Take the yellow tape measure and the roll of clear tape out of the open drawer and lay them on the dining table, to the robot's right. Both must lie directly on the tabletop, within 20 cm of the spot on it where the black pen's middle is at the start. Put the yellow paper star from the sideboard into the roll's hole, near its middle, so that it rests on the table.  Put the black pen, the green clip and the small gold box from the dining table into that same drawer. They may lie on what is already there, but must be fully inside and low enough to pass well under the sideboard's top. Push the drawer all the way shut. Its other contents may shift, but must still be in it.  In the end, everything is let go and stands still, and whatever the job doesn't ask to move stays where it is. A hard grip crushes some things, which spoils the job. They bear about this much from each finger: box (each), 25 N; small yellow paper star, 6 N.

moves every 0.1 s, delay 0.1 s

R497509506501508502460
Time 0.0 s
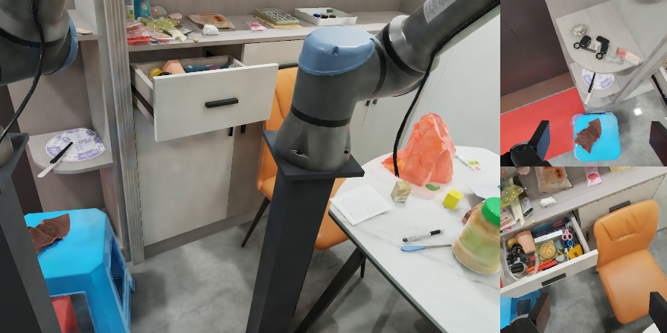C535 R538490500489586550598502518088 L359492460488587548598502520088

R493519512502515504460
R488533522504526507460
R485540527505532508460
R482551534507541510460
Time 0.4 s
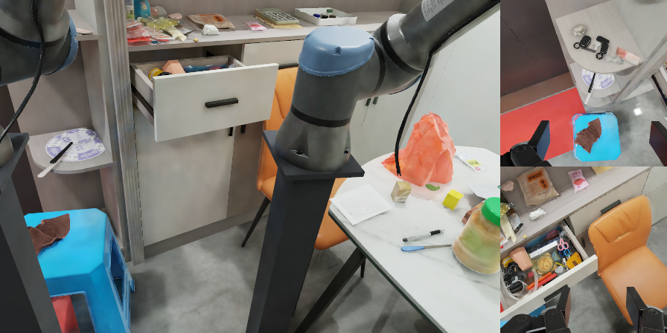C535 R535498505496584555600507496050 L359492460488587548598502520088

R480556537507545511460
R479560539508548512468
R478559539507548512485
R478560539507548511493
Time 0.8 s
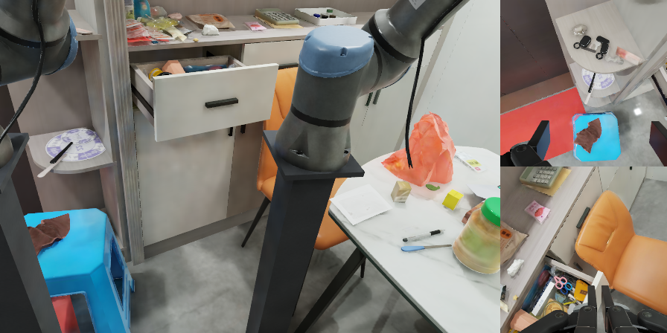C535 R528519519518579558580523444004 L359492460488587548598502520088

R478560539507548512500
R478560539508548512500
R478559538508548512500
R479560538507548511500
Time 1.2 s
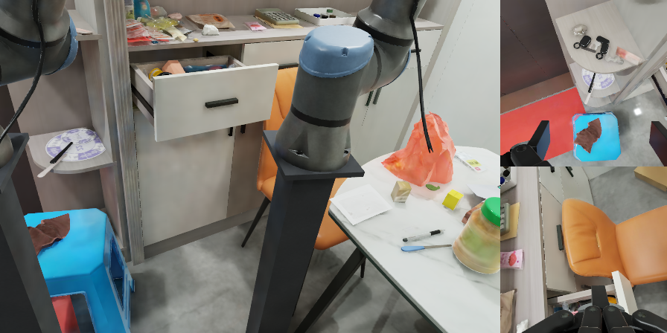C535 R520541533539579548529538412000 L359492460488587548598502520088

R478560538507548512500
R480562536507548512500
R481564535508548512500
R484567531507546511500
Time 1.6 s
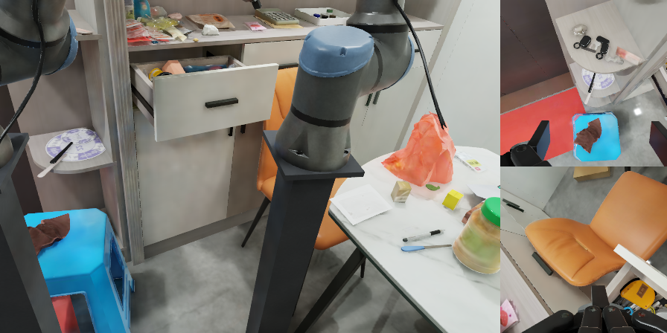C535 R512563546550582527468546417000 L359492460488587548598502520088

R486569529507544510500
R491572524504527506500
R494575522501511503500
R499575516
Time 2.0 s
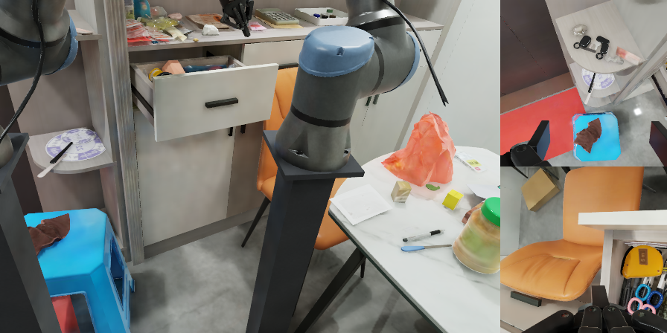C535 R507588557550586510431546445000 L359492460488587548598502520088

R502574513
R503563509
R504554506
R503537504
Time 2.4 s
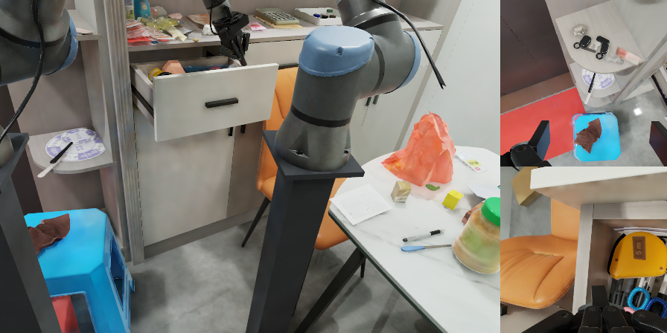C535 R508614561549587509431545444000 L359492460488587548598502520088

R503527504
R501513502
R501506501
hold
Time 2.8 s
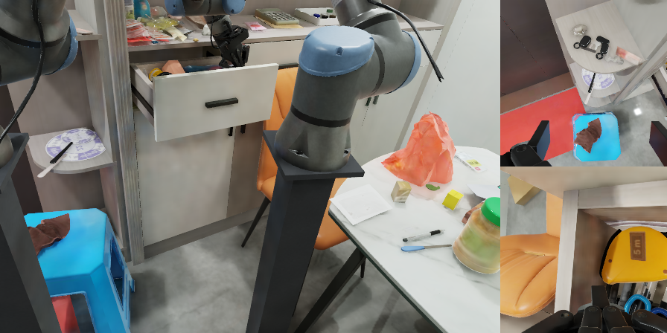C535 R508622562549587509431545444000 L359492460488587548598502520088

hold
R501504501
R502507502
R503509502
R503508502
R503508502
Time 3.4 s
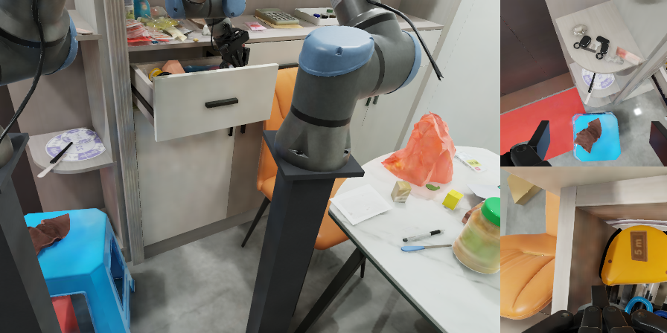C535 R509625562549587509431545444000 L359492460488587548598502520088

R503508502
R503508502
R503508502
R503508502
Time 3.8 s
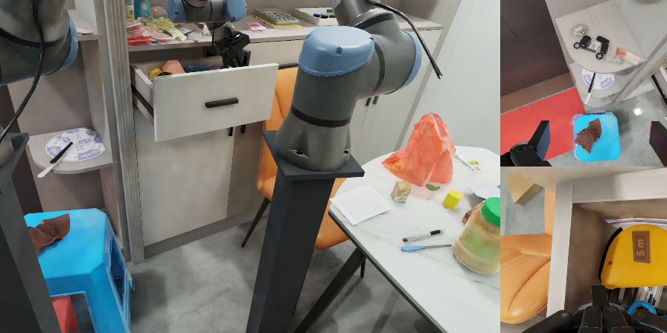C535 R510628563549587509431545444000 L359492460488587548598502520088

R503508502
R502507502
R501506501
R500505501
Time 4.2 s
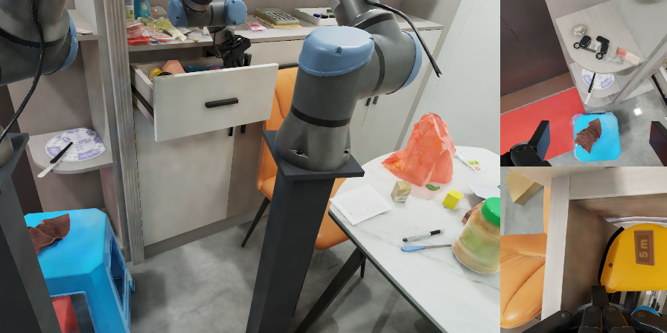C535 R511630563549587509431545444000 L359492460488587548598502520088

R500504501
R500504501
R500503500
R500503500
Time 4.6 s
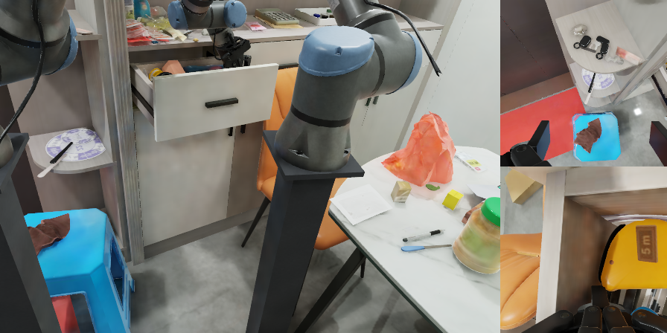C535 R511632563549587509431545444000 L359492460488587548598502520088

R500503500
R500503500
R501503500
R500500500
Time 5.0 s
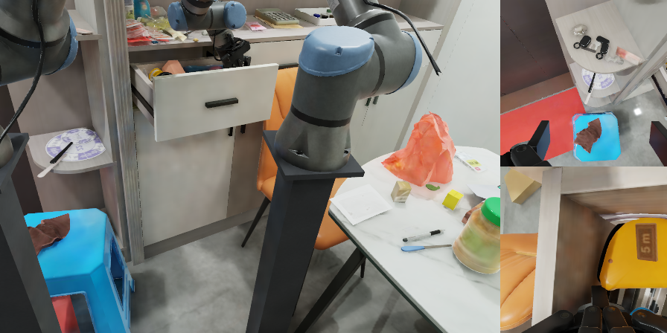C535 R511632563549587509431545444000 L359492460488587548598502520088

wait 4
R499500499
R497500497
R496499496
R495499496
R496499496
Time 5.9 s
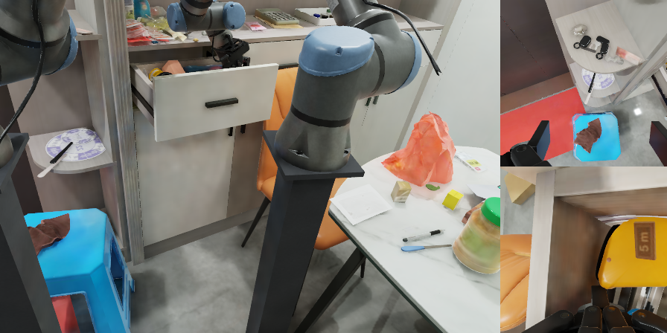C535 R510633562549586509431546444000 L359492460488587548598502520088

R496499495
R495499494
R494499494
R494499493
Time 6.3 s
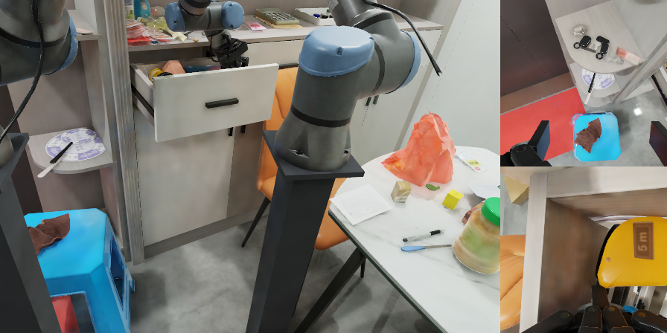C535 R509632561549586509431546444000 L359492460488587548598502520088

R494499493
R495499494
R495499495
R498497497
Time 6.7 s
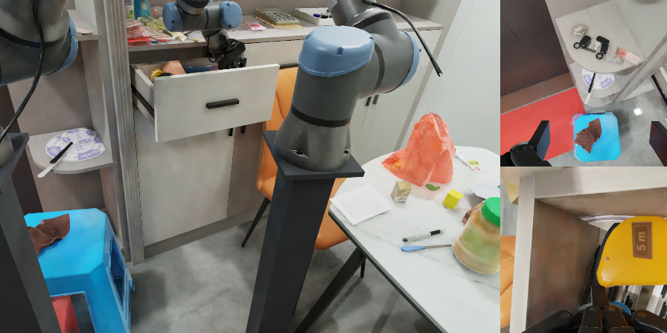C535 R507632559549586509431546444000 L359492460488587548598502520088

R499494499
R499486497
R498479494
R498484495
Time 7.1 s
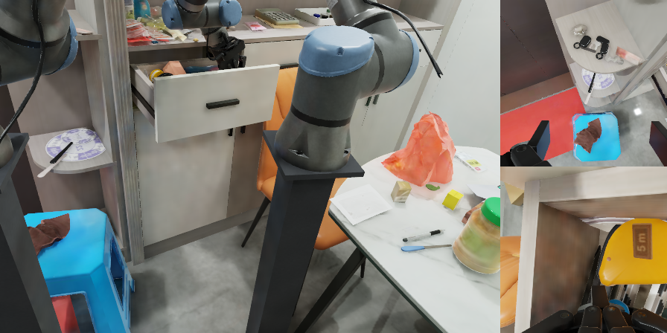C535 R506629557549586509431546444000 L359492460488587548598502520088

R498493498
hold
hold
R497502495491493502540
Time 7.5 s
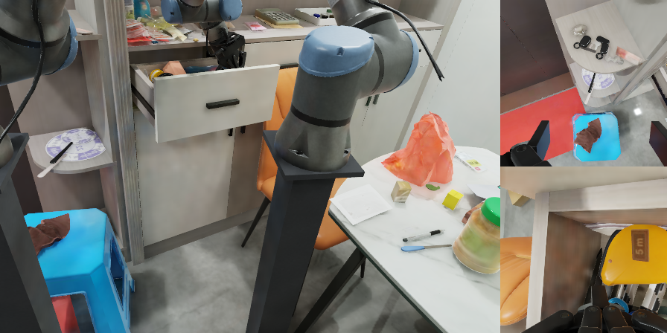C535 R506626557549586509431545444000 L359492460488587548598502520088

R494504490481487503540
R492505486474482504540
R492505486473483504540
R493505486474483505540
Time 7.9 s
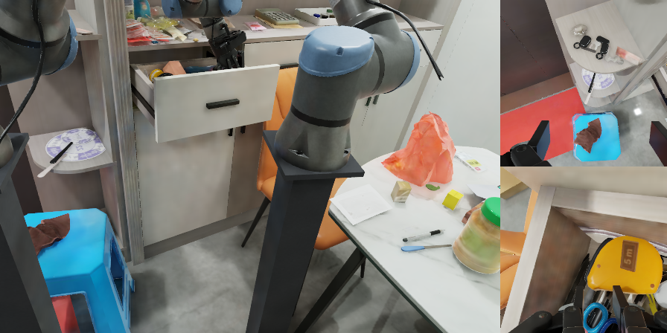C535 R504627553546589496440528425035 L359492460488587548598502520088

R493505487474484505540
R496504491484490503533
R499503496493495501520
R501501499500500500507
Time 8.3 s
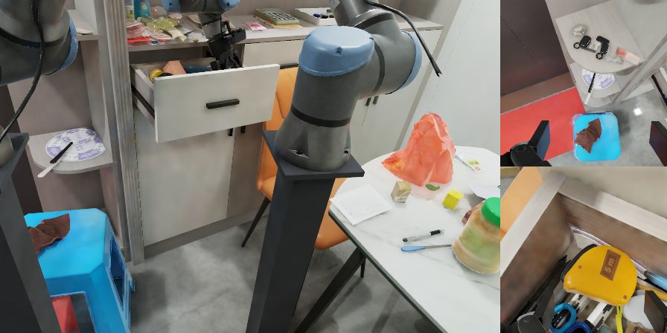C535 R501629549543588480453503412084 L359492460488587548598502520088

hold
hold
hold
hold
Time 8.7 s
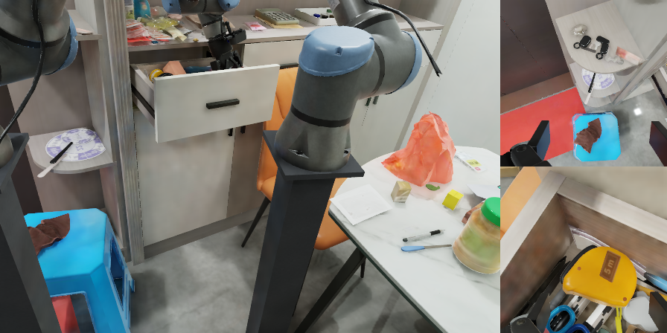C535 R502629549543588480453503412088 L359492460488587548598502520088

R502503499501499501500
R503506498
R505508497501499502500
R505507497501499503500
R506508496501499503500
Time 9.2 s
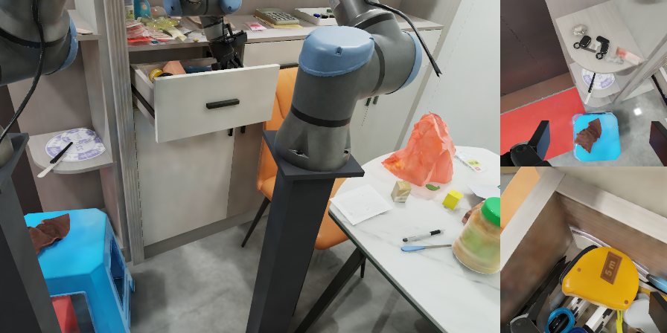C535 R503631548542589482454503411088 L359492460488587548598502520088

R505507496502499503500
R504507497502499503500
R504506497502499503500
R503506498
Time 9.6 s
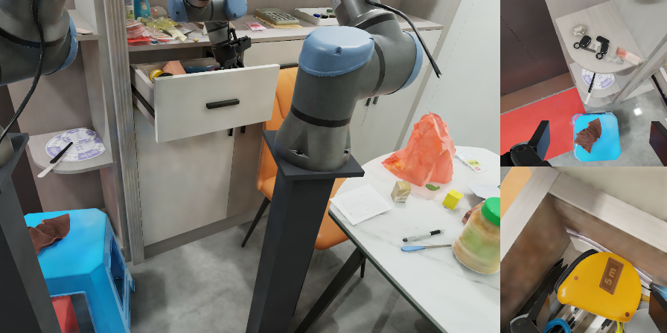C535 R504634547538591484455503411088 L359492460488587548598502520088

R503506498
R503507498
R505509497
R504509498
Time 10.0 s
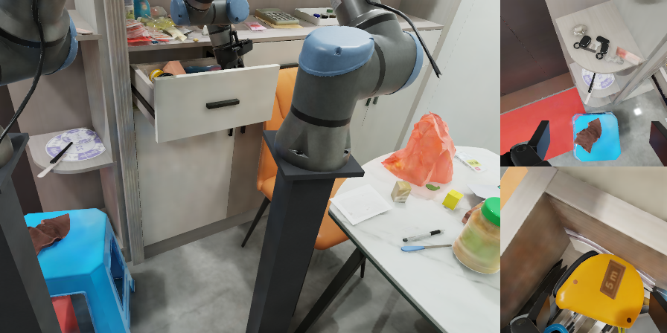C535 R505636546537592485456504410088 L359492460488587548598502520088

R504508498
R503507498
R503506498
R503506498
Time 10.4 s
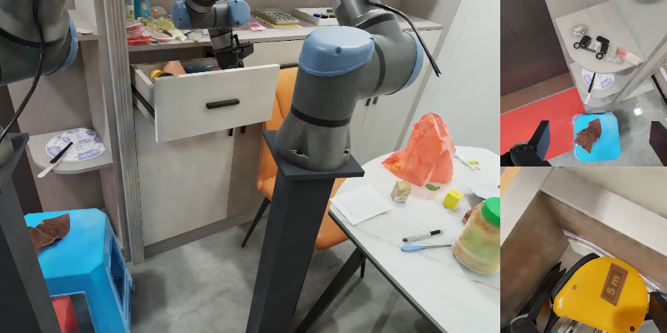C535 R506638546537592485456504411088 L359492460488587548598502520088

R503506498
R503505498
R503504499
R502503499
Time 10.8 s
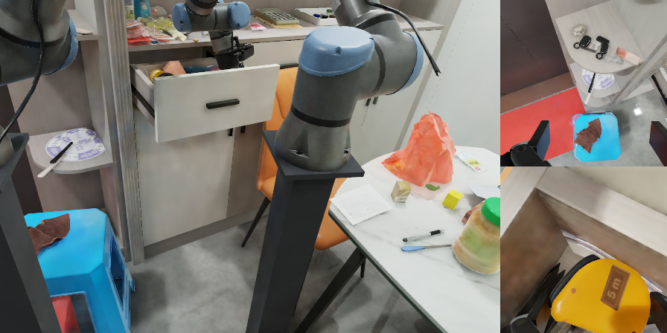C535 R506639546537592485456504411088 L359492460488587548598502520088

R501503499
R501502499
hold
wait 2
R500500499499500500460
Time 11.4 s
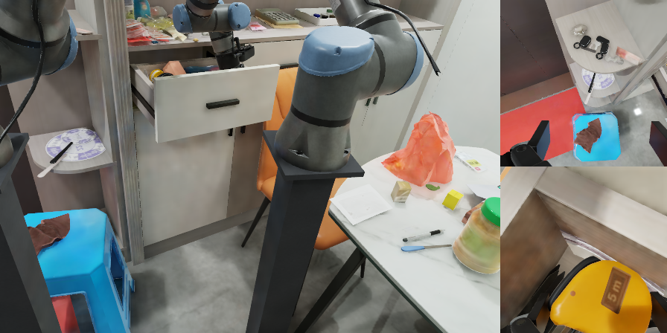C535 R507640546537592485456503410088 L359492460488587548598502520088

R500500500499500500460
R500500500499500500460
R500498499500500500460
R499498500500500500460
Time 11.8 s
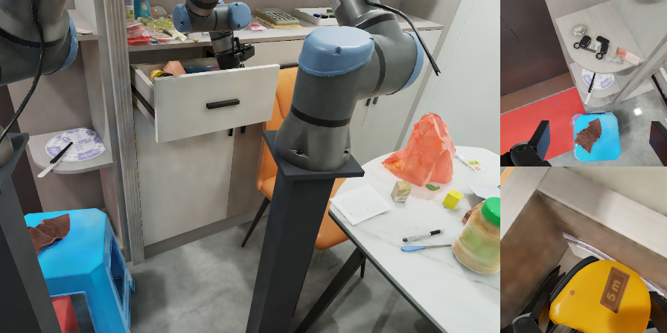C535 R507640546538591485456503410085 L359492460488587548598502520088

R500498499500500500460
hold
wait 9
R498491501
R496482502
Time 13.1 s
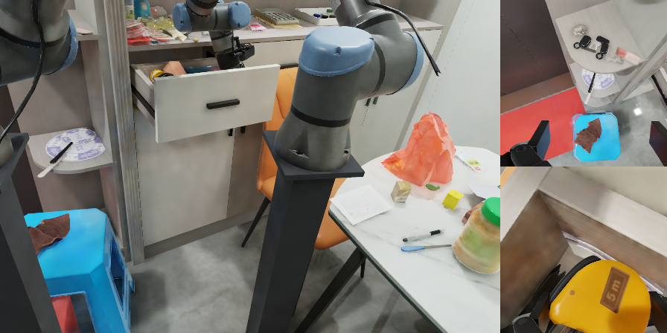C535 R507639545538591484456503410085 L359492460488587548598502520088

R494465503
R492455503
R494439502
R497431500
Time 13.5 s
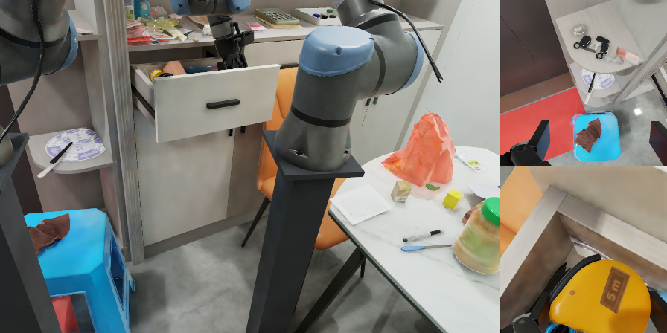C535 R505626546538591484456503410085 L359492460488587548598502520088

R501423498
R502421497
R514426486
R525433476
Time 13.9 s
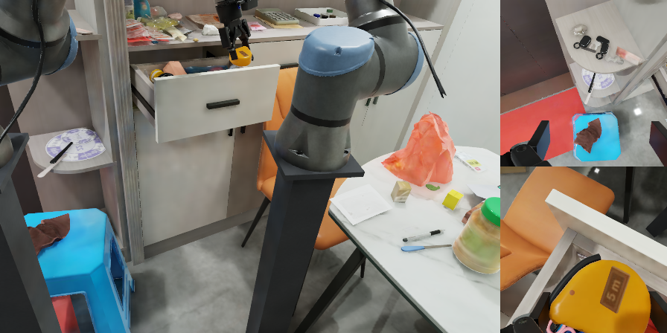C535 R505598545538591484456503410085 L359492460488587548598502520088

R543458460
R552477453
R559497446
R558503447
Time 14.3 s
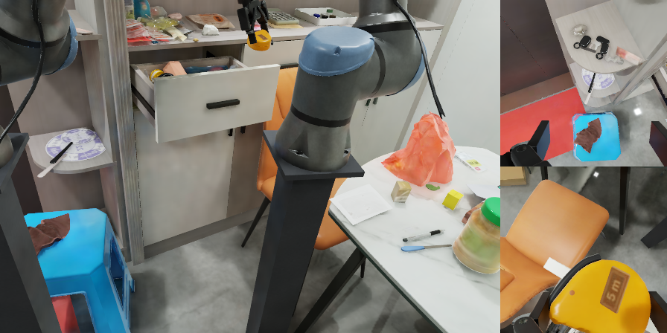C535 R520583531537591484456503410085 L359492460488587548598502520088

R559508446
R559508446
R559509446
R559510445
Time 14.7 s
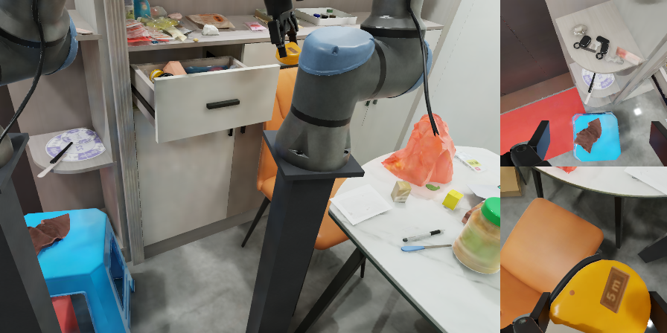C535 R542585511537591485456503410085 L359492460488587548598502520088

R559510446
R558510446
R558511445
R558511445
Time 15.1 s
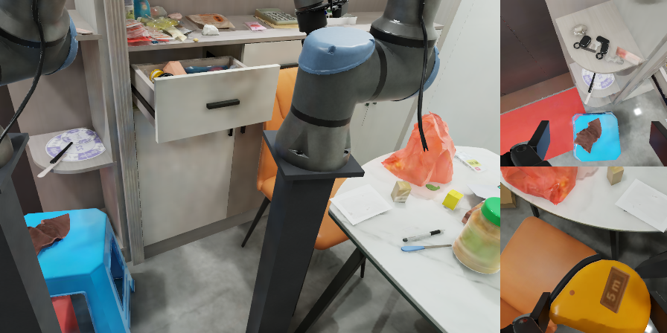C535 R563589491537591485456503410085 L359492460488587548598502520088

R558512445
R558512445
R557513445
R556512447
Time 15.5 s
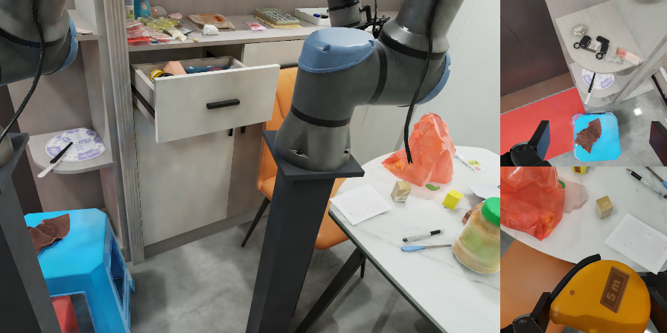C535 R584593471537591485456503410085 L359492460488587548598502520088

R549512453
R543510458
R532508469
R525506475
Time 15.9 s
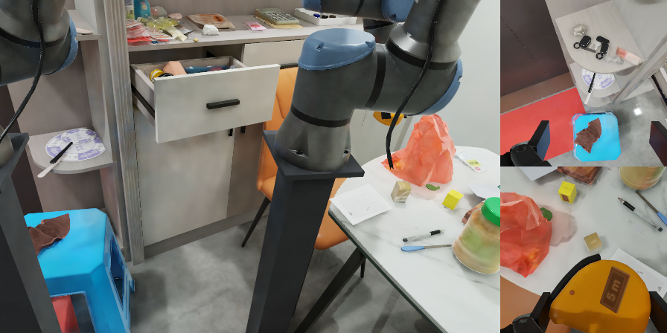C535 R601597455537591485456503410085 L359492460488587548598502520088

R512504487
R505502493
hold
hold
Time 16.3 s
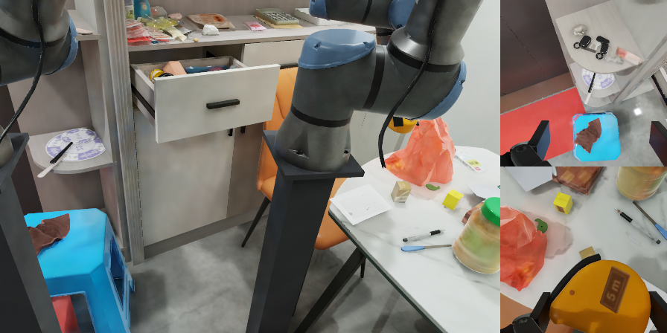C535 R606598450537591485456503410085 L359492460488587548598502520088

hold
R508507496499500500490
R516513492498500500490
R527522487496500500490
R533526484495500501490
R542534480493500501490
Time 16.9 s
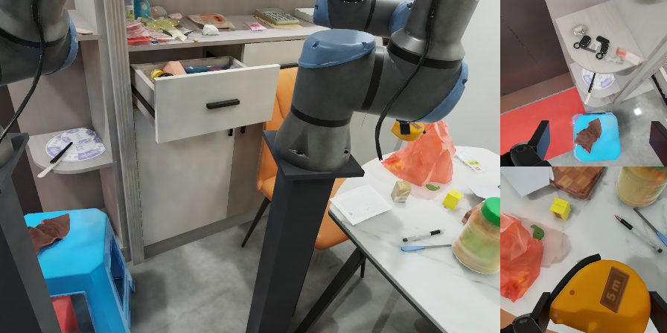C535 R612603447537591482456501410085 L359492460488587548598502520088

R548538479493501501490
R549545478492500501490
R548549478493500501490
R540556481494500501490
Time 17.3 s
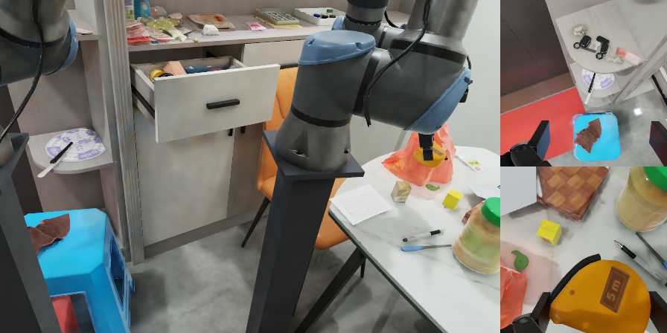C535 R629617440536590474455492411085 L359492460488587548598502520088

R534560484495500501490
R523561489497500500490
R516558492
R507549495
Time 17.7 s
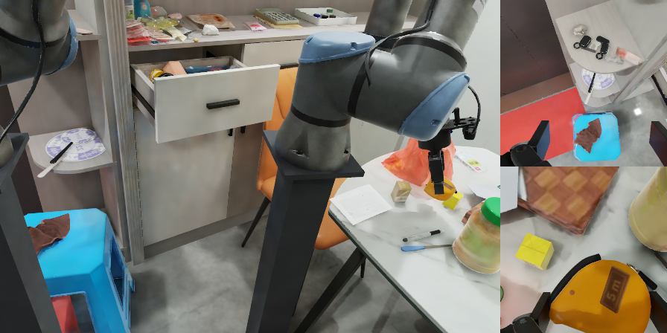C535 R641639434536588469456487411085 L359492460488587548598502520088

R504541497
R501528498
R501520499
R500509500
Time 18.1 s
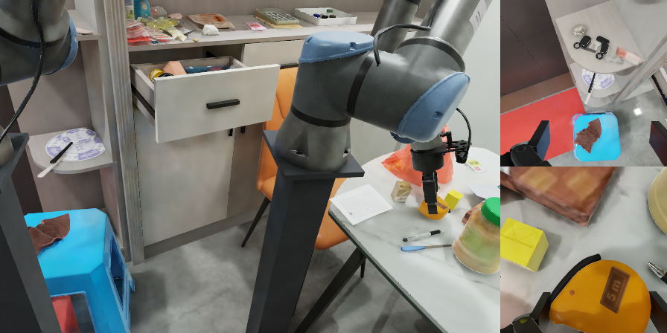C535 R642652434536588469456487411085 L359492460488587548598502520088

R500504500
hold
hold
R500500499500500500514
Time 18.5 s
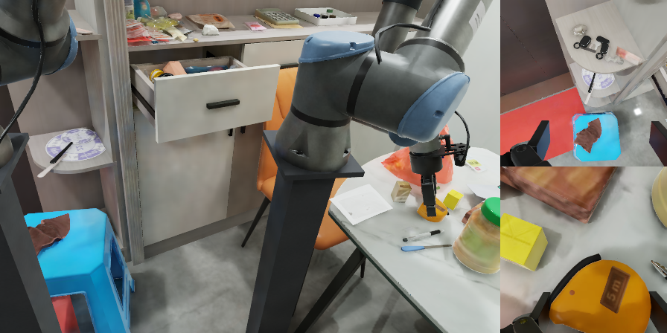C535 R642654434536588469456487411085 L359492460488587548598502520088

hold
R497490501
R494479503
R490472503
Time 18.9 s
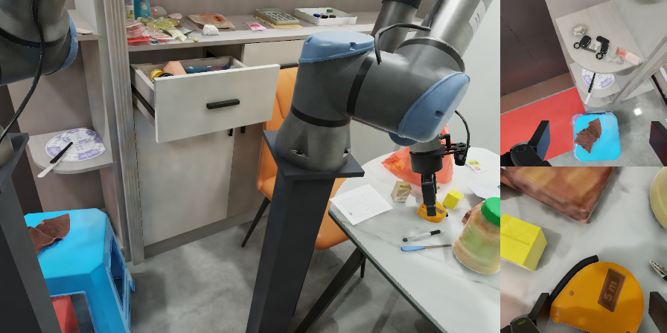C535 R642652434536588469456487411088 L359492460488587548598502520088

R487473500
R485481495505517500500
R485487494510534499500
R486494492514547498500
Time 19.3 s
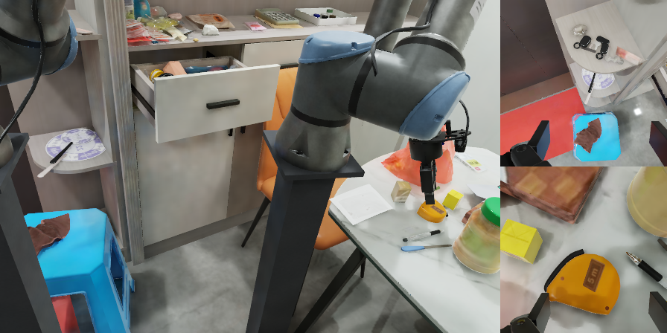C535 R637644433532589468446490417088 L359492460488587548598502520088

R485497491514546498500
R485500490514546498500
R485501490514546499500
R485502490514546499500
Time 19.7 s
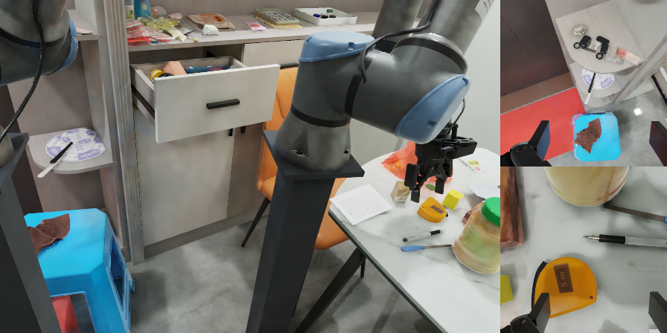C535 R632643430516594470408503461088 L359492460488587548598502520088

R486502490514546498500
R487502490514546498500
R488503489514547498500
R489504487514546499500
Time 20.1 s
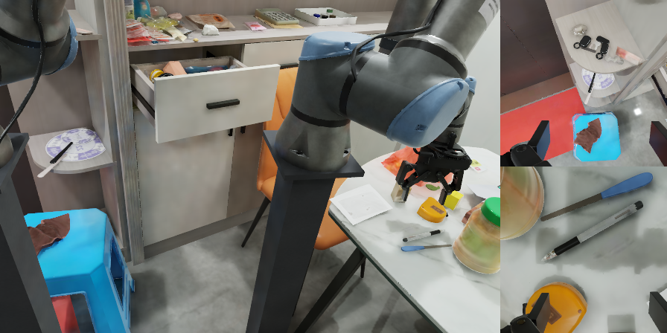C535 R627644426503598482402507520088 L359492460488587548598502520088

R489505486514546498500
R492506484511541499500
R493508482508536499500
R499511476504532500500
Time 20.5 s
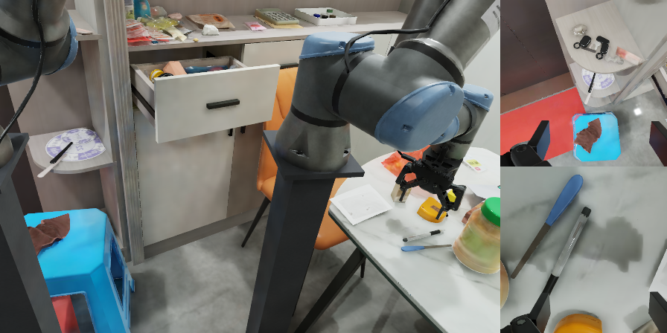C535 R623646421500600498428501569088 L359492460488587548598502520088

R502515471502531500500
R507514473500526500500
R508512479500520500500
R505506490500511500500
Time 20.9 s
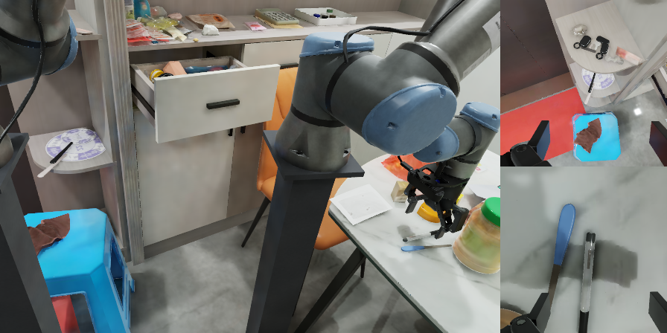C535 R624650411500600500457500590088 L359492460488587548598502520088

R502503496500505500500
hold
hold
hold
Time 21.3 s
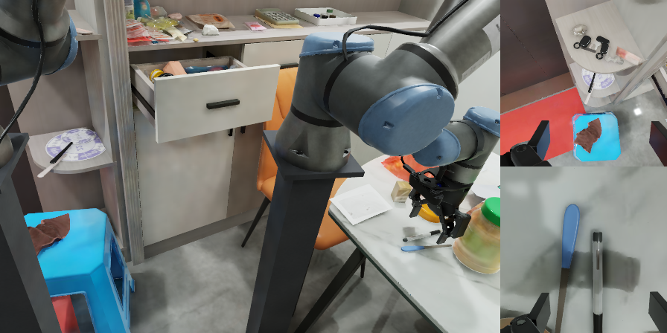C535 R625651410500600500464500593088 L359492460488587548598502520088

hold
R499503500500500500460
R498505500500500500460
R499507500500500500460
R500506500500500500461
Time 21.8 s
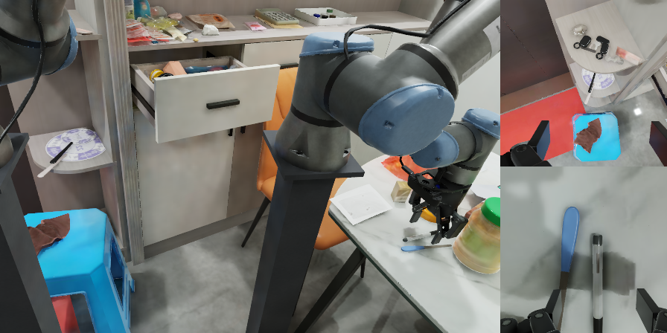C535 R625652409500600500464500593061 L359492460488587548598502520088

R501505500500500500477
R501504500500500500483
R501503500
R501502500
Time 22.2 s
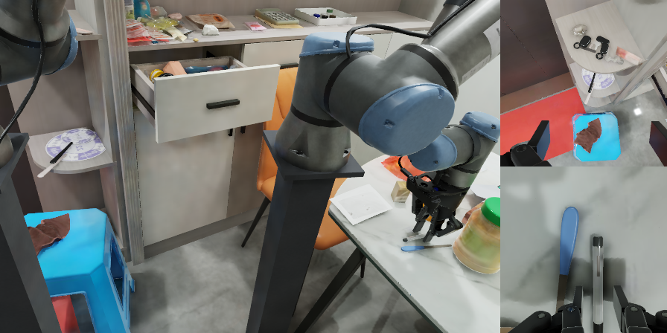C535 R625654409500600500464500593030 L359492460488587548598502520088

hold
hold
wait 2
R500500500500500500474
R500500500500500500474
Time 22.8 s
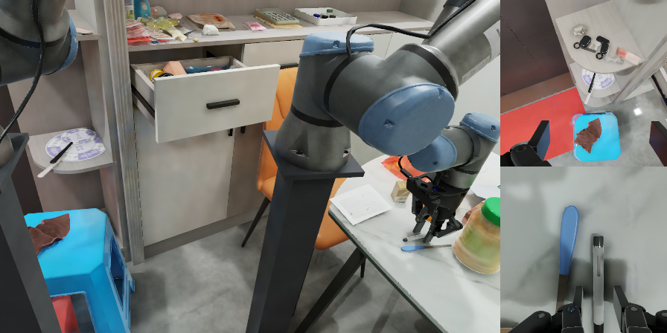C535 R625655409500600500464500593030 L359492460488587548598502520088

R500500500500500500475
R500500500500500500492
hold
hold
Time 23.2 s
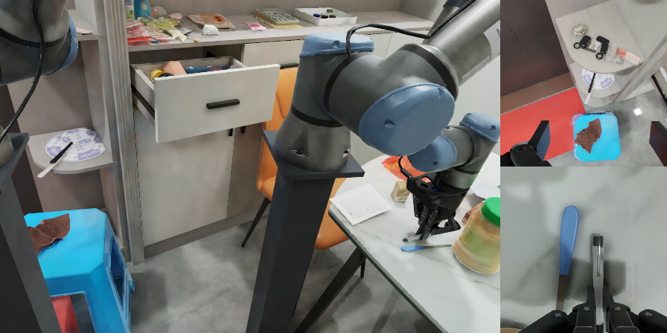C535 R625655409500600500464500593009 L359492460488587548598502520088

R500488500
R500477500
R500457500
R500447501
R495433508
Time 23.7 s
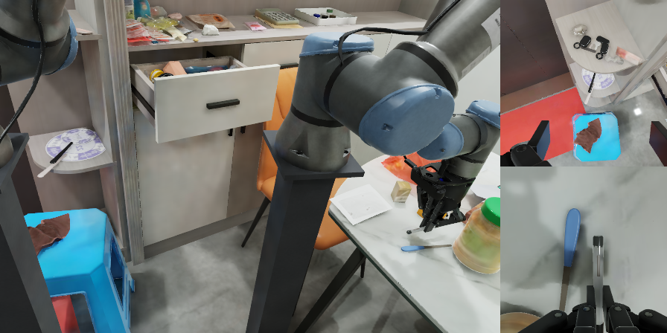C535 R625645409499600500464500593009 L359492460488587548598502520088

R490427514
R480432526500487500492
R474441534501475500492
R465457544501462500492
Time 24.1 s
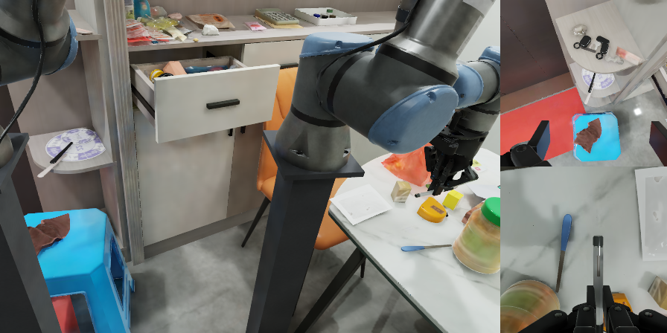C535 R620620415499600500456500590009 L359492460488587548598502520088

R462465549501459499492
R458475552500456499492
R458477553500456499492
R456480552500456500492
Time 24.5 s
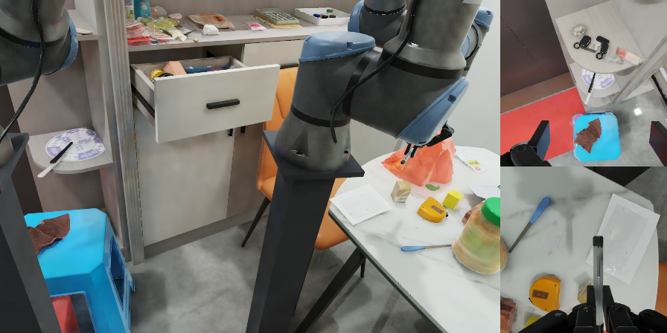C535 R606608433500600500417500556009 L359492460488587548598502520088

R456480552500457500492
R455481552500457500492
R455480553500456500492
R454481552500456500492
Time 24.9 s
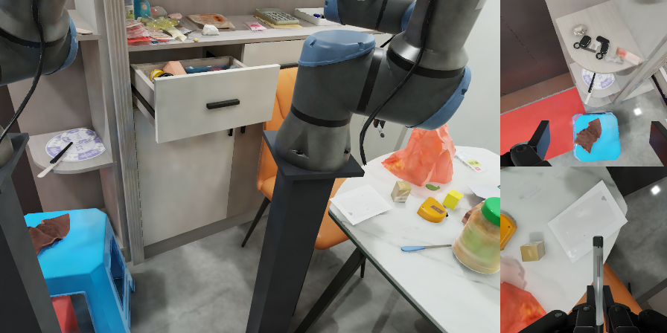C535 R590601452500600500400500503009 L359492460488587548598502520088

R453482552501456500492
R451483553500459501492
R448482554498461501492
R445482555496462501492
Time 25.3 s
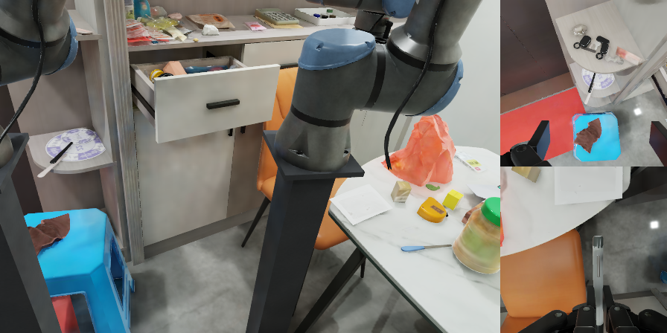C535 R572594472499600499413499451009 L359492460488587548598502520088

R443483555496462501492
R442484555496462501492
R442485555496463501492
R441486554496463501492
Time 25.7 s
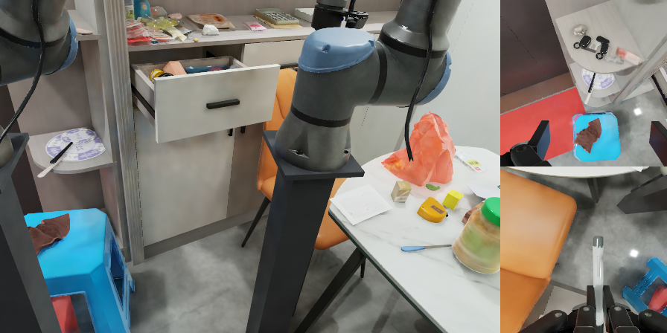C535 R552588492500600494446495416009 L359492460488587548598502520088

R441487553496463501492
R439487553496462501492
R439487553496462501492
R439488553495462501492
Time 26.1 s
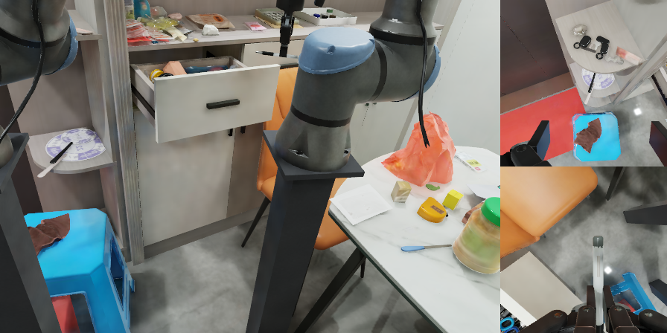C535 R530583512503599489491490401009 L359492460488587548598502520088

R440489552495463501492
R441498552496463501492
R441507552496463501492
R452534541497474501492
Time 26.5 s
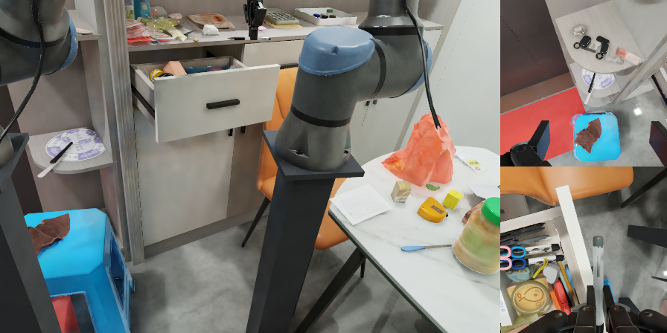C535 R508581532507599486537484409009 L359492460488587548598502520088

R462554533498486500492
R481574516500497500492
R490578508
R499578499
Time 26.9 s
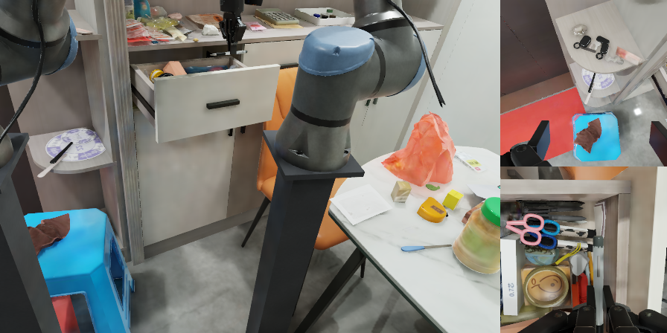C535 R496601542509599486553483417009 L359492460488587548598502520088

R500574498
R500561498
R500552498
R500535499
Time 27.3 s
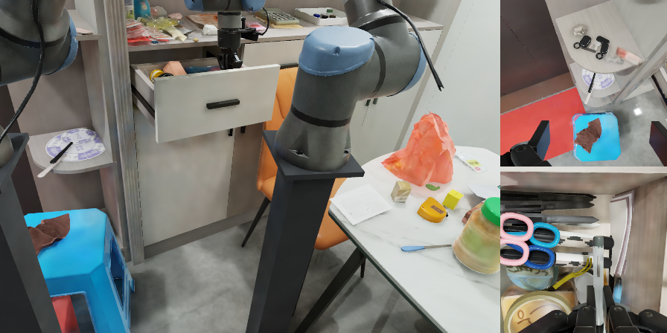C535 R496626542509599486553483417009 L359492460488587548598502520088

R500525499
R500511500
R500505500
hold
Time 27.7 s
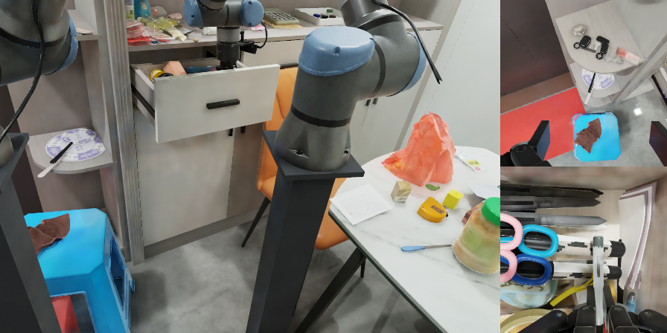C535 R496634542509599486553483417009 L359492460488587548598502520088

hold
hold
R500500500500500500514
R500500500500500500511
R499488501500500500511
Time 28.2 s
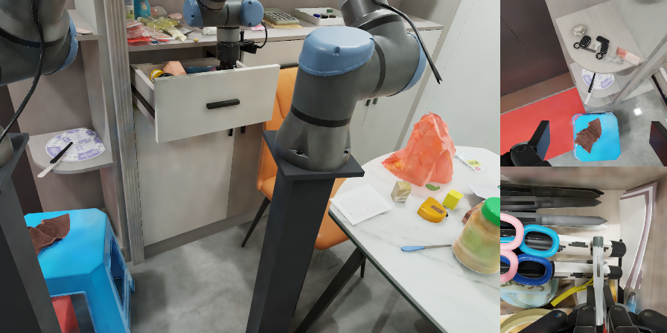C535 R496634542509599486553483417014 L359492460488587548598502520088

R498477503
R493470506
R489473508500499500500
R486485507504484501500
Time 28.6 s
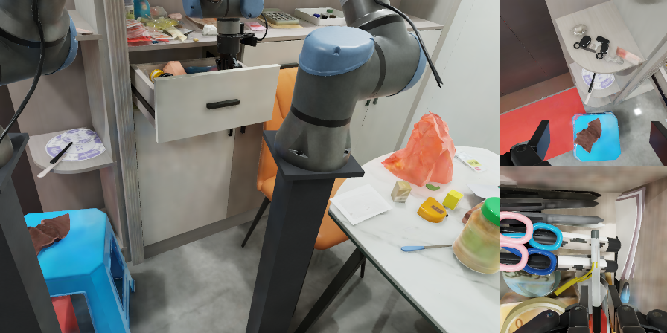C535 R495627543509598485553482417020 L359492460488587548598502520088

R486495506508469503500
R487504505510458504500
R488506505510458503500
R488508504510459503500
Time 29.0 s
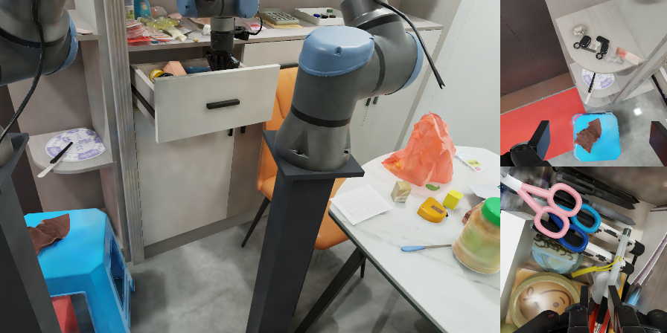C535 R490626545509600498581491441020 L359492460488587548598502520088

R488509503510459503500
R489510502509460503500
R489510502509460502500
R494507501506475501500
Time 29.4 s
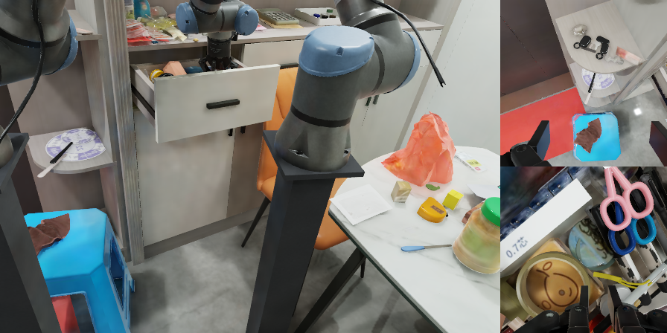C535 R486629547502599514599499489020 L359492460488587548598502520088

R497503500502489501500
hold
hold
hold
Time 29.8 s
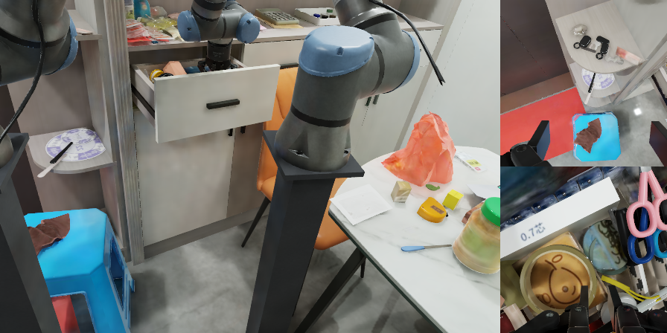C535 R485631547499598517600500505020 L359492460488587548598502520088

hold
R499503500500502500500
R498506500500504500500
R497508500500506500500
R496507500500506500500
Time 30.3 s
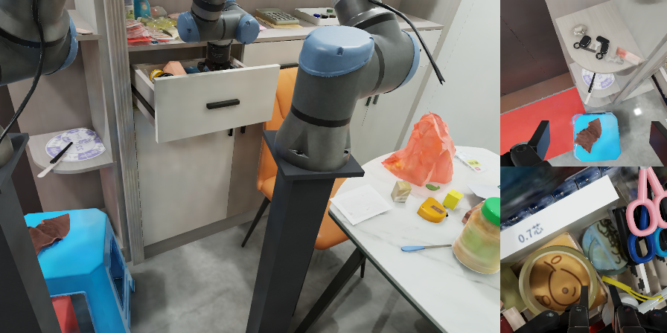C535 R485632547499599517600500501020 L359492460488587548598502520088

R498507501500504500500
R499508501
R500508502
R500508502
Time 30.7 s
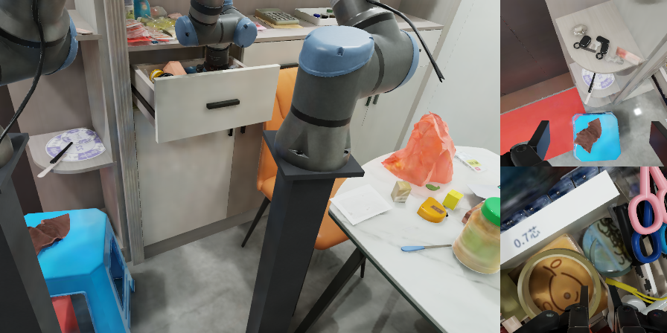C535 R484635547500599517600500497020 L359492460488587548598502520088

R500506502
R500505501
R500504501
R500504501
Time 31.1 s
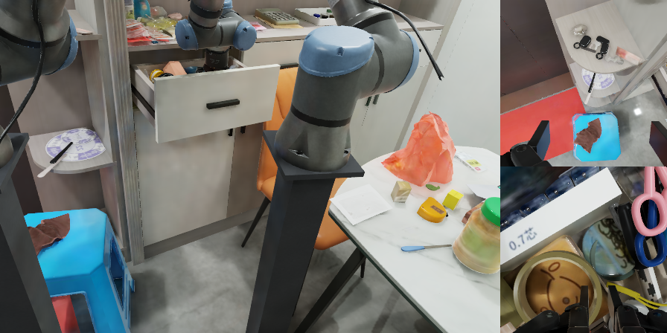C535 R484637547500599517600500497020 L359492460488587548598502520088

R500502501
hold
hold
hold
R500500500500500500484
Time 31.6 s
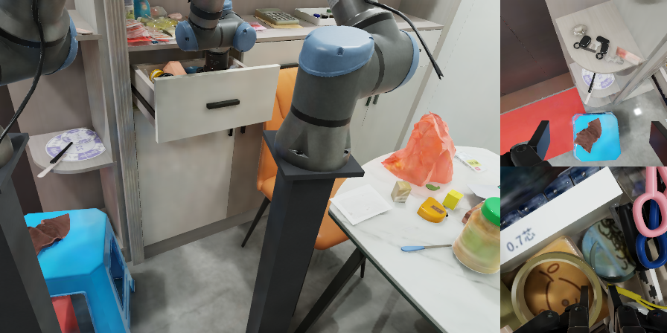C535 R484638548500599517600500497020 L359492460488587548598502520088

R500500500500500500484
R500500500500500500485
hold
R504494503
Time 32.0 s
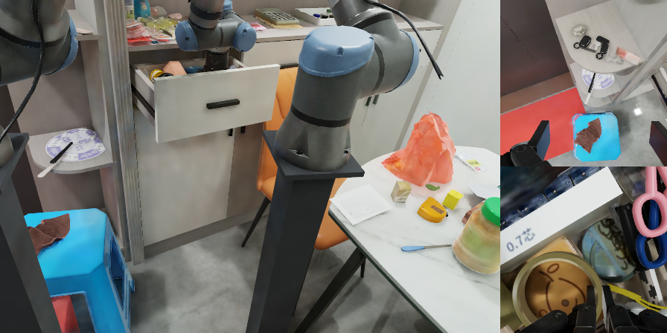C535 R484638548500599517600500497009 L359492460488587548598502520088

R508488505
R510472505
R507460504
R505442500
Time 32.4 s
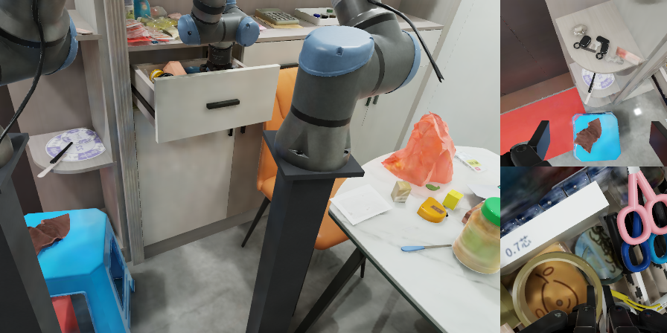C535 R486632549500599517600500497009 L359492460488587548598502520088

R503433498
R507424493
R511423491
R529433479500501500492
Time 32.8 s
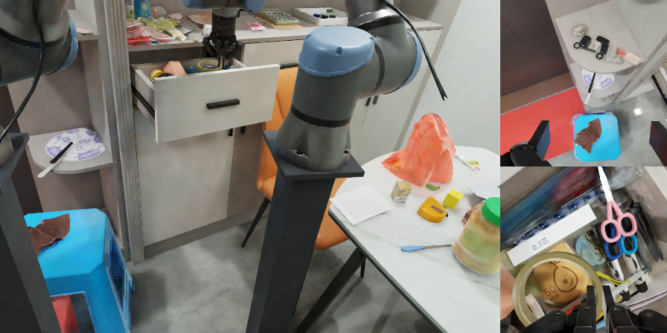C535 R488608548500599517600500497009 L359492460488587548598502520088

R543446470500503500492
R559471460500505500492
R563486458501506500492
R568499456500506500492
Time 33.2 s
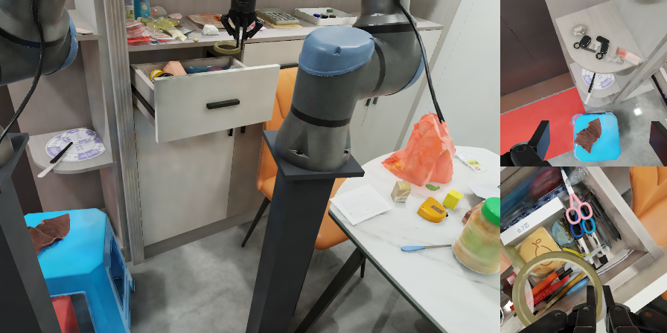C535 R505590537501599517600500493009 L359492460488587548598502520088

R567500456500506500492
R567502456500506500492
R567502455501506500492
R567502456500506500492
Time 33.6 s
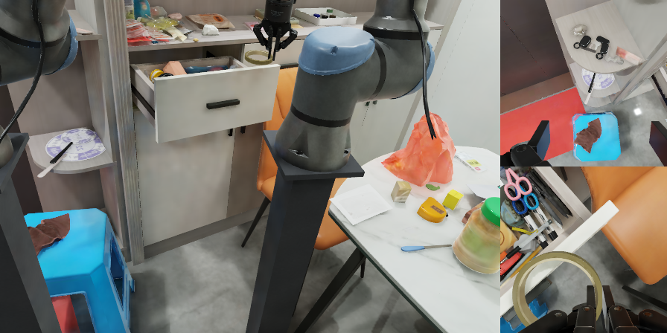C535 R529591521503599517599500485009 L359492460488587548598502520088

R567502455500506500492
R565503454500506500492
R565504452500506500492
R563506450500506500492
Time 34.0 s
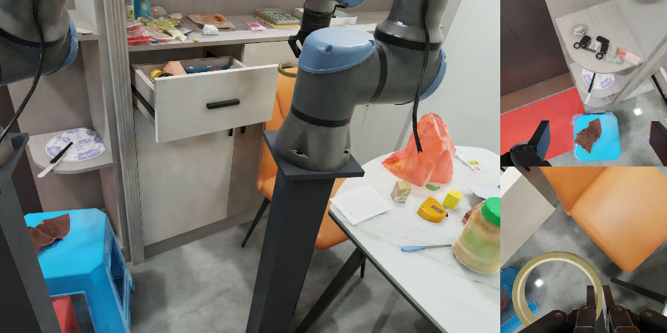C535 R554592504504598517597500478009 L359492460488587548598502520088

R562507449500507500492
R559509446500507500492
R558510445500506500492
R555512443500506500492
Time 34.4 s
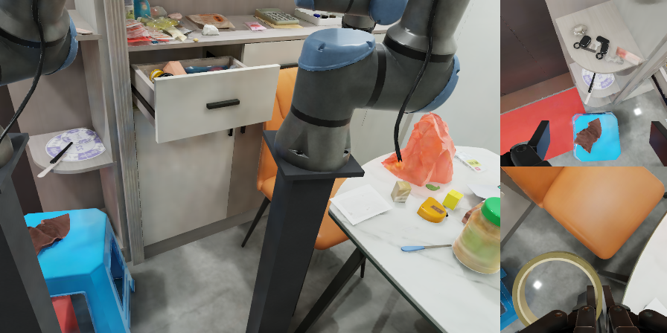C535 R576595485505599516595500469009 L359492460488587548598502520088

R553513441500506500492
R549516438500506500492
R547518436500506500492
R542521434500506500492
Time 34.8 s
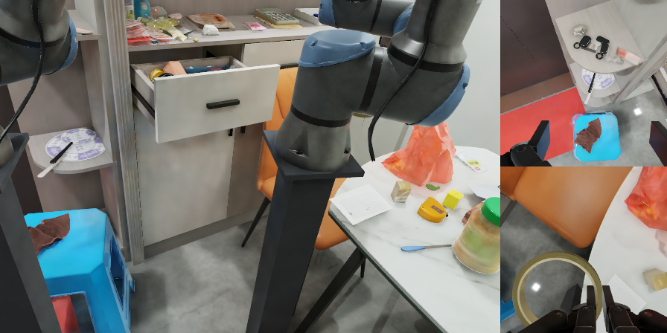C535 R595600463507598516593500462009 L359492460488587548598502520088

R538522432500507500492
R533524431500506500492
R532525430500506500492
R530531432500506500492
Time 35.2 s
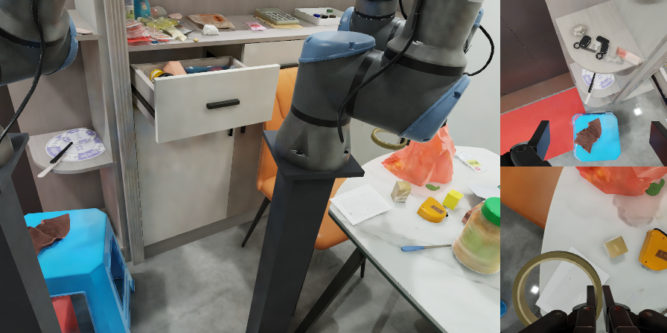C535 R609608438508598516589500455009 L359492460488587548598502520088

R529536434500507501492
R525549445500505501492
R521558454500503500492
R512566471
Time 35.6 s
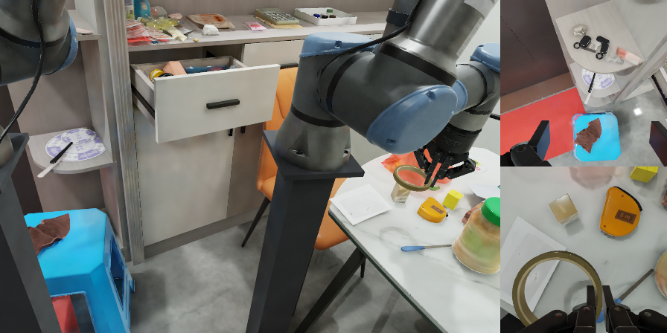C535 R620622416509598515586500449009 L359492460488587548598502520088

R507566482
R502556493
R500547496
R499530500
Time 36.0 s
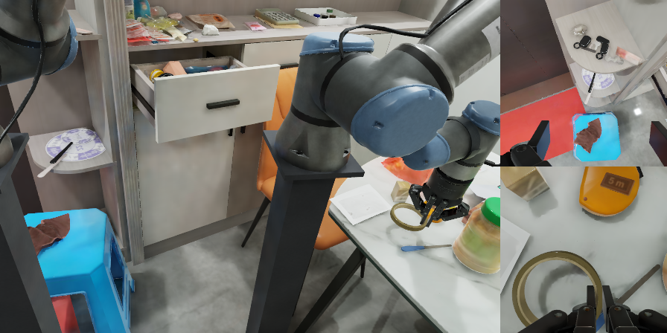C535 R623645410509598515586500448009 L359492460488587548598502520088

R499522500
R500509500
R500504500
hold
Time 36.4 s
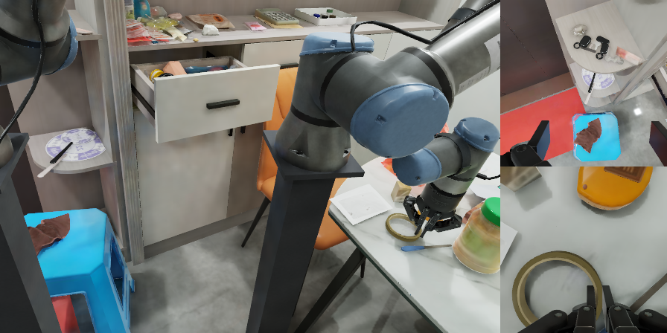C535 R623652410509598515586500448009 L359492460488587548598502520088

hold
R500499500500500500514
R500499500500500500512
R499488501500500500512
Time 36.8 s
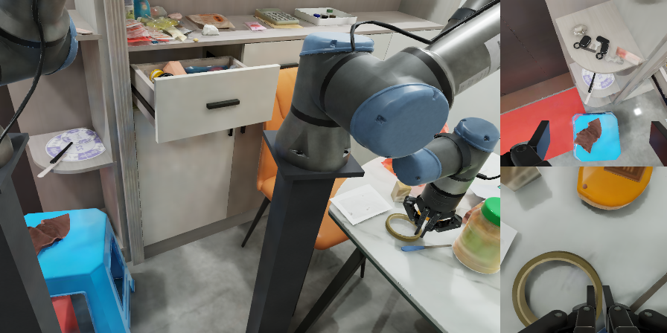C535 R623652409509598515586500448013 L359492460488587548598502520088

R498478502
R499468508500512504500
R500468514501525508500
R506472522502538512500
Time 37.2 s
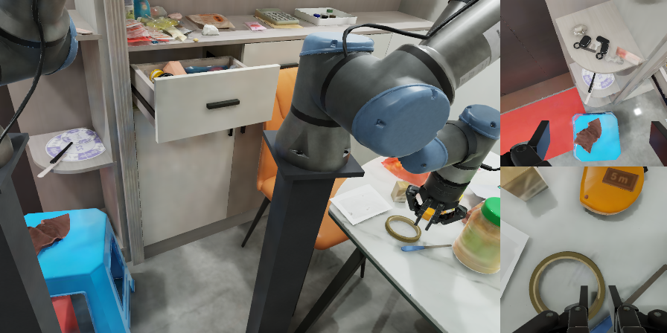C535 R622644411507599515581503441020 L359492460488587548598502520088

R511478526502541513500
R519485529502544513500
R522488529501544513500
R524492528502544513500
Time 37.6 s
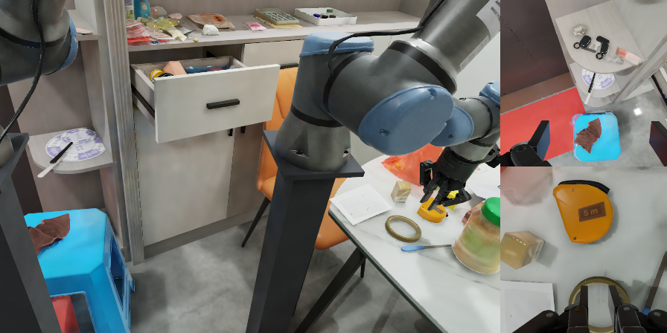C535 R627636420499599515539514409020 L359492460488587548598502520088

R524492529502544514500
R524494528502544514500
R524494528502545514500
R525494528502544513500
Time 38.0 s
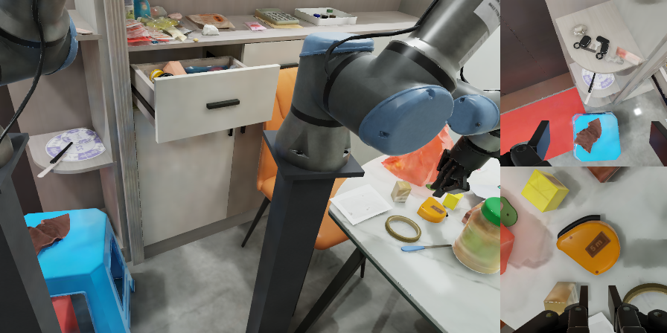C535 R635634431491598520481518404020 L359492460488587548598502520088

R524495528502544513500
R524496528502544514500
R524496527502545514500
R524498528502544514500
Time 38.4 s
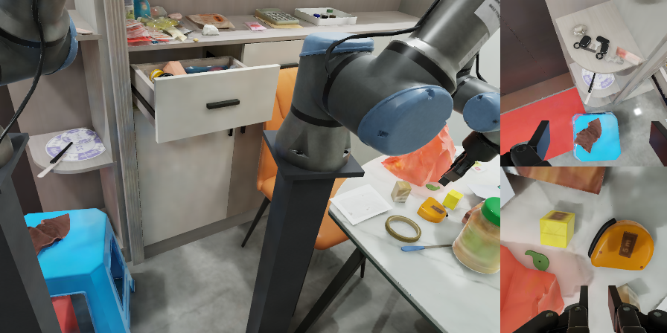C535 R644632441489595529430513430020 L359492460488587548598502520088

R524500528502544514500
R523507529501531510500
R522511529500519506500
R516515524500506502500
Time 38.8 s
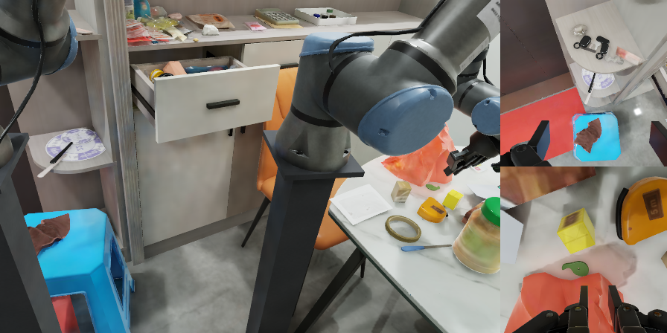C535 R653632452490593536404501471020 L359492460488587548598502520088

R510515517
R504510507
R501504503
hold
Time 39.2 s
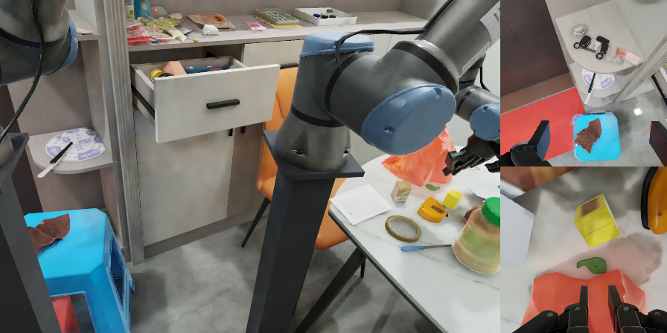C535 R657636457491593536403500475020 L359492460488587548598502520088

hold
R500502500500500500480
R500503500500499500480
R500503501500499500481
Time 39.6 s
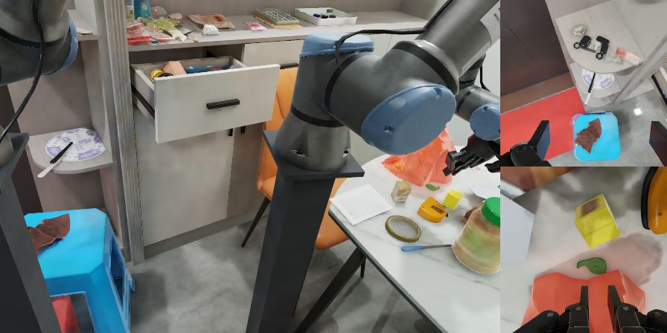C535 R657637457491593536403500475011 L359492460488587548598502520088

R500503501
R499503501
R499504501
R499503501
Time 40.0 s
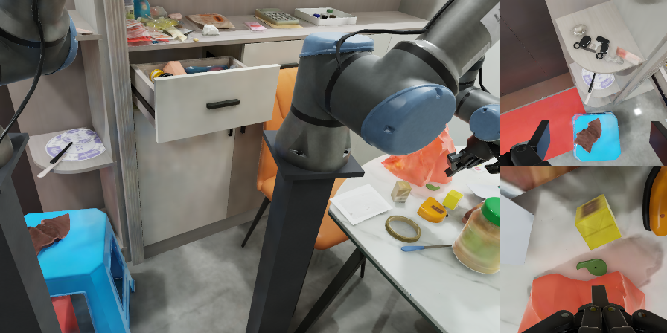C535 R657637458490593536403500474000 L359492460488587548598502520088

R499504501
R500503501
R500504501
R500503501
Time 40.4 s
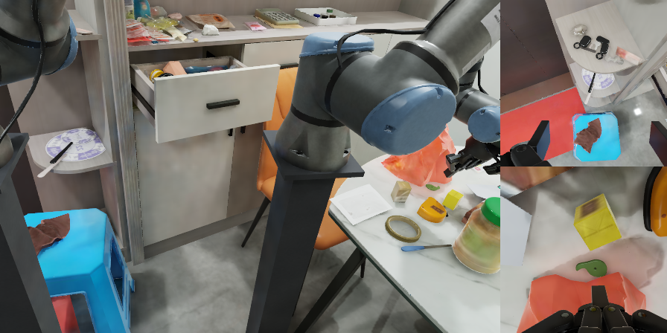C535 R657638458490593536403500474000 L359492460488587548598502520088

R500503501501499500500
R500503501
R500504501
R499504500
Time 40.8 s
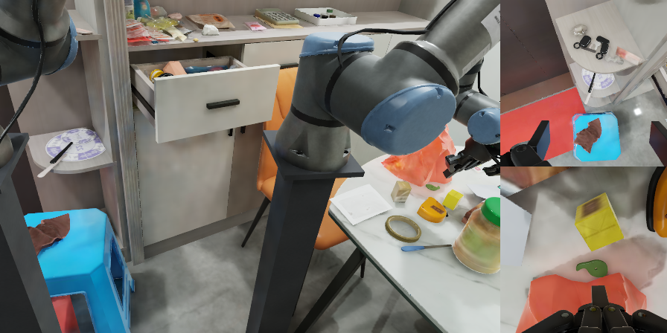C535 R657639458490592537404500473000 L359492460488587548598502520088

R499503500
R499503501
R499503501
R499504501
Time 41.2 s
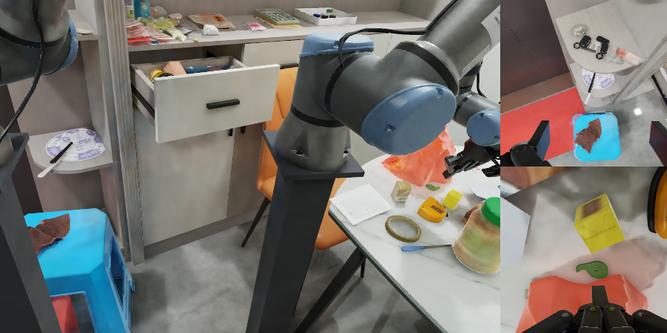C535 R657640458490592537404500473000 L359492460488587548598502520088

R500503501
R500504501
R500503501500499501500
R500504501
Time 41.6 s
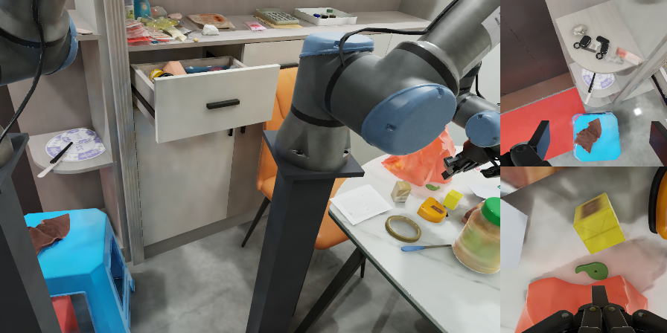C535 R657641459490592537404500473000 L359492460488587548598502520088

R500503501
R499504500
R500503500
R499504500
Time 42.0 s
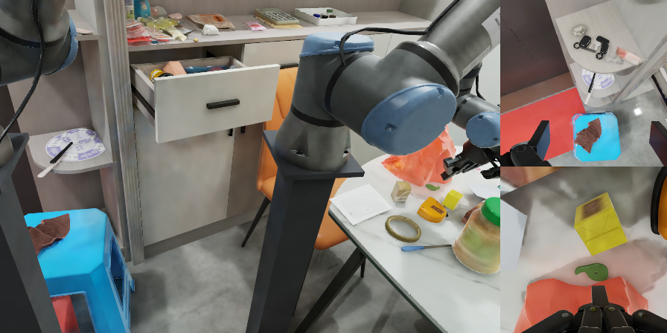C535 R657642459489592537404500472000 L359492460488587548598502520088

R499503501
R499503501
R500503501501499500500
R500504501
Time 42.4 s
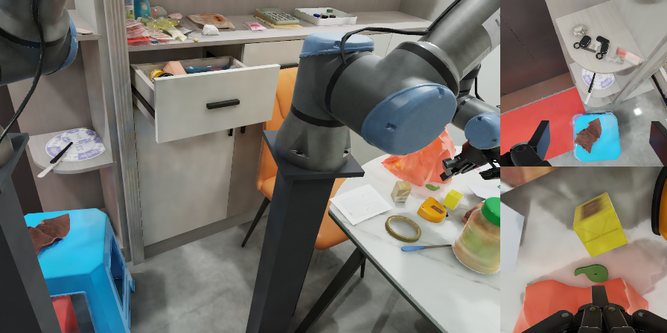C535 R656643459489592537404500472000 L359492460488587548598502520088

R500504501
R499503500
R500503501
R500503501
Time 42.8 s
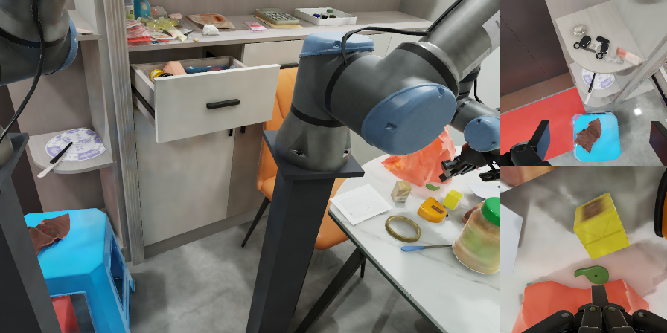C535 R656644460489592538404500472000 L359492460488587548598502520088

R499504501
R499504501
R499504501
R500504500
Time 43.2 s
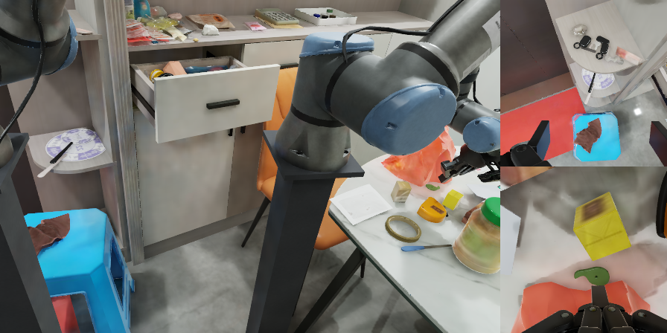C535 R656645460489592538404500472000 L359492460488587548598502520088

R500503500
R500503501
R499503501501499500500
R499503501
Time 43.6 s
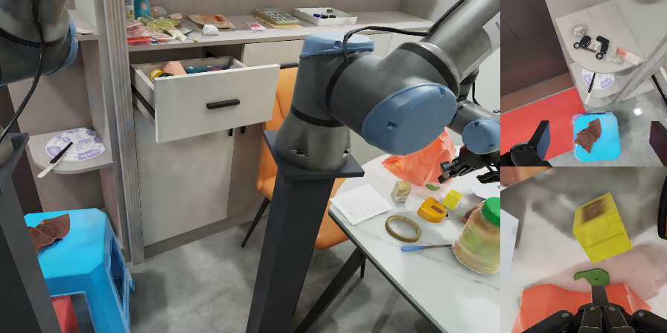C535 R656646460489592538404500472000 L359492460488587548598502520088

R500503501
R500503500
R500504500
R499504500
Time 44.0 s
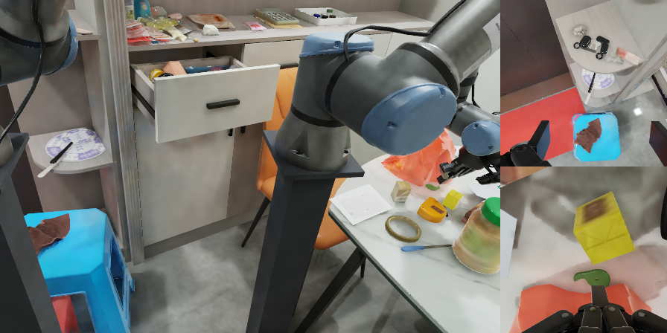C535 R656646460488592539404500471000 L359492460488587548598502520088

R499504501
R500503501
R500503501
R500503501500499500500
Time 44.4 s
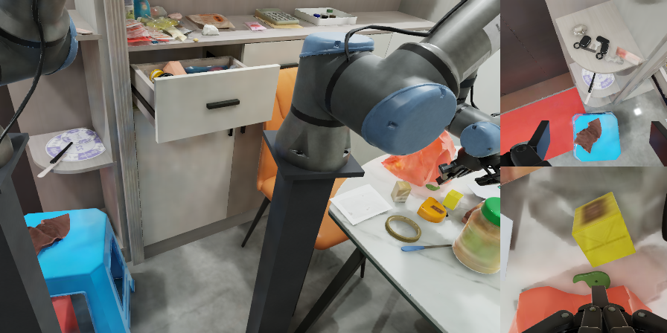C535 R656647461488592539404500471000 L359492460488587548598502520088

R500504501
R499504501
R499504500
R499503501
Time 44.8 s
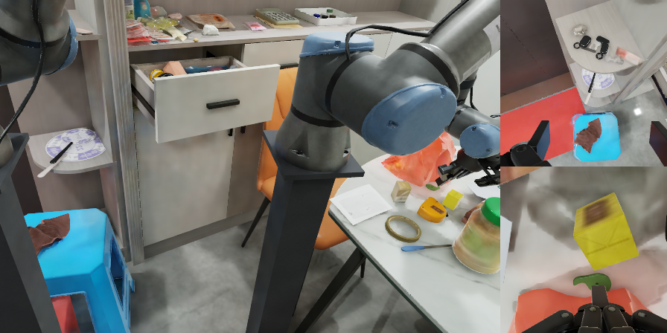C535 R656648461488592539405500470000 L359492460488587548598502520088

R499503501
R499503502
R499503502
R499503501
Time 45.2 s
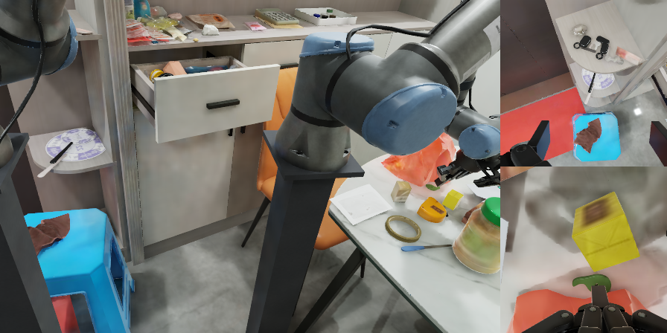C535 R656649461488591539405500470000 L359492460488587548598502520088

R500503501
R500503501
R500503502
R499503502
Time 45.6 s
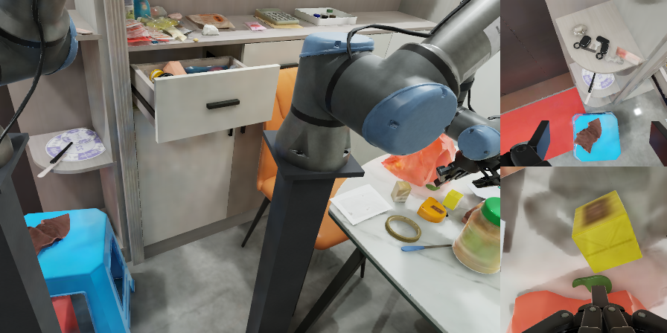C535 R656650462488591539405500470000 L359492460488587548598502520088

R499503502
R499503501
R499504501
R499504501
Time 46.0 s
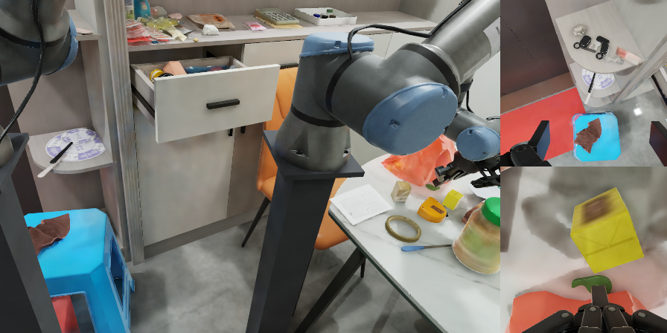C535 R655651462488591539405500470000 L359492460488587548598502520088

R499504502
R500503502
R500502501
R500502500
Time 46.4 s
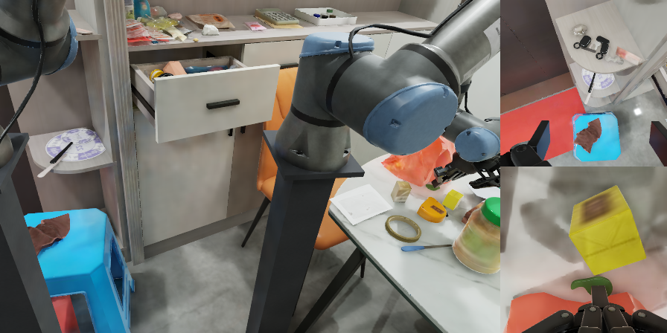C535 R655652463488591539405500470000 L359492460488587548598502520088

R499503501
R499503501
R499503501
R500502500
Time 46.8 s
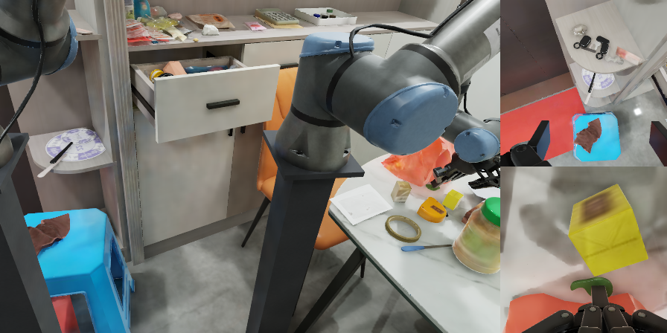C535 R655652463488591539405500470000 L359492460488587548598502520088

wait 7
R500501501
R500502501
R500502500
R500502498499500500500
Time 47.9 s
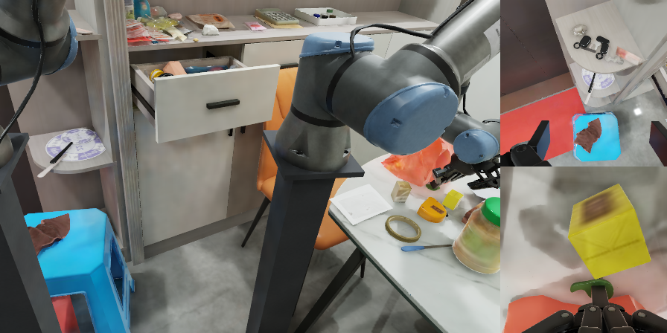C535 R655653463488592538405500470000 L359492460488587548598502520088

R500502497497500499500
R499502495495500499500
R499501494493500498500
R498501491492500498500
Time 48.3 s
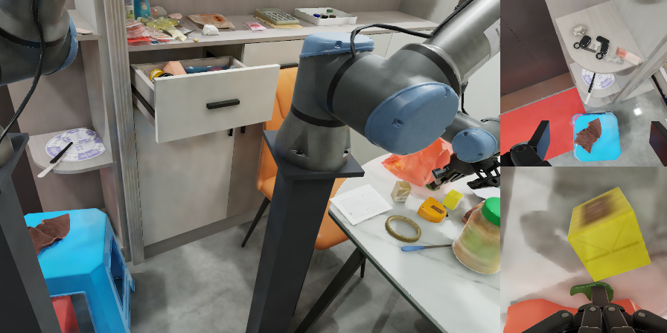C535 R655654463489593535405500470000 L359492460488587548598502520088

R498501491491500498500
R498501493494500498500
R498500494494500498500
R498500493495500499500
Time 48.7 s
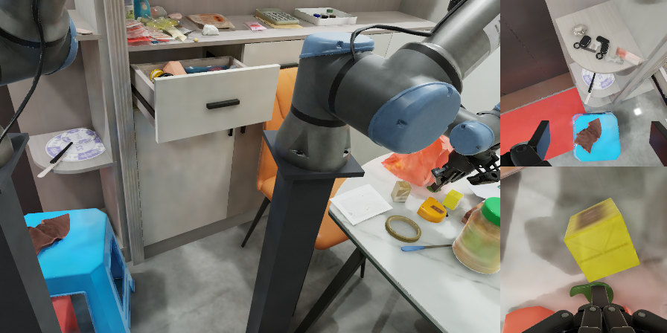C535 R655654461492596527405500470000 L359492460488587548598502520088

R498500493494500499500
R499500495496500499500
R499500496496500499500
R499500496496500499500
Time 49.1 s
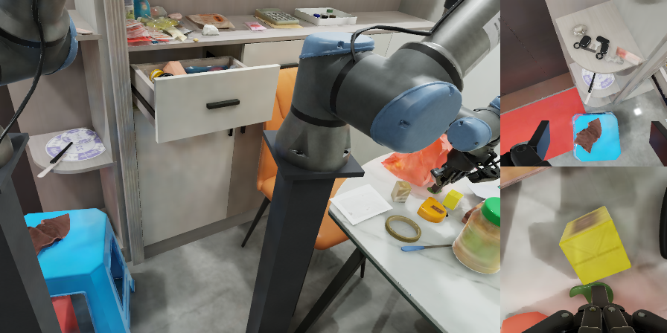C535 R655654459494598521405500470000 L359492460488587548598502520088

R499500495496500499500
R499500495496500499500
R499499496497500499500
R499499496496500499500
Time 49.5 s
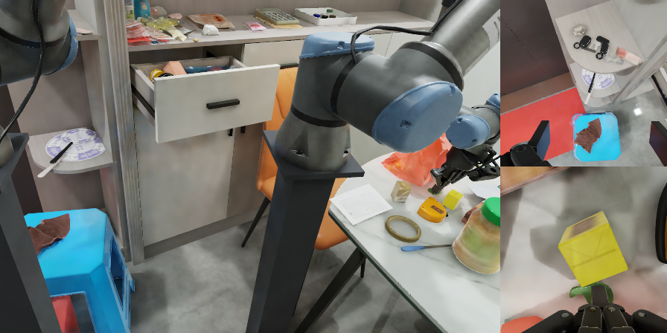C535 R655654458495598517405500470000 L359492460488587548598502520088

R499499496496500499500
R499499496496500499500
R499500497497500499500
R499500497
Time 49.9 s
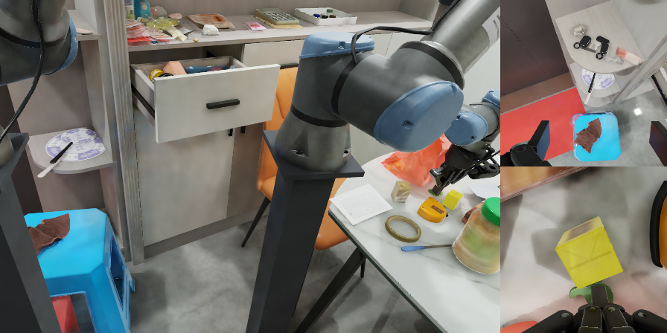C535 R654654456496599512405500470000 L359492460488587548598502520088

R500500497497500500500
R499499496497500499500
R499499496496500499500
R499499497
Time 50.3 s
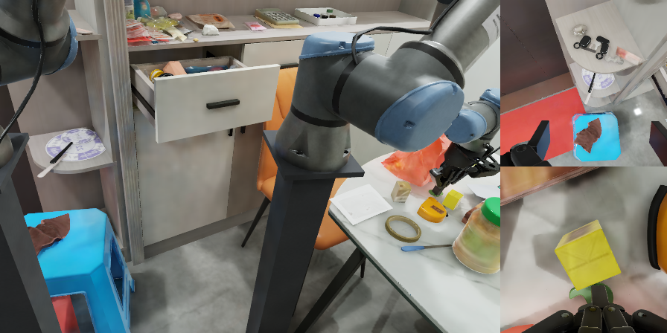C535 R654654456497600509405500469000 L359492460488587548598502520088

hold
hold
hold
hold
hold
R500500500
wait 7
R500498500500500500540
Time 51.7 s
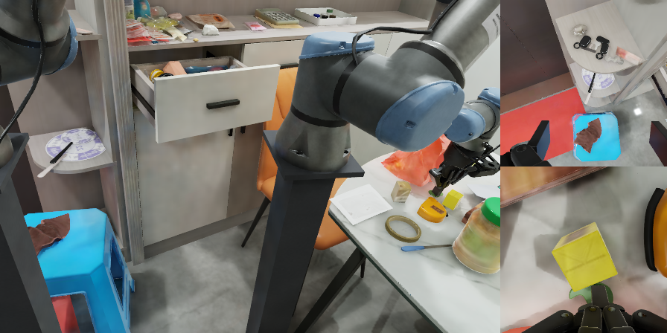C535 R654654455498600507405500469000 L359492460488587548598502520088

R500496500500500500540
R502497500498500500540
R504498499497501499536
R506499500496501499523
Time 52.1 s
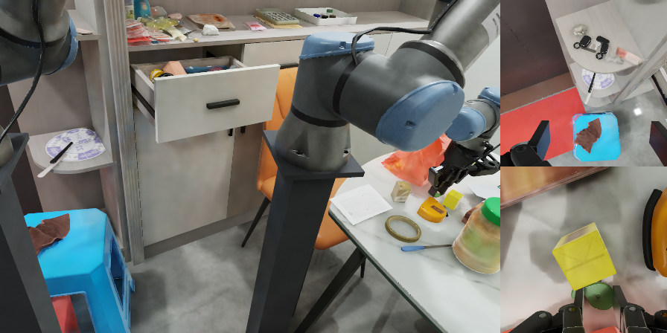C535 R654654455498600506405500470035 L359492460488587548598502520088

R505499500497501498510
R503499501
hold
hold
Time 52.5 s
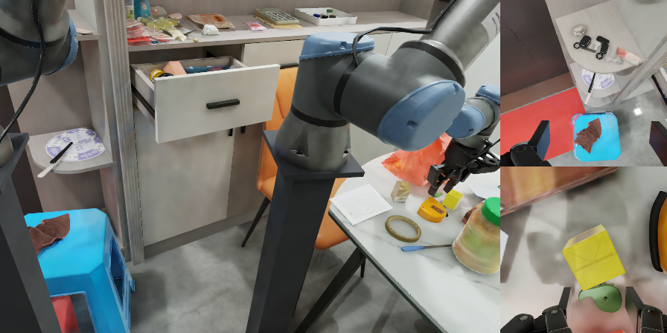C535 R656654455499600503404500470051 L359492460488587548598502520088

hold
R500500499
R499501499500499500500
hold
R499502499
R499503499
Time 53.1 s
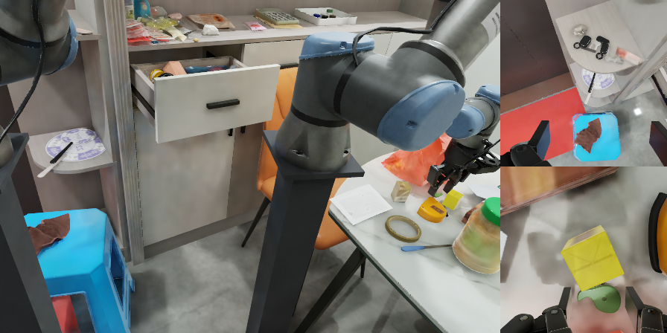C535 R655654455500600503405500470051 L359492460488587548598502520088

R499504499
R499503500
R499502500
R500502500
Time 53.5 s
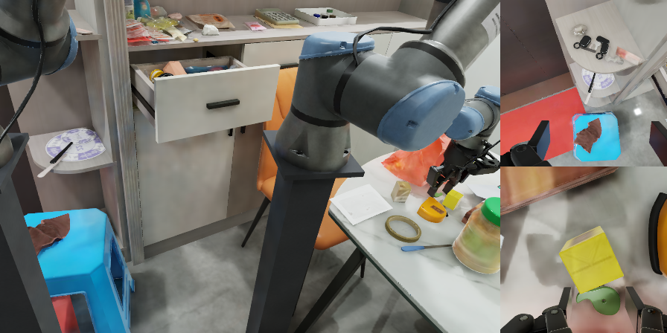C535 R655654455499600503405500470051 L359492460488587548598502520088

R500502500
R500503500
hold
hold
hold
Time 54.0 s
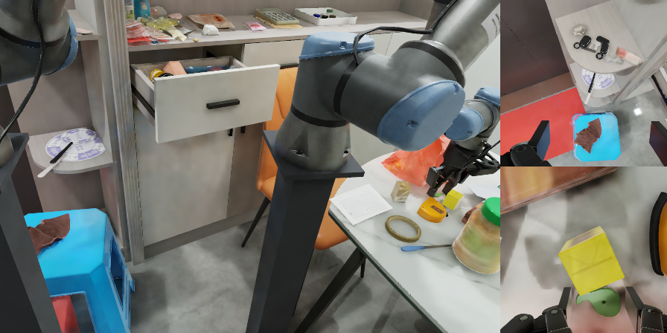C535 R655655455499600503405500470051 L359492460488587548598502520088

hold
R500500500500499500483
R500500500500499500483
R500500500500499500484
R500500500500500500492
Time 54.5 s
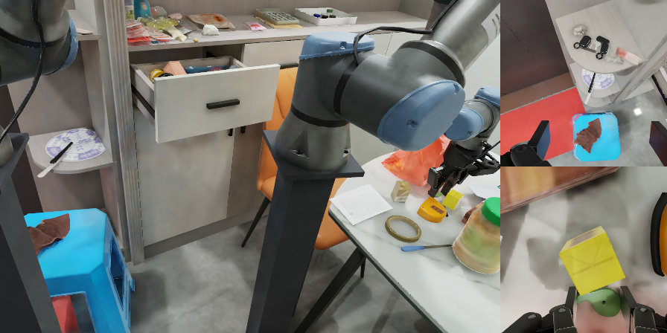C535 R655655455499600503405500469042 L359492460488587548598502520088

R500500500500500500492
R500500500500500500492
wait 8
R499489499
R499477498
R495458495
R493449492
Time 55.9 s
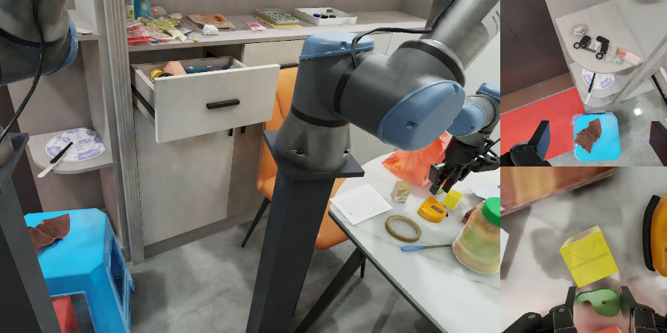C535 R655650454499600502405500469042 L359492460488587548598502520088

R485436490
R479430489
R465430495500498500490
R456434500500495500490
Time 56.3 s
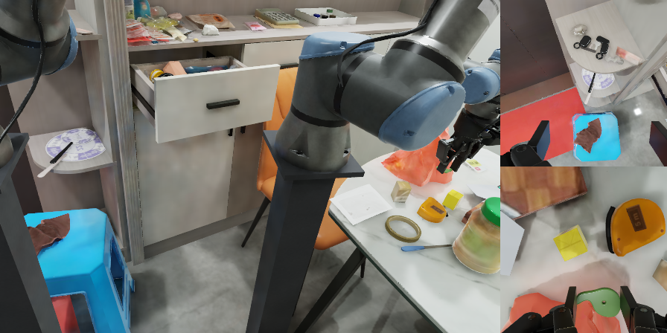C535 R648628451499600502405500469042 L359492460488587548598502520088

R443447509500487500490
R437456514500482500490
R430469521500478500490
R429474524500478500490
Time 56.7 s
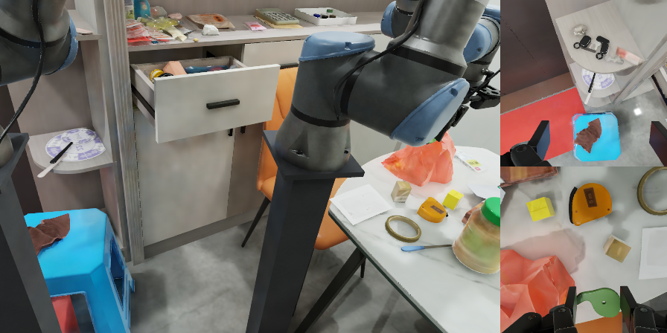C535 R628609454499600502412500453042 L359492460488587548598502520088

R428478527500477500490
R428479529500478500490
R429480532500478500490
R429481533500478500490
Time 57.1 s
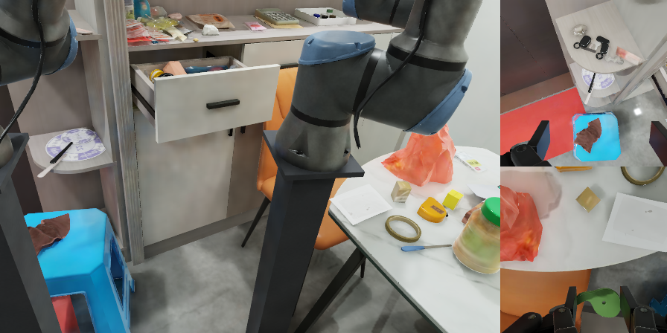C535 R601601464498600501429499430042 L359492460488587548598502520088

R431482535500478500490
R431483536501478500490
R432484538501478500490
R432483540501478500490
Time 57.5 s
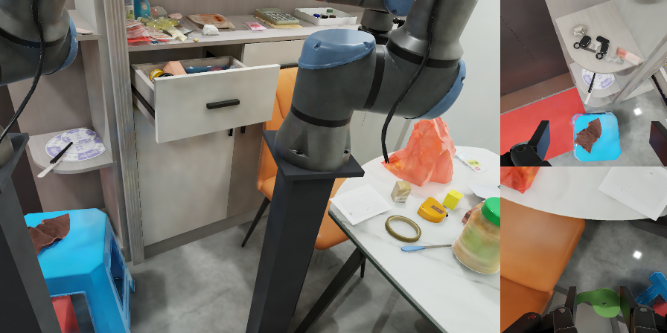C535 R576594477498600501451500413042 L359492460488587548598502520088

R433484542500478500490
R434485543500478500490
R435486544500478500490
R436487545500478500490
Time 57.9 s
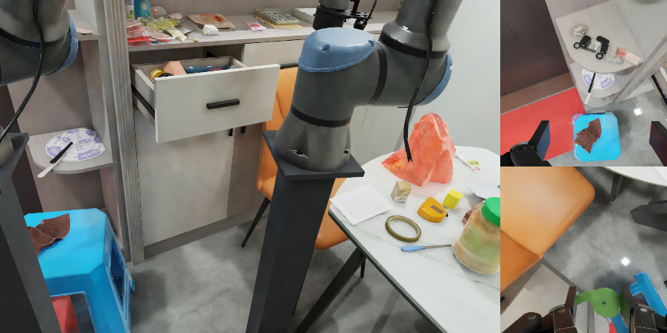C535 R552589493497600501477500403042 L359492460488587548598502520088

R437488547500478500490
R437489548500478500490
R438489549500478500490
R438489549500478500490
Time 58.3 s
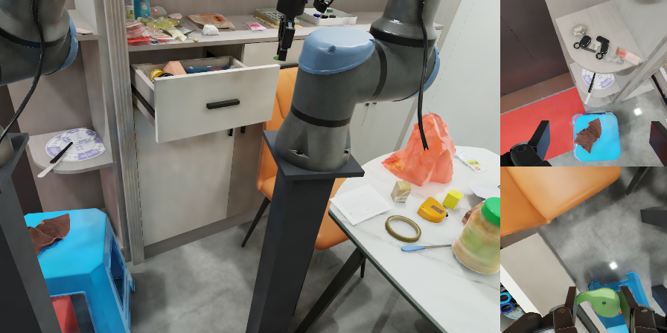C535 R528584510497600500505500400042 L359492460488587548598502520088

R439489549500478500490
R438489549500478500490
R438493550500478500490
R438497549500478500490
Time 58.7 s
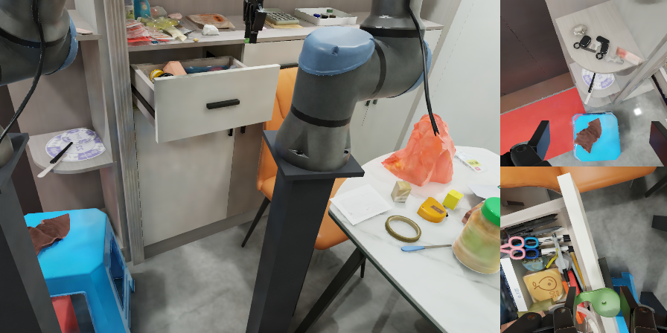C535 R506580529497600499533500406042 L359492460488587548598502520088

R443517545500482500490
R449535541499485500490
R466559528499493500490
R478570519500497500490
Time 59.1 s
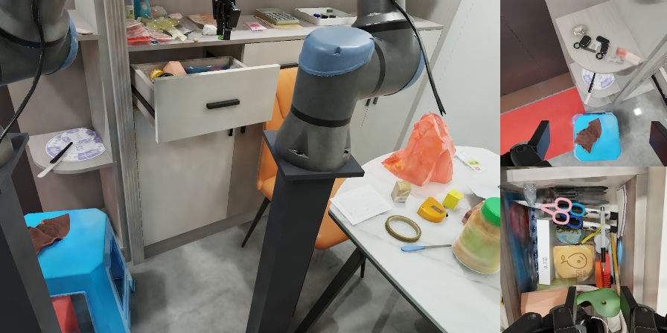C535 R486588545498600498553500415042 L359492460488587548598502520088

R491578507
R495580504
R499574502
R499569502
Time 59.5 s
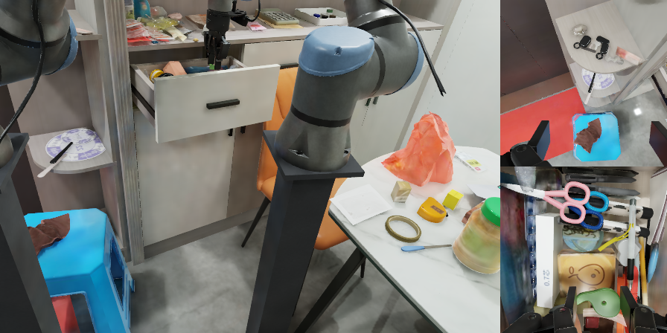C535 R482616549497600499554500416042 L359492460488587548598502520088

R499554501
R499544502
R499527501
R499519501
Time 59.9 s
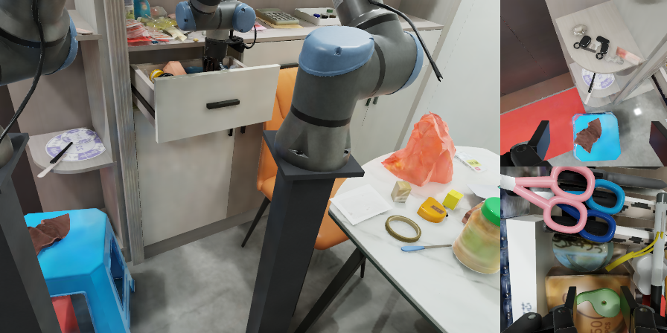C535 R481635549498600498554500416042 L359492460488587548598502520088

R500507500
R500503501
hold
hold
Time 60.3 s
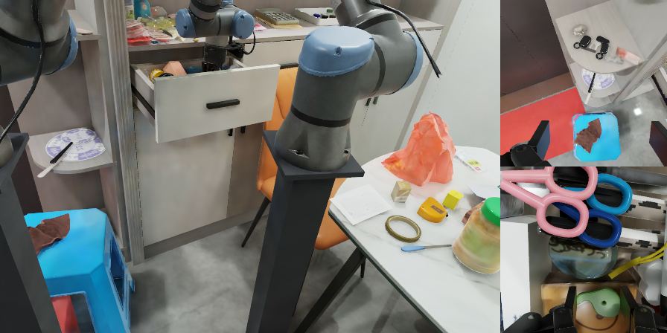C535 R481638549498600498554500416042 L359492460488587548598502520088

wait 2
R500500500500500500514
R500500500500500500509
R500488500500500500509
R500476500
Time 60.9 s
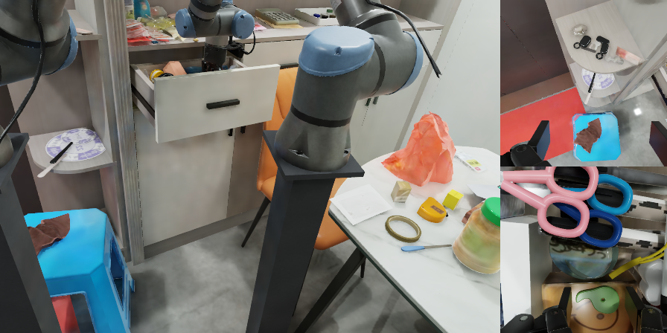C535 R481638549498600498554500416051 L359492460488587548598502520088

R501457500
R501447499
R501432499
R500425499
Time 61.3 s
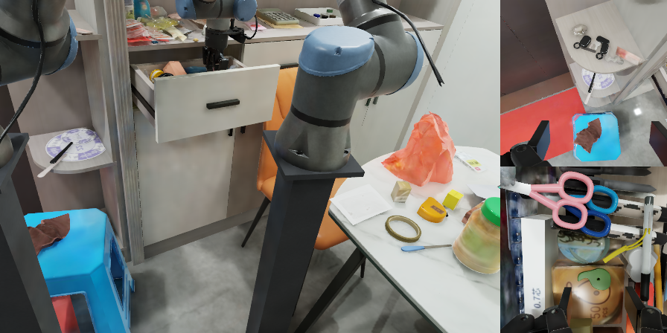C535 R481623549498600498554500416051 L359492460488587548598502520088

R499419501
R497419503
R482438518
R467458533501500499500
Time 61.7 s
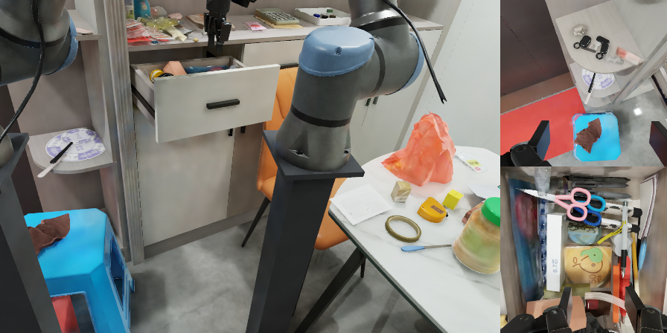C535 R481595550498600498554500416051 L359492460488587548598502520088

R459487540
R464503535
R474511525501500499500
R480508519
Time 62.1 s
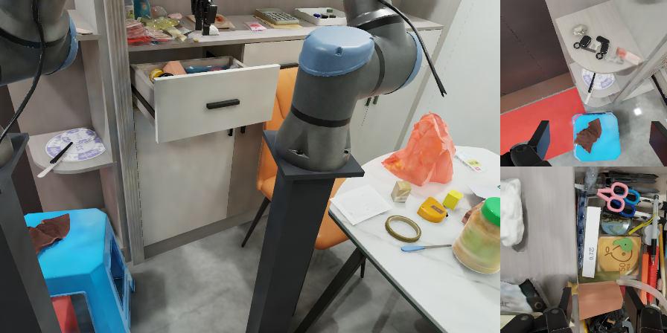C535 R468590563499600499554500416051 L359492460488587548598502520088

R490504509
R496502504
hold
hold
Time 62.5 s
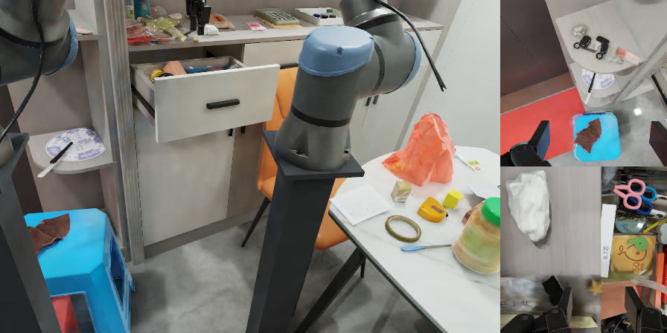C535 R465591567500600500554500416051 L359492460488587548598502520088

R499503499500499500474
R499505500500499500474
R498507501500498500475
R498507501500498500492
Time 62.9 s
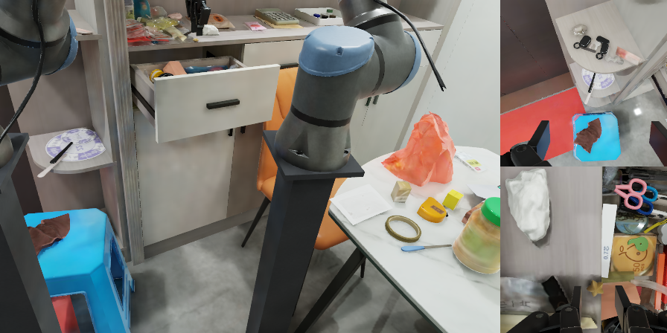C535 R464592567500600500554500416029 L359492460488587548598502520088

R498507501
R498507500
R499508500
R500507499
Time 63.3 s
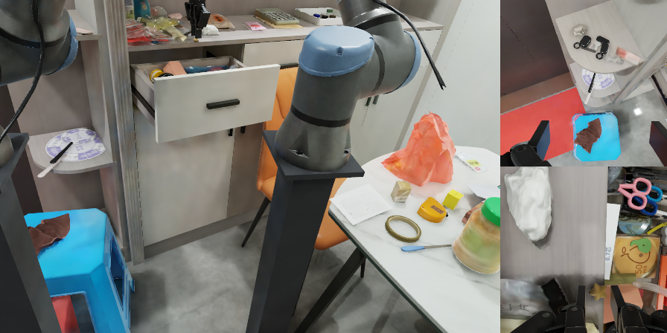C535 R464594567499600500556500417025 L359492460488587548598502520088

R500506499
R500505499
R500504500
R500504500
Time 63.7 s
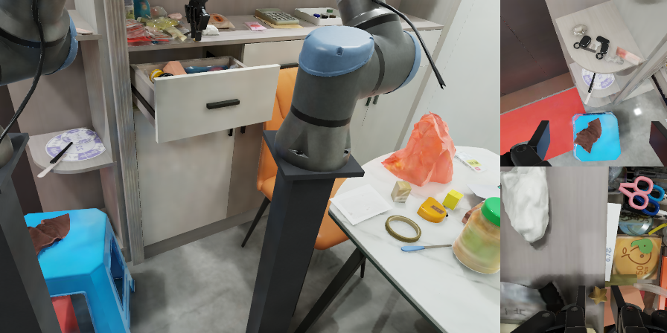C535 R464596567499600500556500417025 L359492460488587548598502520088

R500503500
R500503499
hold
hold
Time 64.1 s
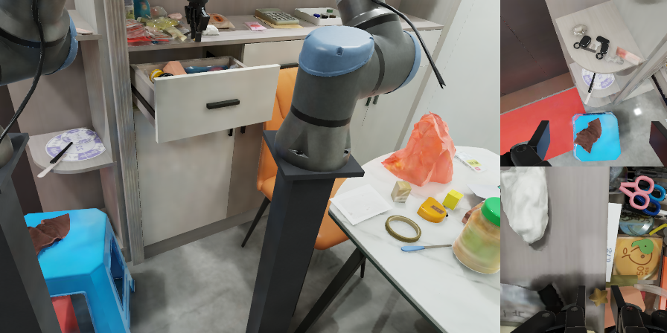C535 R464597567500600500556500417025 L359492460488587548598502520088

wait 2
R500500500500500500493
R500500500499500499493
R500500500499500499493
hold
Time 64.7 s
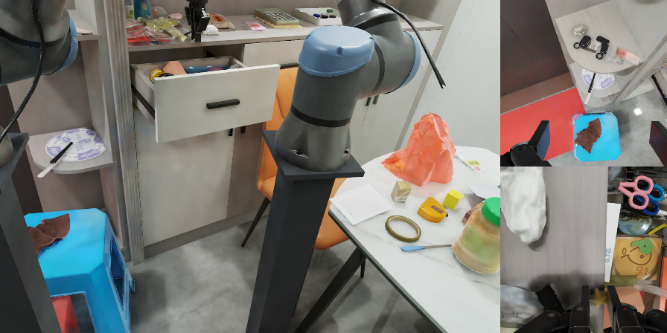C535 R464597567500600500556500417018 L359492460488587548598502520088

R500494500
R500489500
R500480500
R499473501
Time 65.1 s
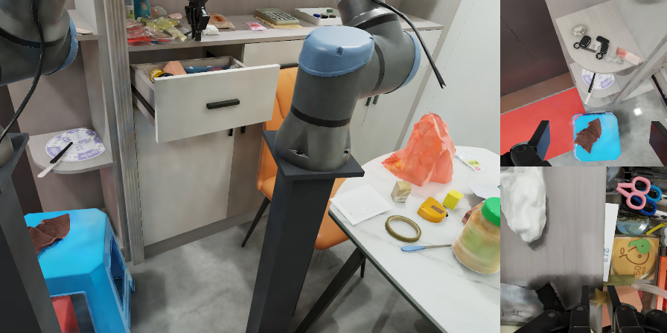C535 R464595567501600499556499417018 L359492460488587548598502520088

R499472501
R499476501
R500485501
R500492501
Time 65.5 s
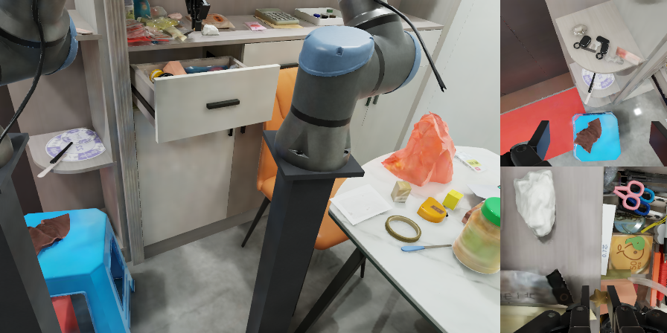C535 R464587567500600499556499417018 L359492460488587548598502520088

R500497501
R500497501
R500497500
R500498500
hold
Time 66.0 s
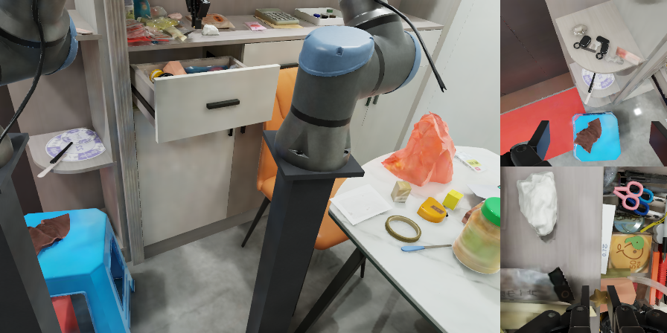C535 R464586567500600499556499417018 L359492460488587548598502520088

hold
hold
R509501493500503500500
R517501485500507500500
R532502473501512500500
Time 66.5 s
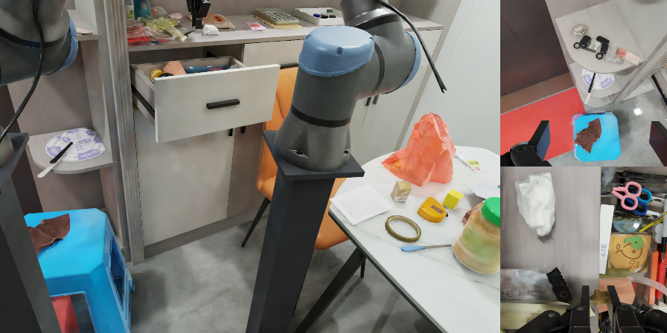C535 R465586566500600499554499416018 L359492460488587548598502520088

R538502468501515500500
R550503459500519500500
R555503454500522501500
R560503449500523501500
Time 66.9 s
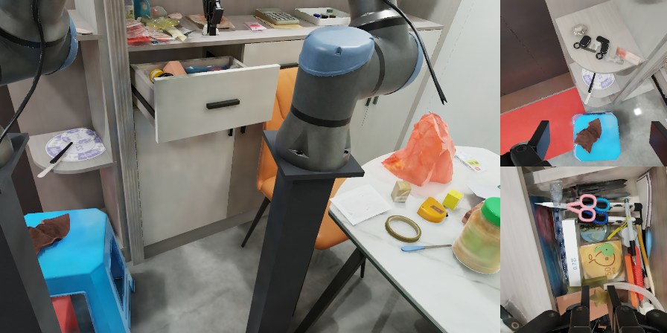C535 R480587553500600500536499407018 L359492460488587548598502520088

R560503449500523500500
R560503449500523500500
R560503449500524500500
R561504449500524500500
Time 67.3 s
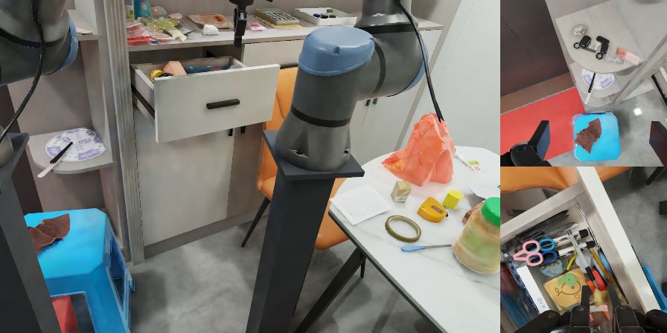C535 R502588534500600500507500400018 L359492460488587548598502520088

R560503449500523500500
R560504449500523500500
R561504449500523500500
R561504449500524500500
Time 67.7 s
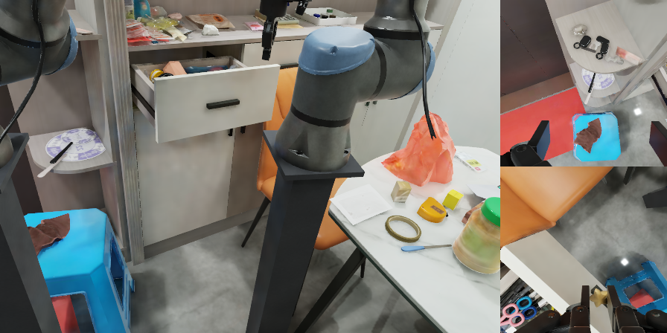C535 R524590515500600500478500403018 L359492460488587548598502520088

R560504448500523500500
R559506447500524500500
R558507447500523500500
R558508446500524500500
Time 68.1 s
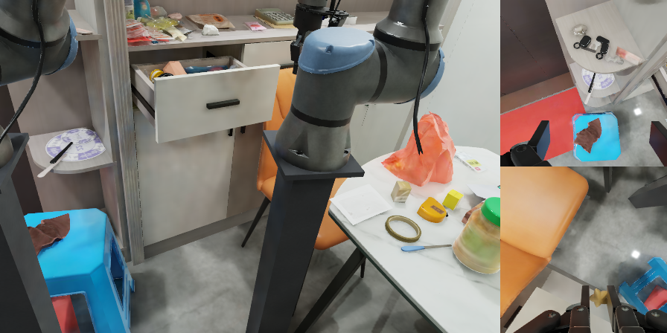C535 R546591496500600500450499414018 L359492460488587548598502520088

R557509446500523500500
R556511445500524500500
R555512444500523500500
R553513443500523500500
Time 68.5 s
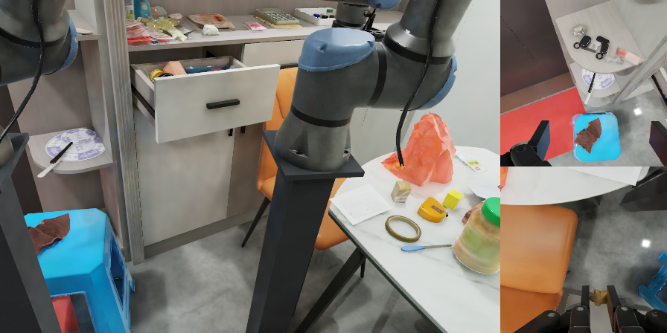C535 R567595476500600500426500432018 L359492460488587548598502520088

R553515442500523500500
R550518441500523500500
R549520440500524500500
R545523439500523500500
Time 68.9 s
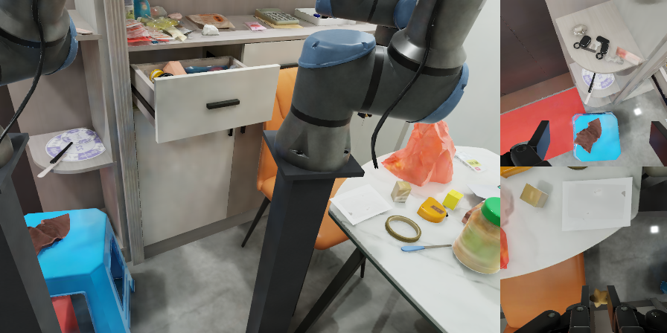C535 R586600455500600500410500457018 L359492460488587548598502520088

R544524438499523500500
R541529438499523500500
R540532438499524500500
R535544445500521500500
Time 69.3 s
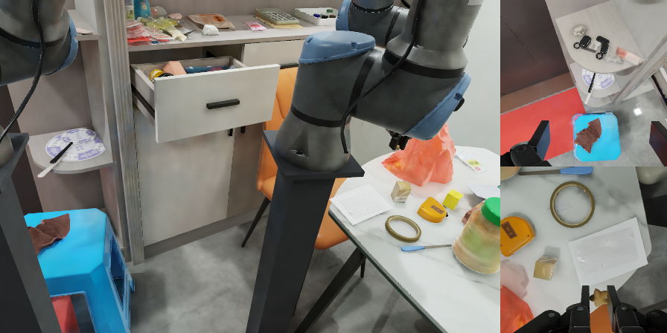C535 R603609433500600500401500486018 L359492460488587548598502520088

R531553451500518500500
R521563466500510500500
R514565476500505500500
R506559489
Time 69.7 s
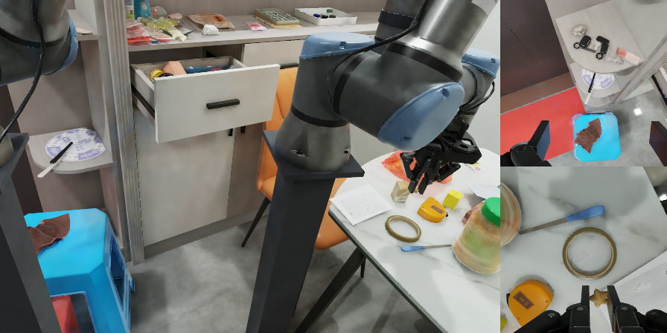C535 R613629417500600500400500505018 L359492460488587548598502520088

R502551494
R499536498
R499527498
R500513499
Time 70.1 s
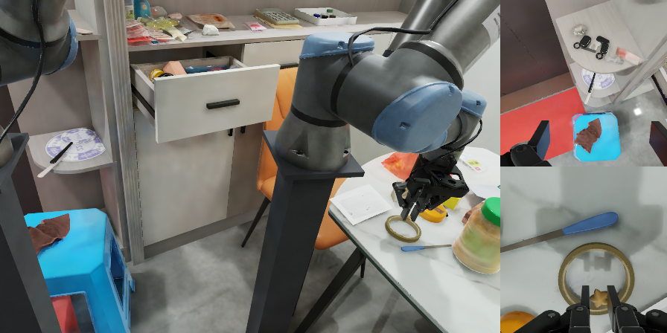C535 R614646415500600500400500506018 L359492460488587548598502520088

R499505500
R499500500
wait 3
R500502499
R500505498
R501507498
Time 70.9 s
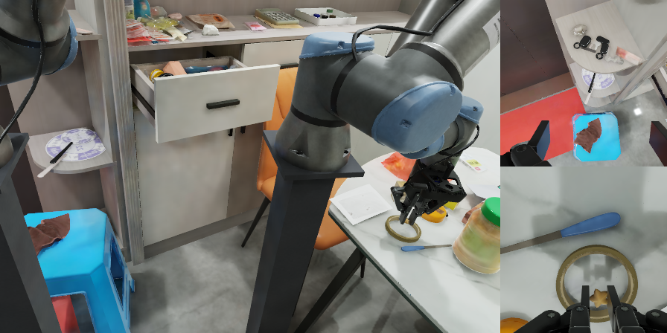C535 R614648415500600500400500506018 L359492460488587548598502520088

R501507498
R501507499
R500507499
R500507500
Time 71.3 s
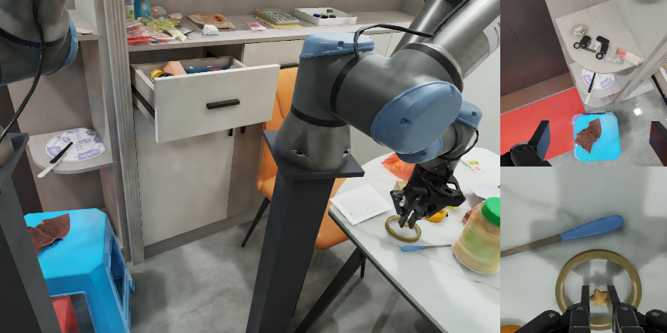C535 R615651414500600500400500506018 L359492460488587548598502520088

R499506500
R500506500
R500505500
R500504500
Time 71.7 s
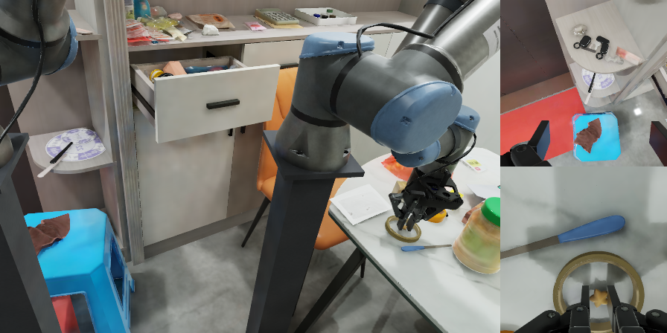C535 R614653414500600500400500506018 L359492460488587548598502520088

R500503499
hold
hold
hold
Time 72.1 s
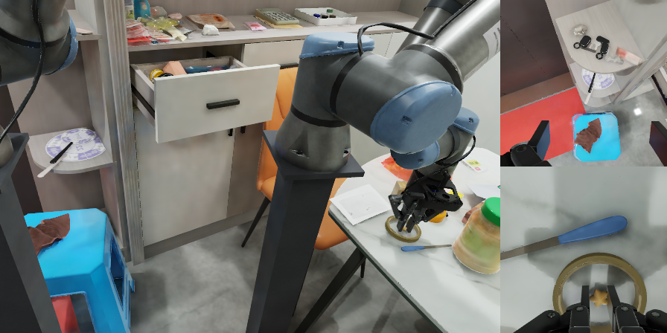C535 R615654414500600500400500506018 L359492460488587548598502520088

hold
R500500500500500500526
R500500500500500500526
R500490500500500500525
R500480500500500500512
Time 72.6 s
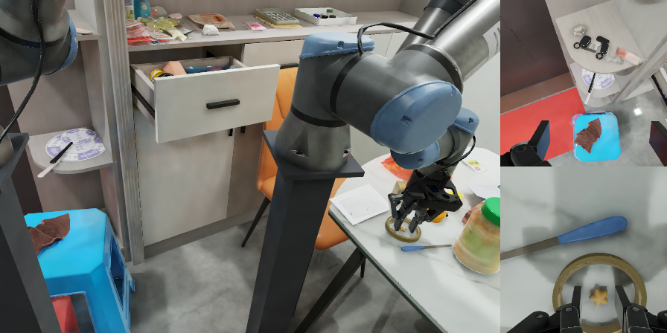C535 R615654414500600500400500506038 L359492460488587548598502520088

R501465503
R501459506
R507464527
R511475545
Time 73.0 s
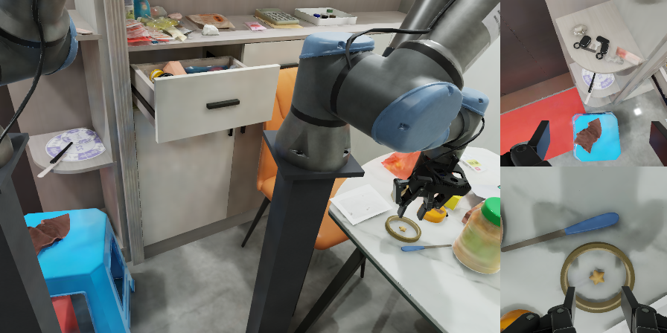C535 R615642416500600500400500506044 L359492460488587548598502520088

R515492558
R514501556
R512507548
R509506540
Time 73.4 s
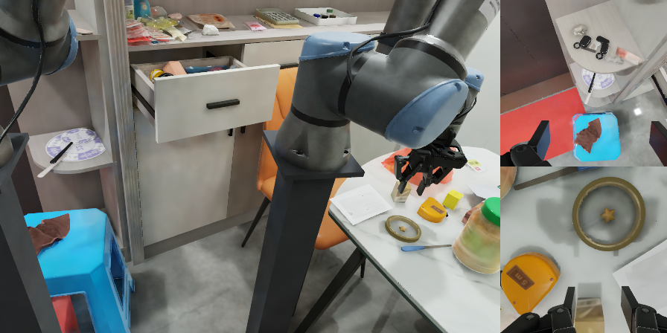C535 R620639435500600500400500506044 L359492460488587548598502520088

R506504528
R505504522
R502502511
R501501505
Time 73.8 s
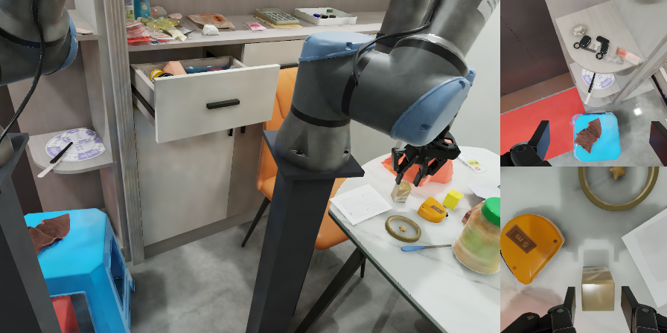C535 R623640445500600500400500506044 L359492460488587548598502520088

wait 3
R499503500
R499505500
R499508500
R500508500
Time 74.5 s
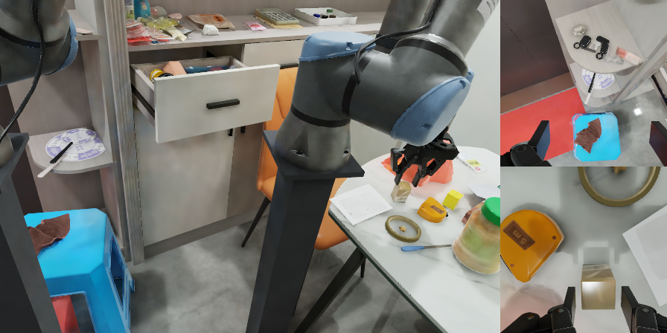C535 R622642446500600500400500506044 L359492460488587548598502520088

R500508500
R500507500
R500507500
R500507500
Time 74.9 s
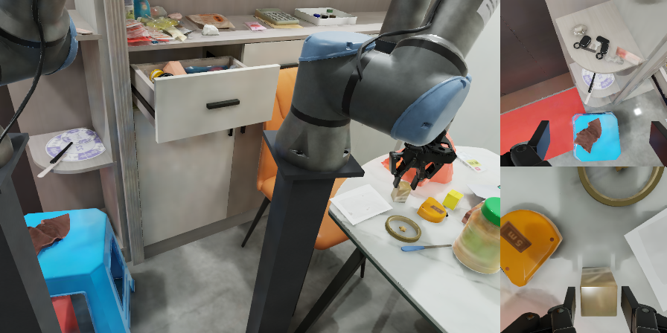C535 R622644446500600500400500506044 L359492460488587548598502520088

R500507500
R500507500
R500506500
R500505500
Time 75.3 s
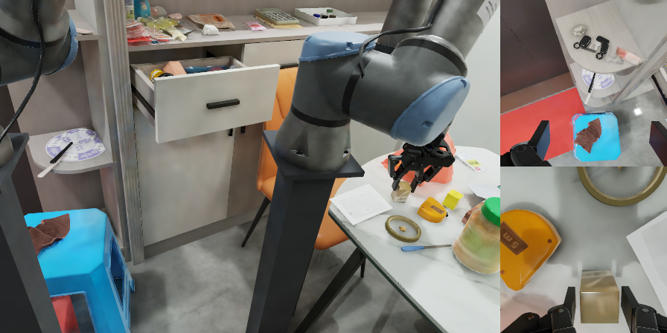C535 R622647446500600500400500506044 L359492460488587548598502520088

R500503500
hold
hold
hold
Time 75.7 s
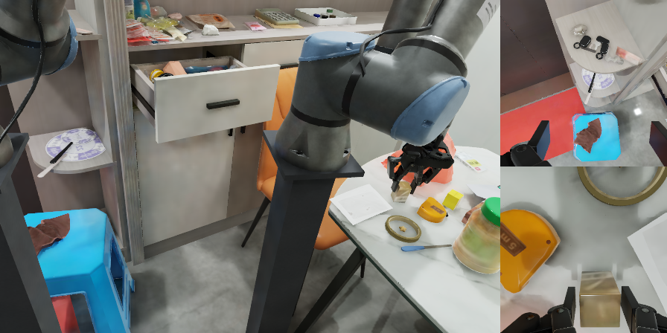C535 R622648446500600500400500506044 L359492460488587548598502520088

R500500500500500500485
R500500500500500500485
R500500500500500500486
hold
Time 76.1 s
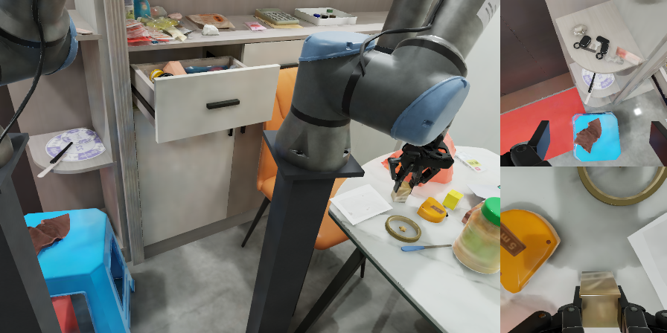C535 R622648446500600500400500506030 L359492460488587548598502520088

R500490500
R500480500
R499464503
R497457505
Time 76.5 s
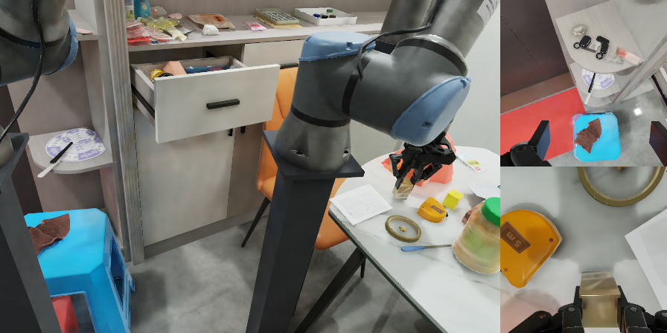C535 R622643446500600500400500506029 L359492460488587548598502520088

R495459509
R493467510
R495482507
R498492503
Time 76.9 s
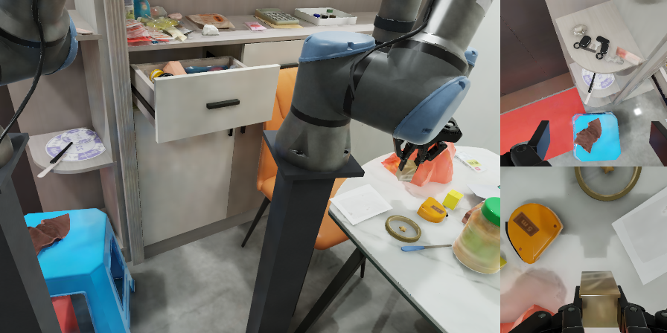C535 R621630449500600500400500506029 L359492460488587548598502520088

hold
hold
R498489503500502500500
R497478505500504500500
R491461511500506500500
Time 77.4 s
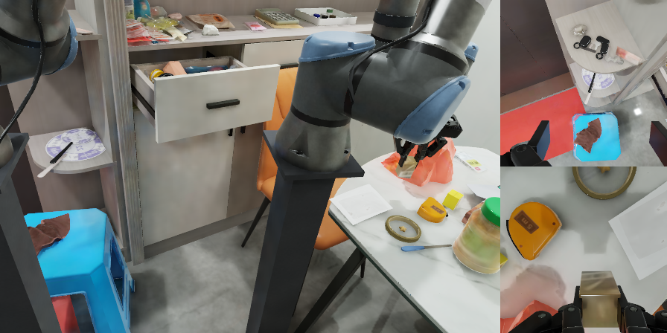C535 R620627449500600500400500507029 L359492460488587548598502520088

R486454514500507500500
R470448521500509500500
R458448524500511500500
R443457528500512500500
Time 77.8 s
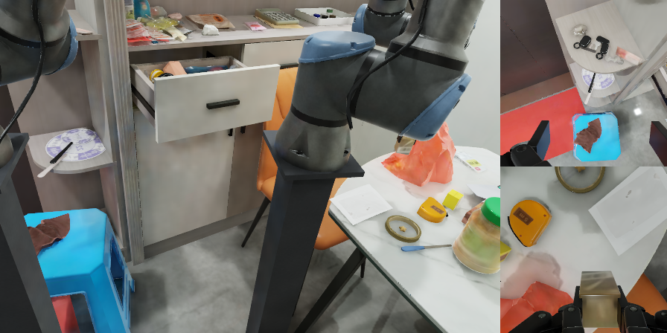C535 R613611455500600500401500517029 L359492460488587548598502520088

R437466529500511500500
R432476531500511500500
R432477533500511500500
R432480535500512500500
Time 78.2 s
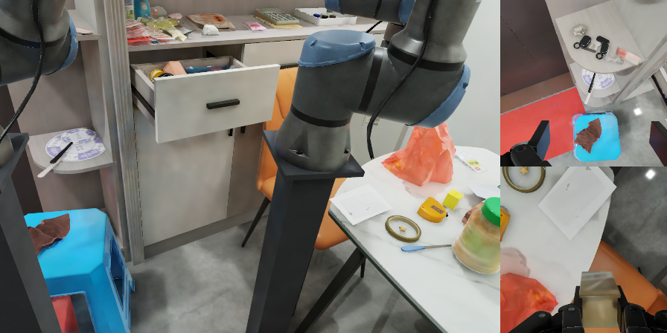C535 R590598466500600499405500531029 L359492460488587548598502520088

R432481536500512500500
R433482538501512500500
R433483539501511500500
R434484541500511500500
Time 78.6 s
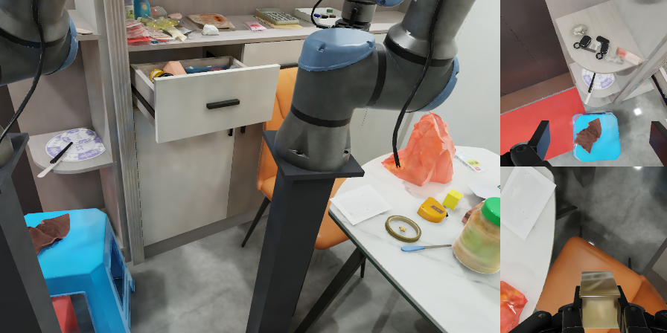C535 R566592480500600500411500545029 L359492460488587548598502520088

R434485541500511500500
R434485541500512500500
R434486541500512500500
R435486542500511500500
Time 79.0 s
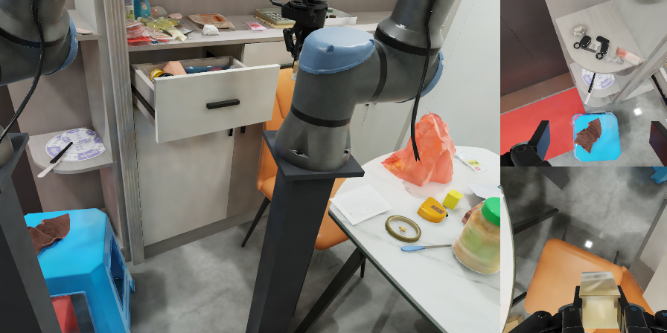C535 R541586495500600500418500558029 L359492460488587548598502520088

R435487542500511500500
R435487543500511501500
R435488543499512500500
R435488543499512500500
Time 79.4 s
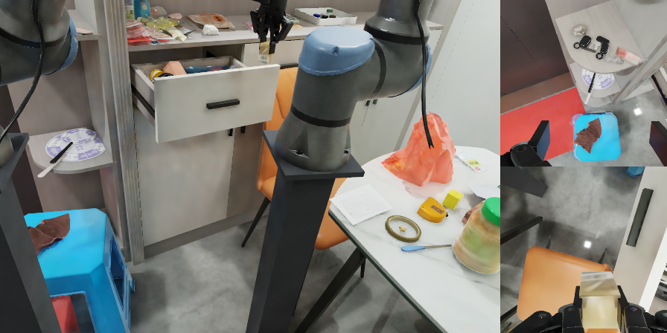C535 R518581511500600500428500569029 L359492460488587548598502520088

R435488542500512500500
R436490543500511500500
R435493543500511500500
R438511541500510500500
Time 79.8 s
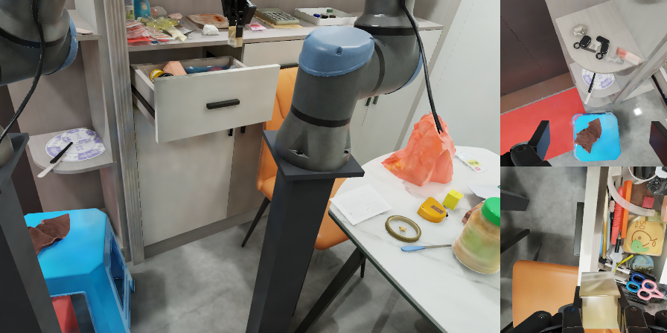C535 R494577527500600500439500579029 L359492460488587548598502520088

R443528537500509500500
R460553527500505500500
R474566518
R490577508
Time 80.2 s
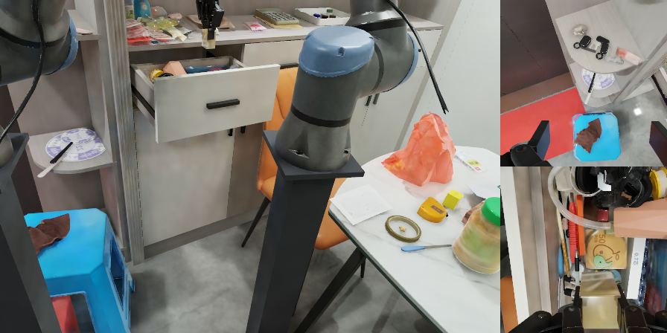C535 R476589540500600500446500584029 L359492460488587548598502520088

R495579504
R499573501
R499568501
R499554501
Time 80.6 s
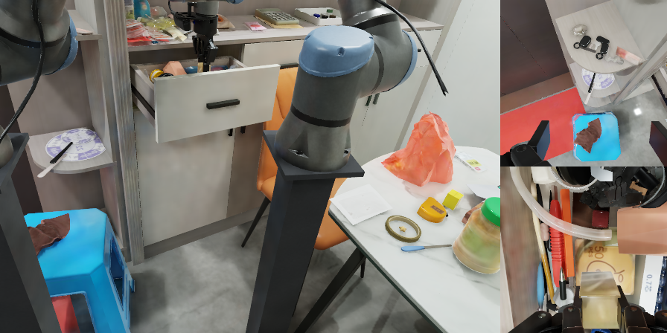C535 R473616542500600500446500584029 L359492460488587548598502520088

R499545501
R499528501
R500519500
R500508500
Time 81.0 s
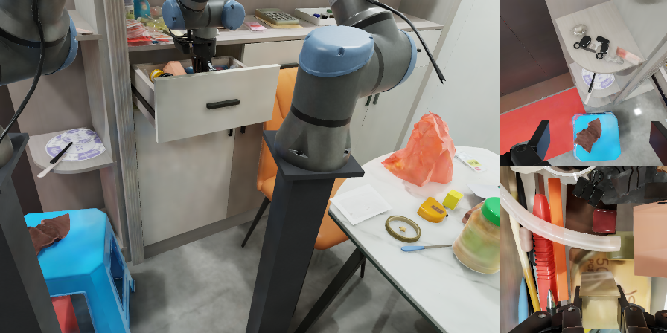C535 R473631542500600500446500584029 L359492460488587548598502520088

R500503500
hold
hold
hold
R500500500500500500513
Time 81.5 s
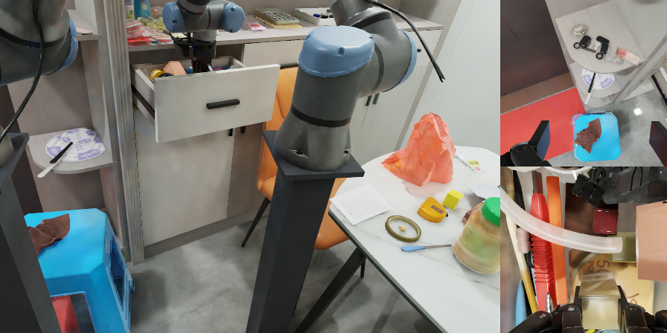C535 R473633542500600500446500584029 L359492460488587548598502520088

R500500500500500500513
R500488500500500500512
R500477500
R500458500
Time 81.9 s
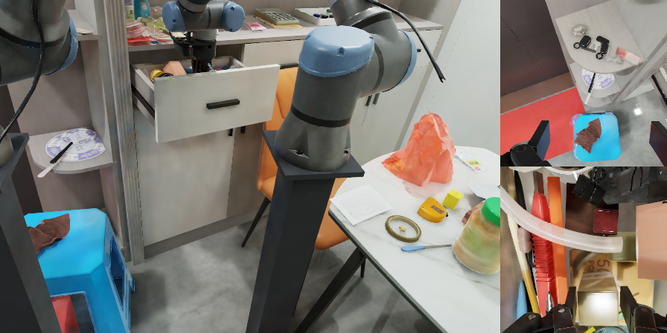C535 R473631542500600500446500584042 L359492460488587548598502520088

R501449499
R501434499
R501427498
R506424490502500501500
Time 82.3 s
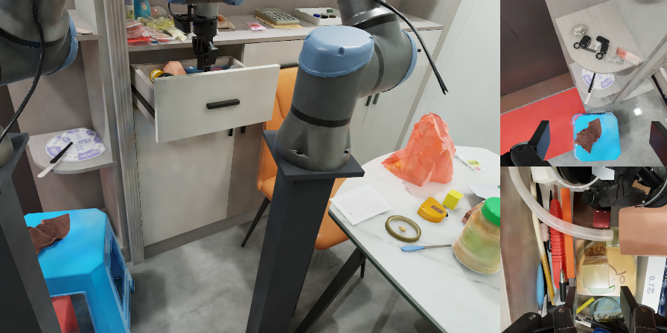C535 R474611542500600500446500584042 L359492460488587548598502520088

R512427481503500502500
R525451461514500509500
R534471448524500516500
R541492436532500521500
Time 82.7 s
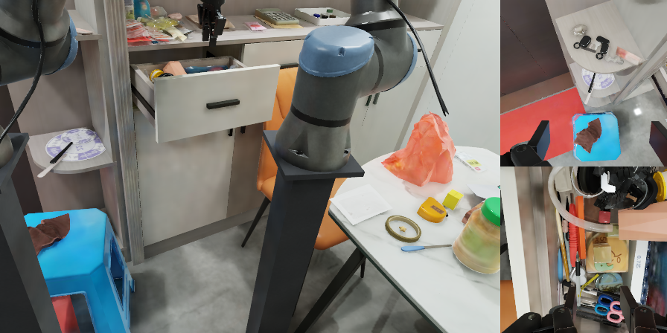C535 R479589533493599510447488584042 L359492460488587548598502520088

R539497439531500520500
R526500459520500513500
R522510467516500510500
R514511479510500506500
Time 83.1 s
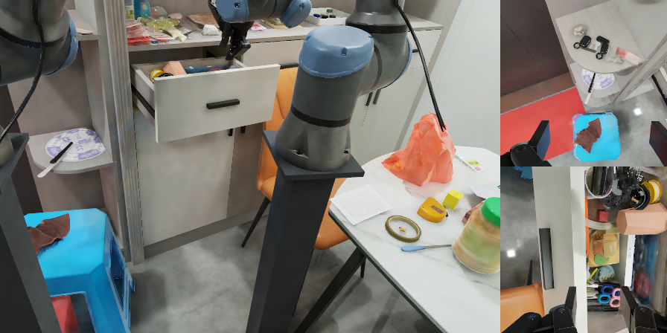C535 R492588514473587542454450573042 L359492460488587548598502520088

R519522471512500507500
R514513477510500507500
R512537481506500505500
R505552492
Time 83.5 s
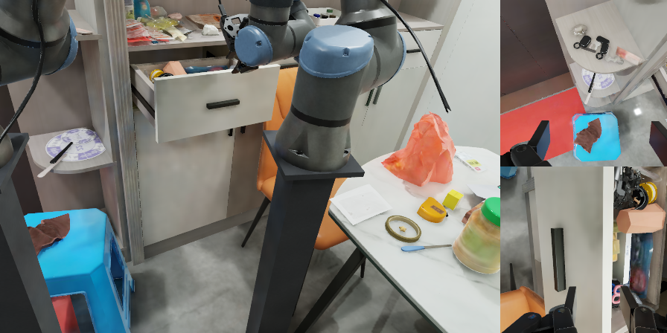C535 R497594505466577554459436565042 L359492460488587548598502520088

R499561502
R496549506
R492528512
R492516513
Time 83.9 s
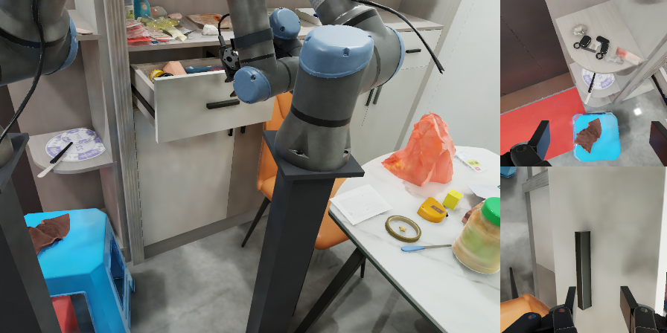C535 R497613506465577554459436565042 L359492460488587548598502520088

R495504509
R498502503
hold
hold
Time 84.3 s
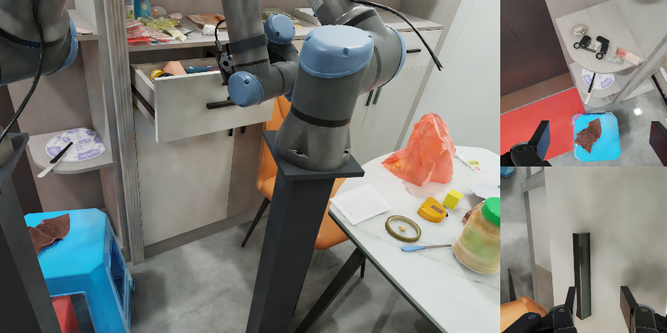C535 R495615509465577554459436565042 L359492460488587548598502520088

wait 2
R499500501
R498500503
R496500505
R496499506
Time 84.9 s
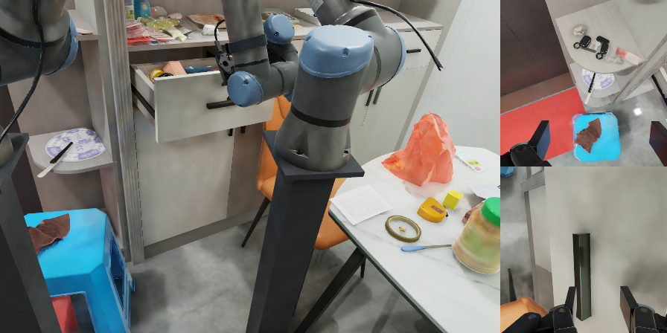C535 R495615509465577554459436565042 L359492460488587548598502520088

R495499508
R494499510
R491499514
R489499517
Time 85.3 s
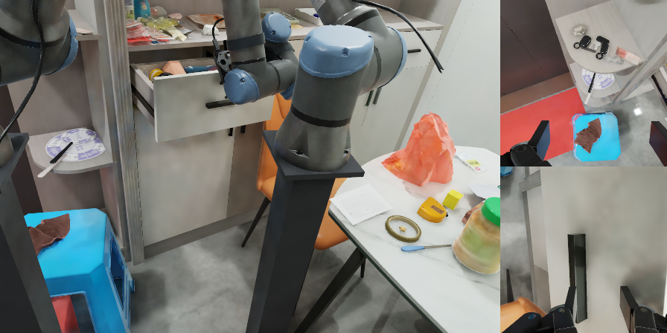C535 R493616512465577554459436565042 L359492460488587548598502520088

R486498522
R484498525
R480498531
R478499534
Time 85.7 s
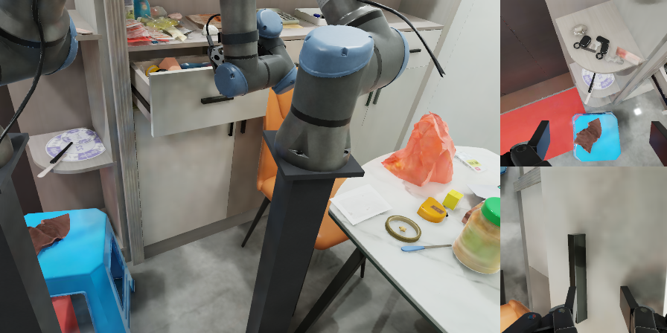C535 R488616519465577554459436565042 L359492460488587548598502520088

R475498539
R473498541
R472498544
R472498543
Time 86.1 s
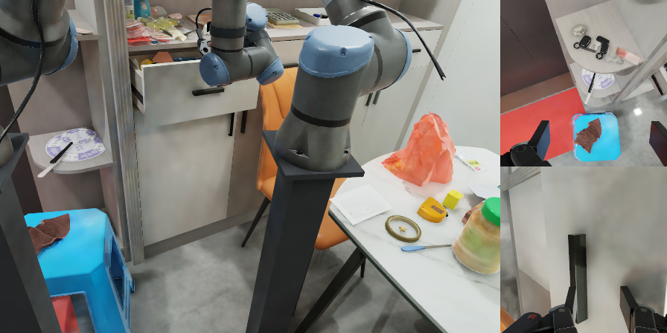C535 R479616533465577554459436565042 L359492460488587548598502520088

R475499539
R478500535
R482500530
R483500527
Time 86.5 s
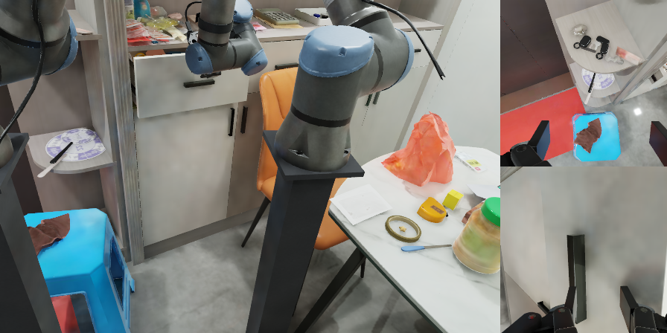C535 R470615547465577554459436565042 L359492460488587548598502520088

R486500521
R488500518
R492500513
R494501511
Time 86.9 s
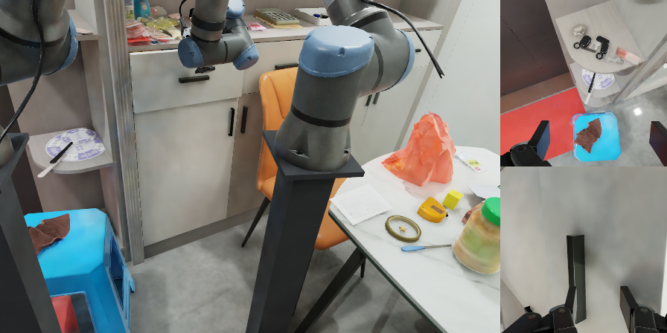C535 R465615555465577554459436565042 L359492460488587548598502520088

R497501506
R499501503
hold
hold
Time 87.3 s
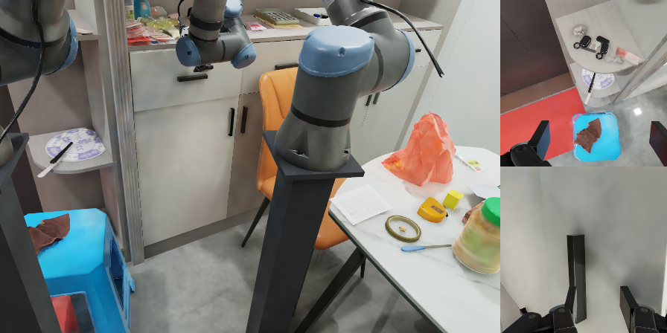C535 R464615557465577554459436565042 L359492460488587548598502520088

hold
R500500501
R499500501
R499500502
R499500502
R499499502
R499499501
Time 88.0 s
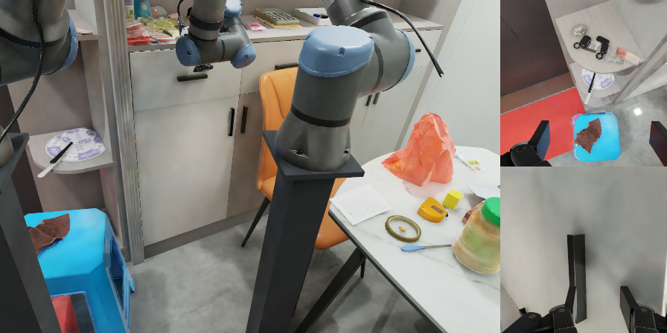C535 R464615558465577554459436565042 L359492460488587548598502520088

R499499501
R499499502
R498499502
R498499502
R499500502
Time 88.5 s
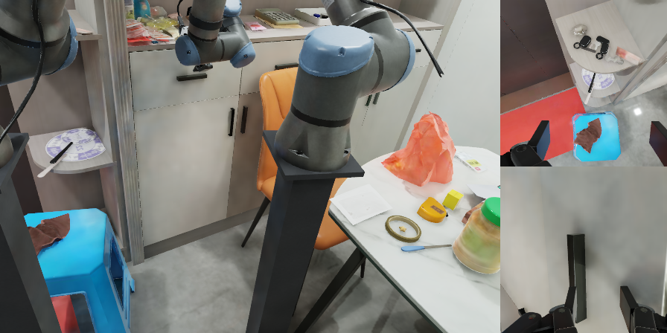C535 R463615558465577554459436565042 L359492460488587548598502520088

R499500502
R499500502
R500500500
hold
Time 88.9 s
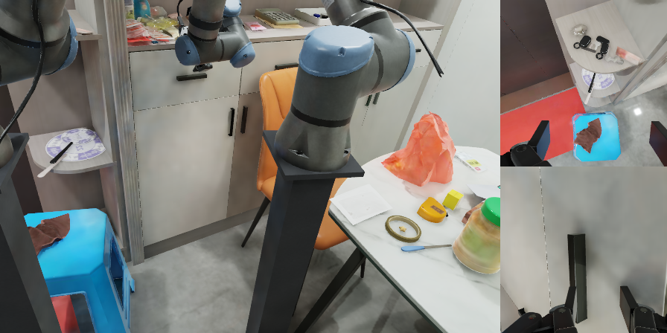C535 R463616559465577554459436565042 L359492460488587548598502520088

R500499499
hold
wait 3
R504496494
R508492487
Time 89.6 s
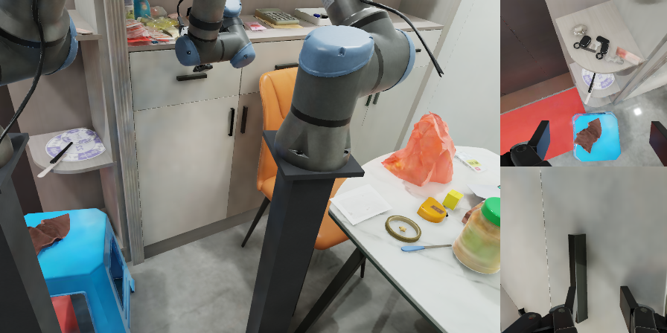C535 R463616558465577554459436565042 L359492460488587548598502520088

R514486479
R516483475
R517482474
R515483476
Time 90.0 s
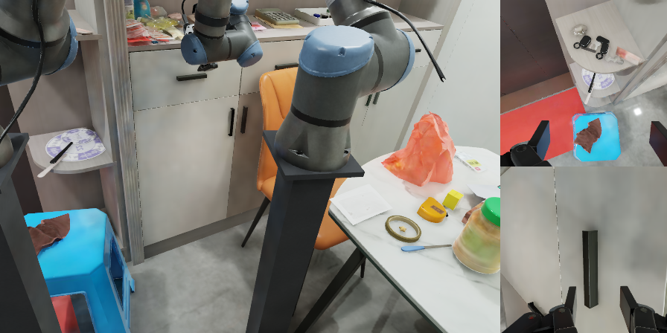C535 R468611550465577554459436565042 L359492460488587548598502520088

R511487482
R509490487
R504495494
R502497497
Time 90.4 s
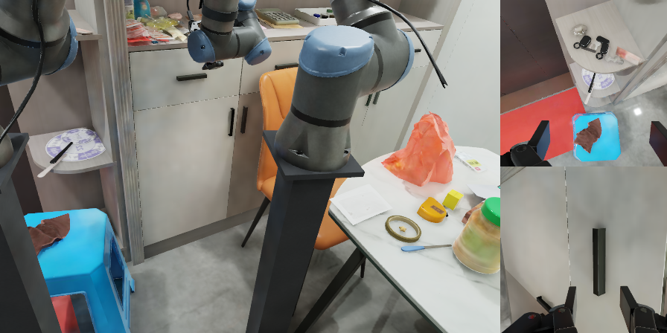C535 R473607544465577554459436565042 L359492460488587548598502520088

hold
hold
hold
hold
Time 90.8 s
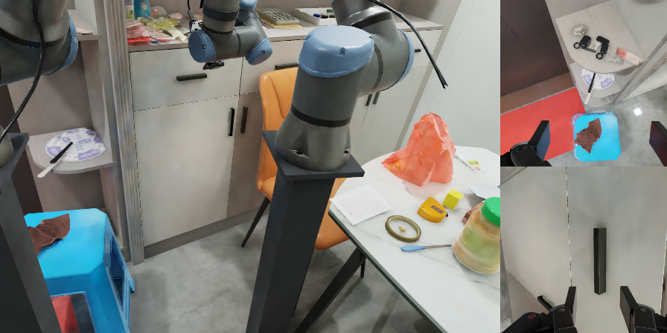C535 R473607544465577554459436565042 L359492460488587548598502520088

hold
hold
hold
hold
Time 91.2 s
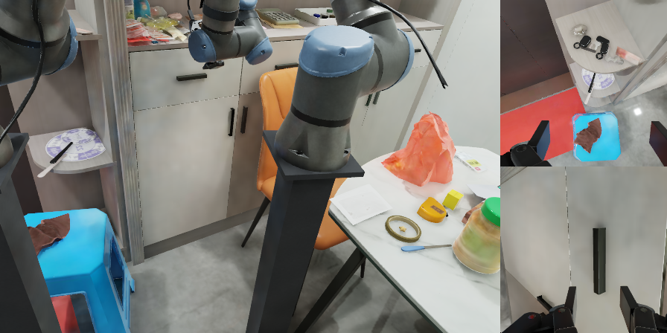C535 R473607544465577554459436565042 L359492460488587548598502520088

hold
hold
hold
hold
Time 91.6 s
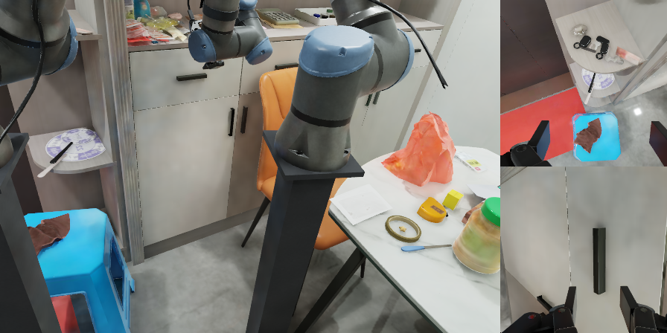C535 R473607544465577554459436565042 L359492460488587548598502520088

done
